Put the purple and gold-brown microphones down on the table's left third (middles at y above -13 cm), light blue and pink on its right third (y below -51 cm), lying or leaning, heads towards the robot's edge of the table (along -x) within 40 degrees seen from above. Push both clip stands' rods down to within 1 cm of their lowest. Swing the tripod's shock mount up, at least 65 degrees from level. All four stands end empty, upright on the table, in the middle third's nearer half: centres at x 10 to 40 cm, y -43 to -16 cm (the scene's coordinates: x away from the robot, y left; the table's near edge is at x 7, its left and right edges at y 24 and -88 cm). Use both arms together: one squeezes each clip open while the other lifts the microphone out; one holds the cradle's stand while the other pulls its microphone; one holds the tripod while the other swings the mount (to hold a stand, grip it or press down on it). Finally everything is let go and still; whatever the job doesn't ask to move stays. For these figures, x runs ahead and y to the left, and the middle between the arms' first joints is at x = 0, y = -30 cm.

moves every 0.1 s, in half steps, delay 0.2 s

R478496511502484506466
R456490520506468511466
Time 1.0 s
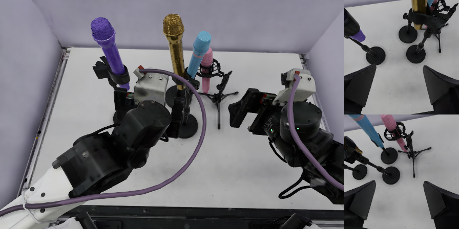C563 R551623323486542590596526503092 L491622320515545588599500483093

R456498541509454510475
R461510556513444502500
R472522570517438495500
R473524574522432489500
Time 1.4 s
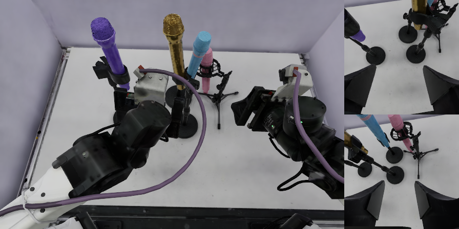C563 R549623325478542588595530510059 L491622320515545588599500483093

R474526571523430486500
R477530566525430486500
R477518547524442490500
R484526541523446493500
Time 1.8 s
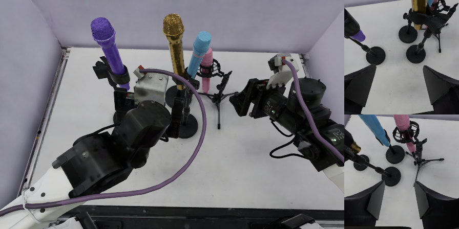C563 R550632338458542580591525534059 L491622320515545588599500483093

R489532537523448493500
R496534539522450495500
R504550541522452495500
R503554537522450497500
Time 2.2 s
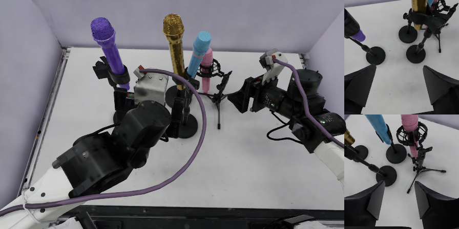C563 R551639345444541572582519554059 L491622320515545588599500483093

R502550533525450498500
R503552535525454498500
R501552535525458498500
R503556537525460498500
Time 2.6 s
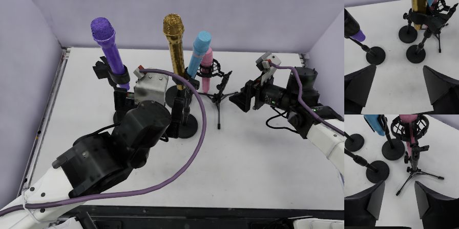C563 R554651351433540562572516567059 L491622320515545588599500483093

R499538530523468499500
R498530528521472500500
R496516527523476499500
R494512529521478500500
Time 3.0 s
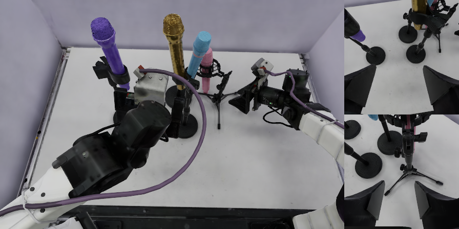C563 R557663356426540554563513577059 L491622320515545588599500483093

R497510530518482498500
R499500530518484498500
R498490526519486500500
R497488524518488503500
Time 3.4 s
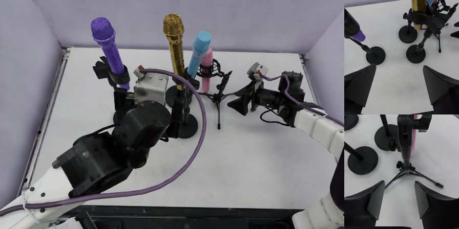C563 R557670358423540550558510581059 L491622320515545588599500483093

R495488523516488503500
R495490523516488503500
R495490523515488502500
R495490523515488502500
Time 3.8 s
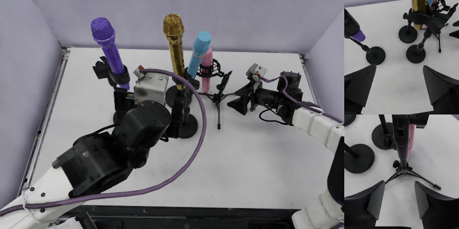C563 R558673360422539549556507583059 L491622320515545588599500483093

R494486521513488502500
R495482516512490505500
R494478514512490505500
R495476510512492505500
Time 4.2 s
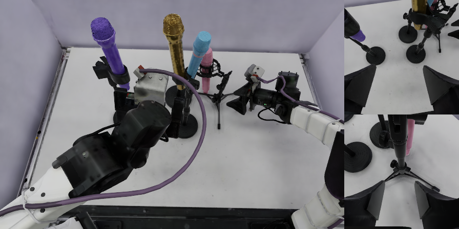C563 R558675361422539548554505584059 L491622320515545588599500483093

R493478511510492505500
R493478511509492503500
R495480510509494503500
R498486507507496502500
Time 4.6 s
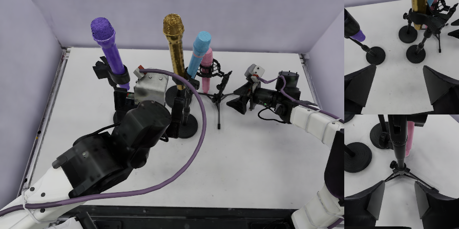C563 R557675362421538548554504584059 L491622320515545588599500483093

R499496503
hold
hold
hold
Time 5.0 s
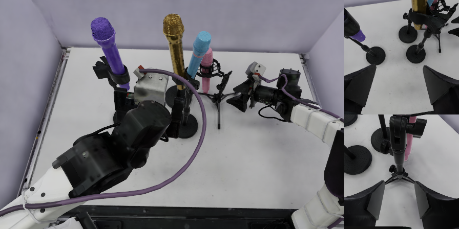C563 R557672363419535547551502586059 L491622320515545588599500483093

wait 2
R497498516505504496500
R491498532511510494500
R475502541511510494500
R461510544507510496500
R449514537501508497500
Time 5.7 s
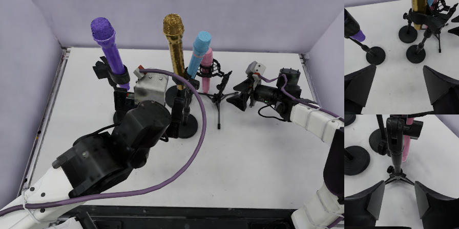C563 R557672365420534549552499586059 L491622320515545588599500483093

R447516531497506499500
R459514521496506501500
R469512516494506502500
R477510501490504503500
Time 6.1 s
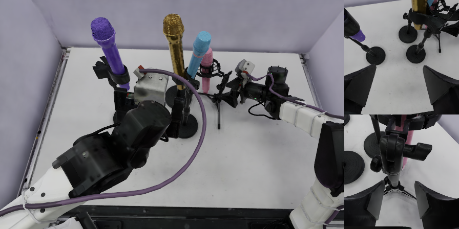C563 R550675370420534549551496586059 L491622320515545588599500483093

R482508491489500504500
R487504492490500503500
R489504493492500501500
R489504493492500501500
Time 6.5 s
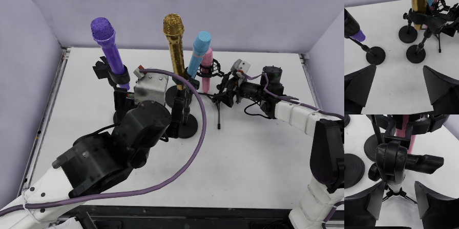C563 R547676370420534549551498586059 L491622320515545588599500483093

R489506491492500501500
R489508491492500501460
R488508489490500501460
R491508490492500501460
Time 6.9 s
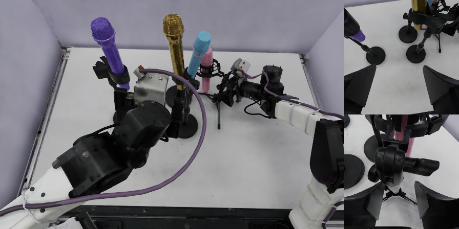C563 R547676371420534549551498586059 L491622320515545588599500483093

R496506495494502500479
R502504499497504499484
R502504499497504499484
R502504499497504499484
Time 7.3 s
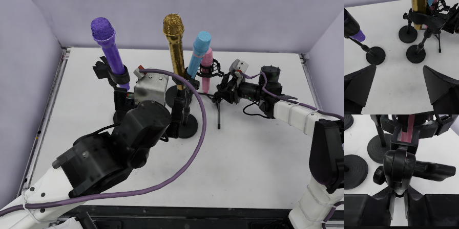C563 R546676369419535547550501586017 L491622320515545588599500483093

R506482505497506499490
R509460508499508496490
R527428531508524498490
R544396553518536496490
R560390559527550498490
R569384560533558498490
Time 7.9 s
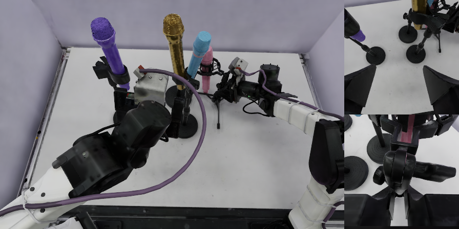C563 R546676370420537548552504585017 L491622320515545588599500483093

R569386554536560501490
R567394546537562503490
R566402542537562505490
R565406540535564506490
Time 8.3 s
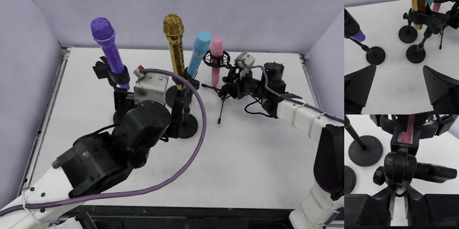C563 R552673374435542564571503570017 L491622320515545588599500483093

R559404534537562505490
R551396530539562504490
R539394511537564503490
R529396493535566504490
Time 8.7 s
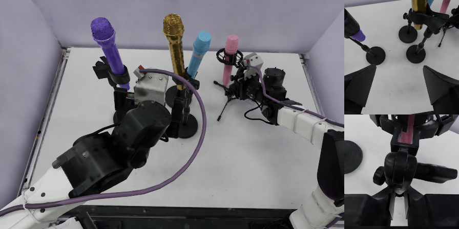C563 R561674376460544581590502544017 L491622320515545588599500483093

R526408483532566500490
R528422483527566500490
R532424490527568498490
R539426492525570498490
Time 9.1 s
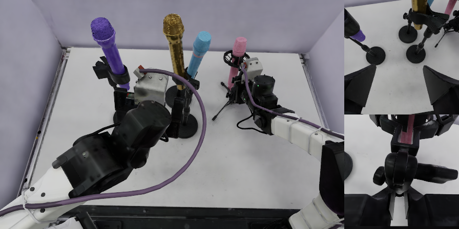C563 R562674372485545588598498518017 L491622320515545588599500483093

R533424492527572500490
R527424493530574501490
R518432511537562509490
R506442532545550517490
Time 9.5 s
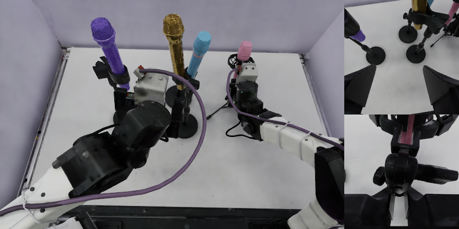C563 R562675368510544589599494492017 L491622320515545588599500483093

R501464537541532518490
R496474535535518516490
R494464529530508514490
R497472518519504509490
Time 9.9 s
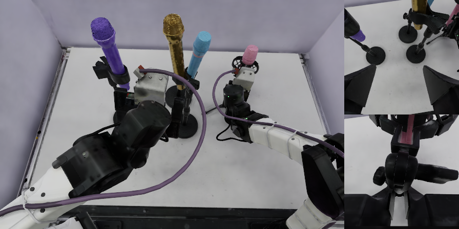C563 R561676368526539588596496474017 L491622320515545588599500483093

R504476511514504504490
R505478509511504503490
R506482506509504501490
R508488504507504502490
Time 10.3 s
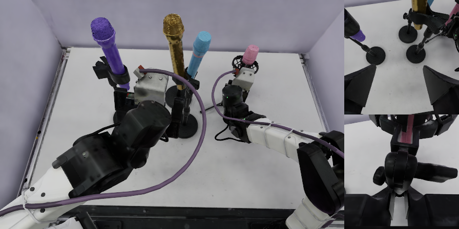C563 R561676369527537589596499471017 L491622320515545588599500483093

R509494501506504500490
R510498499504502499490
R511500496
R510500497
R510500497
R511502496
R511500496
R510500497502504499540
R510502497501504497540
R510500497501504497538
R508500498501502497505
R506496500
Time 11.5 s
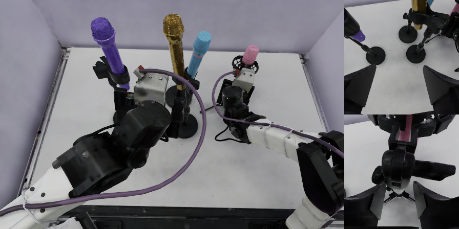C563 R561676369527536589596500471053 L491622320515545588599500483093

R503494503
R503494503
R503494503
R501496502
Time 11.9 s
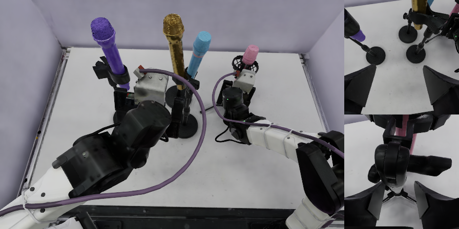C563 R562677368528536589595500470057 L491622320515545588599500483093

R501496502
R498496501
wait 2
R501496502
R501496502
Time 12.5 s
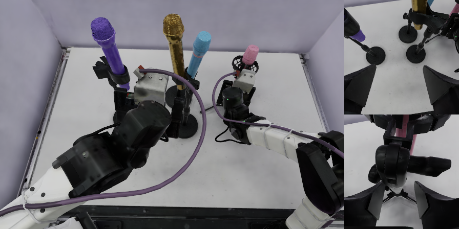C563 R562677368528536589595499470057 L491622320515545588599500483093

hold
R498496501
hold
R498496501
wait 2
R507496477496506495525
R514496452493510490525
R508482426493510490518
R496470409496508493500
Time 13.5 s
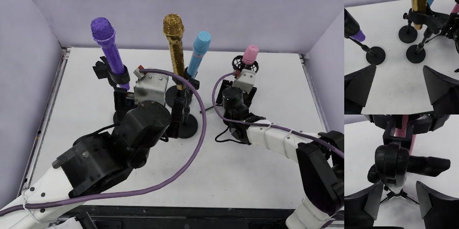C563 R562677368528536589595499470064 L491622320515545588599500483093

R489472418499506496500
R495444430509504501500
R504422440518504505500
R497390463526494511500
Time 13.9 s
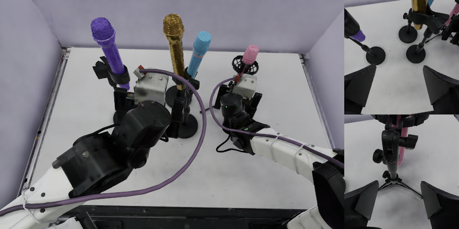C563 R561671359532534588595495468082 L491622320515545588599500483093

R481364487536486516500
R472362526537472511500
R464368551537462505500
R483400572530460497500
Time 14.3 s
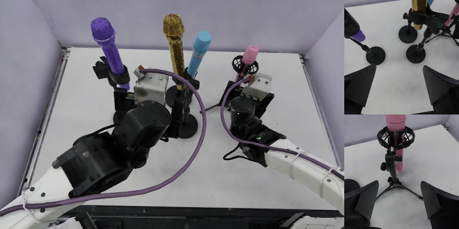C563 R561654353530523592595504468082 L491622320515545588599500483093

R508420584529464493500
R522444581524468488500
R516488570513474488500
R502512558507480489500
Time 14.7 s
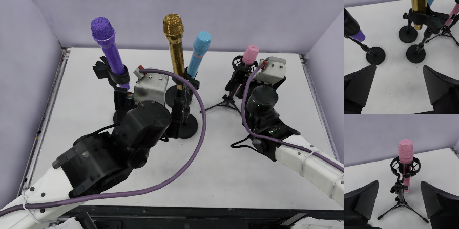C563 R563637362518507598598510482082 L491622320515545588599500483093

R495522545502486493500
R496522539503490495500
R498514534503492497500
R499506530504494499500
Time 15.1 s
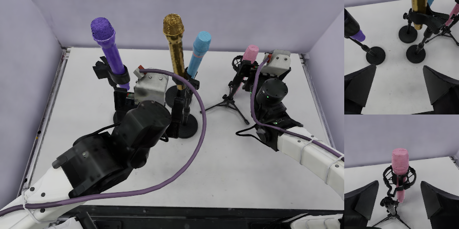C563 R568639369513505599599505487082 L491622320515545588599500483093

R498504526504494501500
R493504523504494501500
R493508523503494501500
R493512523503494501500
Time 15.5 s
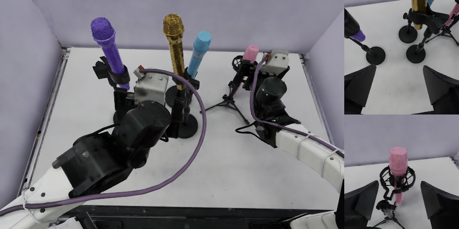C563 R569641372513505599599504486082 L491622320515545588599500483093

R495514525503494501500
R494510521503494501500
R491506518503494501500
R490500514503494501500
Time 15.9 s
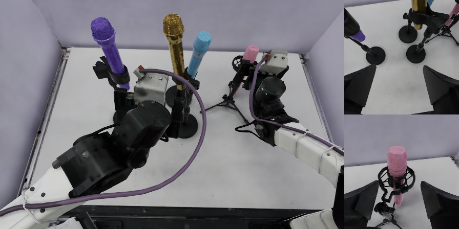C563 R570643373514506599599503486082 L491622320515545588599500483093

R488498514503494501500
R488498514503494501500
R488498514503494501500
R491502511503494501500
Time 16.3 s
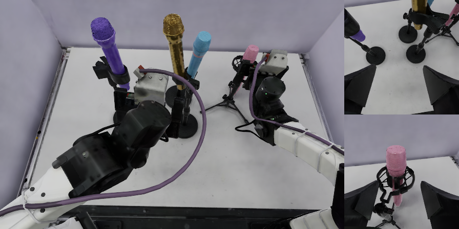C563 R570644374514506599599503486082 L491622320515545588599500483093

R494502506
hold
hold
hold
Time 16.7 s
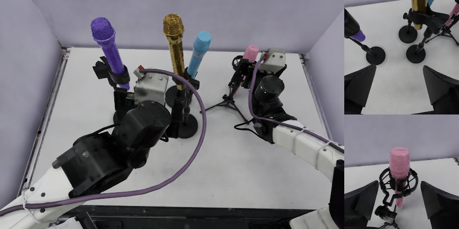C563 R569644375511505599599504488082 L491622320515545588599500483093

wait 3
R496508508496496499500
R492514515493492498500
R493516530491492497500
R494520540489494497500
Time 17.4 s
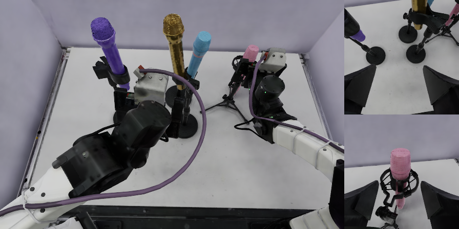C563 R568643376510504599599504490082 L491622320515545588599500483093

R499520549489496497500
R502522552491496497500
R505520549491498497500
R507518542493500498500
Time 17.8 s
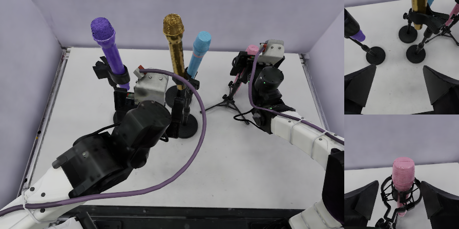C563 R568643382508505600600505492082 L491622320515545588599500483093

R505512530495500497500
R505508522497502499500
R506504513497504499500
R508498506499506498500
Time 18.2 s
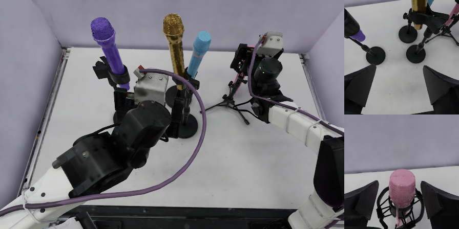C563 R569644390508505600600505491082 L491622320515545588599500483093

R507500502
R508502499
R506504498
R506504498
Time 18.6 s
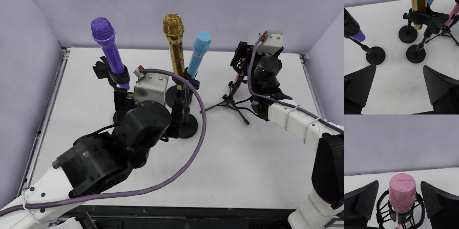C563 R569643392509504600599505491082 L491622320515545588599500483093

R506504498497504499460
R506504498497504499460
R506504498497502499460
R504504499497502499460
R499506498497500499460
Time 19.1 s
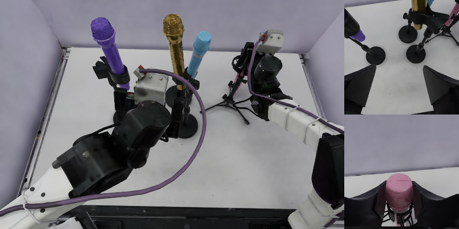C563 R570643392510504599599505490045 L491622320515545588599500483093

R499504498497500499460
R499504498
R499504498
hold
R499506498491498499490
R499508498484496497490
R498488501484496497490
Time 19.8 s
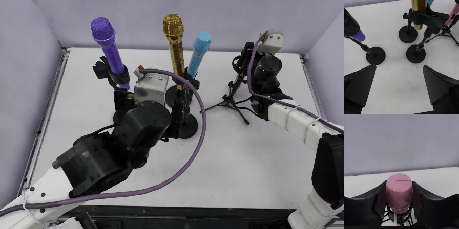C563 R570643392511505599599504489044 L491622320515545588599500483093

R501470502487496498490
R501444504491496499490
R502418508
R505394509
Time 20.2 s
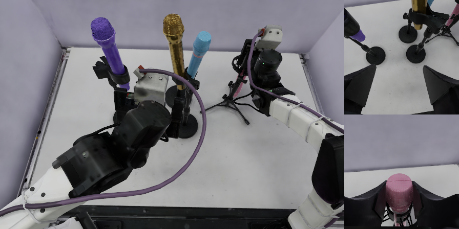C563 R570643393511512599599501489044 L491622320515545588599500483093

R505386509505496503490
R506390505
R505396503
R506398505
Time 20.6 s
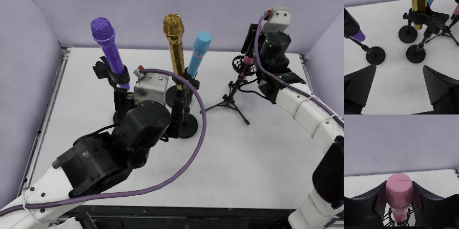C563 R571632395511513599599501489044 L491622320515545588599500483093

R506402506
R508402512503500501490
R505412517503500501490
R504428520503500501490
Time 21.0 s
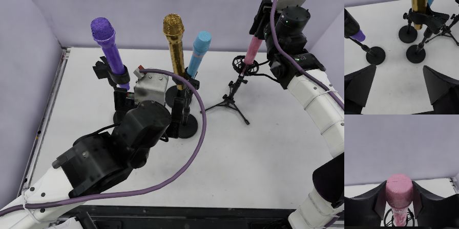C563 R572611397510509599599503490044 L491622320515545588599500483093

R505438517503500501490
R506458513
R505472509
R504490505
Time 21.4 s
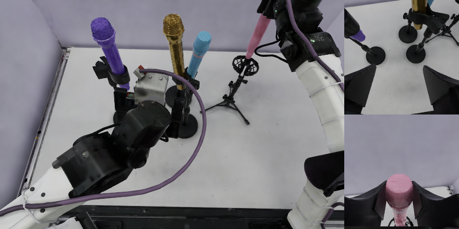C563 R573596400511504599599504489044 L491622320515545588599500483093

R501502504
R499508503
R499504504
R499498504
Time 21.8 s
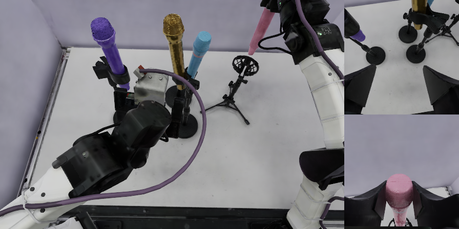C563 R573593400511506599599504488044 L491622320515545588599500483093

R499494504
R499492504507498502490
R497492505507498502490
R497492503
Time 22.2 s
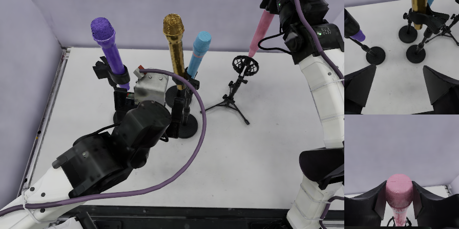C563 R574594400511507599599503488044 L491622320515545588599500483093

R497498503
R498504501
R497504499
R499500498
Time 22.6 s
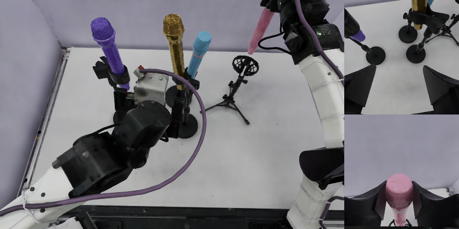C563 R573593401511505599599504489044 L491622320515545588599500483093

R501492496
R501492496
R501492496
R501494496
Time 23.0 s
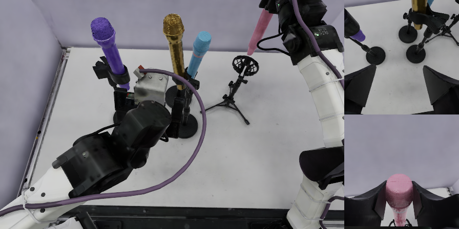C563 R573594402510505599599504489044 L491622320515545588599500483093

R522502476491510505490
R541510458485518511490
R559506435481524521490
R575494418484528528490
R569482419490526528490
R566484416491528532490
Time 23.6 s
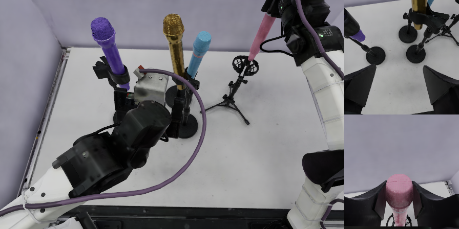C563 R577597398514511598599507485044 L491622320515545588599500483093

R562498417490528535490
R554514426487526533490
R557526423486528536490
R557532421485528538490
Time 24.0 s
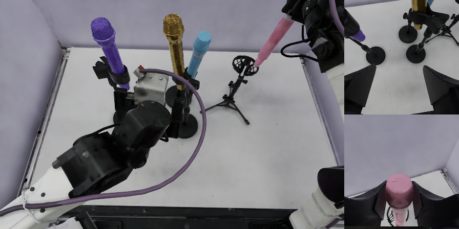C563 R586592387523516596594520474044 L491622320515545588599500483093

R549534430486526534490
R550538427486528534490
R550548427486530536490
R543552436485526532490
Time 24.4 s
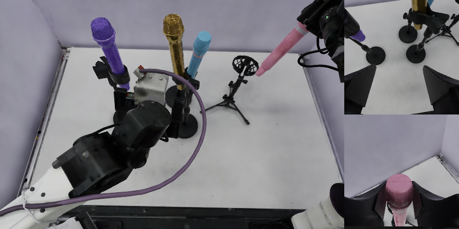C563 R593595378530524593588532464044 L491622320515545588599500483093

R545558436483528533490
R541562437483528533490
R536564440482526531490
R536570436482528531490
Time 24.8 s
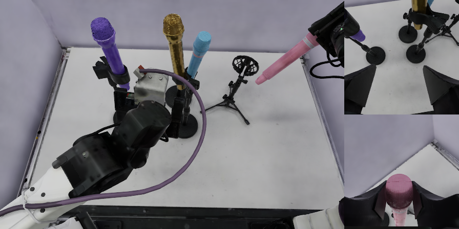C563 R600601368536534587576543452044 L491622320515545588599500483093

R536570436482528531490
R531568440482526531490
R534568435482528529490
R533568433482530529490
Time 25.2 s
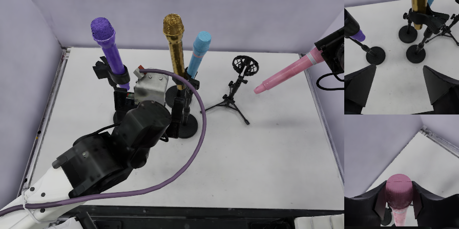C563 R606610360540545580563549440044 L491622320515545588599500483093

R531568432483530526490
R532568429484532528490
R533566425484534528490
R530562430485534526490
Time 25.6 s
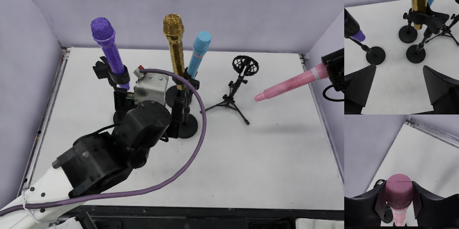C563 R612618352544555571549552430044 L491622320515545588599500483093

R529564426483536526490
R528566422483536526490
R525562427483534524490
R526564423483536526490
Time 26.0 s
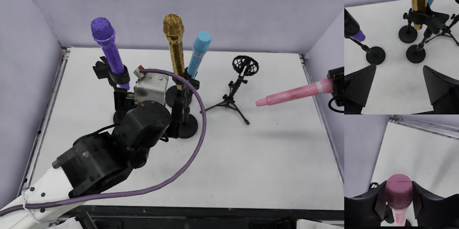C563 R617626343548563562531554421044 L491622320515545588599500483093

R523566421483538526490
R519562427484534524490
R518566423483536524490
R515566422483538526490
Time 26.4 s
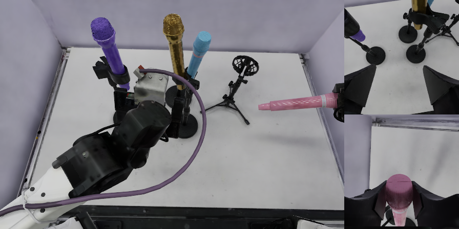C563 R622633334549571551512552416044 L491622320515545588599500483093

R514560431484532524490
R514566424483536526490
R511568423483538526490
R507560431483534524490
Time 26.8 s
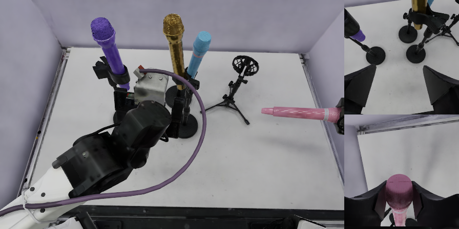C563 R625640325549577540493550414044 L491622320515545588599500483093

R506564427481536525490
R506566425481540527490
R504562432482534522490
R502566426481538525490
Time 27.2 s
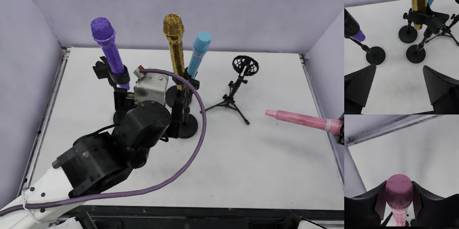C563 R628648317547583530474545415044 L491622320515545588599500483093

R499566425481540527490
R497556432482534522490
R495562426481538525490
R492564423481540527490
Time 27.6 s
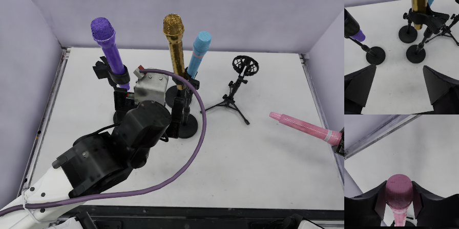C563 R631656309542589519455538419044 L491622320515545588599500483093

R489556432483532524490
R489560426481538525490
R485562427481540527490
R483574419482548531490
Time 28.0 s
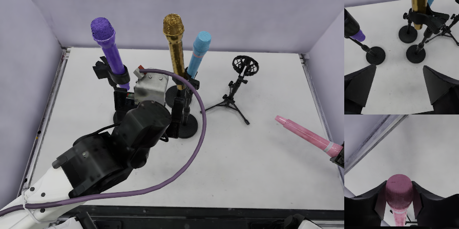C563 R633664302536593509439531427044 L491622320515545588599500483093

R486580414482552531490
R485580425484552530490
R488578435488552527490
R488582441489550524490
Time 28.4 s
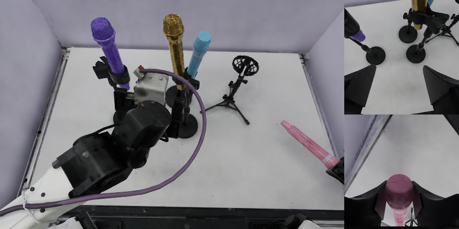C563 R633674292526596498422520441044 L491622320515545588599500483093

R486590442489550526490
R482568455488536523490
R484566463489528518490
R485560471489518512490
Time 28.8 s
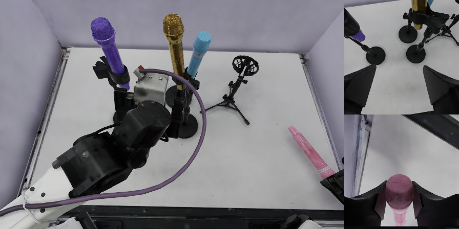C563 R633685285516598492408512462044 L491622320515545588599500483093

R482562468487516512490
R480558464483512514490
R483548466482508510490
R483540467482506510490
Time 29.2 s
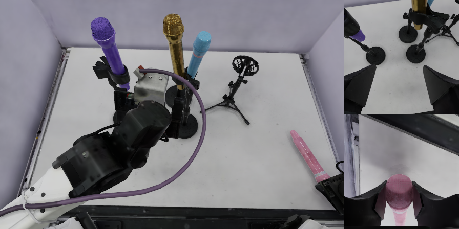C563 R634693283514599491405510470044 L491622320515545588599500483093

R473530462479504513490
R470520459477504514490
R467516456476504516490
R462516453476504518490
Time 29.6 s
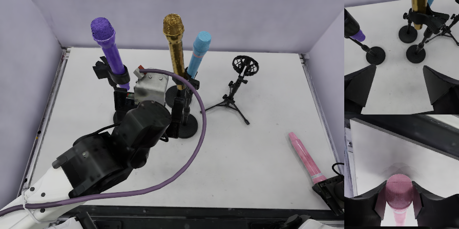C563 R634696282513599490405510471044 L491622320515545588599500483093

R462514453476504518490
R463514455476502518490
R463514455476502518490
R465514456478502517490
R465514456478502515514
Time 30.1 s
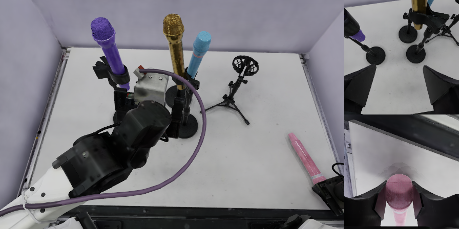C563 R633697282513599489405509471044 L491622320515545588599500483093

R466514458478502515510
R466512460480502515509
R473508467483502514500
R480504475488502510500
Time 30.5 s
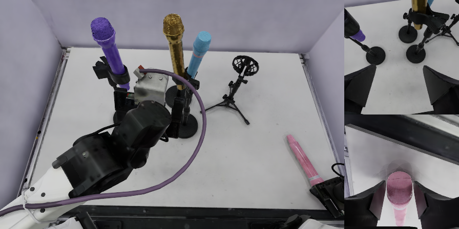C563 R632698280510598486404506471054 L491622320515545588599500483093

R484502484492500507500
R491498492495500504520
R496494499498500501520
R499490503500500500515
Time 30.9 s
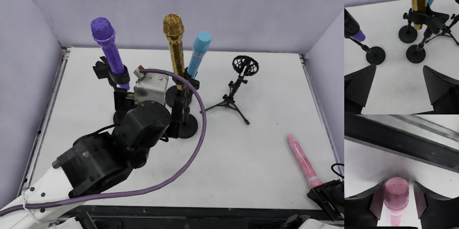C563 R629698277506598480404500472056 L491622320515545588599500483093

R502486506
R505486509
R510488512505500496500
R511488513505498496500
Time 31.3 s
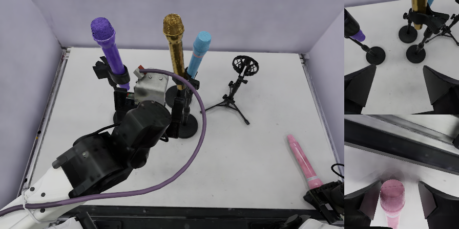C563 R628698275504597478404497472073 L491622320515545588599500483093

R511488513505498496500
R511488513505498496500
R511488513505498496500
R510492512505498496500
R505494509
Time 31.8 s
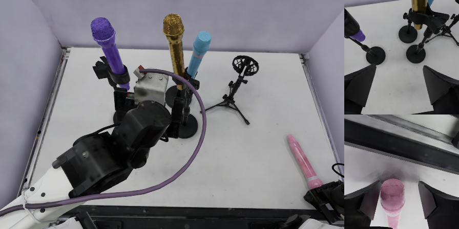C563 R628698275503597477404497473073 L491622320515545588599500483093

R502498506
R502500506
R501500504
R501500504
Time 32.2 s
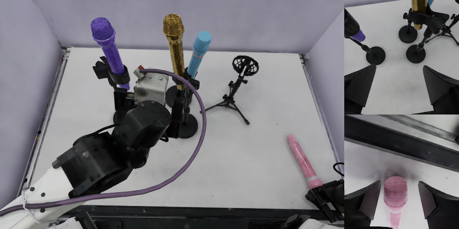C563 R629697276505598479404499473073 L491622320515545588599500483093

R501500504
R501500504
R501500504
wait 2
R493480498495500506519 L518496509508498498466
R486460490490500514519 L535492518515496495466
R481440506495498516466 L557504520515498495475
R472430517499498517460 L571520518514502498500
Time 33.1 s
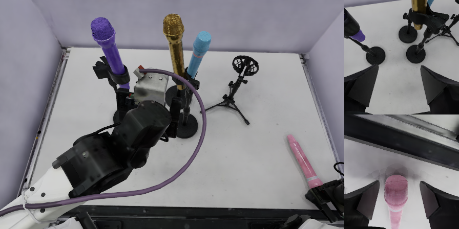C563 R630695277505598479404499472085 L491622321515545588599500484072

R462432527504496520466 L574530514511504501500
R467444542511492515495 L575532512510504499500
R476458556516490510500 L577528511512504498500
R484470570519488507500 L578530509511506496500
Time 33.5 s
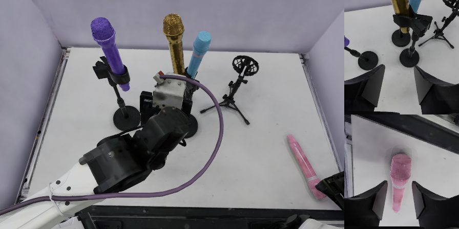C563 R630686282503598482405497469049 L500625322517541589598500481059

R489480558516490505500 L561524508510504499500
R491486559516490505500 L564526509510508497500
R490492560516488505500 L570526509509512495500
R491492570520482504500 L582534506508516493500
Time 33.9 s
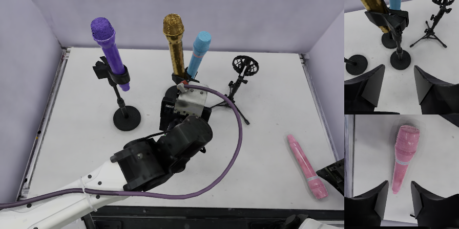C563 R628678293503600494408500461045 L513631322522539589597501476059

R494494561520484502500 L573532504506516494500
R491494559520482504500 L579534504506518492500
R485494559520480504500 L584532507505520490500
R481490567523476505500 L595536510507522489500
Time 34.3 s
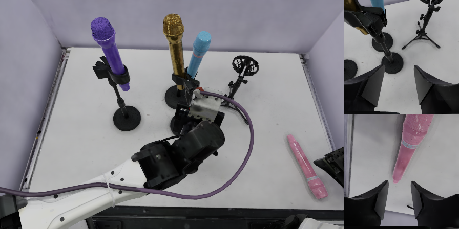C563 R627676301503600503411504454045 L522637323528536589596500471059

R484492555520480504500 L580534506506520492500
R485492557520478504500 L580532513507520489500
R480490563522476504500 L579528519510520486500
R477488568525472505500 L584528526512522484500
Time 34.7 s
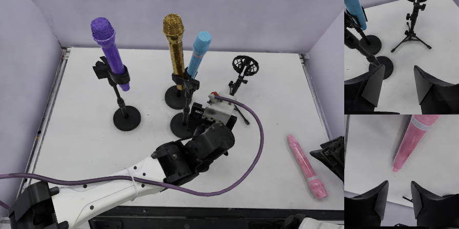C563 R624674309501599513416508446045 L533643325535535587593498464059

R475484575527470506500 L586536534515522483500
R475484575527468506500 L585536538517522480500
R475484573527470506500 L580526540519522479500
R473482574529468506500 L571524553520520477500
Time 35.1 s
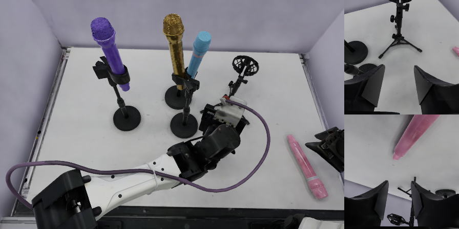C563 R621672316497598522423512437045 L542649327543530585590495456059

R470480572531468505500 L565520561524522476500
R474480569529470506500 L559510561526520475500
R474480569529470506500 L546512565525518480500
R476480569529472506500 L536506568526516483500
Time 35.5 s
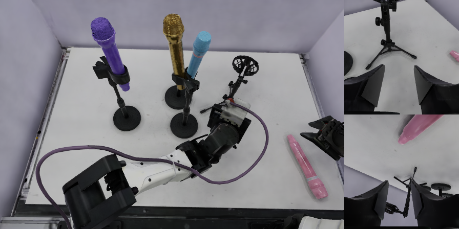C563 R617668326491594534434519427045 L553660335552522583585492449059

R476480569531470505500 L530502574529514485500
R481484554524476503500 L525486559525510486500
R480482557527476504500 L514496557522508491500
R479480559528474504500 L506502553520506496500
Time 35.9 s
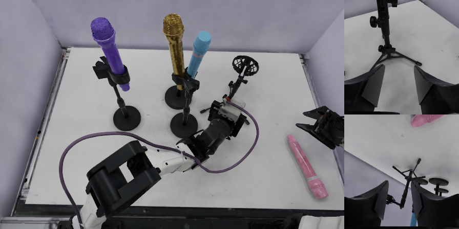C563 R614666334485590541442526422045 L555668344556516581583493444059

R476478564531472505500 L502510558520504498500
R472476572537466505500 L495516558518502498500
R470472579541462504500 L493516552516502499500
R467468582547458504500 L503496535514504498500
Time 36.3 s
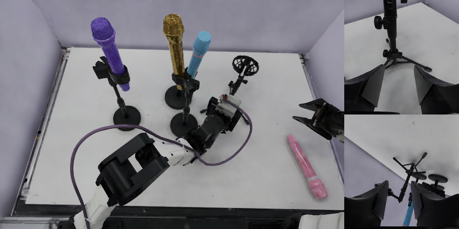C563 R610663341478584549452535419045 L554675352556511582582497443059

R465466582549454503500 L511476522513506494500
R464466579552454505500 L514464512512506492500
R463466575552452505500 L515464508512506492500
R461468569554452504500 L513470508510506493500
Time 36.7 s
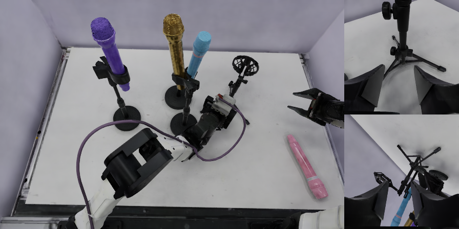C563 R606660351467574558467548419045 L552680357556511582583500444059

R459468563554452504500 L511472509508504493500
R459470557556452503500 L509476508507504496500
R462472552556452503500 L504488507
R463478547553454502500
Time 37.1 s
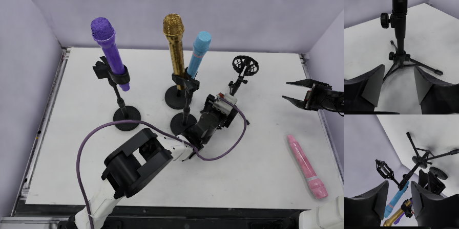C563 R601657360453561564482564425045 L554676357557507582582500442059

R463482543551456501500 L499504503
R464484539549456501500 L498506501
R463486535549458501500 L499504498
R474488525539468502500
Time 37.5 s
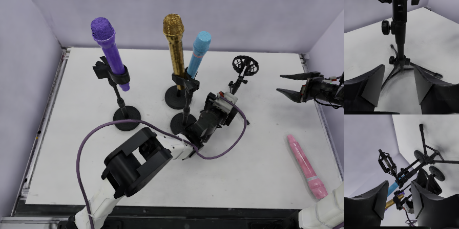C563 R597656367441548564495577437045 L554675358558505581581500442059

R474492519536470501500
R478492515534472502500
R479492519534472502500
R481496512528478502500
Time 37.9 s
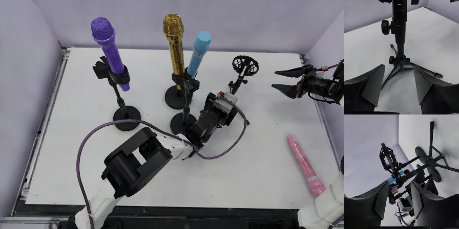C563 R593655370432539562503586449045 L554675358558505581581500442059

R482498510527480504500
R482496510527478504500
R481498512527478504500
R482502510526478502500
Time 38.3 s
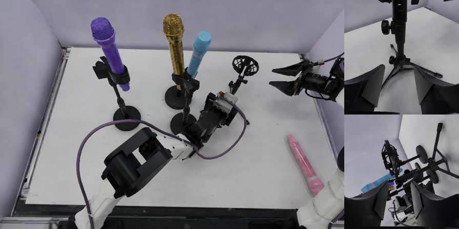C563 R591655372428534560507590457045 L554675358558505581581500442059

R481502506524480503500
R489498504520484504500
R493496504516488503500
R495496504512490505500
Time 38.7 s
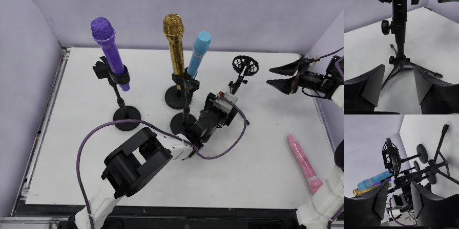C563 R589655374423529557510593466045 L554675358558505581581500442059

R496498501511492503500
R496500501509492503500
R496502501508492504500
R496504501508494504500
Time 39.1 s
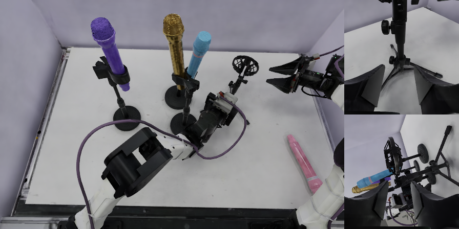C563 R588654374422527556511594469045 L554675358558505581581500442059

R496502501505496503500
hold
hold
hold
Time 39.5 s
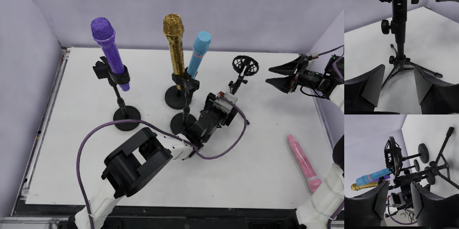C563 R588655374420525555510595472045 L554675358558505581581500442059

R499502498
R499504498
R495504510501504496500 L504512507497500503500
R491504524508508491500 L510522512492500509500
R475506533506508492500 L526520528492502509500
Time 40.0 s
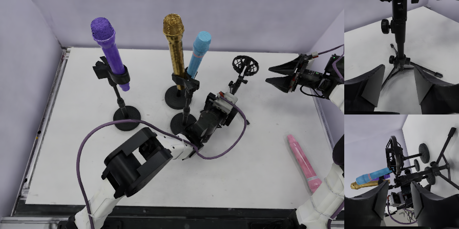C563 R588654375420524555510596474045 L554676358558506581581500442059

R465510541504510492500 L540512540494504506500
R461516537499508496500 L543506549
R463524537495510497500 L537508549496502501500
R476528529492508501500 L525508545498500501500
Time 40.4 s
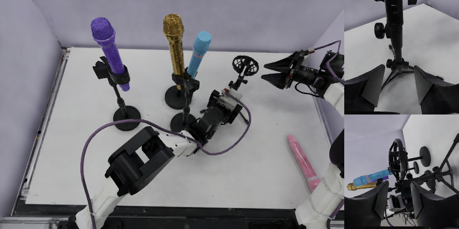C563 R583653378420523556513597479045 L558676361558509581581501441059

R484524524490508501500 L514506538
R493520511489506504500 L507496527503498497500
R497514503487504504500 L502482520506498492500
R501510502489504504500 L501480516506498492500
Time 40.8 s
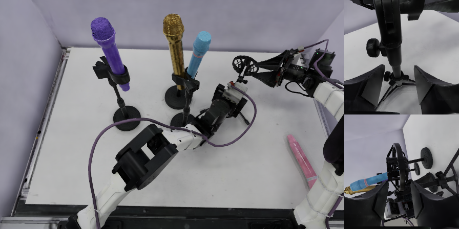C563 R577655380419523554512597478045 L562677367558509581581501442059

R503510501490504501500 L502480514506498492500
R503512501492504501500 L502480514506498492500
R503512501492504501500 L502482514506498492500
R503512501492504501460 L502482512506498492460
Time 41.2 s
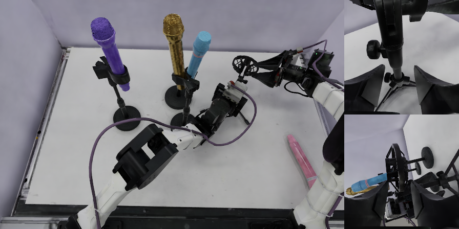C563 R577655380419523554511596476045 L563677368558509581581501442059

R503512501492504501460 L502482512506498494460
R503510501492504501469 L501484510505500494460
R503510501494504500491 L499486509505500494480
R503508501496502499491 L500488506503500497486
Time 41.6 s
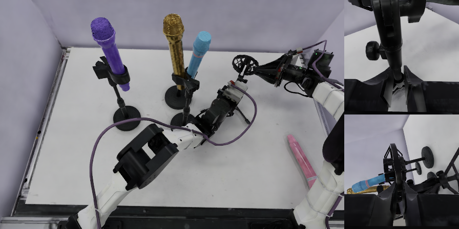C563 R577655380419523554511596475010 L563676368558508581581501442020

R503508501496502499491 L501488504504500499488
R502508499 L501490504504500499488
R502508499 L501490504504500499488
R506498511512504492491 L501498504
R509486520527508485491 L501508502
R509472520543508478491 L501516502
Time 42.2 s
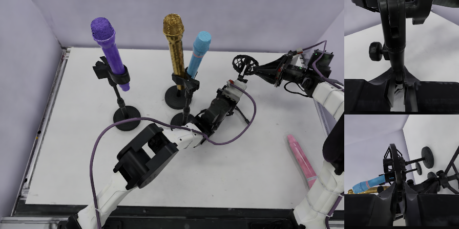C563 R577656380419524554510596473010 L563676369558507581582500442013

R510458520558508471491 L501524502
R507444515569506466491 L500522500
R506430511578504461490 L499522498
R502418508589502455490 L497522499
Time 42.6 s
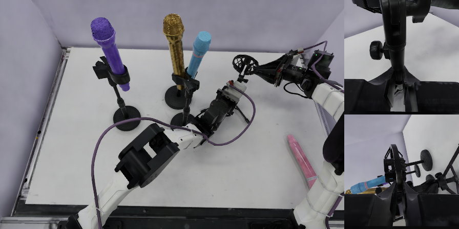C563 R577656381421523557512597478011 L563676369558504582582500442013

R501412504594502451490 L497524499
R497410499596500451490 L497524499494500502490
R494410495596500451490 L497524499494500502490
R491410490596498453490 L496524499492498502490
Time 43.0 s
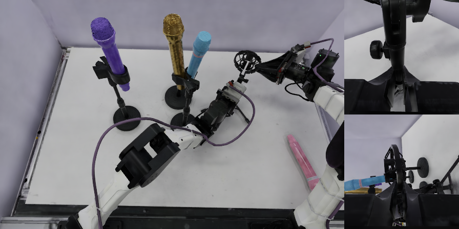C563 R578652381425519563522598497011 L563676369558503581581501442013

R489410485596498453490 L496524499492498502490
R485412480596498453490 L496524499493498504490
R481414474594496453490 L496524499493500504490
R478418469592496454490 L497524499492500502490
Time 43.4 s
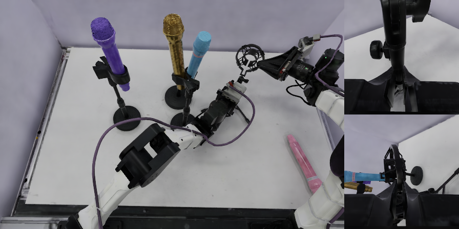C563 R578646380428513568534592519011 L563676369558502581581501442013

R477420465591494455490 L497524497492500502490
R473424460591494455490 L496524499493498504490
R472428457589492455490 L496524499493498504490
R468432451587492456490 L496524499492498502490
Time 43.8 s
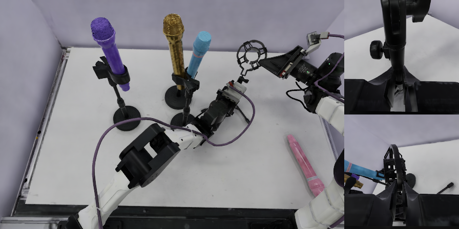C563 R576640377430503571548575545011 L563676369558502581581501442013

R467436448586490454490 L496522499492500502490
R464444444582490455490 L497522497492500502490
R463450442578488456490 L497522497495500504490
R464460446568488462490 L497522497494500502490
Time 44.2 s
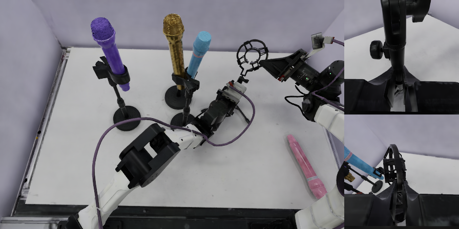C563 R575636373430494571557556560011 L563676369558502581581501442013

R466468452557486467490 L497522499494500502490
R471480461540486475490 L497522499494500502490
R475490468525486480490 L497522497495500504490
R476490470520486483490 L497520497495500504490
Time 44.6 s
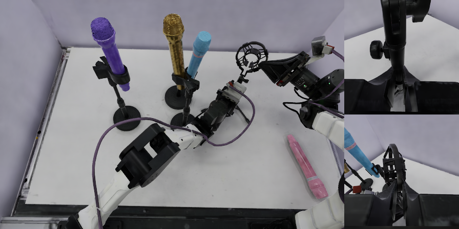C563 R573633369429488570563533570011 L563676369558502581581501442013

R476492472518486484490 L497520497495500504490
R478492471516486484490 L497504497495500504490
R478492471516486484490 L497492497495500504490
R478492471516486484490 L497482497495500504490
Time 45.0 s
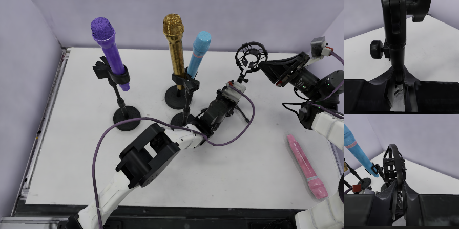C563 R572633369429487569564529571011 L563676370558502581581500442013

R478492471517486486490 L497478497495500504490
R479492473513486488534 L497478497
R480494477510488491534 L497478497
R484494482505488496530 L497478497
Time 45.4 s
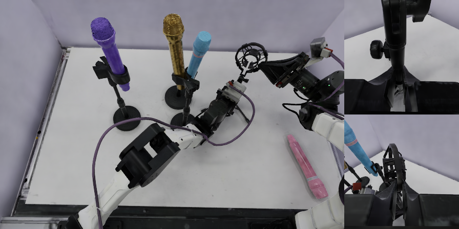C563 R572633368428487568564524573013 L563676370558503581581500442013

R502480499 L497478497
R511476507504506505500 L497478497
R511476507504506505500 L497478497
R511478507504506505500 L497480497
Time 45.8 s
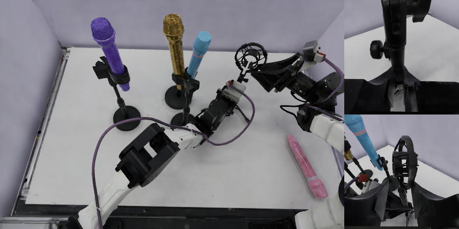C563 R568635364422489562559520578045 L563676370558503581581500442013

R511478509503508503500 L499474498
R511482509503508503500 L499468498
R511486509503508501500 L500462500506500498490
R509490510503506501500 L500460500508500498490
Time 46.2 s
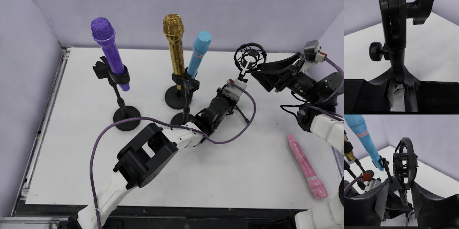C563 R568634364422488561558520579045 L563676369558508581581499442013

R507494510 L503458501510500497490
R507498508 L503458501511500494490
R504500507 L503458503513500494490
R504502507 L503458503513500494490
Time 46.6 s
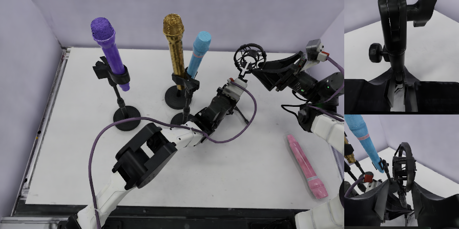C563 R568632364422487562559519578045 L563676369558511581581499442013

R504504505 L503464503513500494490
R503504503 L503470503513500494490
R503508501 L503470503513500494490
R501510502 L503470503513500494490
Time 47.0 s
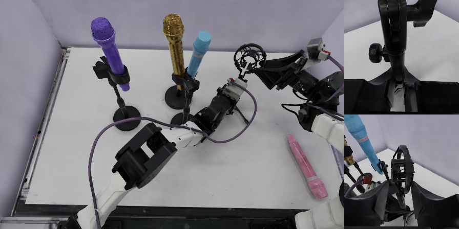C563 R568631365423486562560518578045 L563677369558511581581499442013

R500510500 L503470503513500494490
R500510500 L503470503513500494490
R500508500 L503470503513500494490
R498510501 L503470503513498494490
R498508501 L503470503513498494490
R500508500 L503470503510498493490
R500508500 L505470503510500493490
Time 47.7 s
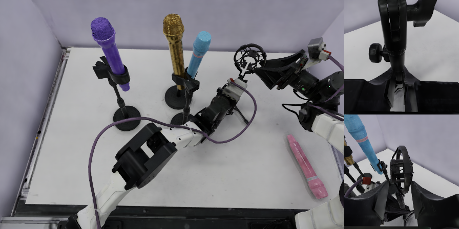C563 R569631365423486563560518578045 L562677369558511581581500442013

R500508500 L506472505508500493490
R500508500 L507472502508500493490
R500508500 L507474502506500492490
R500508500 L508478499504502492490
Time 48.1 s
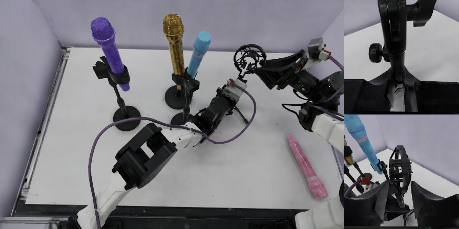C563 R569631365423486563560518578045 L562676369557510581582501442013

R500506500 L508484499503502495490
R500506500 L508488499
R500504500 L506492500
L506492500
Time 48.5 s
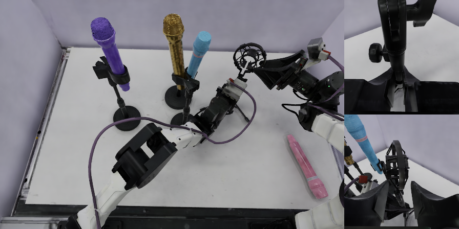C563 R569631365423487563560519578045 L562674370557507582582501443013

L506492500
L506492500
L504492501
L503494501
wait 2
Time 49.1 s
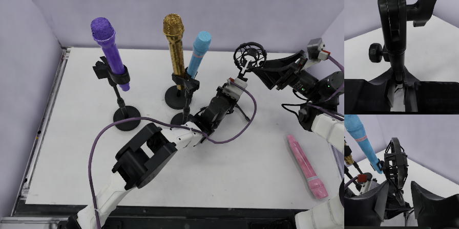C563 R569632365423487563560519578045 L562673370557506582582501443013

hold
R509500476505494496524
R521498454511488494524
R547490443507492496517
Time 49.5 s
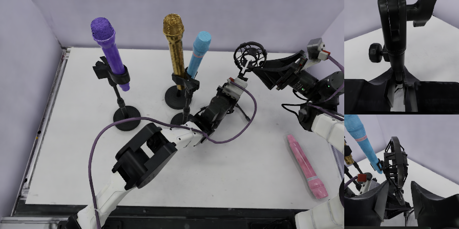C563 R569632365423487563560519578048 L562673370557506582582501443013

R563474440502498499500
R546460452
R522430478502506506500
R502414506495512512500
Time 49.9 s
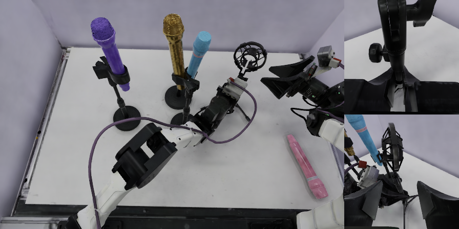C563 R578635360423489563560521577068 L562673370557506582582501443013

R498408528490518516500
R489388533492522515500
R479380526496522514500
R468378518498520513500
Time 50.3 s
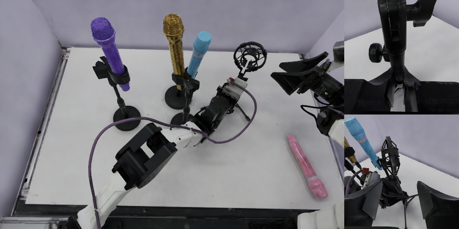C563 R581629360426488566562525574068 L562673370557506582582501443013

R474404510499516509500
R471408507501516508500 L497496499497500503490
R468410504500518506500 L496490499495498504490
R457394503502518506500 L494484500494496506490
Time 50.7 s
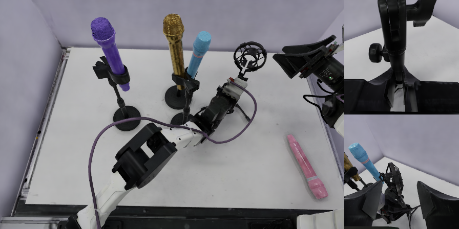C563 R578614364432486572567530568068 L562673370557506582582501443013

R436372495503522503500 L481450487499486503490
R421362489504528501500 L467414477504476499490
R424386480498534494500 L461392456510470491490
R438416476492538488500 L462388434515470483490
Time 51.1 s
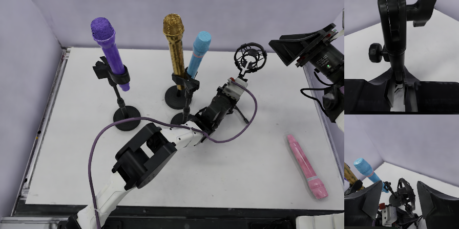C563 R570603366437487577570535563068 L561675369556511582583502444013

R461448477487542485500 L466408427515472481490
R488476475481544481500 L463448422512474484490
R503490470480542477500 L456480420505474490490
R514492466484538476500 L450494430502476493490
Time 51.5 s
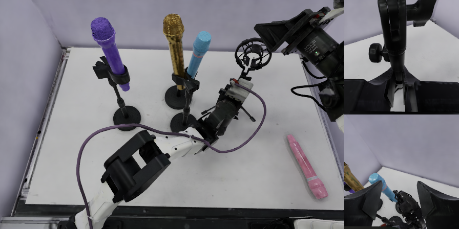C563 R557592364447493584578534552068 L559660360548503588588500452013

R513490454487532471500 L446490429502480493490
R507490441487526466500 L445480427503482491490
R503486438490520468500 L445476433505484490490
R488480430495510466500 L444478430505486490490
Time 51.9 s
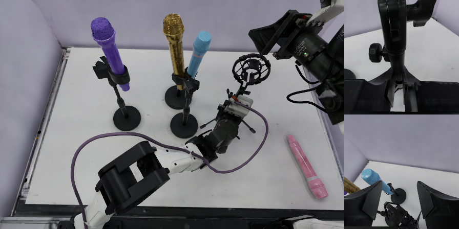C563 R556596361460510591588531535068 L555662348543504590590500457013

R476476426499500465500 L441484426503488491490
R471472429502494468500 L441494433503488495490
R468464432507488470500 L438498431501488496490
R470462438511486474500 L438498431501488496490
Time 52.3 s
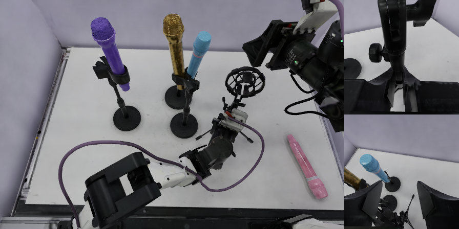C563 R553598354465523591593521530068 L551660338541502591591498459013

R472458444512486477500 L438504436501488497490
R474458452514488483500 L437506432499488498490
R482456457513490488500 L435508428499486498490
R489458466514492491500 L435512434498486501490
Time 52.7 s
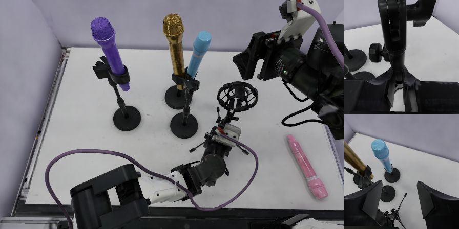C563 R546599347462530587592509538068 L545660327539501592592498461013

R495456472513496496500 L436510430498484501490
R500452479516498497500 L433510429500484500490
R502450480515498500500 L433512435498484501490
R503448482515498502500 L434522431497486499490
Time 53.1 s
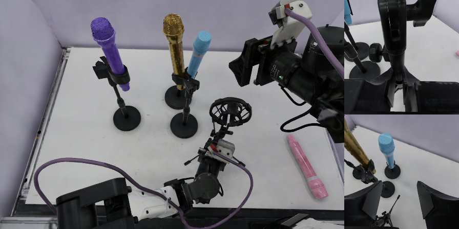C563 R544600343459534585591504542068 L539659316538501593593497462013

R501448483516498503500 L438526431497488499490
R502452485516498503500 L442530443497488499490
R500454485514500504500 L453548458499490503490
R499462490511500503500 L464556478499492503490
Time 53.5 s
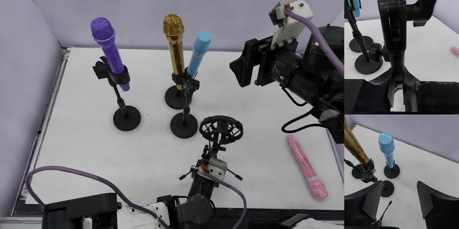C563 R544599343460534585591502542068 L534658304536500593593494464013

R499476498509500503500 L469564487499492504490
R499494504 L476574491499496511490
R500506506 L481578491499500517490
R498512507 L483570493499502517490
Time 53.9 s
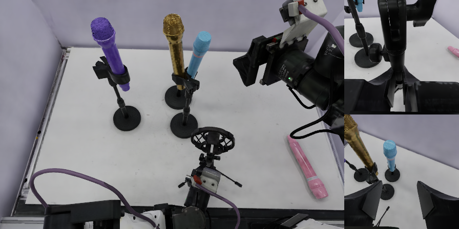C563 R544593340459528587590501543068 L531660298535498594593489465013

R500516506 L484562495499504517490
R500518506 L484556495499502517490
R499516504 L479560494499502523490
R501510504 L479564494498502528490
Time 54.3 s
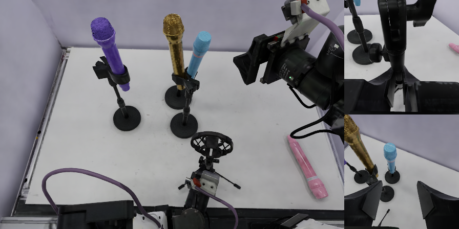C563 R544592340458526587590501543068 L532664298535498594593489465013

R501506502 L477566495497502530490
R501504502 L477566495497502530490
R499504503 L477568495498502532490
L477566495497502530490
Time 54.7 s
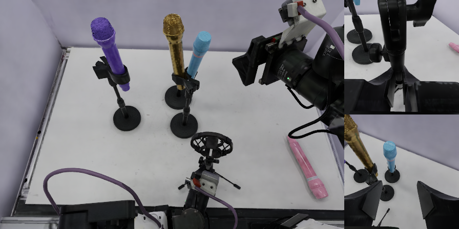C563 R544593341458527587590501543068 L532665298535498593593489465013

L477564495496502528490
L477562495498502528490
L477562495498502528490
L475560495498502526540
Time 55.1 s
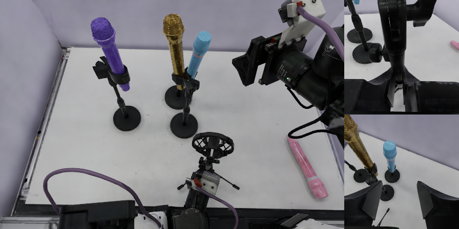C563 R544593341458527587590501543068 L532666298536499593593490464013

L480552496499500523540
L487534498499500517540
L491526497500500515508
L491520499499500511505
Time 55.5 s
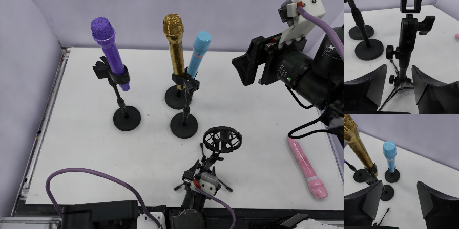C563 R544593341458527587590501543068 L530670297536502593593496464052

L494514500499500509500
L498506501
hold
hold
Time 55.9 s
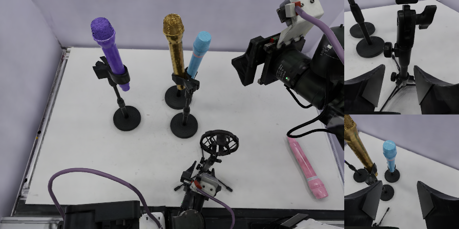C563 R543594341459527587590501543068 L529673297537504593593500463058

L503494501
L503492501
L503492501
L503492501
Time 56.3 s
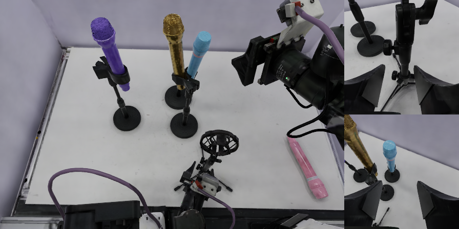C563 R543594341459527587590501543068 L528674297536505593593502463058

L503492501
L502492499
L503492501
L503492501
L503492501
L503494501
L502494499
L502494499
L502494499
L481496485502492499512
L459498471503484503512
L451494444502486506509
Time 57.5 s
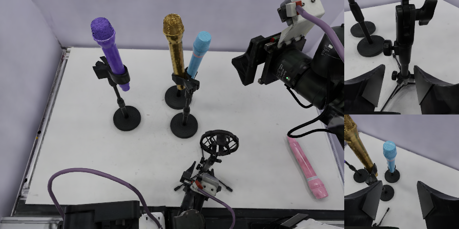C563 R543593341458527587590501543068 L528674297536505593593502463060

L442494428504490511500
L445498440502492514500
L462482460502500512500
L480466475501508510500
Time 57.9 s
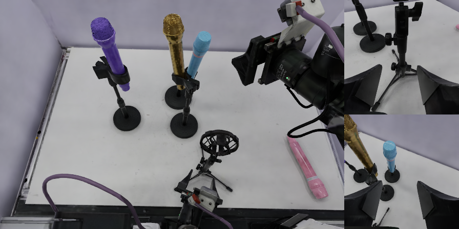C563 R543593341458527587590501543068 L526670287537504593593501463070

L491450480501514508500
L496440487502516506500
L499442490502518508500
L503442495503518510500
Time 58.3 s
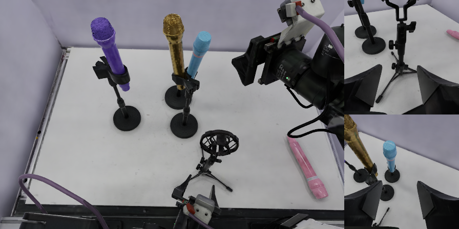C563 R543594341459527587590501543068 L524662283539502592592498461070

L503436503506516511500
L503430510506514511500
L500432515506512513500
L499438523507510517500
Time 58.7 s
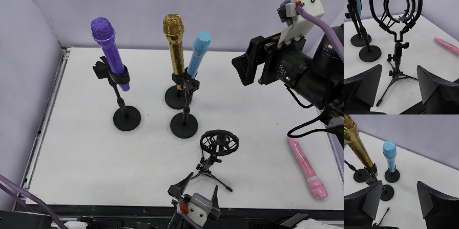C563 R543594341459527587590501543068 L524648281547500588588492453070

L501440529509510520500
L501446531509508522500
R483498493505490503500 L502450539508508525500
R465496488508480506500 L504452545506508525500
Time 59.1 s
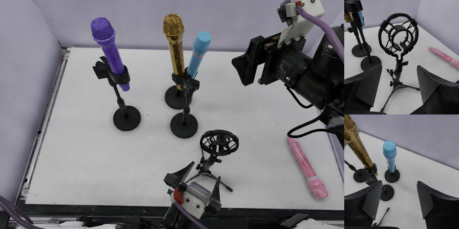C563 R543594341459527587590501543068 L523632285550497586586490450070

R453496483513472508500 L503456549504508526500
R441516481514466510500 L499462555500506527500
R435528474516462512500 L493470559498506528500
R433532473516460512500 L490478562494506529500
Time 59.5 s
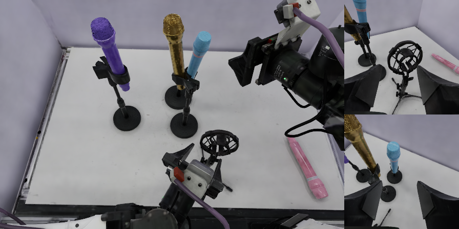C563 R541594341455526585589502546068 L522621292551497586586493449070

R433538473519462513500 L481486559491506526500
R437542474519464513500 L475492554486508523500
R438552471519466513500 L470496551483508520500
R452530475518472511500 L480504536486508517500
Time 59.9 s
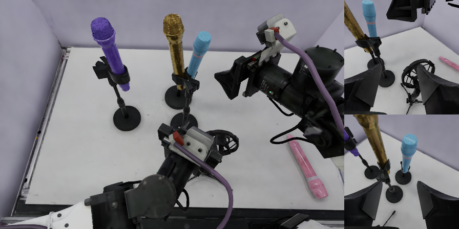C563 R533605339441523577580504560068 L518612304550502587587499450070

R459532477517478507506 L481504540483508512500
R468536479516484505506 L480508548481508506500
R470558478513486502505 L472498563478506503500
R478546482511488501500 L481502552482504502500
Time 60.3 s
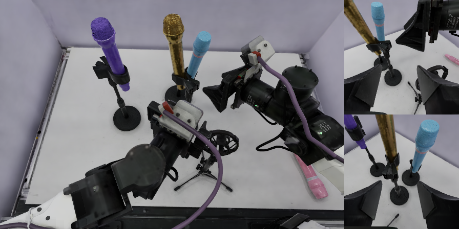C563 R528615337433519571573505568071 L512608311550509586586500449070

R483528485511490501500 L495510552481510500500
R486512488513490502500 L502520558480512498500
R485520486511490503500 L497518576479512494500
R486524483509492501500 L495512569484508495500
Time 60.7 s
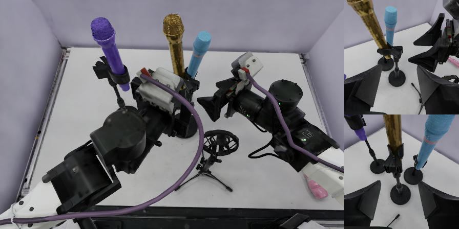C563 R526623336431519570571504570073 L505604320550513586587495450070

R487514485506492500500 L500508559489508493500
R489502485509492501500 L503508549491508492500
R492498488509494501500 L500506552493504492500
R492500488507494502500 L496504554496502493500
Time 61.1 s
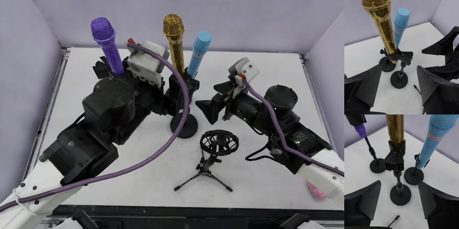C563 R525626335430518569571503571073 L501605330550517585586489451070

R491502486504494501500 L501502548496502493500
R493504485504494501500 L506500538498502494500
R494504487504494499500 L505498534500502494500
R497498490 L504500532
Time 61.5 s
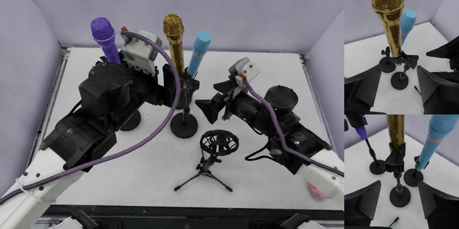C563 R524626335429517569570502571073 L499605336551519584586485452070

R498494494 L503500535
R499496496 L503500537501500496500
L503498537
L505496534
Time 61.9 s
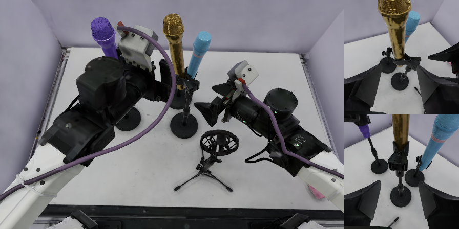C563 R524626334428516568568501573073 L497606338551520584586483452070

R501504502 L505496530
R501504502 L508496525
L509496522
L509496522
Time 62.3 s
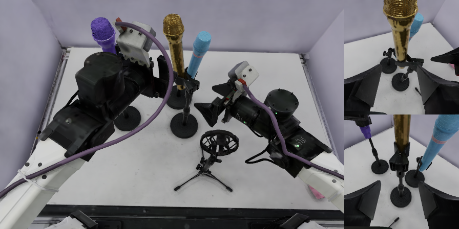C563 R524626333428515567568501573073 L497606340551520584586482452070

L509494522
L509494522
L506496519
L504496511
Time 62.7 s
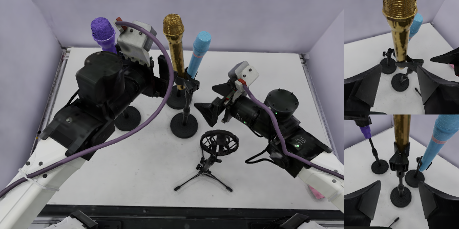C563 R524626333428515567568501573073 L497606341551520583586482452070

L501494504
L502494499
L500498500
hold
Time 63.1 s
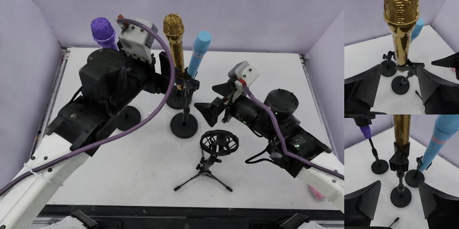C563 R524626333428515567568501573073 L498606343551518584586482452070

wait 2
R494494514501504502500 L503498510500498500500
R488486527505508503500 L506492519502496499500
R473484540506508505500 L515490533503496497500
R461474550508508506500 L522492543503496497500
R456464552511506507500 L528498550
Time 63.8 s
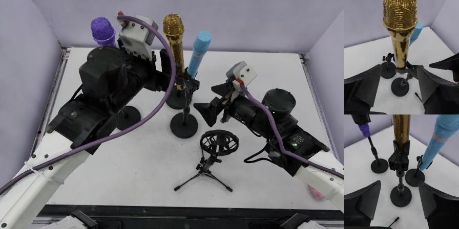C563 R523628334428517567569501573073 L499604344552517584585481451070

R456462547511504509500 L533502552
R463468537509502508500 L531506545502500499500
R469474527506500506500 L527510538
R479478513504498505500 L519512527499500503500
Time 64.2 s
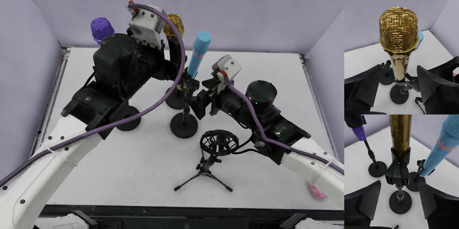C563 R517629340429518568569500572073 L503604351552516584585481451070

R485478505504498505500 L516510518
R490476501504498505500 L509508508497500503500
R490476503504498505500 L504512501
R490476503504498505500 L501510497
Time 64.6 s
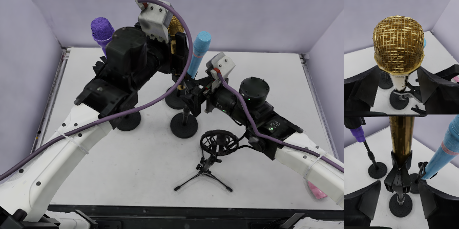C563 R514630342428518567569501573073 L506605357552516584585481451070

R490476503504498505500 L503512497
R490476503504498505500 L501514497
R490476503504498505500 L501514497
R492478502504500505481 L501514497495500504460
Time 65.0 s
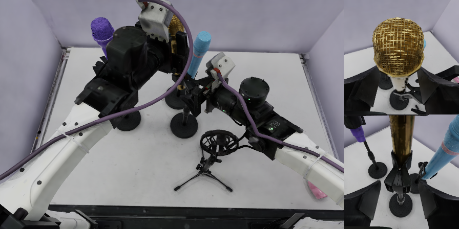C563 R514630342428518567569501573073 L506605357552516584585481451070

R494486502501500504481 L501514497495500504460
R496494499501500502485 L499514498495498504460
R498496501 L499512498497498503467
L497512499497498503467
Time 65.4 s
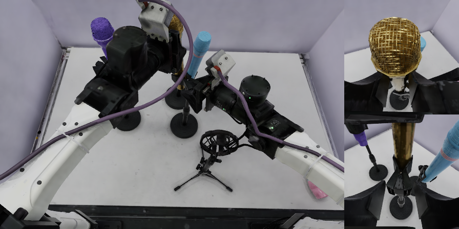C563 R513628342428517567568500573056 L506605357552516584585481451034

L497512499497500503467
L497512499
R501498502501500502460 L497512499
R501498502500500500460 L499512498
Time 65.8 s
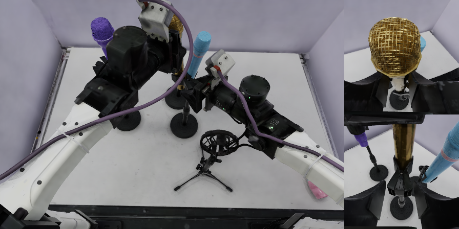C563 R513628342428516567568501573055 L506605357552516584585481451034

R501498502500500500460 L499512498
R500502500498500501472 L503510497
R500502500498500501472 L503512497
R500502500498500501472 L503510497
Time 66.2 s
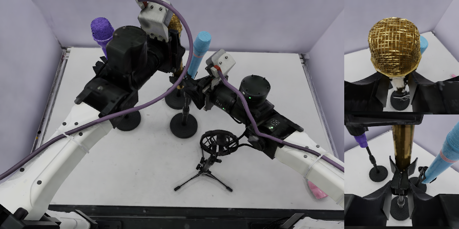C563 R513627343428516567568500573029 L506605358550516585586481452034

L501514491489504506490
L500518485483506507490
L498496488483508507490
L497476490485508507490
R505502503 L497448497492506502490
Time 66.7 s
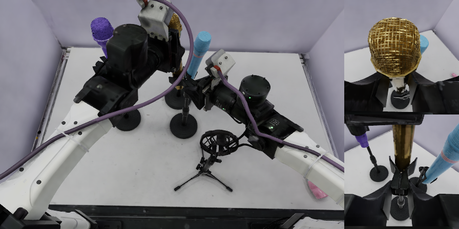C563 R513627342427516566567500574028 L505605357550519584586482453034

R506500505 L496424499501506497490
R506502506 L493406498510506493490
R508502506 L494406495515506489490
R508504506 L493392498521504487490
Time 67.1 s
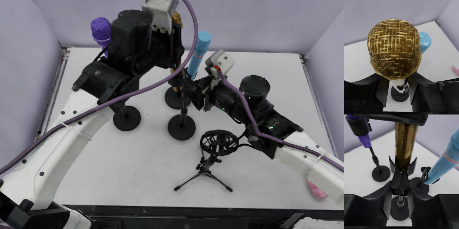C563 R512627342426515565566502575028 L505606358549531582587482454034

R508504506503504495490 L494382500526502483490
R508502506503504495490 L495374504528502483490
R508502506 L493378504530502482490
R505502503 L492402507525500486490
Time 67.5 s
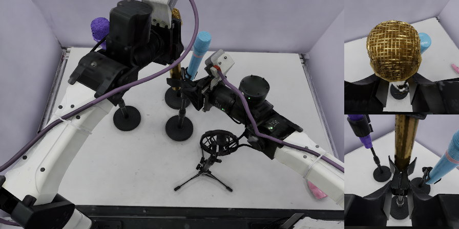C563 R512627341426515565567503575028 L505602358549533581587482454034

R503502501 L493432511518498490490
R503500501 L492442515516498491490
R502498499 L492440515516498491490
R502494499 L490434516518498490490
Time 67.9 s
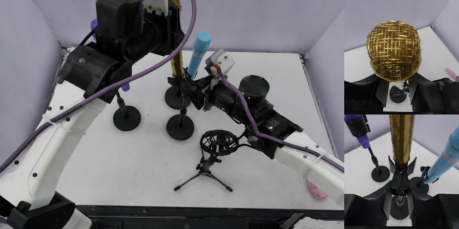C563 R512627342427516567568502574028 L505594357551527582586481452034

R500494500 L490432514518498490490
R499494498 L491436511518498490490
R499492498 L492444509518498490490
R499492498 L492450509516498491490
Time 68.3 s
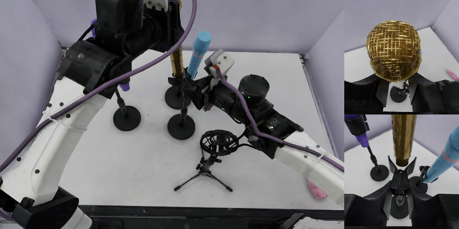C563 R513627342427517567568501573028 L504592358551527582586481453034

R499492498 L492450509516498491490
R499494498 L493450511516498491490
R499494498 L494450508516500491490
R500494500 L498456507516500491490
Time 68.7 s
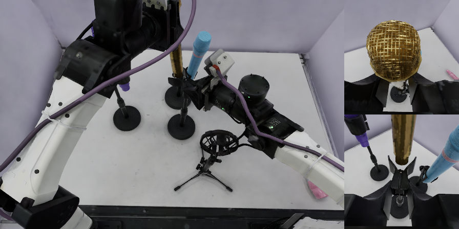C563 R513627342427517567568501574028 L504591358551526582586481453034

R499494498 L502466506513500494490
R499494498 L503476503509500495490
R500494500 L502486499506500498490
R499494498 L502492499
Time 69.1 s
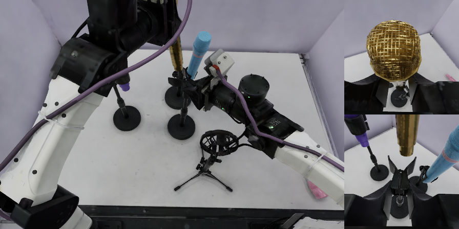C563 R513627342427517567568501574028 L503587360551521583586481453034

R499494498 L501496497
R499494498
R499494498
R497494499
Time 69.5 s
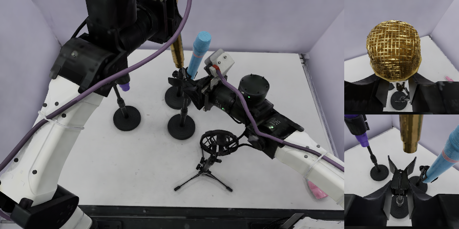C563 R513627342427517567568501574028 L503585360551518584586481452034

R497494499
R500494500
R500494500
R500494500
R500494500
R500494500
R500494500
R500494500 L475510481489490499490
R500494500 L451520463479478500490
R500494500 L433518441475472495490
R498496501 L426514425472468490490
R498496501 L430512426475470487490
R499492496498498501490 L432514429474470483490
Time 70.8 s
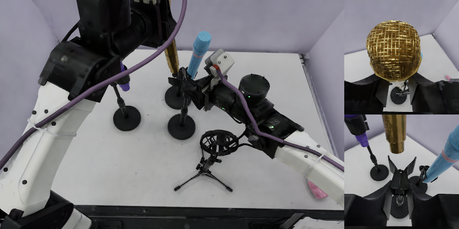C563 R513627342427517567568501574028 L498585355545522586589478459034

R499490492495496497490 L435528434472470484490
R500488487491496497490 L436538438469470482490
R496468480493486498490 L433546439469468481490
R489446472494474502490 L429548441468468479490
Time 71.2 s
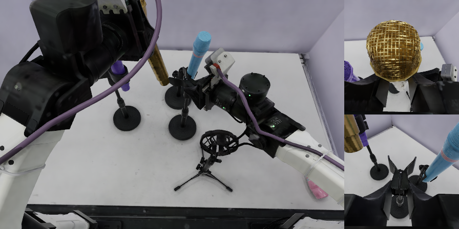C563 R513627342428518567568501573028 L489582344538524589590469470034

R487434471498468507490 L433546448471468480490
R498430473504460511490 L426550452470466478490
R512434477509454514490 L425558456470464478490
R515448481510456512490 L437562467469470482490
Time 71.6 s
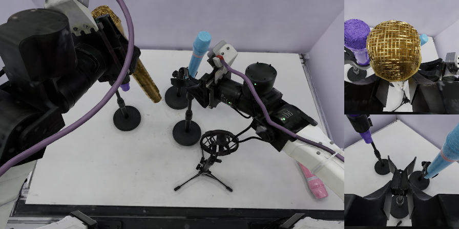C563 R515623340424525561564506577028 L479583332529529591589456486034

R533456477509452510490 L444568467467472477490
R543458470510444512490 L448574468466474471490
R557468467508436512490 L449590470461472468490
R566480469507432515490 L451592471459472465490
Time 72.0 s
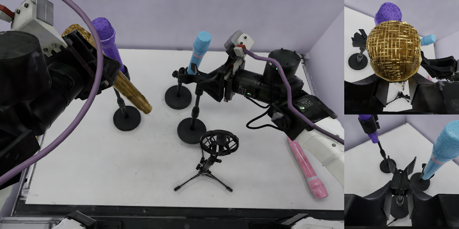C563 R522619341416522550552509585028 L469588326520534592584446502034

R536490468507442510490 L473570481468480472490
R522508470509446510490 L473576488466478471490
R515520474511448507490 L468582493463474470490
R508526487519460507490 L456598495460466466490
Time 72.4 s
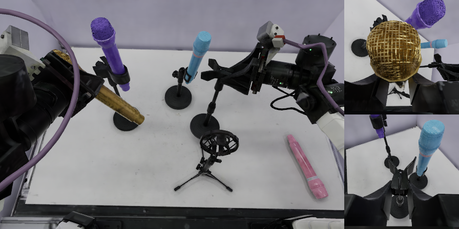C563 R536616343408518535537508593028 L460596321512543589574436521034

R506532506527474506490 L453604492458464467490
R498536507524486503490 L459604490459464465490
R490540501518488503490 L460600487459462465490
R489538491505488503490 L460600487461460464490
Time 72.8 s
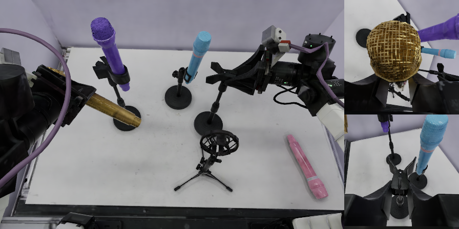C563 R539620344405515526527503596028 L453607321504554584560431541034

R488536483494488502490 L462600487461460464490
R490532480492488501490 L464602484462458466490
R488530481492488501490 L464600484462458466490
R490548480492488502490 L465598482462456466490
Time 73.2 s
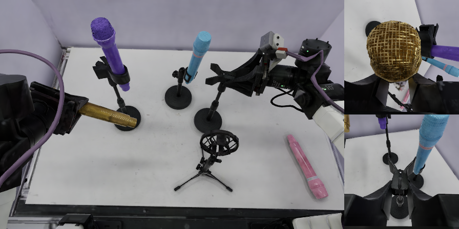C563 R539623345405515527527499596028 L445618320497565576539431561034

R488566481492488502490 L462598480464456465490
R488582483494488502490 L464598478464454467490
R488582483497488503490 L464602478464454467490
R489572487494490502490 L465598475464454467490
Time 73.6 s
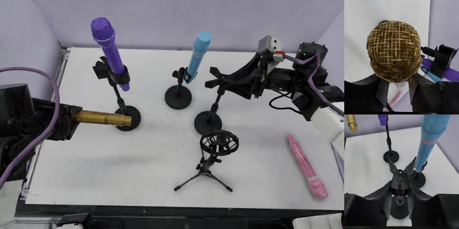C563 R539626345405516526527501596028 L439628318492573568518435573034

R491568486489494499490 L463596476466452467490
R494568487487496498490 L463596476467452468490
R494568487486496496490 L463598476467452468490
R496568487486496496490 L463598476469452468490
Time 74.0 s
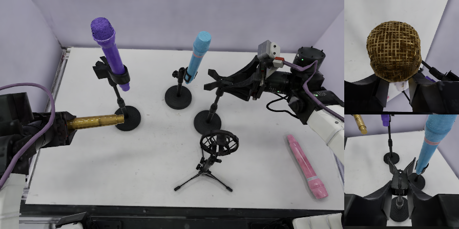C563 R539628344404512524524497597028 L432640316487582556490443582034

R496568487486496496490 L461594477471450467490
R496566489486496494490 L459592475473450469490
R497562490484498495490 L459588477476450470490
R497572490484498495490 L458588473476450470490
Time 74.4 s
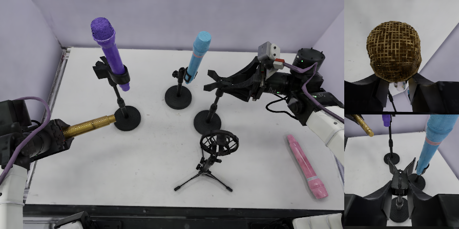C563 R538628344403511523523496597028 L425652313486589543464455582034

R498584492484500495490 L459586471478448469490
R498594492484500495490 L458586467478448469490
R498600492484500495490 L459586463478448469490
R498600494483500493490 L461588458480448469490
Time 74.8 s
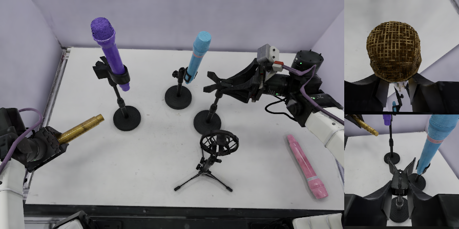C563 R538630343403510522522496597028 L416662310486593533441466573034

R498602494481500493490 L463588455480448469490
R498606494481500493490 L466590452482448468490
R499612496481500493490 L468590451482448468490
R499604496481500493490 L484570461486462475490
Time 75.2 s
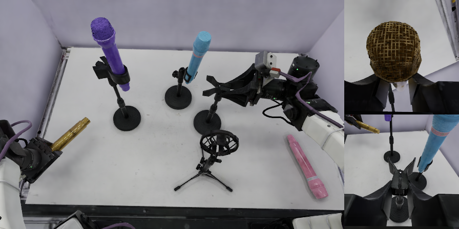C563 R538634343403510522522495597028 L408672305488596524421477557034

R499600496479500494490 L488572462488464475490
R498600494481500493490 L486576462488464476490
R498596492481500493490 L490574461488468476490
R498600492481500493490 L496586461487472479490
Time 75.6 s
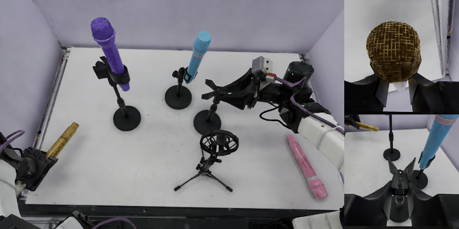C563 R538639343403510522522495597028 L402680301491598519410484540034

R499604492481500493490 L504588465488480483490
R499608492481500493490 L513588467486486483490
R499612492481500493490 L518582465484490484490
R499600492481500493490 L529558466484492482490
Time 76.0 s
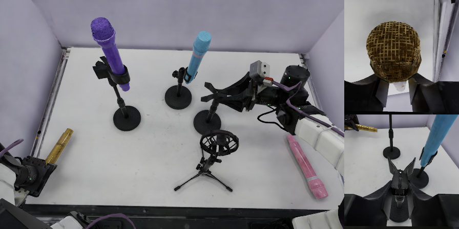C563 R538643343403510522522495598028 L398689298493598516405488530034

R499588490481500493490 L538540461481494479490
R499576490481500493490 L537528463483494480490
R498572488481500493490 L537526463483494480490
R498572488481500493490 L537526463483494480490
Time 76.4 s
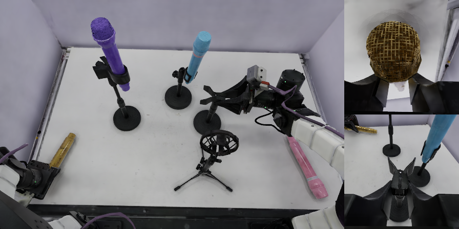C563 R538648344403510522521495598028 L398696296495599514404491528034

R498572488481500493490 L537526463483494480490
R498550488481500493490 L537526463483494480514
R498534488481500493490 L537526463483494480510
R498520488481500493490 L533524466484496482510
R499510490481500493490 L529518472487496485500
R498510488482500495490 L519510481491498490500
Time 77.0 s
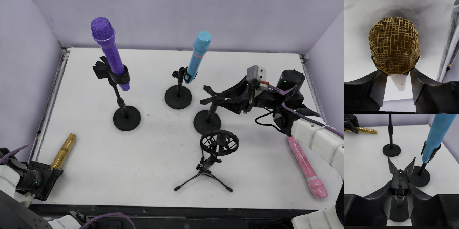C563 R538648344403510522521495598028 L399697295497599512404493527044

R498500488484500497490 L511502488494500495520
R498494486485500498490 L508500491497500497520
R498488486485500498490 L505498494497502499514
R497482484487498498490 L495498497
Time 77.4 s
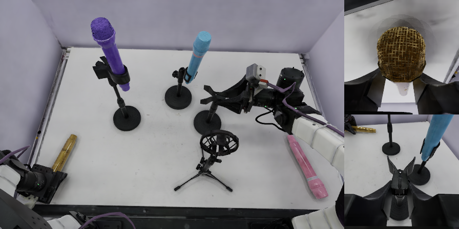C563 R539648344403513522522497597028 L403699292503600508403501526056

R495476485487498500490 L493496498
R495474485489498499490 L493496498
R495474485490498501490 L493494498
R495474485490498501490 L493490498
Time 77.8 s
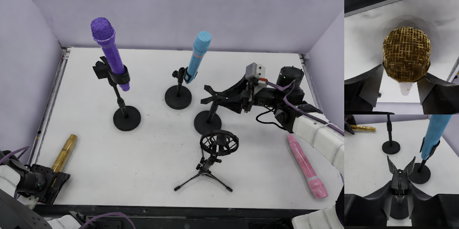C563 R539648344404514523523498597028 L403699292504600508403502526063

R495476485490498503540 L493490498
R495476485490498503540 L493490498
R495474485492498502540 L493490498
R494478487492498502518 L493490498
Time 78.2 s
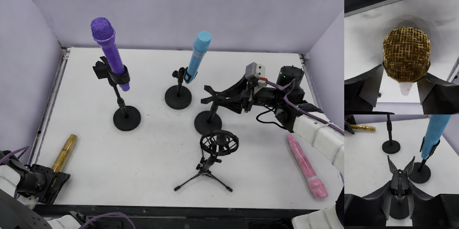C563 R539648344404515523523499597029 L403699292504600508403502526063

R495486491494498502515 L493490498
R494500494494496502510 L492490502
R494508494 L492492507
R494506495 L491492511504502505500
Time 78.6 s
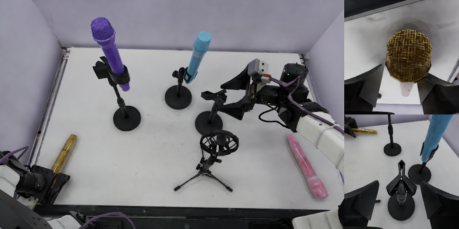C563 R539644343404515523523500597081 L404699291505600506403503525063

R497506497 L491492511506502505500
R500506500 L491494511506500505500
R500506500 L495496510
R501506502 L496498508
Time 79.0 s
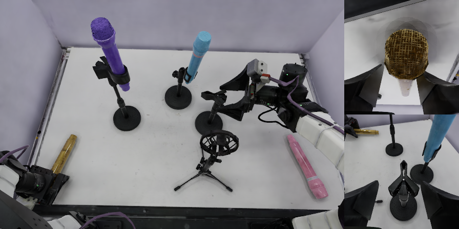C563 R538644342403515522522502597082 L403698291504600505403503526063

R501506502 L496500508
R501506504 L496500508
R501506504 L498500507
R501506504 L499500504
R501506504
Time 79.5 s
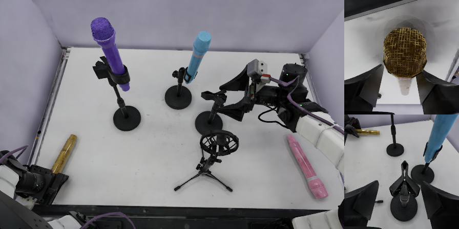C563 R538644342403514521521503598082 L403697291503600506403502526063

R501502502
hold
hold
hold
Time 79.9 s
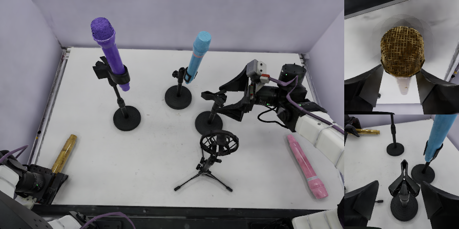C563 R538645342403515521521503598082 L402697291502600506403501526063

R518502484490496501510 L512482486493500492524
R535506466478490505510 L523462472487500485524
R563500466478494505508 L514432472486506494518
R584490473484500503500 L506416473485510505500
R565486480492502501500 L508436472487512506500
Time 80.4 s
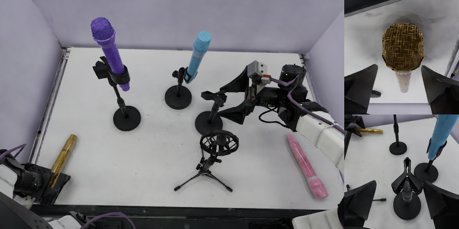C563 R539646341403515518519506598091 L403696291503600505403502526086

R545472505497510490480 L504458492490518514471
R527464527500518481480 L500478513493522519471
R520462536502518480484 L496486522495522518479
R504462547506526479500 L495486523499522523500
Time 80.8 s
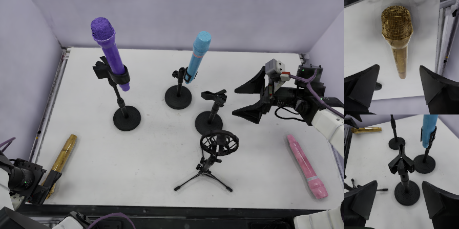C563 R551644341404517521523511597080 L401684291497600506404495529070

R486468548502528480500 L495486516502522525500
R467464556503532482500 L499486517503526529500
R468456552506528486500 L502494512502522525500
R461454550505534490500 L507504508499524523500
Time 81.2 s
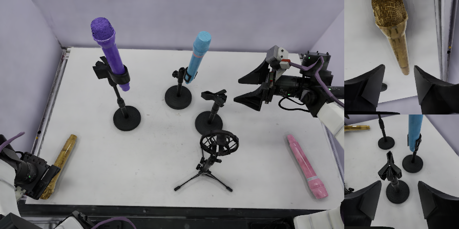C563 R551638347407523529531505595072 L402682295491599507408489538059

R453462544501542491500 L510510505496524522500
R436460543500546494500 L511510509497528524500
R451458537501540496500 L506508506498522521500
R460450538502540499500 L508506512500526527500
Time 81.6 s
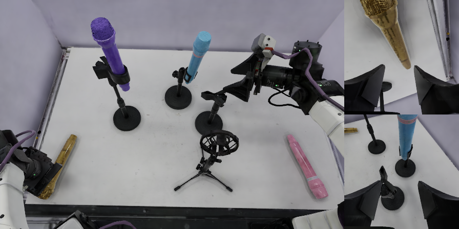C563 R544633352412528539541500591072 L404679298481597513415477547059

R467452542499542503500 L514506517500532532500
R470462539497538505500 L522504524501540537500
R468470533497532505500 L522500529504544541500
R488484529497524505500 L518500530508542544500
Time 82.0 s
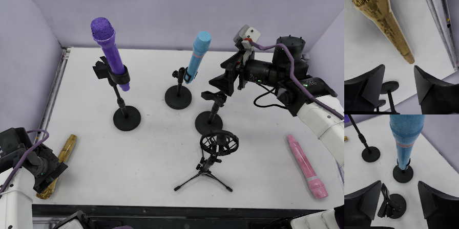C563 R533628356420531551554500584072 L408678301472594519427466559059

R504488526499520503500 L518498532510542545500
R507486521501514504500 L520496536512542544500
R505482517503512503500 L520494538512540544500
R504482513503510503500 L521492540514540544500
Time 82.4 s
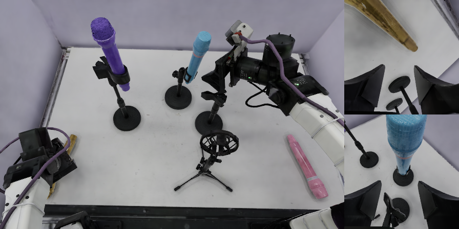C563 R529628358424532556560503580072 L415677306463587532449452571059

R504482513505508503500 L523492541514538546500
R502484512505506503500 L526490542516538545500
R501488508505504503500 L528486543518536545500
R499492504 L531484545518536543500
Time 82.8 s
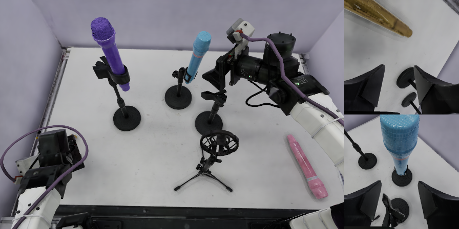C563 R530627359426532559563503578072 L422676311458577548475440576059

L531482545520534542500
L535482545520534544500
L539484544520532544500
R499502496 L543482543520532544500
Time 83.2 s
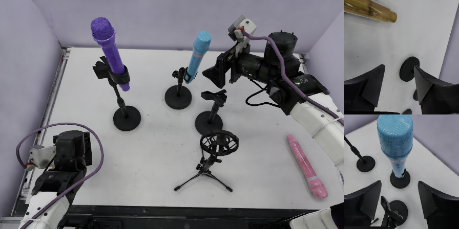C563 R530625360426530561564502577072 L429675316459568561499433574059

R499504496 L542482541520530544500
R499504496 L546486538520530544500
R499504496 L546486534521530546500
R499504496 L551486530521528546500
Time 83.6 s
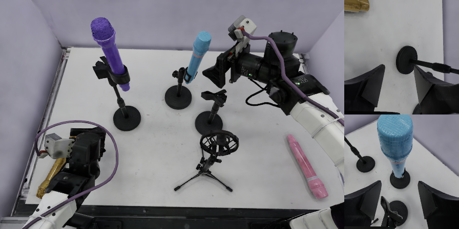C563 R530625360426530561564502577072 L438674321463556574525429566059

R501504497 L553482527523528545500
R501504497 L557480522524526543500
R501504497 L559480519524526543500
R501504497 L565476519523528541500
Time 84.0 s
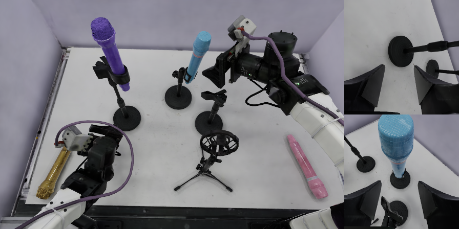C563 R530625360426530561564502577072 L450673325470542586553433552059

R501504497 L570476524523530541500
R501504497 L574474527521530533500
L577476530519528527500
L582474533517528520500
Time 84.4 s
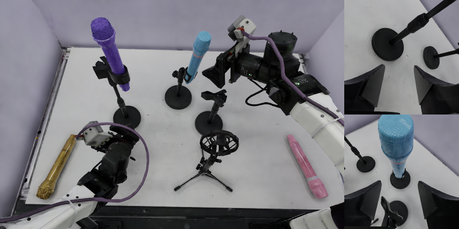C563 R530625360426530561564502577072 L462673327481532593573441535059

L564468530516520512500
L569462539520524510500
L573462546521528514500
L580470548518530517500
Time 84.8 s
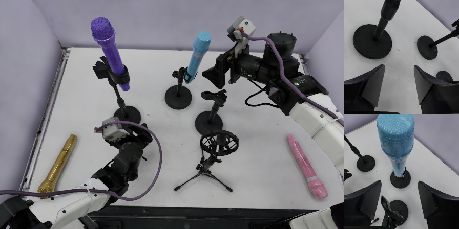C563 R530626360426530561564502577072 L472673330490527596583449523059

L589470556521532519500
L590468560523534520500
L586472561523534520500
L585480563526534521500
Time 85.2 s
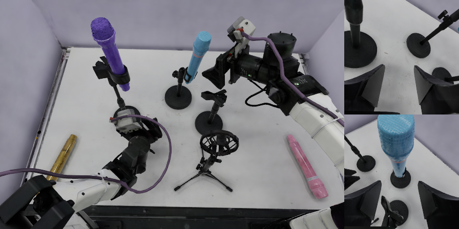C563 R530626360426530560564502577072 L482672337500523597589456510059

L582482566528534521500
L577484566528532521500
L570496568528530523500
L558500572529526524500
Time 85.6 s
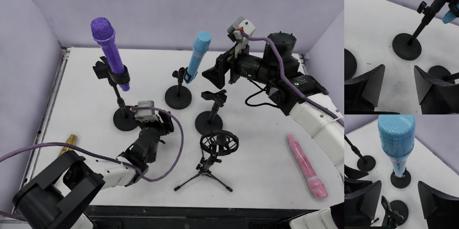C563 R530626360426530560564502577072 L494674346513518597594467493059

L548506571529524524500
L536512562527520525500
L525506551526518523500
L520502542523514520500
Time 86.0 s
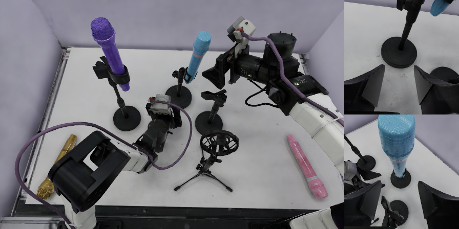C563 R530626359426530560564502577072 L502679355523514596596480480059

L515498535522512516500
L512494532518510511500
L511494528517508507500
L508494525516506505500
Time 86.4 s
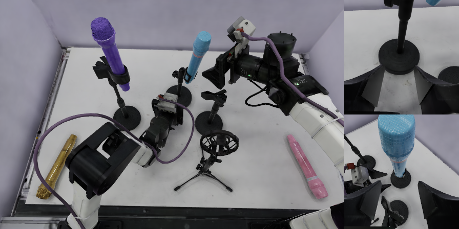C563 R530626359426530560564502577072 L505683360528512595596491473059

L507494523516506503500
L507496523514504504500
L505496523514504504500
L505490522513504502500
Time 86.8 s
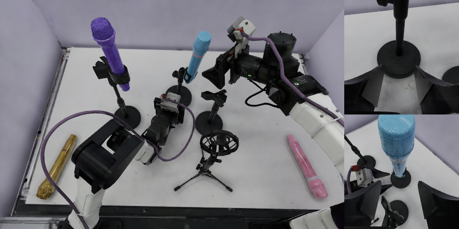C563 R530626359426530560564502577072 L506685363530510595595496470059

L503488516513502500500
L502486512510502499500
L501484510511502496500
L501486510510502497500
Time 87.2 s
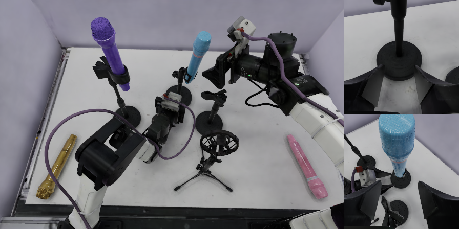C563 R530626359426530560564502577072 L506686364531510595595499469059

L501486510510502497500
L501488508508500498500
L502490506508500498500
L501492502
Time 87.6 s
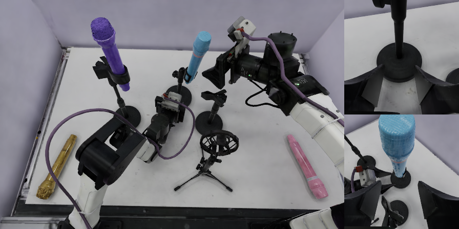C563 R530626359426530560564502577072 L506685365532508595595499468059

L501496502
hold
hold
hold
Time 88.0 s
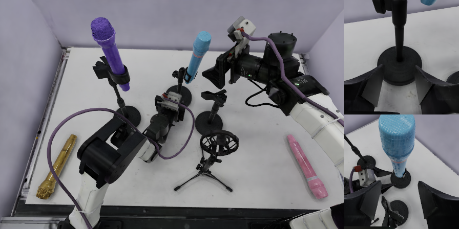C563 R530626359426530560564502577072 L507684366532504595595499468059

hold
R496498514502506499500 L508514506493506504500
R493494525504510499500 L516526512488510508500
R482496537506512498500 L522528529488510508500
R466496546506510500500 L523532541486508509500
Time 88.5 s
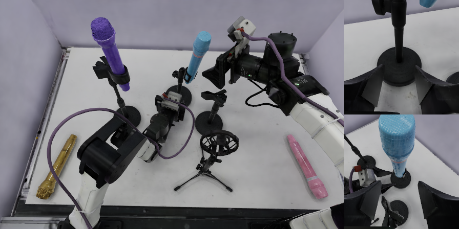C563 R530626360426530561564502577072 L507683367533504594594499467059

R450500554506508500500 L519532546488504508500
R443510560503506501500 L515528548490502507500
R450518554 L508524537491498505500
R456520545498504501500 L503522529491496505500
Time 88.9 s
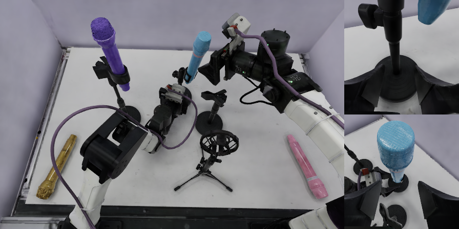C563 R526625363428529563566499575072 L511683374536505593593499464059

R463516535496502501500 L498514515495496504500
R467510527 L494504508498494501500
R472508517496500501500 L491504505
R478510509494498502500 L492506502
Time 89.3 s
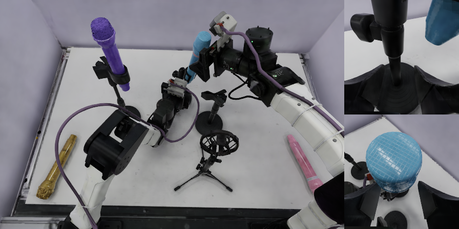C563 R521628367428530563566499575072 L512683379535505594594499465059

R482510510 L492506502
R484512509494500502500 L492506502
R484514509494500502500 L492506502
R484514509494500502500 L492506502
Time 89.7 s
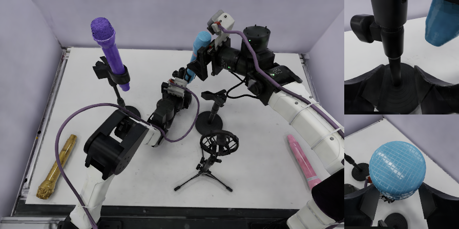C563 R519628368427529562565500576072 L512683379535504594594499465059

R484514509494500500460 L492506502498496501460
R484514509494500500460 L494506502498496501460
R486512509496500499460 L496506501498498501460
R493512504496500499465 L498506501498500501480
R498512501497500499466 L501504497498500501486
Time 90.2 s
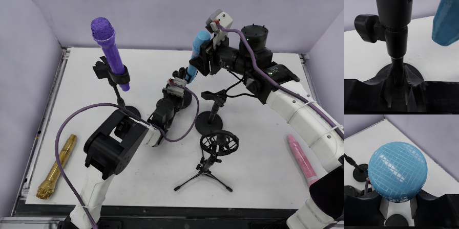C563 R518628369427529562565501576035 L511683380533505594594500467018

R500512500497500499467 L503504497498502501486
R500512500 L503504497498502501486
R500512500 L503504497
R500512500 L503504497
R504512492490500495490 L503514497
R507512483483498493490 L503524497
R510492480483498493490 L501532497
R513470475483498493490 L501538497
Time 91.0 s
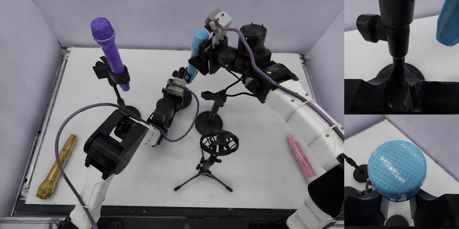C563 R517628369427530561565502576034 L511683380533504594594500467015

R513440475491498497490 L501538497
R514418477496498499490 L499540496494500502490
R514404477503498503490 L491542497491498505490
R512390477508496506490 L485536498489496506490
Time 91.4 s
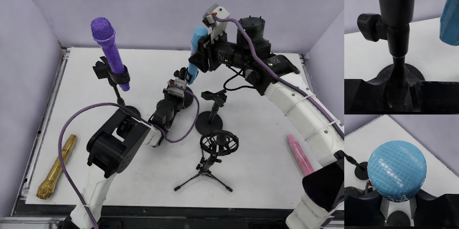C563 R518627370429536560565505576034 L513683380535500594594499465015

R512378477516496510490 L481532500489494506490
R510370478519496513490 L475530502489492506490
R510366478521496514490 L472528505489490506490
R509366481524496516490 L470528505489490506490
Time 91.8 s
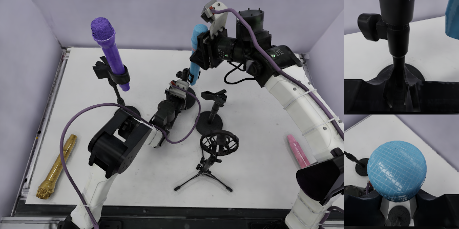C563 R518626370431542558566506575034 L515683379538500593593499462015

R507382481521496514490 L472518505489490506490
R509402482516496512490 L473508502490492507490
R510416484514498510490 L473504502490492507490
R510432486511498509490 L473500502489492506490
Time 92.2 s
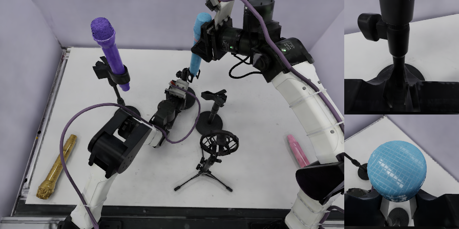C563 R519616370429537560566504575034 L515683379537500593593499463015

R509454489509498508490 L475500502491492505490
R509462489506498506490 L475498502492492502490
R509460489506498506490 L475498502494492502490
R510460491506498506490 L475498502494492502490
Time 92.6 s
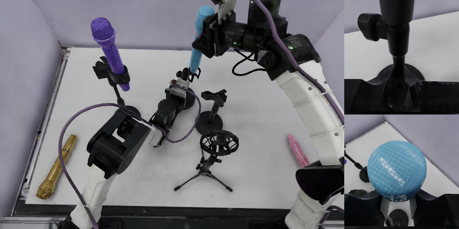C563 R519611369429534561566502575034 L515683379537502593593500463015

R508462491508498506490 L475498502494492502490
R505462490508498506490 L475498502494492502490
R505464490508498506490 L477498501494492502490
R503466491508498504490 L479500500496492501490
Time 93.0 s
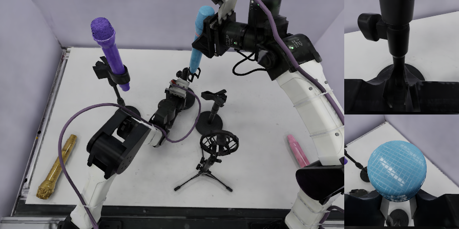C563 R519610369428534560565503576034 L514683379537503593593500463015

R504468492508500504490 L485500500498494501490
R503478497 L492500501
R503492503 L496500501
R502500506
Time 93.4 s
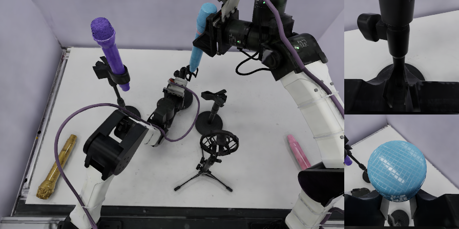C563 R519607367426531560564503577034 L512683379534505594594500466015

R501506508
R502508508
R502508506
R502508506
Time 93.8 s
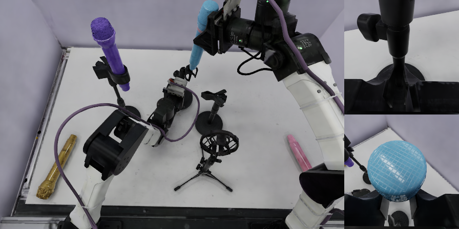C563 R519605367426530561564502577034 L512683379534506594594500466015

R502510506
R502510506
R502510506
R501510504
R501510502
R499510503
R513508489
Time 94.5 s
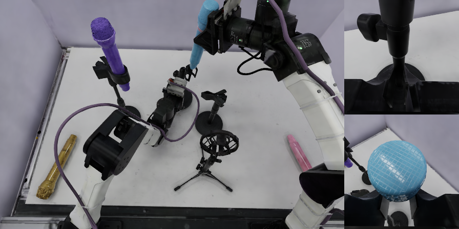C563 R519605367427529561565502576034 L512683379534505594594500466015

R526506477
R544504459
R555484443
R548468441508496504490 L498488501497498503490
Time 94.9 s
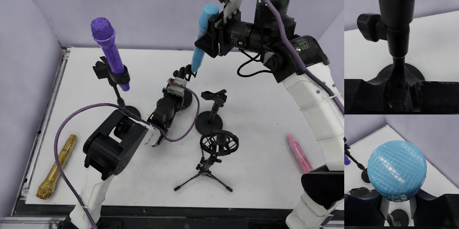C563 R521609367428533561566503575034 L512683379534505594594500466015

R533466445509492503490 L494478500493496504490
R527490460507490496490 L476456491495486504490
R528526470500490487490 L459436482499474503490
R528542476497492484490 L458428480504472499490
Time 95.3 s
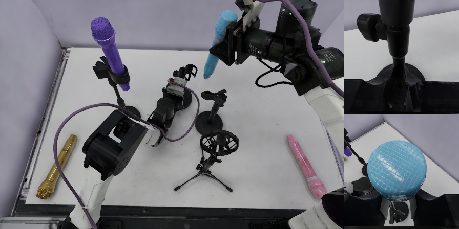C563 R530606359429531563567503574034 L511683379532507594595500468015

R540550475498494475490 L460418466514470491490
R553550469501494470490 L468406453524472484490
R561544466505494469490 L474396443529472480490
R573546464508494464490 L484396436531472480490
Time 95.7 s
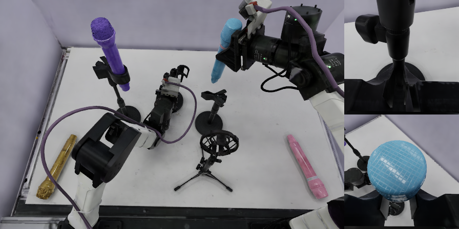C563 R535611358431536563567498575034 L500683375516514598598504483015

R576552463507494462490 L492396435531474480490
R578558463508494458490 L492394433531474478490
R577564457505494456490 L493398433529474478490
R575564453503494457490 L494404435528472476490
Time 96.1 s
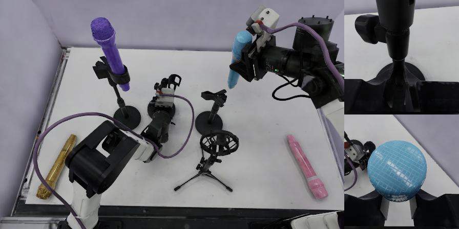C563 R546616354437543564565484575034 L492683364500513599600507499015

R574562449503492457490 L498408434530472476490
R555548462500492468490 L510408457531480473490
R554548458498492467490 L520414456529482472490
R552552452497492465490 L528422456527482473490
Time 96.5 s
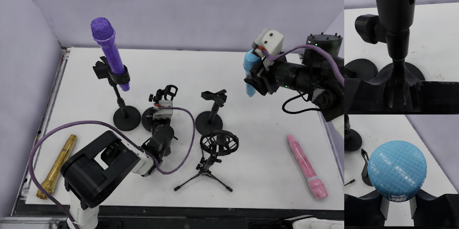C563 R556623349444551565560471574034 L487682353487513598599511512015

R563566440494492462490 L531430440525480473490
R551554448494492468490 L537434451523486474490
R552550446492492469490 L538448469524494471490
R550554444492492467490 L536458489524498469490
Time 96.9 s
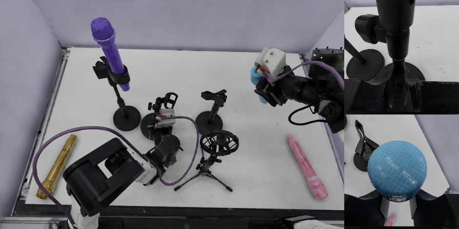C563 R565630343452559565553460575034 L487681343476509597597511523015

R556568432488492462490 L539472496523502467490
R546558441488492470490 L539480498521506472490
R544556440488490468490 L542494501514512479490
R545558437487490466490 L549496501513516481490
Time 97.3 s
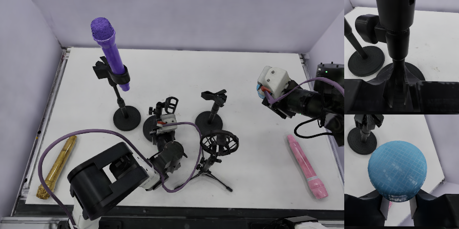C563 R573636336460565564545453576034 L488679341472505596596505527015

R548568426486488462490 L553496502511518482490
R549570417483486459490 L551496501508518485490
R549570415482482455490 L549496501505518490490
R539560431482482462490 L548494499504518492490
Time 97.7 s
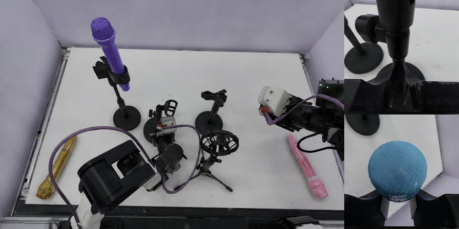C563 R578641330467571562537449578034 L488683341472505596596504528015

R535566430481478460490 L546498498503518495490
R531568427480472456490 L546500498503518495490
R528574422477466455490 L544500499503518495490
R524570423477462453490 L544500499503518495490
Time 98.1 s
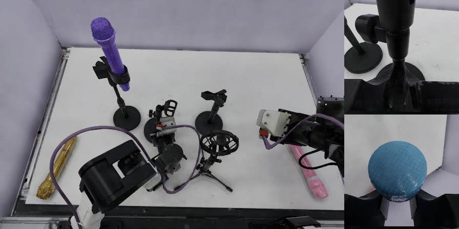C563 R585648320477578558520445581034 L489683341473505596596503527015

R514566431475458453490 L543500497503516495490
R509568434475454453490 L543500497503516495490
R506566439473454456490 L543500497503516495540
R505564442474454458490 L541500497501516496540
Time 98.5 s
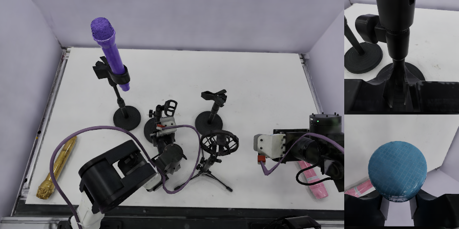C563 R588656312486585552496448585034 L489683341473505596596503527015

R499560450476452457490 L534498500501514497539
R496560455479452459490 L518500505499506498507
R490558463480452458490 L504500507
R488554470483452459490 L497502505
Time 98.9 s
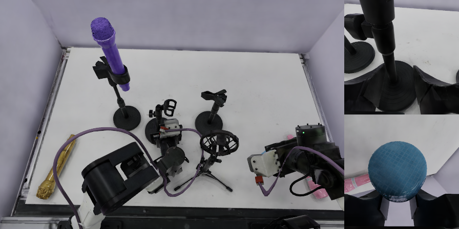C563 R588662307492589544469456584034 L494683340480504598598501520056

R485552478487454460490 L494506502
R482552483490454461490 L494506500
R480556483490454461490 L495506497
R479556481489456459490 L494506500
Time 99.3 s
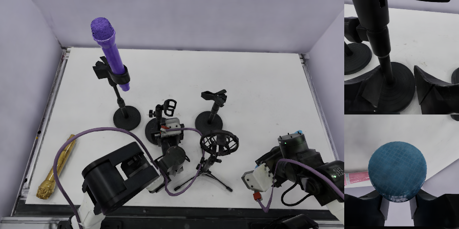C563 R585669304498592540444466575034 L495682340481504598598499519058

R479562481489456459490 L496502499
R479566479489456457490
R479574479492458461490
R475578481494458462490
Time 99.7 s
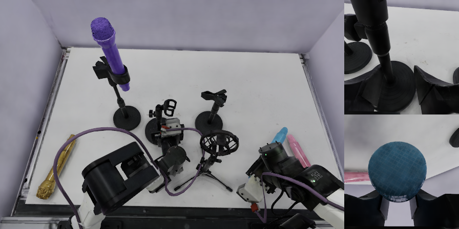C563 R579676303503592539424477561034 L495683340481505598598501519058

R483584480494468468490
R491580484495478477490
R501562489496488482490
R504552486494492487490
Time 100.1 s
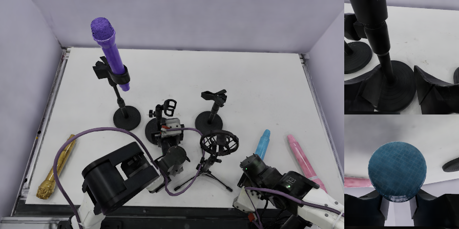C563 R574687300508592539411489545034 L495683340481505598598501519058

R505546482491492490490
R509546476486494490490
R512540473484494490490
R518532469483494486490
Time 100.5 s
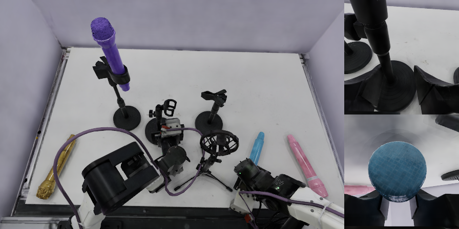C563 R573693300508591540410489543034 L495683340481505598598501519058

R520526464481494487490
R525526461480494483490
R528526457478494482490
R529526459478496482490
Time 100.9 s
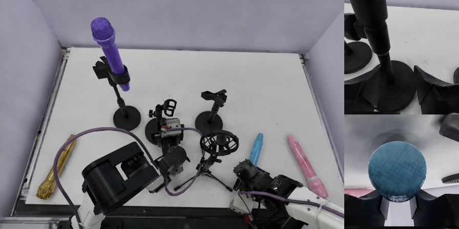C563 R573695300508592539410490542034 L495683340481505598598501519058

R527526460480496483490
R524524463480496483490
R524524463481496485490
R525524465481496485514
R523524466481496485511
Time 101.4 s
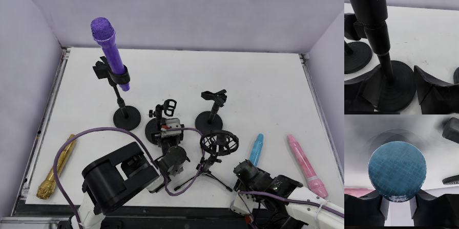C563 R574695300509592538410491542034 L495683340481505598598501519058

R521522468483496486511
R518518471486496488500
R512510479491496492500
R507504489494498495500
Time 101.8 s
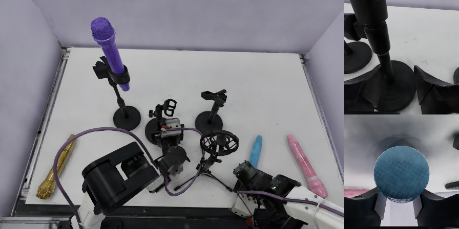C563 R575697298511593535409495542045 L495683340481505598598501519058

R503498495497500499520
R499492498500500500520
R497488499503500501514
R494484502
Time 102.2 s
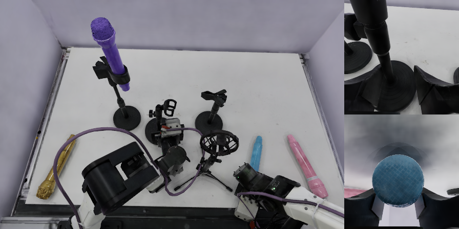C563 R577698295515594530409501541057 L495683340481505598598501519058

R492484507506502505500
R492486509506502505500
R491486511506504505500
R489486512506502505500
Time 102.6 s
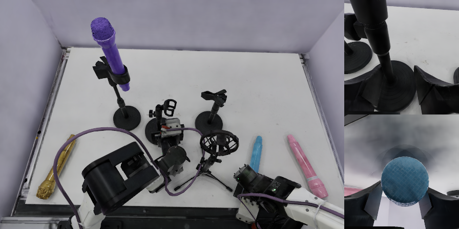C563 R577698293516594529408503539064 L495683340481505598598501519058

R489486512506502506500
R489486512506502506500
R490486514506504506500
R491490511504504505500
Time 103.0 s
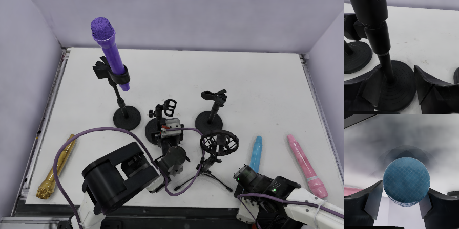C563 R578698293516594529408504539064 L495683340481505598598501519058

R494494508
hold
hold
hold
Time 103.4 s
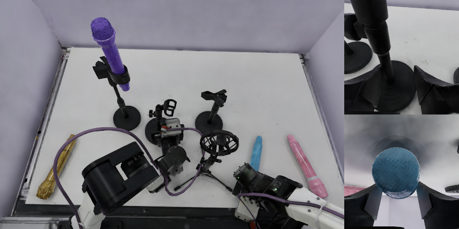C563 R576696295514594531408500540064 L495683340481505598598501519058

R502504499
hold
R517484480494500489512 L485494478503494497524
R531466459488500481512 L470486457506488494524
R532466461488500483509 L470488457506488494517
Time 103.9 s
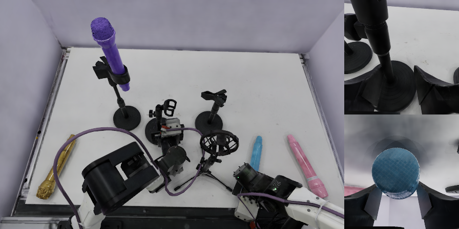C563 R576696295514594531408500540064 L495683340481505598598501519058

R515450462491502492500 L481498439499498503477
R502442466494504502500 L494508427493508513476
R486434469496504508500 L496518415487514519483
R471432482500512521500 L499520431485526519500
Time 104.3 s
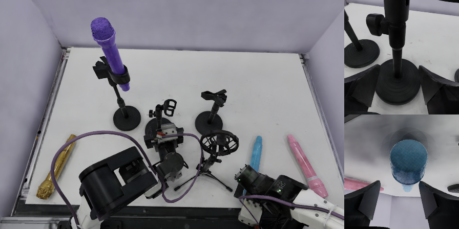C563 R578692291517595527409505541075 L492681335476503597597497524076

R465436490501518529500 L496522455483536520500
R475456493500516525500 L490524476485530517500
R473452500503518530500 L488528489481540519500
R472448505505520536500 L484532497479548519500
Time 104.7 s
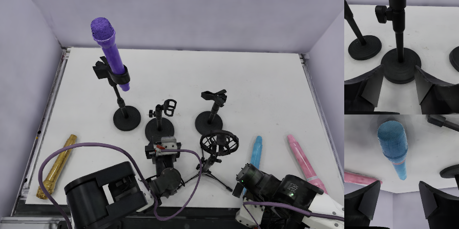C563 R572680291508595529411493545075 L492680324488505599599503512059

R465432515509524543500 L481540500476556522500
R457422524512526551500 L490542503476562522500
R459420523512526551500 L504546507473568521500
R462420520510524551500 L506552506471572520500
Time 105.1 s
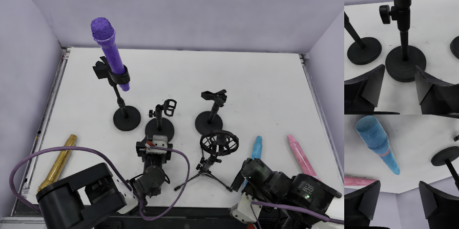C563 R567671292494594533418476553075 L487680324504511599600507495059

R464416518511524555500 L490554503469574516500
R463412516512524557500 L480558496468576512500
R466414513510522558500 L464564478467574508500
R468418510507520556500 L459564463465574503500
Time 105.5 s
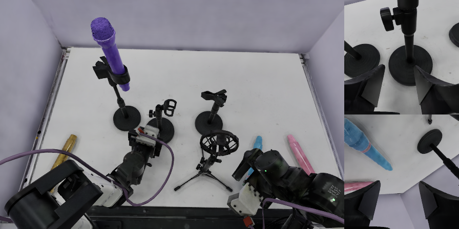C563 R563659295478589539433456561075 L482682330526520594595509471059

R473432508507516548500 L474556450468566500500
R473430502503516549500 L475544449470566493500
R472424496500516554500 L472536452472564486500
R472422492497516556500 L471514474479562481500
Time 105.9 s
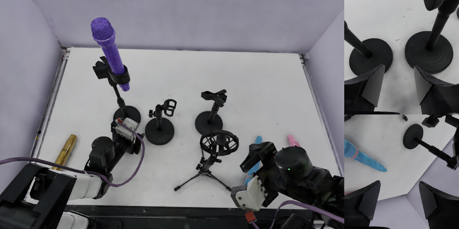C563 R561650296465582545450443565075 L470686333542530586589506454059

R474428485495512552500 L470486499491556478500
R476440483492508547500 L488470510497556478500
R476450478487506540500 L490474509500550481500
R476456476485506538500 L487482511502542485500
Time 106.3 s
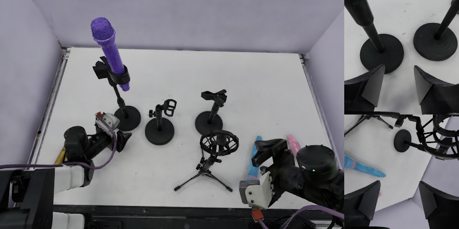C563 R559640294450573548472435570075 L459684335560530574578498438059

R475458474482504535500 L478482517504534486500
R480468477486502530500 L485488511501528489500
R475462474479502534500 L487488511501524489500
R468458470474502538500 L488490508499524490500
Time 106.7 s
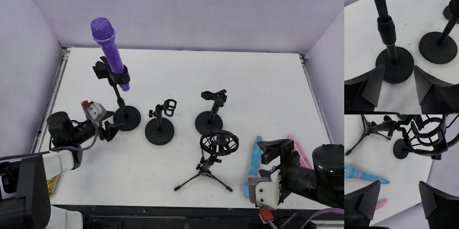C563 R557635292442568545485436576075 L453677342570522568569500428059

R459446469468502544500 L494502500497520490500
R452442469464502547500 L501514491493516492500
R443434480465498549500 L510524480489514491500
R438426488468496550500 L514526479487514492500
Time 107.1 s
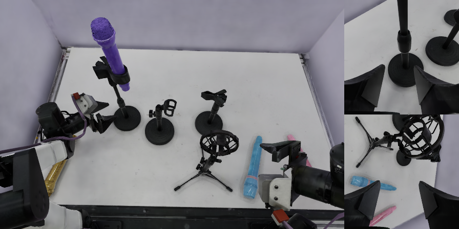C563 R554628288432562540497443582075 L449672346574518565566504425059

R450436493477496541500 L513526481487512492500
R446428500484494543500 L511526482489510493500
R442420508489492543500 L508520487489508493500
R445418513494492542500 L503512491494506495500
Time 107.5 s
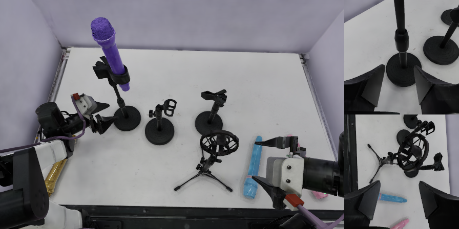C563 R548621287423555533507457590075 L450672345575518563564503423059

R438408517491490545500 L501504496
R436412518487488546500
R446424515489490539500
R447434519486490536500
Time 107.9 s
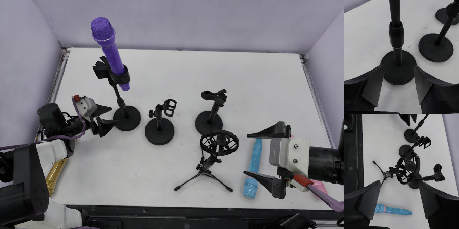C563 R542614288416546527512467594075 L451675343578518560561498421059

R453440517485492532500
R456442520484494530500
R460450519485494526500
R467456515488494523500
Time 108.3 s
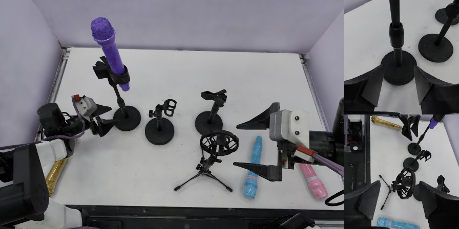C563 R534607292409536520515482597075 L451675344578518559561498421059

R471458513492494521500
R475462512495494518500
R480464509499494517500
R480464510498494515500
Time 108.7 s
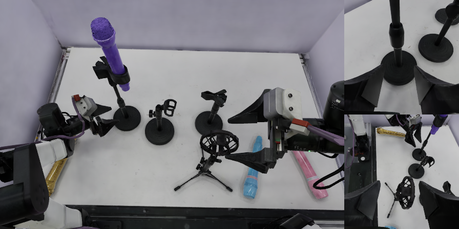C563 R530605295406531517515494599075 L451675344578518559561498421059

R480464509501494516500
R480466510500494515500
R485470507504494513500
R489474504506494511500
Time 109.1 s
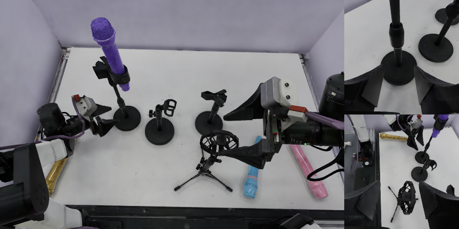C563 R528603296405528514515500599075 L451675344578518559561498421059

R492474502509494510500
R494476502509496510500
R494476502511496507500
R494478502511496507500
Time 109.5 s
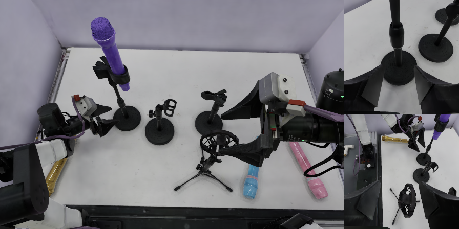C563 R527603296405527513514502599075 L451675344578518559561498421059

R496480501508496506500
R498486501508498504500
R500490500
R500496500
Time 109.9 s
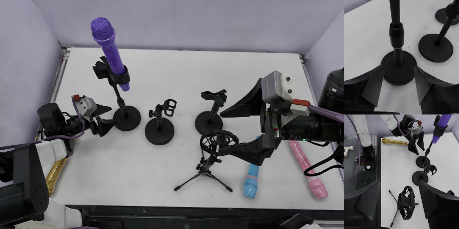C563 R526601297404524513513500599075 L451675344578518559561498421059

hold
hold
hold
hold
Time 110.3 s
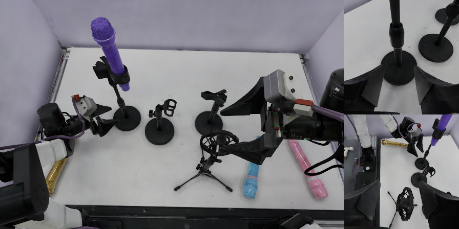C563 R526600297404523513513498599075 L451675344578518559561498421059

L500496519506494505500
L499492538511488509500
L516492550511488507500
L534494554508492504500
L548498546
L548502539499498496500
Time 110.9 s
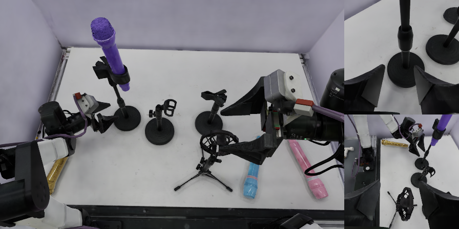C563 R526599297404523513513498599075 L450675348575518563564504423059

L538502528
L529500520496498495500
L525502505494502494500
L522502491491506492500
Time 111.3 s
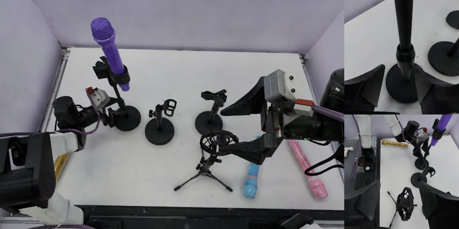C563 R526599297404523513513498599075 L457676354575518563564504423059

L518502490492506494500
L515500489494506495500
L516500491494506495500
L516500491494506495500
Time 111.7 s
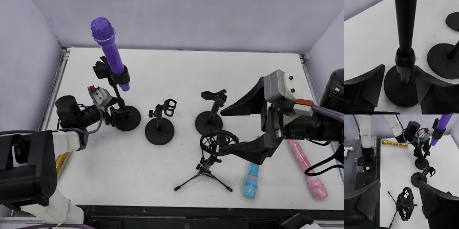C563 R526600297404523513513498599075 L458677354576518563564501423059

L516500491494506495460
L516500491494506495460
L514500491495506497460
L506500494497504499479
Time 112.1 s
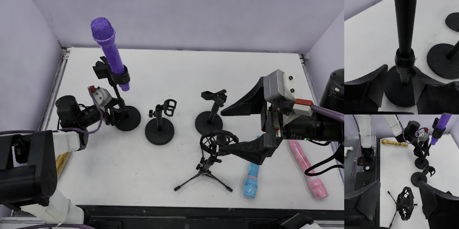C563 R526600297404524513513498599075 L459677354576518562563500423035

L506500494497504499480
L506500494497502499480
L504478499
L501456504498498501490
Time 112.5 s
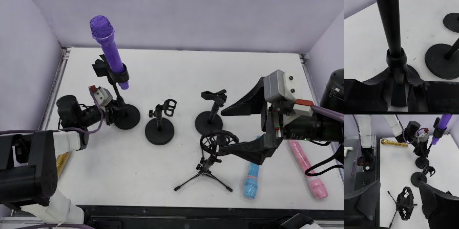C563 R526600297404523513513498599075 L460677354577518562563500422021

L493430498503484503490
L486402494509468508490
L488380470523454507490
L493368450535446506490
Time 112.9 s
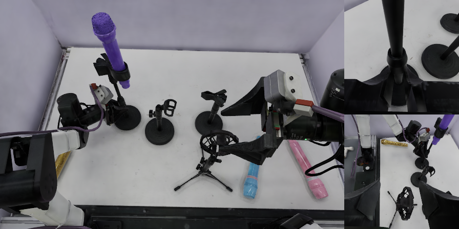C563 R526600297404523513513498599075 L460676352576522561564493423020

L497402436533446504490
L495436439522450504490
L489462447513450502490
L480470471511456501490
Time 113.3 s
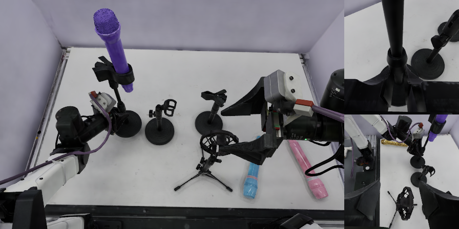C563 R526600297404523513513498599075 L464666340563523574576497436020

L484462469515452502490
L490448468521448502490
L491440478525452500490
L499430477530454497490
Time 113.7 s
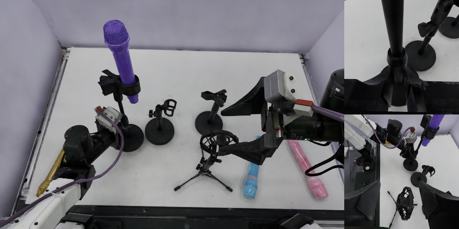C563 R526600297404523513513498599075 L466668330553529580584495446020

L498426486534450494490
L507428483534446489490
L522420478537450484490
L523412486538446475490
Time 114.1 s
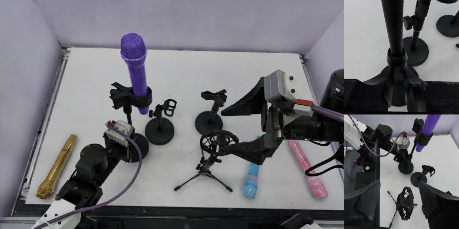C563 R526600297404523513513498599075 L472667321542530586590499456020

L520408491538440467490
L499410509535444466490
L500418506532442467490
L506422500529440466490
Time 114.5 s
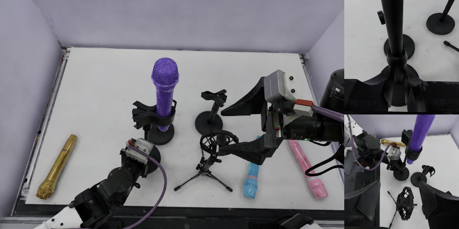C563 R526600297404523513513498599075 L484668309536528589592506461020

L509422501527444466490
L529434491525452467490
L525442492525450465490
L519452494523448467490
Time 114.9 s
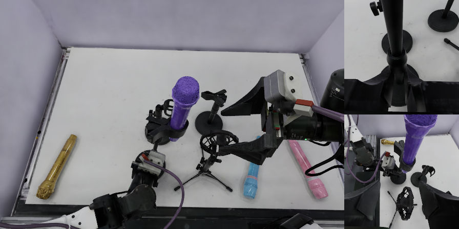C563 R526600297404523513513498599075 L489671304525527593595511471020

L529464497520460458490
L523470507520466450490
L510464518520468450490
L506466519518474457490
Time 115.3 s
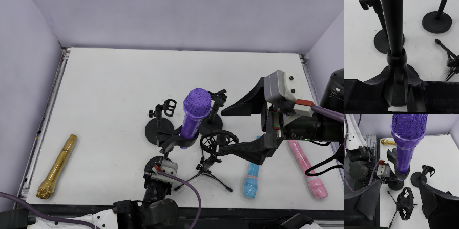C563 R526600297404523513513498599075 L497673299519524595597508479020

L501466516516480464490
L495470516514482470490
L484478516513482481490
L475480514512482490490
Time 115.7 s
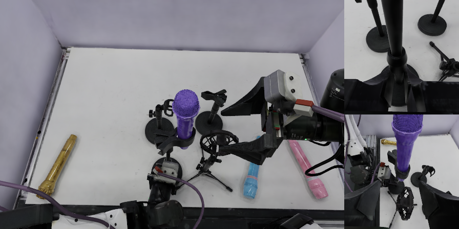C563 R526600297404523513513498599075 L500676299519522596598499481020

L477476514512482490490
L475478512512482492490
L471484513511482496490
L468488512510482499490
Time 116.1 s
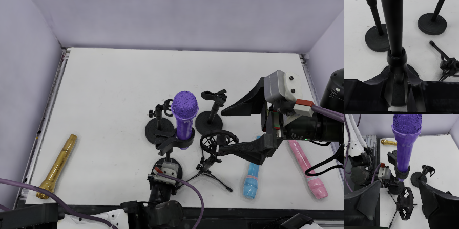C563 R526600297404523513513498599075 L500677299519522596598498481020

L464492511511482501490
L461494510509482503490
L461494510509482503490
L462494512509482503490
L464494511509482503490
L466492511511482503490
L466490511511482501540
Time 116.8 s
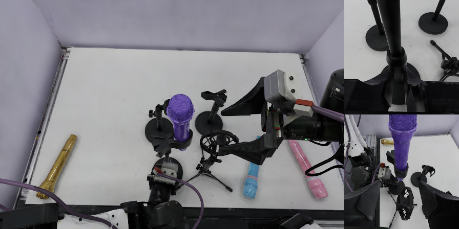C563 R526600297404523513513498599075 L500677299518523596598499481019

L468488512511482501540
L468490512511484501537
L473494508509488501500
L481498506505492503500
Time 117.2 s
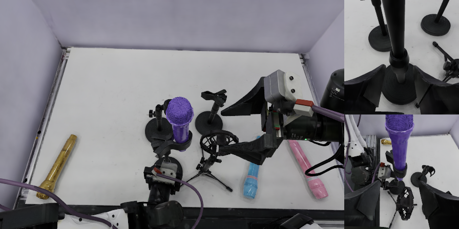C563 R526600297404523513513498599075 L498676300515521597599499485056

L490498503
hold
hold
hold
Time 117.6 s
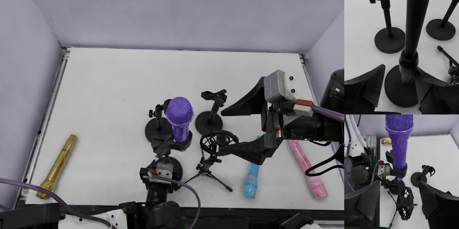C563 R526600297404523513513498599075 L496676300511518598599499489058

hold
hold
hold
hold
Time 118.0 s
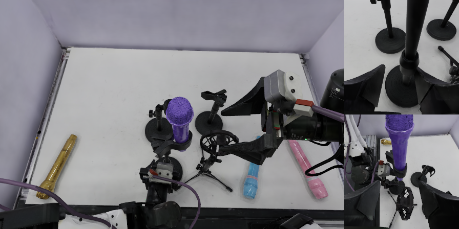C563 R526600297404523513513498599075 L495676300511518598599500489058

hold
hold
hold
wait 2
L504500499
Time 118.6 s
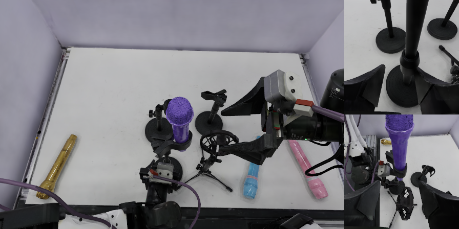C563 R526600297404523513513498599075 L495676300511518598599501489058

L504500499
R488502510503508501495 L493502490501496510525
R478504517506516500495 L479504479505492522525
R464512511504520499500 L482498468507492521517
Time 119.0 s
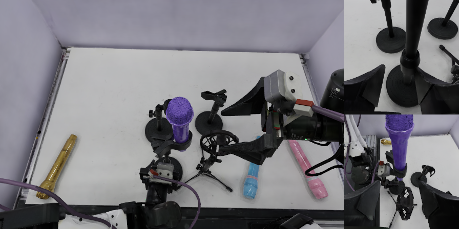C563 R526600297404523513513498599075 L495676300510518598599502489061

R454524500497522499500 L484490461509492514500
R460528500492522501500 L484486461506492506500
R470524505492522501500 L482484464505494503500
R483514514494520502500 L473504462490498501500
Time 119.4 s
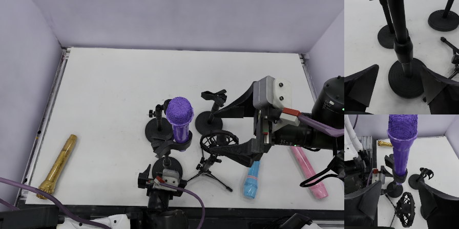C563 R521600295404523518517494598071 L496677295510519598599511488082

R492510513494514502500 L464524459475504502500
R495510512496510501500 L454532466461504498500
R496512508496508501500 L453536471450506495500
R495514506496506501500 L448538476443508493500
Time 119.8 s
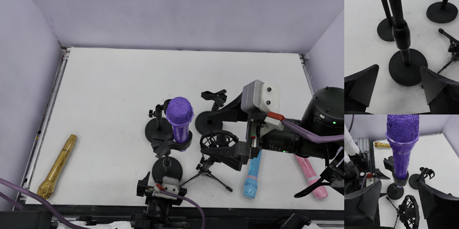C563 R518601296406523524524496597071 L494677289512526596598511485082

R495514504496504501500 L441544479440510496500
R497512503 L438550478439516500500
R496504501 L445548473440524504500
L456536472444530501500
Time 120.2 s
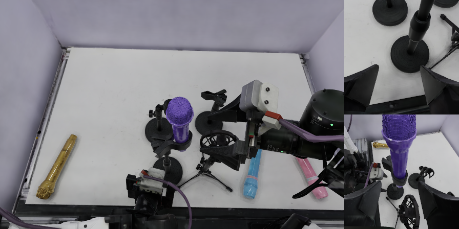C563 R518602296406524526526497596071 L489679287518547586598497481082

L462526472445536499500
L474506477450544493500
L485490478454550487500
L501470477464560480504
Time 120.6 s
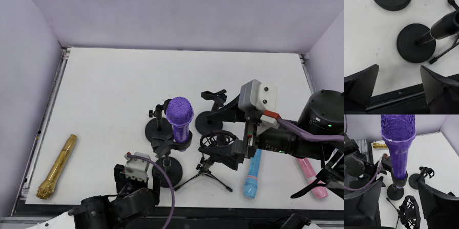C563 R518602296406523526527497596071 L482679287526564573597486478082

L521444479474566470500
L538424480489572464500
L545416482499574463500
L548410487511570463500
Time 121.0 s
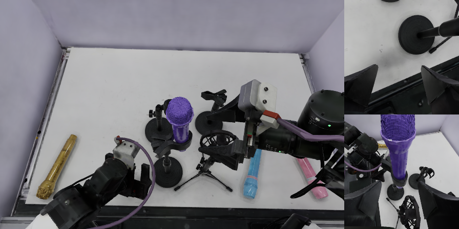C563 R518602297406523526527497596071 L477677288540574555591474469086

L546404494520564462500
L541420496518552469500
L536416501524546471500
L531410505529542472500
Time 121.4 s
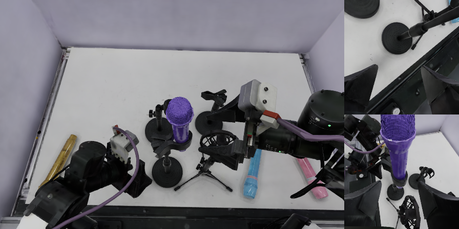C563 R518602297406523526527497596071 L480663289565563542574460445086

L525418507528536474500
L522408510534534475500
L521402506540536473500
L518416505535532477500
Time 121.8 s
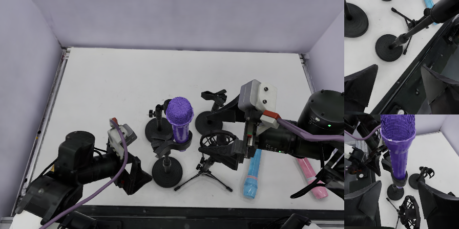C563 R518602297406523526527497596071 L483653291577552537561459432086

L516408503541532477500
L515404502543534478500
L513416502538530480500
L509416503542528480500
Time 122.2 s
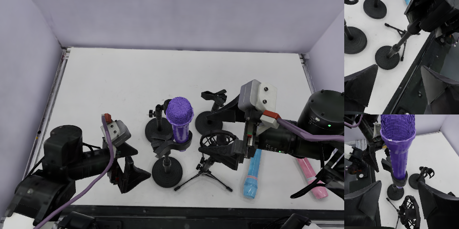C563 R518602297406523526527497596071 L483644292584542535551464422086

L505426503543526484500
L503430503543524484500
L503434501542522487500
L504440499538522488500
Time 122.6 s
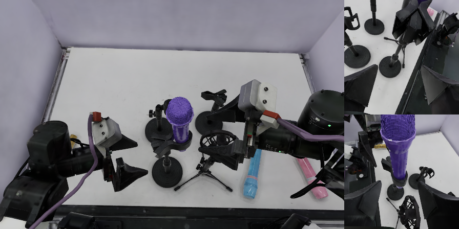C563 R518602297406523526527497596071 L483633293590529533540475412086

L503448497535520491500
L504452499531516492500
L504460499527514493500
L503462497523512493500
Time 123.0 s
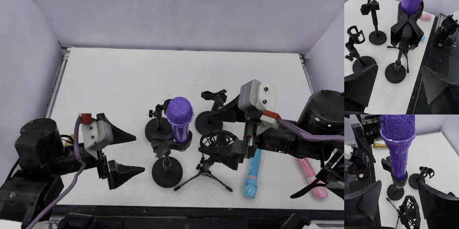C563 R518602297406523526527497596071 L483628293593522531534486407086

L501462497523512493500
L501460496523512495500
L503462495522510495500
L505470494518510496500
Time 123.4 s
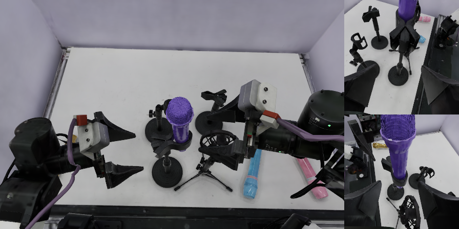C563 R518602296406523526527498596071 L482625294594519530532491406086

L503478497513508496500
L503482497511508496500
L503482497510508497500
L503482497510506497500
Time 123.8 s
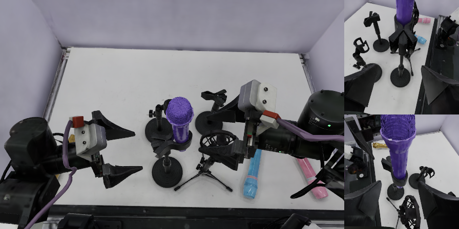C563 R518602296406523526527498596071 L482623293594517529530495405086

L504484499508506498500
L502490499506504498500
L500494500
hold
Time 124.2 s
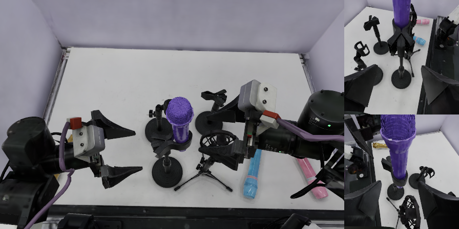C563 R518602296406523526527498596071 L483621293595515527528498404086

hold
hold
hold
hold
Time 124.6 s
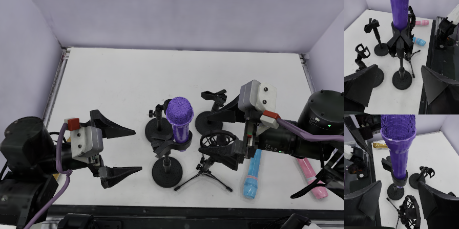C563 R518602296406523526526498596071 L483620293595514526527500404086

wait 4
R488490514505504503500 L507496521506490500500
R477482528510510505500 L513488542515480502500
R454482533510508505500 L532488547515478500500
R435486541508508506500 L548496546508482498500
R427492542506508505500 L554510538499486496500
R430486537506508506500 L553516534492488496500
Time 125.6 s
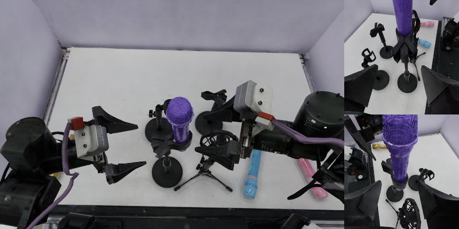C563 R514603297406523526526496596071 L486617295595513530529507405086

R446476528507506508500 L541524529489488497500
R459470523506506511500 L533524523489490497500
R475474514502502508500 L518528509487494500500
R484482503499498504500 L511528494485500500500
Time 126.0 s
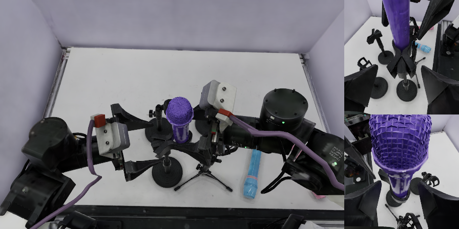C563 R506607299407526525525497597071 L494617296595512529528506404086

R488482502 L506524494487500500500
R490482501 L505524496489500499500
R490482501 L505524496489500499500
R490482503 L503524497490500501500
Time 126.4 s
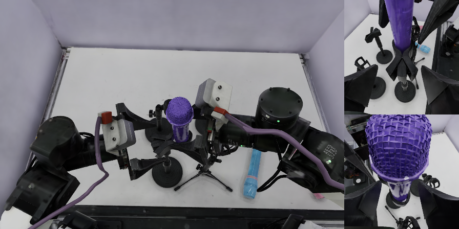C563 R504607300406525525525497597071 L496619297595513529529503404086

R490482503499500504460 L504522499492500501481
R490484503499500504460 L504520499492500501481
R494492502499500503460 L504518499492500501486
R496496501500500500466 L504510499
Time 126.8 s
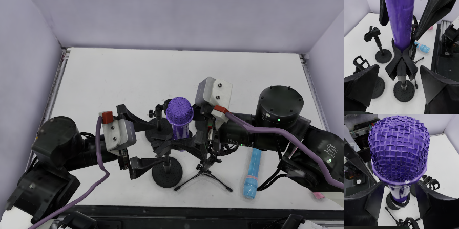C563 R503606300406524524525497597047 L496620297595514529529501404074

R498496501501500502467
R498496501501500502467
R499496498 L499500504
R499496498 L499500504502498499460
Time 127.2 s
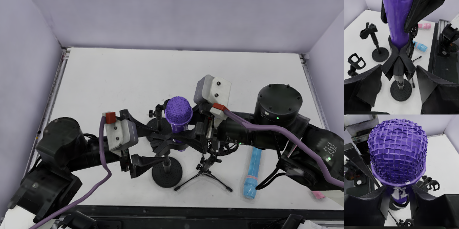C563 R503605300406524524525498597034 L496622296595515528529498404067

R497496499 L499500504502498499460
R500496500 L499498504502498499460
R496496495 L501498502502500499466
R496496495 L501498502502500499472
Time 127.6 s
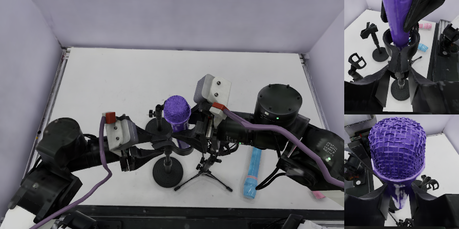C563 R503606301407525526526497597034 L496622297595515529529498404032

R498496492 L501498502502500499479
R498496492 L501498502502500499479
R498496494 L501498502502500499479
R501498491495498497490
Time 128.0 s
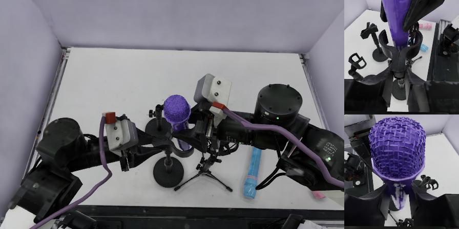C563 R503605301407525526526497596034 L496622297595515529529498404022

R505498490491500490490
R505482490491500490490
R503464491491500490490
R501436491494502494490
R501418491
R503428501498504494490
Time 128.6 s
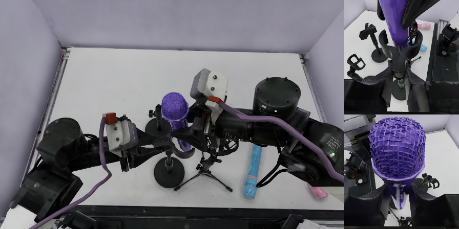C563 R502602300407527524525500597034 L496622296595514527528498404022

R506458513497508490490
R507482517496508489490
R507502517496510487490
R509500516496510489490
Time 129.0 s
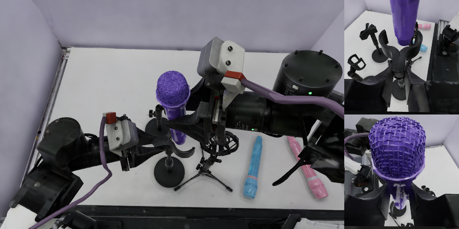C563 R500585298405520522522498598034 L496622297595514528528499404022

R509500516496510489490
R510498518499510490490
R510502520499510490490
R510508518498510488490
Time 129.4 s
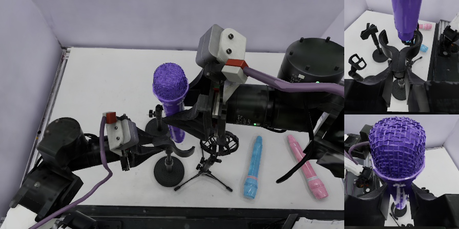C563 R499580298404520521521498598034 L496622297595514528529499404022

R510510518498510488490
R508508518499510490490 L499494498
R510506520499510490490 L499490498
R510510520499510490490 L497490499
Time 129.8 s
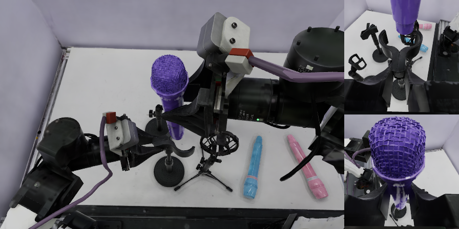C563 R498577297404519521521498598034 L496622297595514528529499404022

R510516520498510488490 L499490498
R512524519496512489490 L499490496
R510526520496512489490 L499490496
R511526522498512488490 L499490498
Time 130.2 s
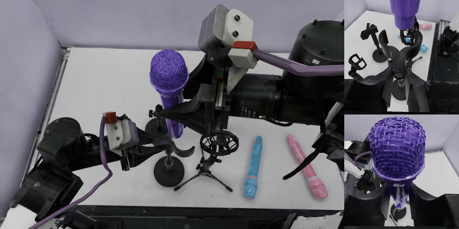C563 R498574297404518520520497598034 L496622297595514528529499404022

R511526522498512488490 L499490498
R511522522499512490490 L501492496
R509516520499510492490 L499492496
R507506515503506495490 L501492497
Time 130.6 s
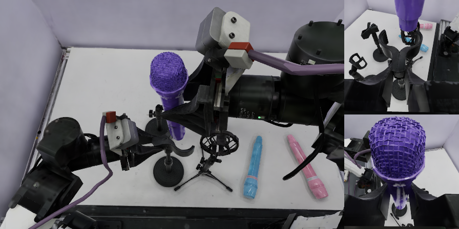C563 R499575297404521520521499598034 L496622297595515529530498405022

R506500511 L501492497
R504496505 L503492495
R503496501 L501492497
R503496501 L501494497
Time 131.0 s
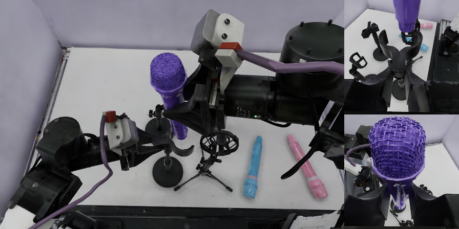C563 R499578299406525524524499597034 L496622297594515530530498405022

R503496501 L501494497
R502496499 L501494497
R500496500 L503494497
R499496498 L501494497
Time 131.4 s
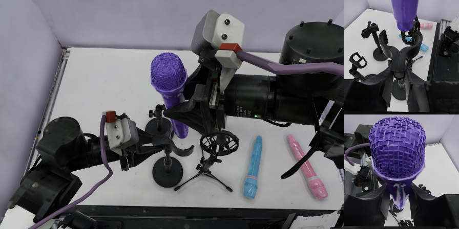C563 R499578299406525524524498597034 L496622297594515530530498405022

R499496498 L503494497
R499496496 L501494497
R499496498 L501494497
R499496498 L502494499
R499496498 L502494499
R499496498 L502494499
R499496498 L501494502
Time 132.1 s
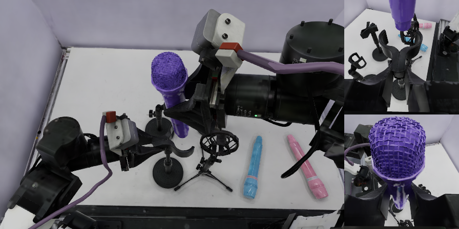C563 R499578300406525524525498597034 L496622297595515529529498404022

R499496498 L499494503
R514486498499498504490 L497486499496500501490
R528476495495496506490 L496480495492500502490
R557466495496496508490 L491456497492498502490
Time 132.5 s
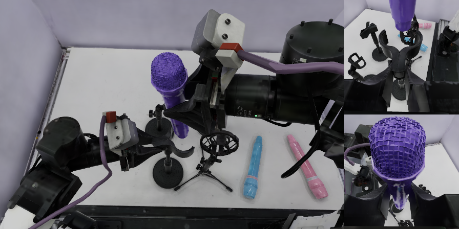C563 R499578299406525524524498597034 L496622297595515529529498404022

R578464488496496508490 L484442501496496501490
R565484481494496502490 L484454503
R566508475497496497490 L465476522504482499490
R564528476499494492490 L451500538510468499490
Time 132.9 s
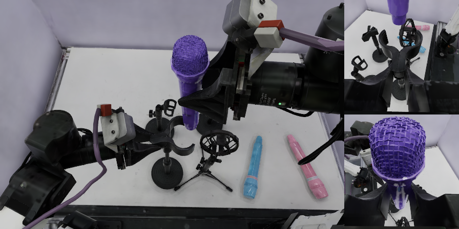C563 R507573303405520525525498597034 L495614296595515529530497405022

R555542483499496490490 L459524530512474498490
R544540492497498490490 L478542515513484496490
R522536491495498491490 L494550508510494497490
R512532492494498494490 L499550511504496499490
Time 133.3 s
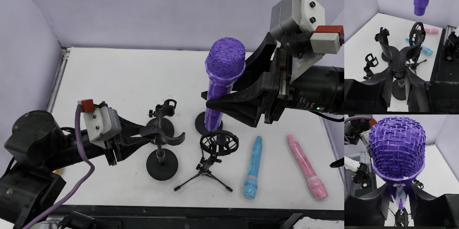C563 R517573301405520526526497597034 L490612299592513538539500408022

R507532496493498492490 L499536509500496500490
R504530499495498491490 L499526504496496501490
R501526497498498492490 L497520503
R499528498495498491490 L497520503496496501490
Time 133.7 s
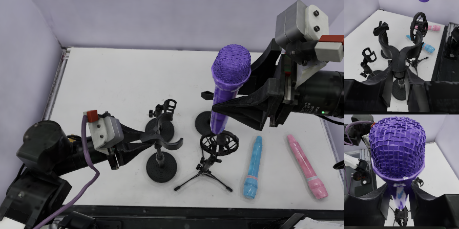C563 R519575301406521525525496597034 L489620299591513539539499408022

R499528498495498491490 L497538503
R497530497494500489490 L497558505
R497530499493500490490 L497574505
R498530501493500490490 L498576507
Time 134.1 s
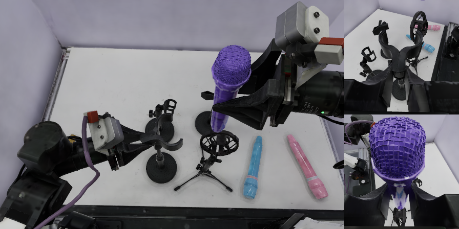C563 R519575301406521525525494597034 L489621299591514538539499408022

R496528501493500492490 L497574509493494504490
R496528501495500491490 L496574514490494507490
R495528504495500491490 L494572514487492511490
R495528504493500492490 L495572516487492512490
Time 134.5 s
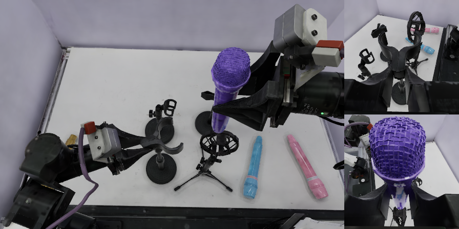C563 R519576301406522525524494597034 L490622297592507537537502407022

R495530504493502490490 L495572516485492513490
R493530504493502490490 L495572516485492513490
R493530504493502490490 L494572514485492513490
R493528504493502490490 L492570515485492513490
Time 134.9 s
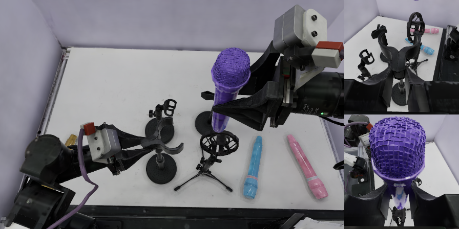C563 R519576301406523525524493597034 L490622297593506537537503407022

R494526502495500491490 L492582515485492513490
R496522501495500491490 L490592516484492516490
R498516501498500494490 L490602514484492516490
R498510501 L489604512484492516490
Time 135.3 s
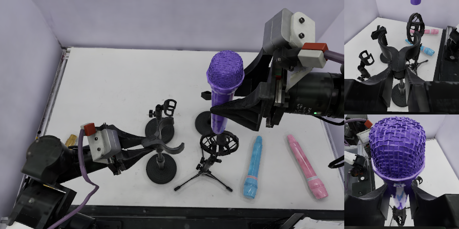C563 R519578301407525525524494597034 L490622297593505537537503407022

R498504501 L490608509486492515490
R498504501 L490608509486492515490
R498504501 L488608510484492516490
R498504501499500498490 L488604510484492516490
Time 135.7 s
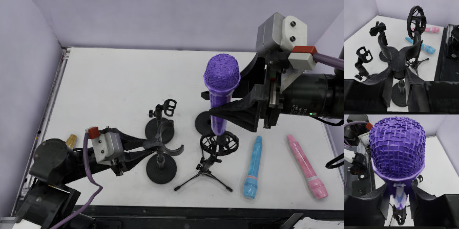C563 R518580301407528525524495597034 L490628297593505537537503407022

R496506501 L488604510484492516490
R496506501 L490606509484492516490
R497504503 L490608507484492516490
R497504503501500497490 L488608508484492516490
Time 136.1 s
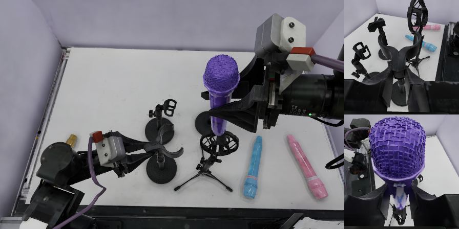C563 R518580301407529525524494597034 L490633298593505537537502407022

R495504504 L488608508484492516490
R495504504 L488608508484492516490
R495502504 L489608506484492516490
R497498503502498499490 L489608506484492516490
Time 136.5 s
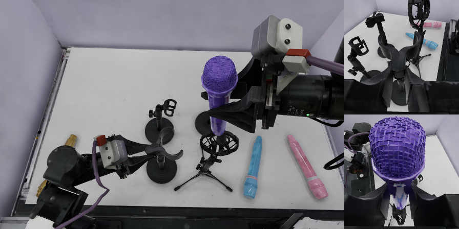C563 R518581301408530525524494597034 L490639298593505537537503407022

R496498501 L488608508484492516490
R496498501 L488610508484492516490
R496498499504496499490 L488598508484492516490
R495496497 L489586506484492516490
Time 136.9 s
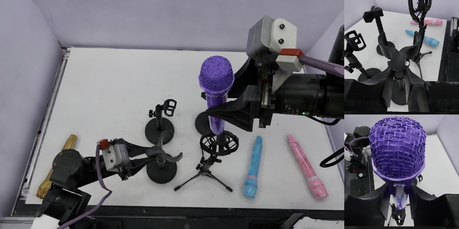C563 R517582302408530525524493597034 L490644298593505537537503407022

R495498497 L489576504484492516490
R495498497 L487574504484492516490
R496498499 L487574504484492516490
R496498499504498499490 L487574504484490516490
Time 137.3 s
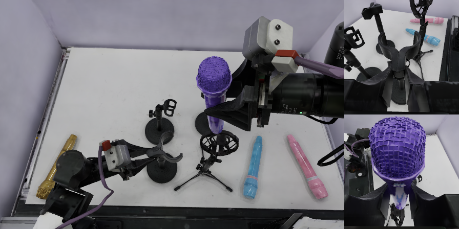C563 R517582302408531524523492597034 L491647298593505537537503407022

R494498500 L488548502484492516490
R494500502 L486528502484492516490
R496498501 L487512504484492516490
L489512504484492516490
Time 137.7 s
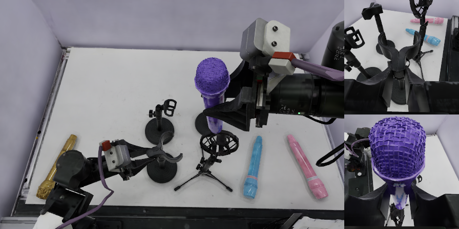C563 R516582302408531524522491597034 L491647298593505537537503407022

R498496501503498501490 L490504503485492511490
R496496499 L490494503488492508490
R496498499504498499490 L492486501489494506490
R496498499 L494482500491494505490
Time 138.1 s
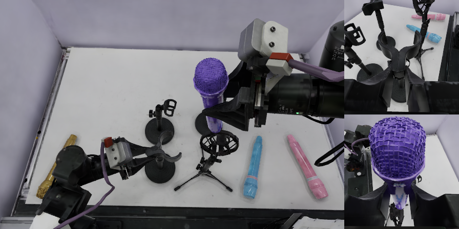C563 R516582302408532524522491597034 L490647299592511538538501408022

R494498502 L496484499492496502490
R494500502504498499490 L496484501494496502490
R494500502 L496486499496498501540
R494502502504496499490 L498486501496498499540
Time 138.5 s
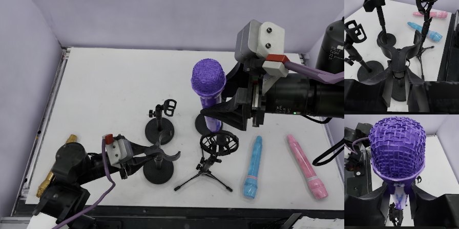C563 R515583303408532523521490597034 L489646299591514539540500408022

R492502502506496498490 L498486501497498499540
R490502503506496498490 L499488498496498499523
R488502502505496496490 L497494499496498499520
R486502502507496496490 L497500499494498500513
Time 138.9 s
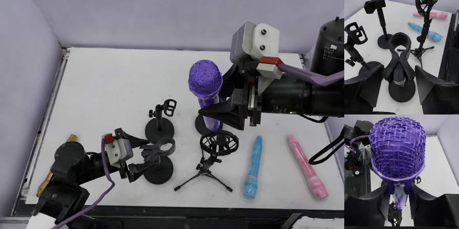C563 R514583303408533522519488597034 L489645299591514539540501408066

R492500502506498498490 L497508499492498501500
L499510498492498501500
L499506498
hold
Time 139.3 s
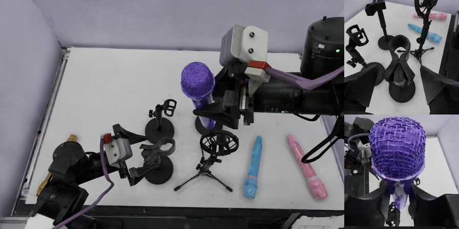C563 R512584303408533521517485597034 L489644299591513539540501408082

hold
hold
hold
hold
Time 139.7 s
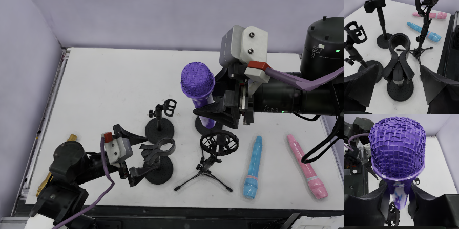C563 R512584303408533521517484597034 L489644299591515540540498408082

hold
R502496499
R502494499
R492498501506496498490
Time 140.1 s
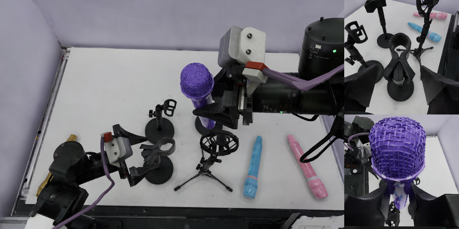C563 R512585304408534521517485597034 L489644299590515540541498409082

R482504504511492494490
R462516506518486490490 L481496491
R444528509522482485490 L459494484
R425544515527478479490 L437488472
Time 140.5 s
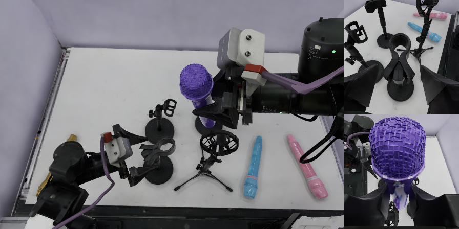C563 R511585304408534521515482597034 L489644299590515540541498409082

R418554520531476478490 L427486460500504500500
R434548517527480481490 L444492457498510501500
R435548512529480480490 L450492468496504499500
R432542511533480483490 L450490482493496498500
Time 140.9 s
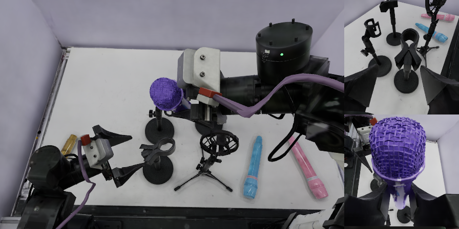C563 R502589304409539515504471596034 L479641299587513548548500412082

R432538509531480486490 L449484491493490498500
R427548508531478484490 L445480505493482498500
R424546511533478485490 L449484510493480498500
R428538510534480489490 L454492514491482497500
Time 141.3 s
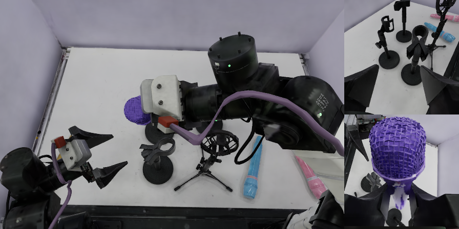C563 R492597305412546511490459591034 L468637298582513556556502417082

R426544505536478487490 L445490517491476499500
R425548503536476487490 L439484519491474499500
R432544505534478489490 L444484516494476500500
R432550503534476487490 L439486513491474499500
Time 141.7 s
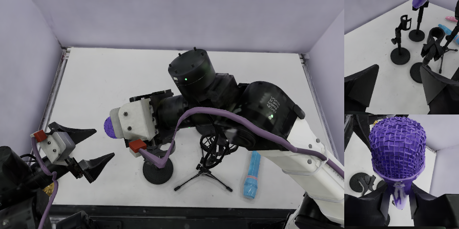C563 R481606305415552508475447581034 L457632302570514570570501429082

R437552501536476487490 L434488510491470499500
R443546499532478488490 L438490509491472499500
R443552499531476486490 L433490507491470499500
R445556499533474485490 L428492504491468499500
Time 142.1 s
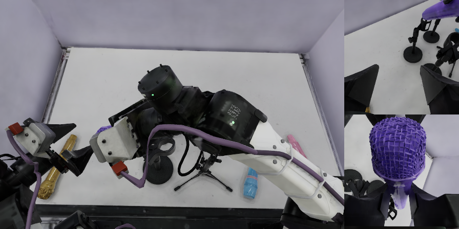C563 R474613304418557506463440571034 L448628305559516579580501440082

R452548501529478487490 L432492503491470499500
R457552497531476484490 L428492498491468499500
R456556495533474483490 L426492492489466499500
R463552497529476485490 L432494490491468499500
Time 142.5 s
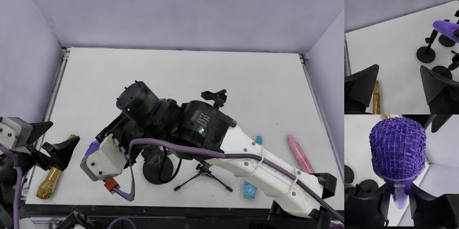C563 R467622303423563505450434556034 L436624306543518589590501457082

R465562496527476481490 L428492485491468499500
R470572497528476476490 L427494481491468497500
R474570498524478478490 L433494481491470497500
R478582496525476473490 L436496478491470497500
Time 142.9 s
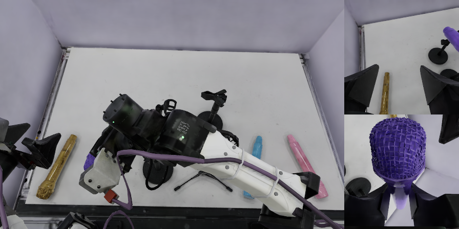C563 R462629302427568505439432541034 L425621305526520594596501473082

R482590497526474469490 L443498474491472497500
R489584497522478470490 L453498477493476498500
R492600496519480467490 L462502480495482497500
R497602497520480464490 L474506485494488495500
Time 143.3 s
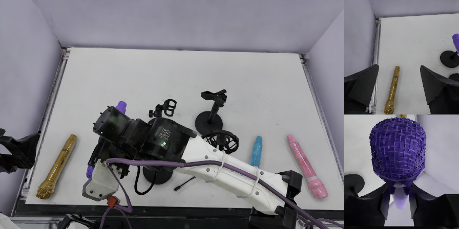C563 R458639302434575507428435523034 L412617301506524597600501494082

R499596498519482467490 L479506488494490495500
R503612497517482461490 L487506492497494497500
R509624495516484457490 L494510495
R513628494513484456490 L499510496
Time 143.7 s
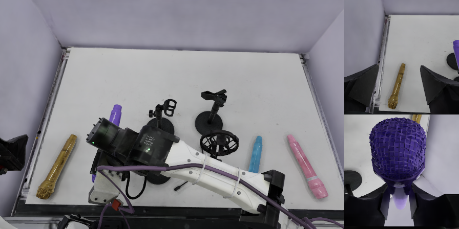C563 R457648302442581509420441511034 L408616299498525597600501502082

R517628493513484454490 L499512498
R520628491515486453490 L499512498
R522624491515486453490 L501510497
R511618494517488461490 L502510499
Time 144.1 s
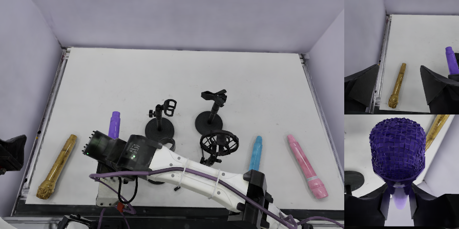C563 R456664302456589512410455499034 L407616299497525597600501503082

R501614496516488465490 L502508499
R496604499516490472490 L503506501
R487598500514490483490 L503506501
R484582501510492491490 L503504501
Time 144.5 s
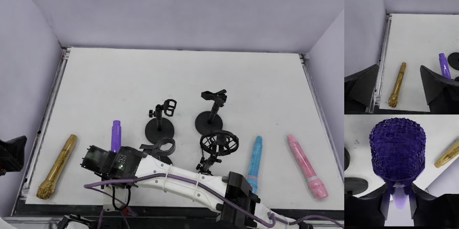C563 R456680301470594516405471491034 L407617299497526596600501503082

R485558500508496498490 L503504501
R494560494501496496490
R504568486495496491490
R509566481493496490490
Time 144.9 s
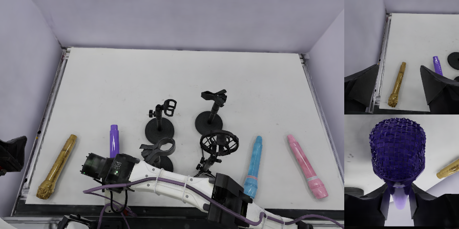C563 R454688302471594520405474486034 L407617299497526596600500503082

R517558480491496486490
R524552478491498484490
R529548478490498482490
R529546478492498482490
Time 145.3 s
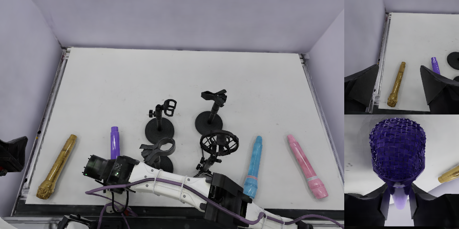C563 R453692302471594520405474486034 L407617299497526596600500503082

R527542479492498482490
R525540480493498483490
R526540481493498483490
R524540482493498483490
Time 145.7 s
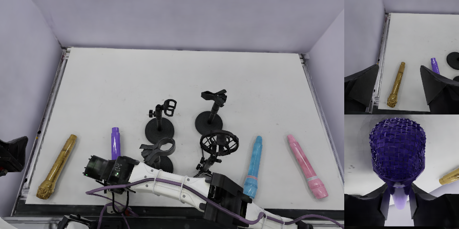C563 R454693301472594519404475486034 L407617299498526596600499503082

R524540482493498483514
R522536483493498485511
R515526487494498489510
R509516489496498495500
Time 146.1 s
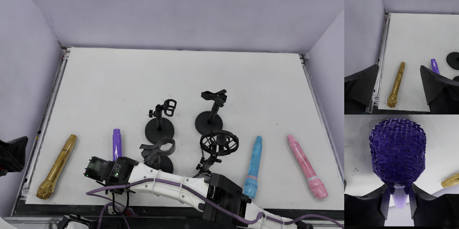C563 R455695301474595518404477486034 L407617299498526597600499502082

R503504497
hold
R501496497498500501519
R503492497498500501519
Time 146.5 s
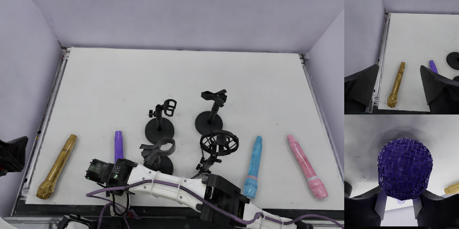C563 R457698299479596517403481485045 L407617299498526597600499502082

R504488499498500501515
R515486502497504497500
R517486501496504495500
R517488501497504497500
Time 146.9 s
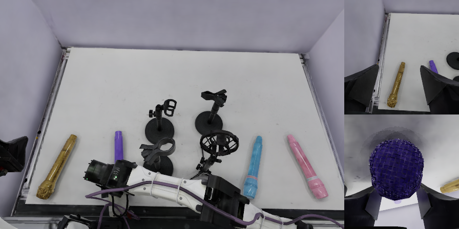C563 R455697299476596517404479483062 L407617299498526597600499502082

R515486502497504497500
R513486502
R513486502
R513486502
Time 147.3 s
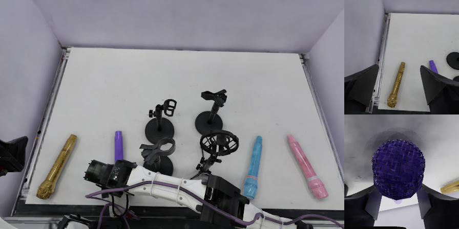C563 R455697298477596517404480483063 L407617299498526597600499502082

R513488502
R511488503
R508486504
R501486504
R497486505
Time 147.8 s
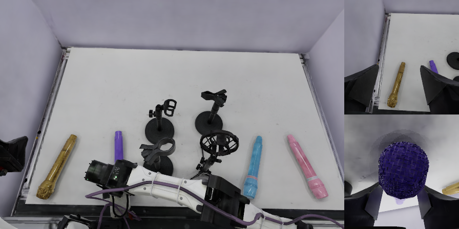C563 R456698298479596516403481484063 L407617299498526597600499502082

R494486506
R492486507502500506500
R490486507502500506500
R488486508504500505500
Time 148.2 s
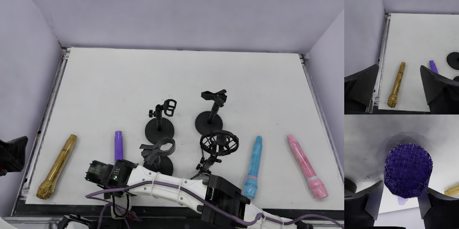C563 R458698297481597514403483485063 L407617299498526597600500502082

R490488507504500505500
R490488507504500505500
R490488507
R495474504
R498462501
R501454497
R503450497
R505466496
R505482496
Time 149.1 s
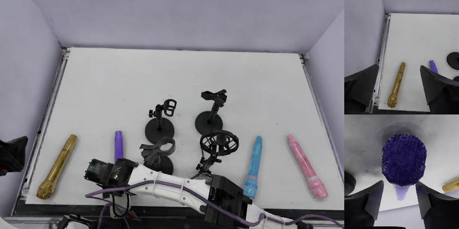C563 R458694297479597515403481485063 L407617299498526597600500502082

R505498496
R503504497
R503504497
R503504497
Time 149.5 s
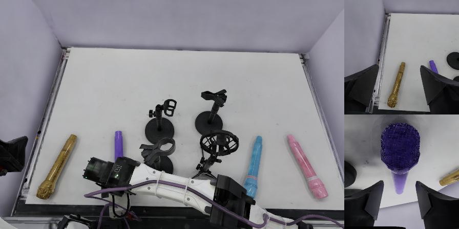C563 R458690297477596515403479485063 L407617299498526597600500502082

R501504497
hold
hold
R501504502
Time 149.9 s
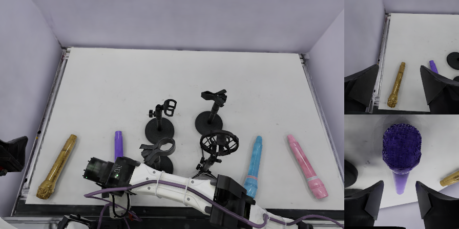C563 R458690297478596515403480485063 L407617299498526597600500502082

R500506500
R500508500
R521494493497500490500
R543482484495500483500
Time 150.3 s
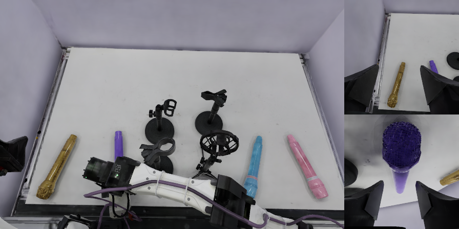C563 R458689297478596516403480485063 L407617299498526597600500502082

R543452472491500486500
R538424461487498493500
R507442470490498503500
R485466478491496511500
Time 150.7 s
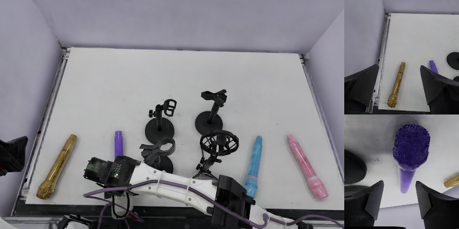C563 R462687296484598514402486486063 L407617299498526597600500502082

R471504482491496511500
R470530484492496509500
R469536487492496509500
R471538488494498506500
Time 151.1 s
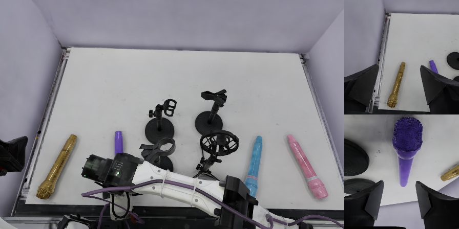C563 R462681295481597512402483486063 L407617299498526597600500502082

R485538492496498501529
R494538495499498496529
R500536500502498493521
R505534503506498492500
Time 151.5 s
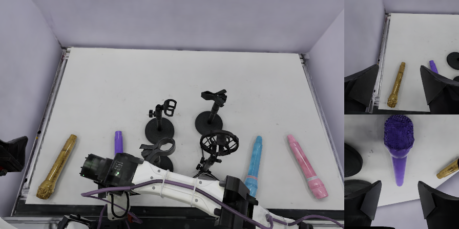C563 R460680295477597512403479486071 L407617299498526597600500502082

R508532504506498492500
R505532503505498494500
R501530502
R497524499
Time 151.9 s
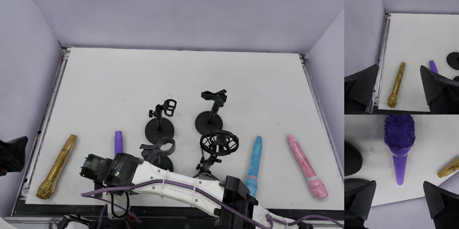C563 R460681296478596514403480486092 L407617299498526597600500502082

R496518499
R496518499
R495518497
R495518497
R496518499
R497518497
R499518498
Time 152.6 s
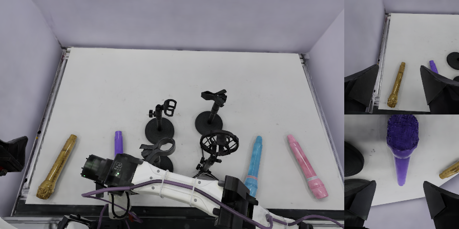C563 R460682297478596515403480486092 L407617299498526597600500502082

R501520497
R503518497
R503514497
R501512497
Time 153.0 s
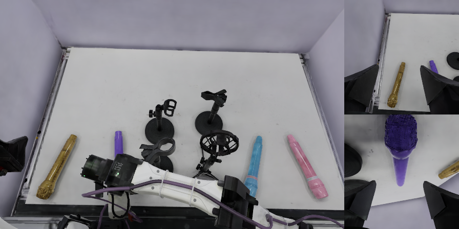C563 R460682297478596515403480486092 L407617299498526597600500502082

R501510497
R501508497
R501504497
hold
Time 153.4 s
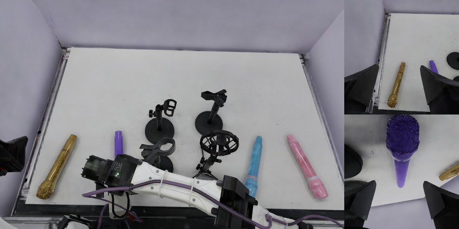C563 R460684297479597515403481485092 L407617299498526597600500502082

hold
hold
hold
hold
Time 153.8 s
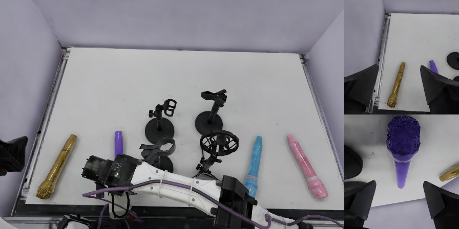C563 R460684297479597515403481485092 L407617299498526597600500502082

hold
hold
hold
hold
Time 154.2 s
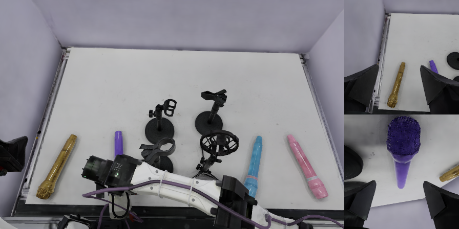C563 R460684297479597515403481485092 L407617299498526597600500502082

hold
hold
hold
hold
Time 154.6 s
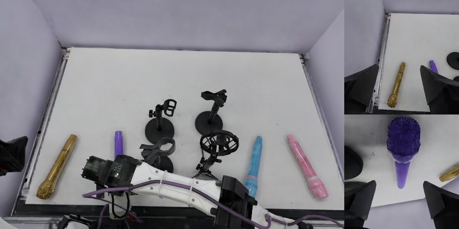C563 R460684297479597515403481485092 L407617299498526597600500502082

done
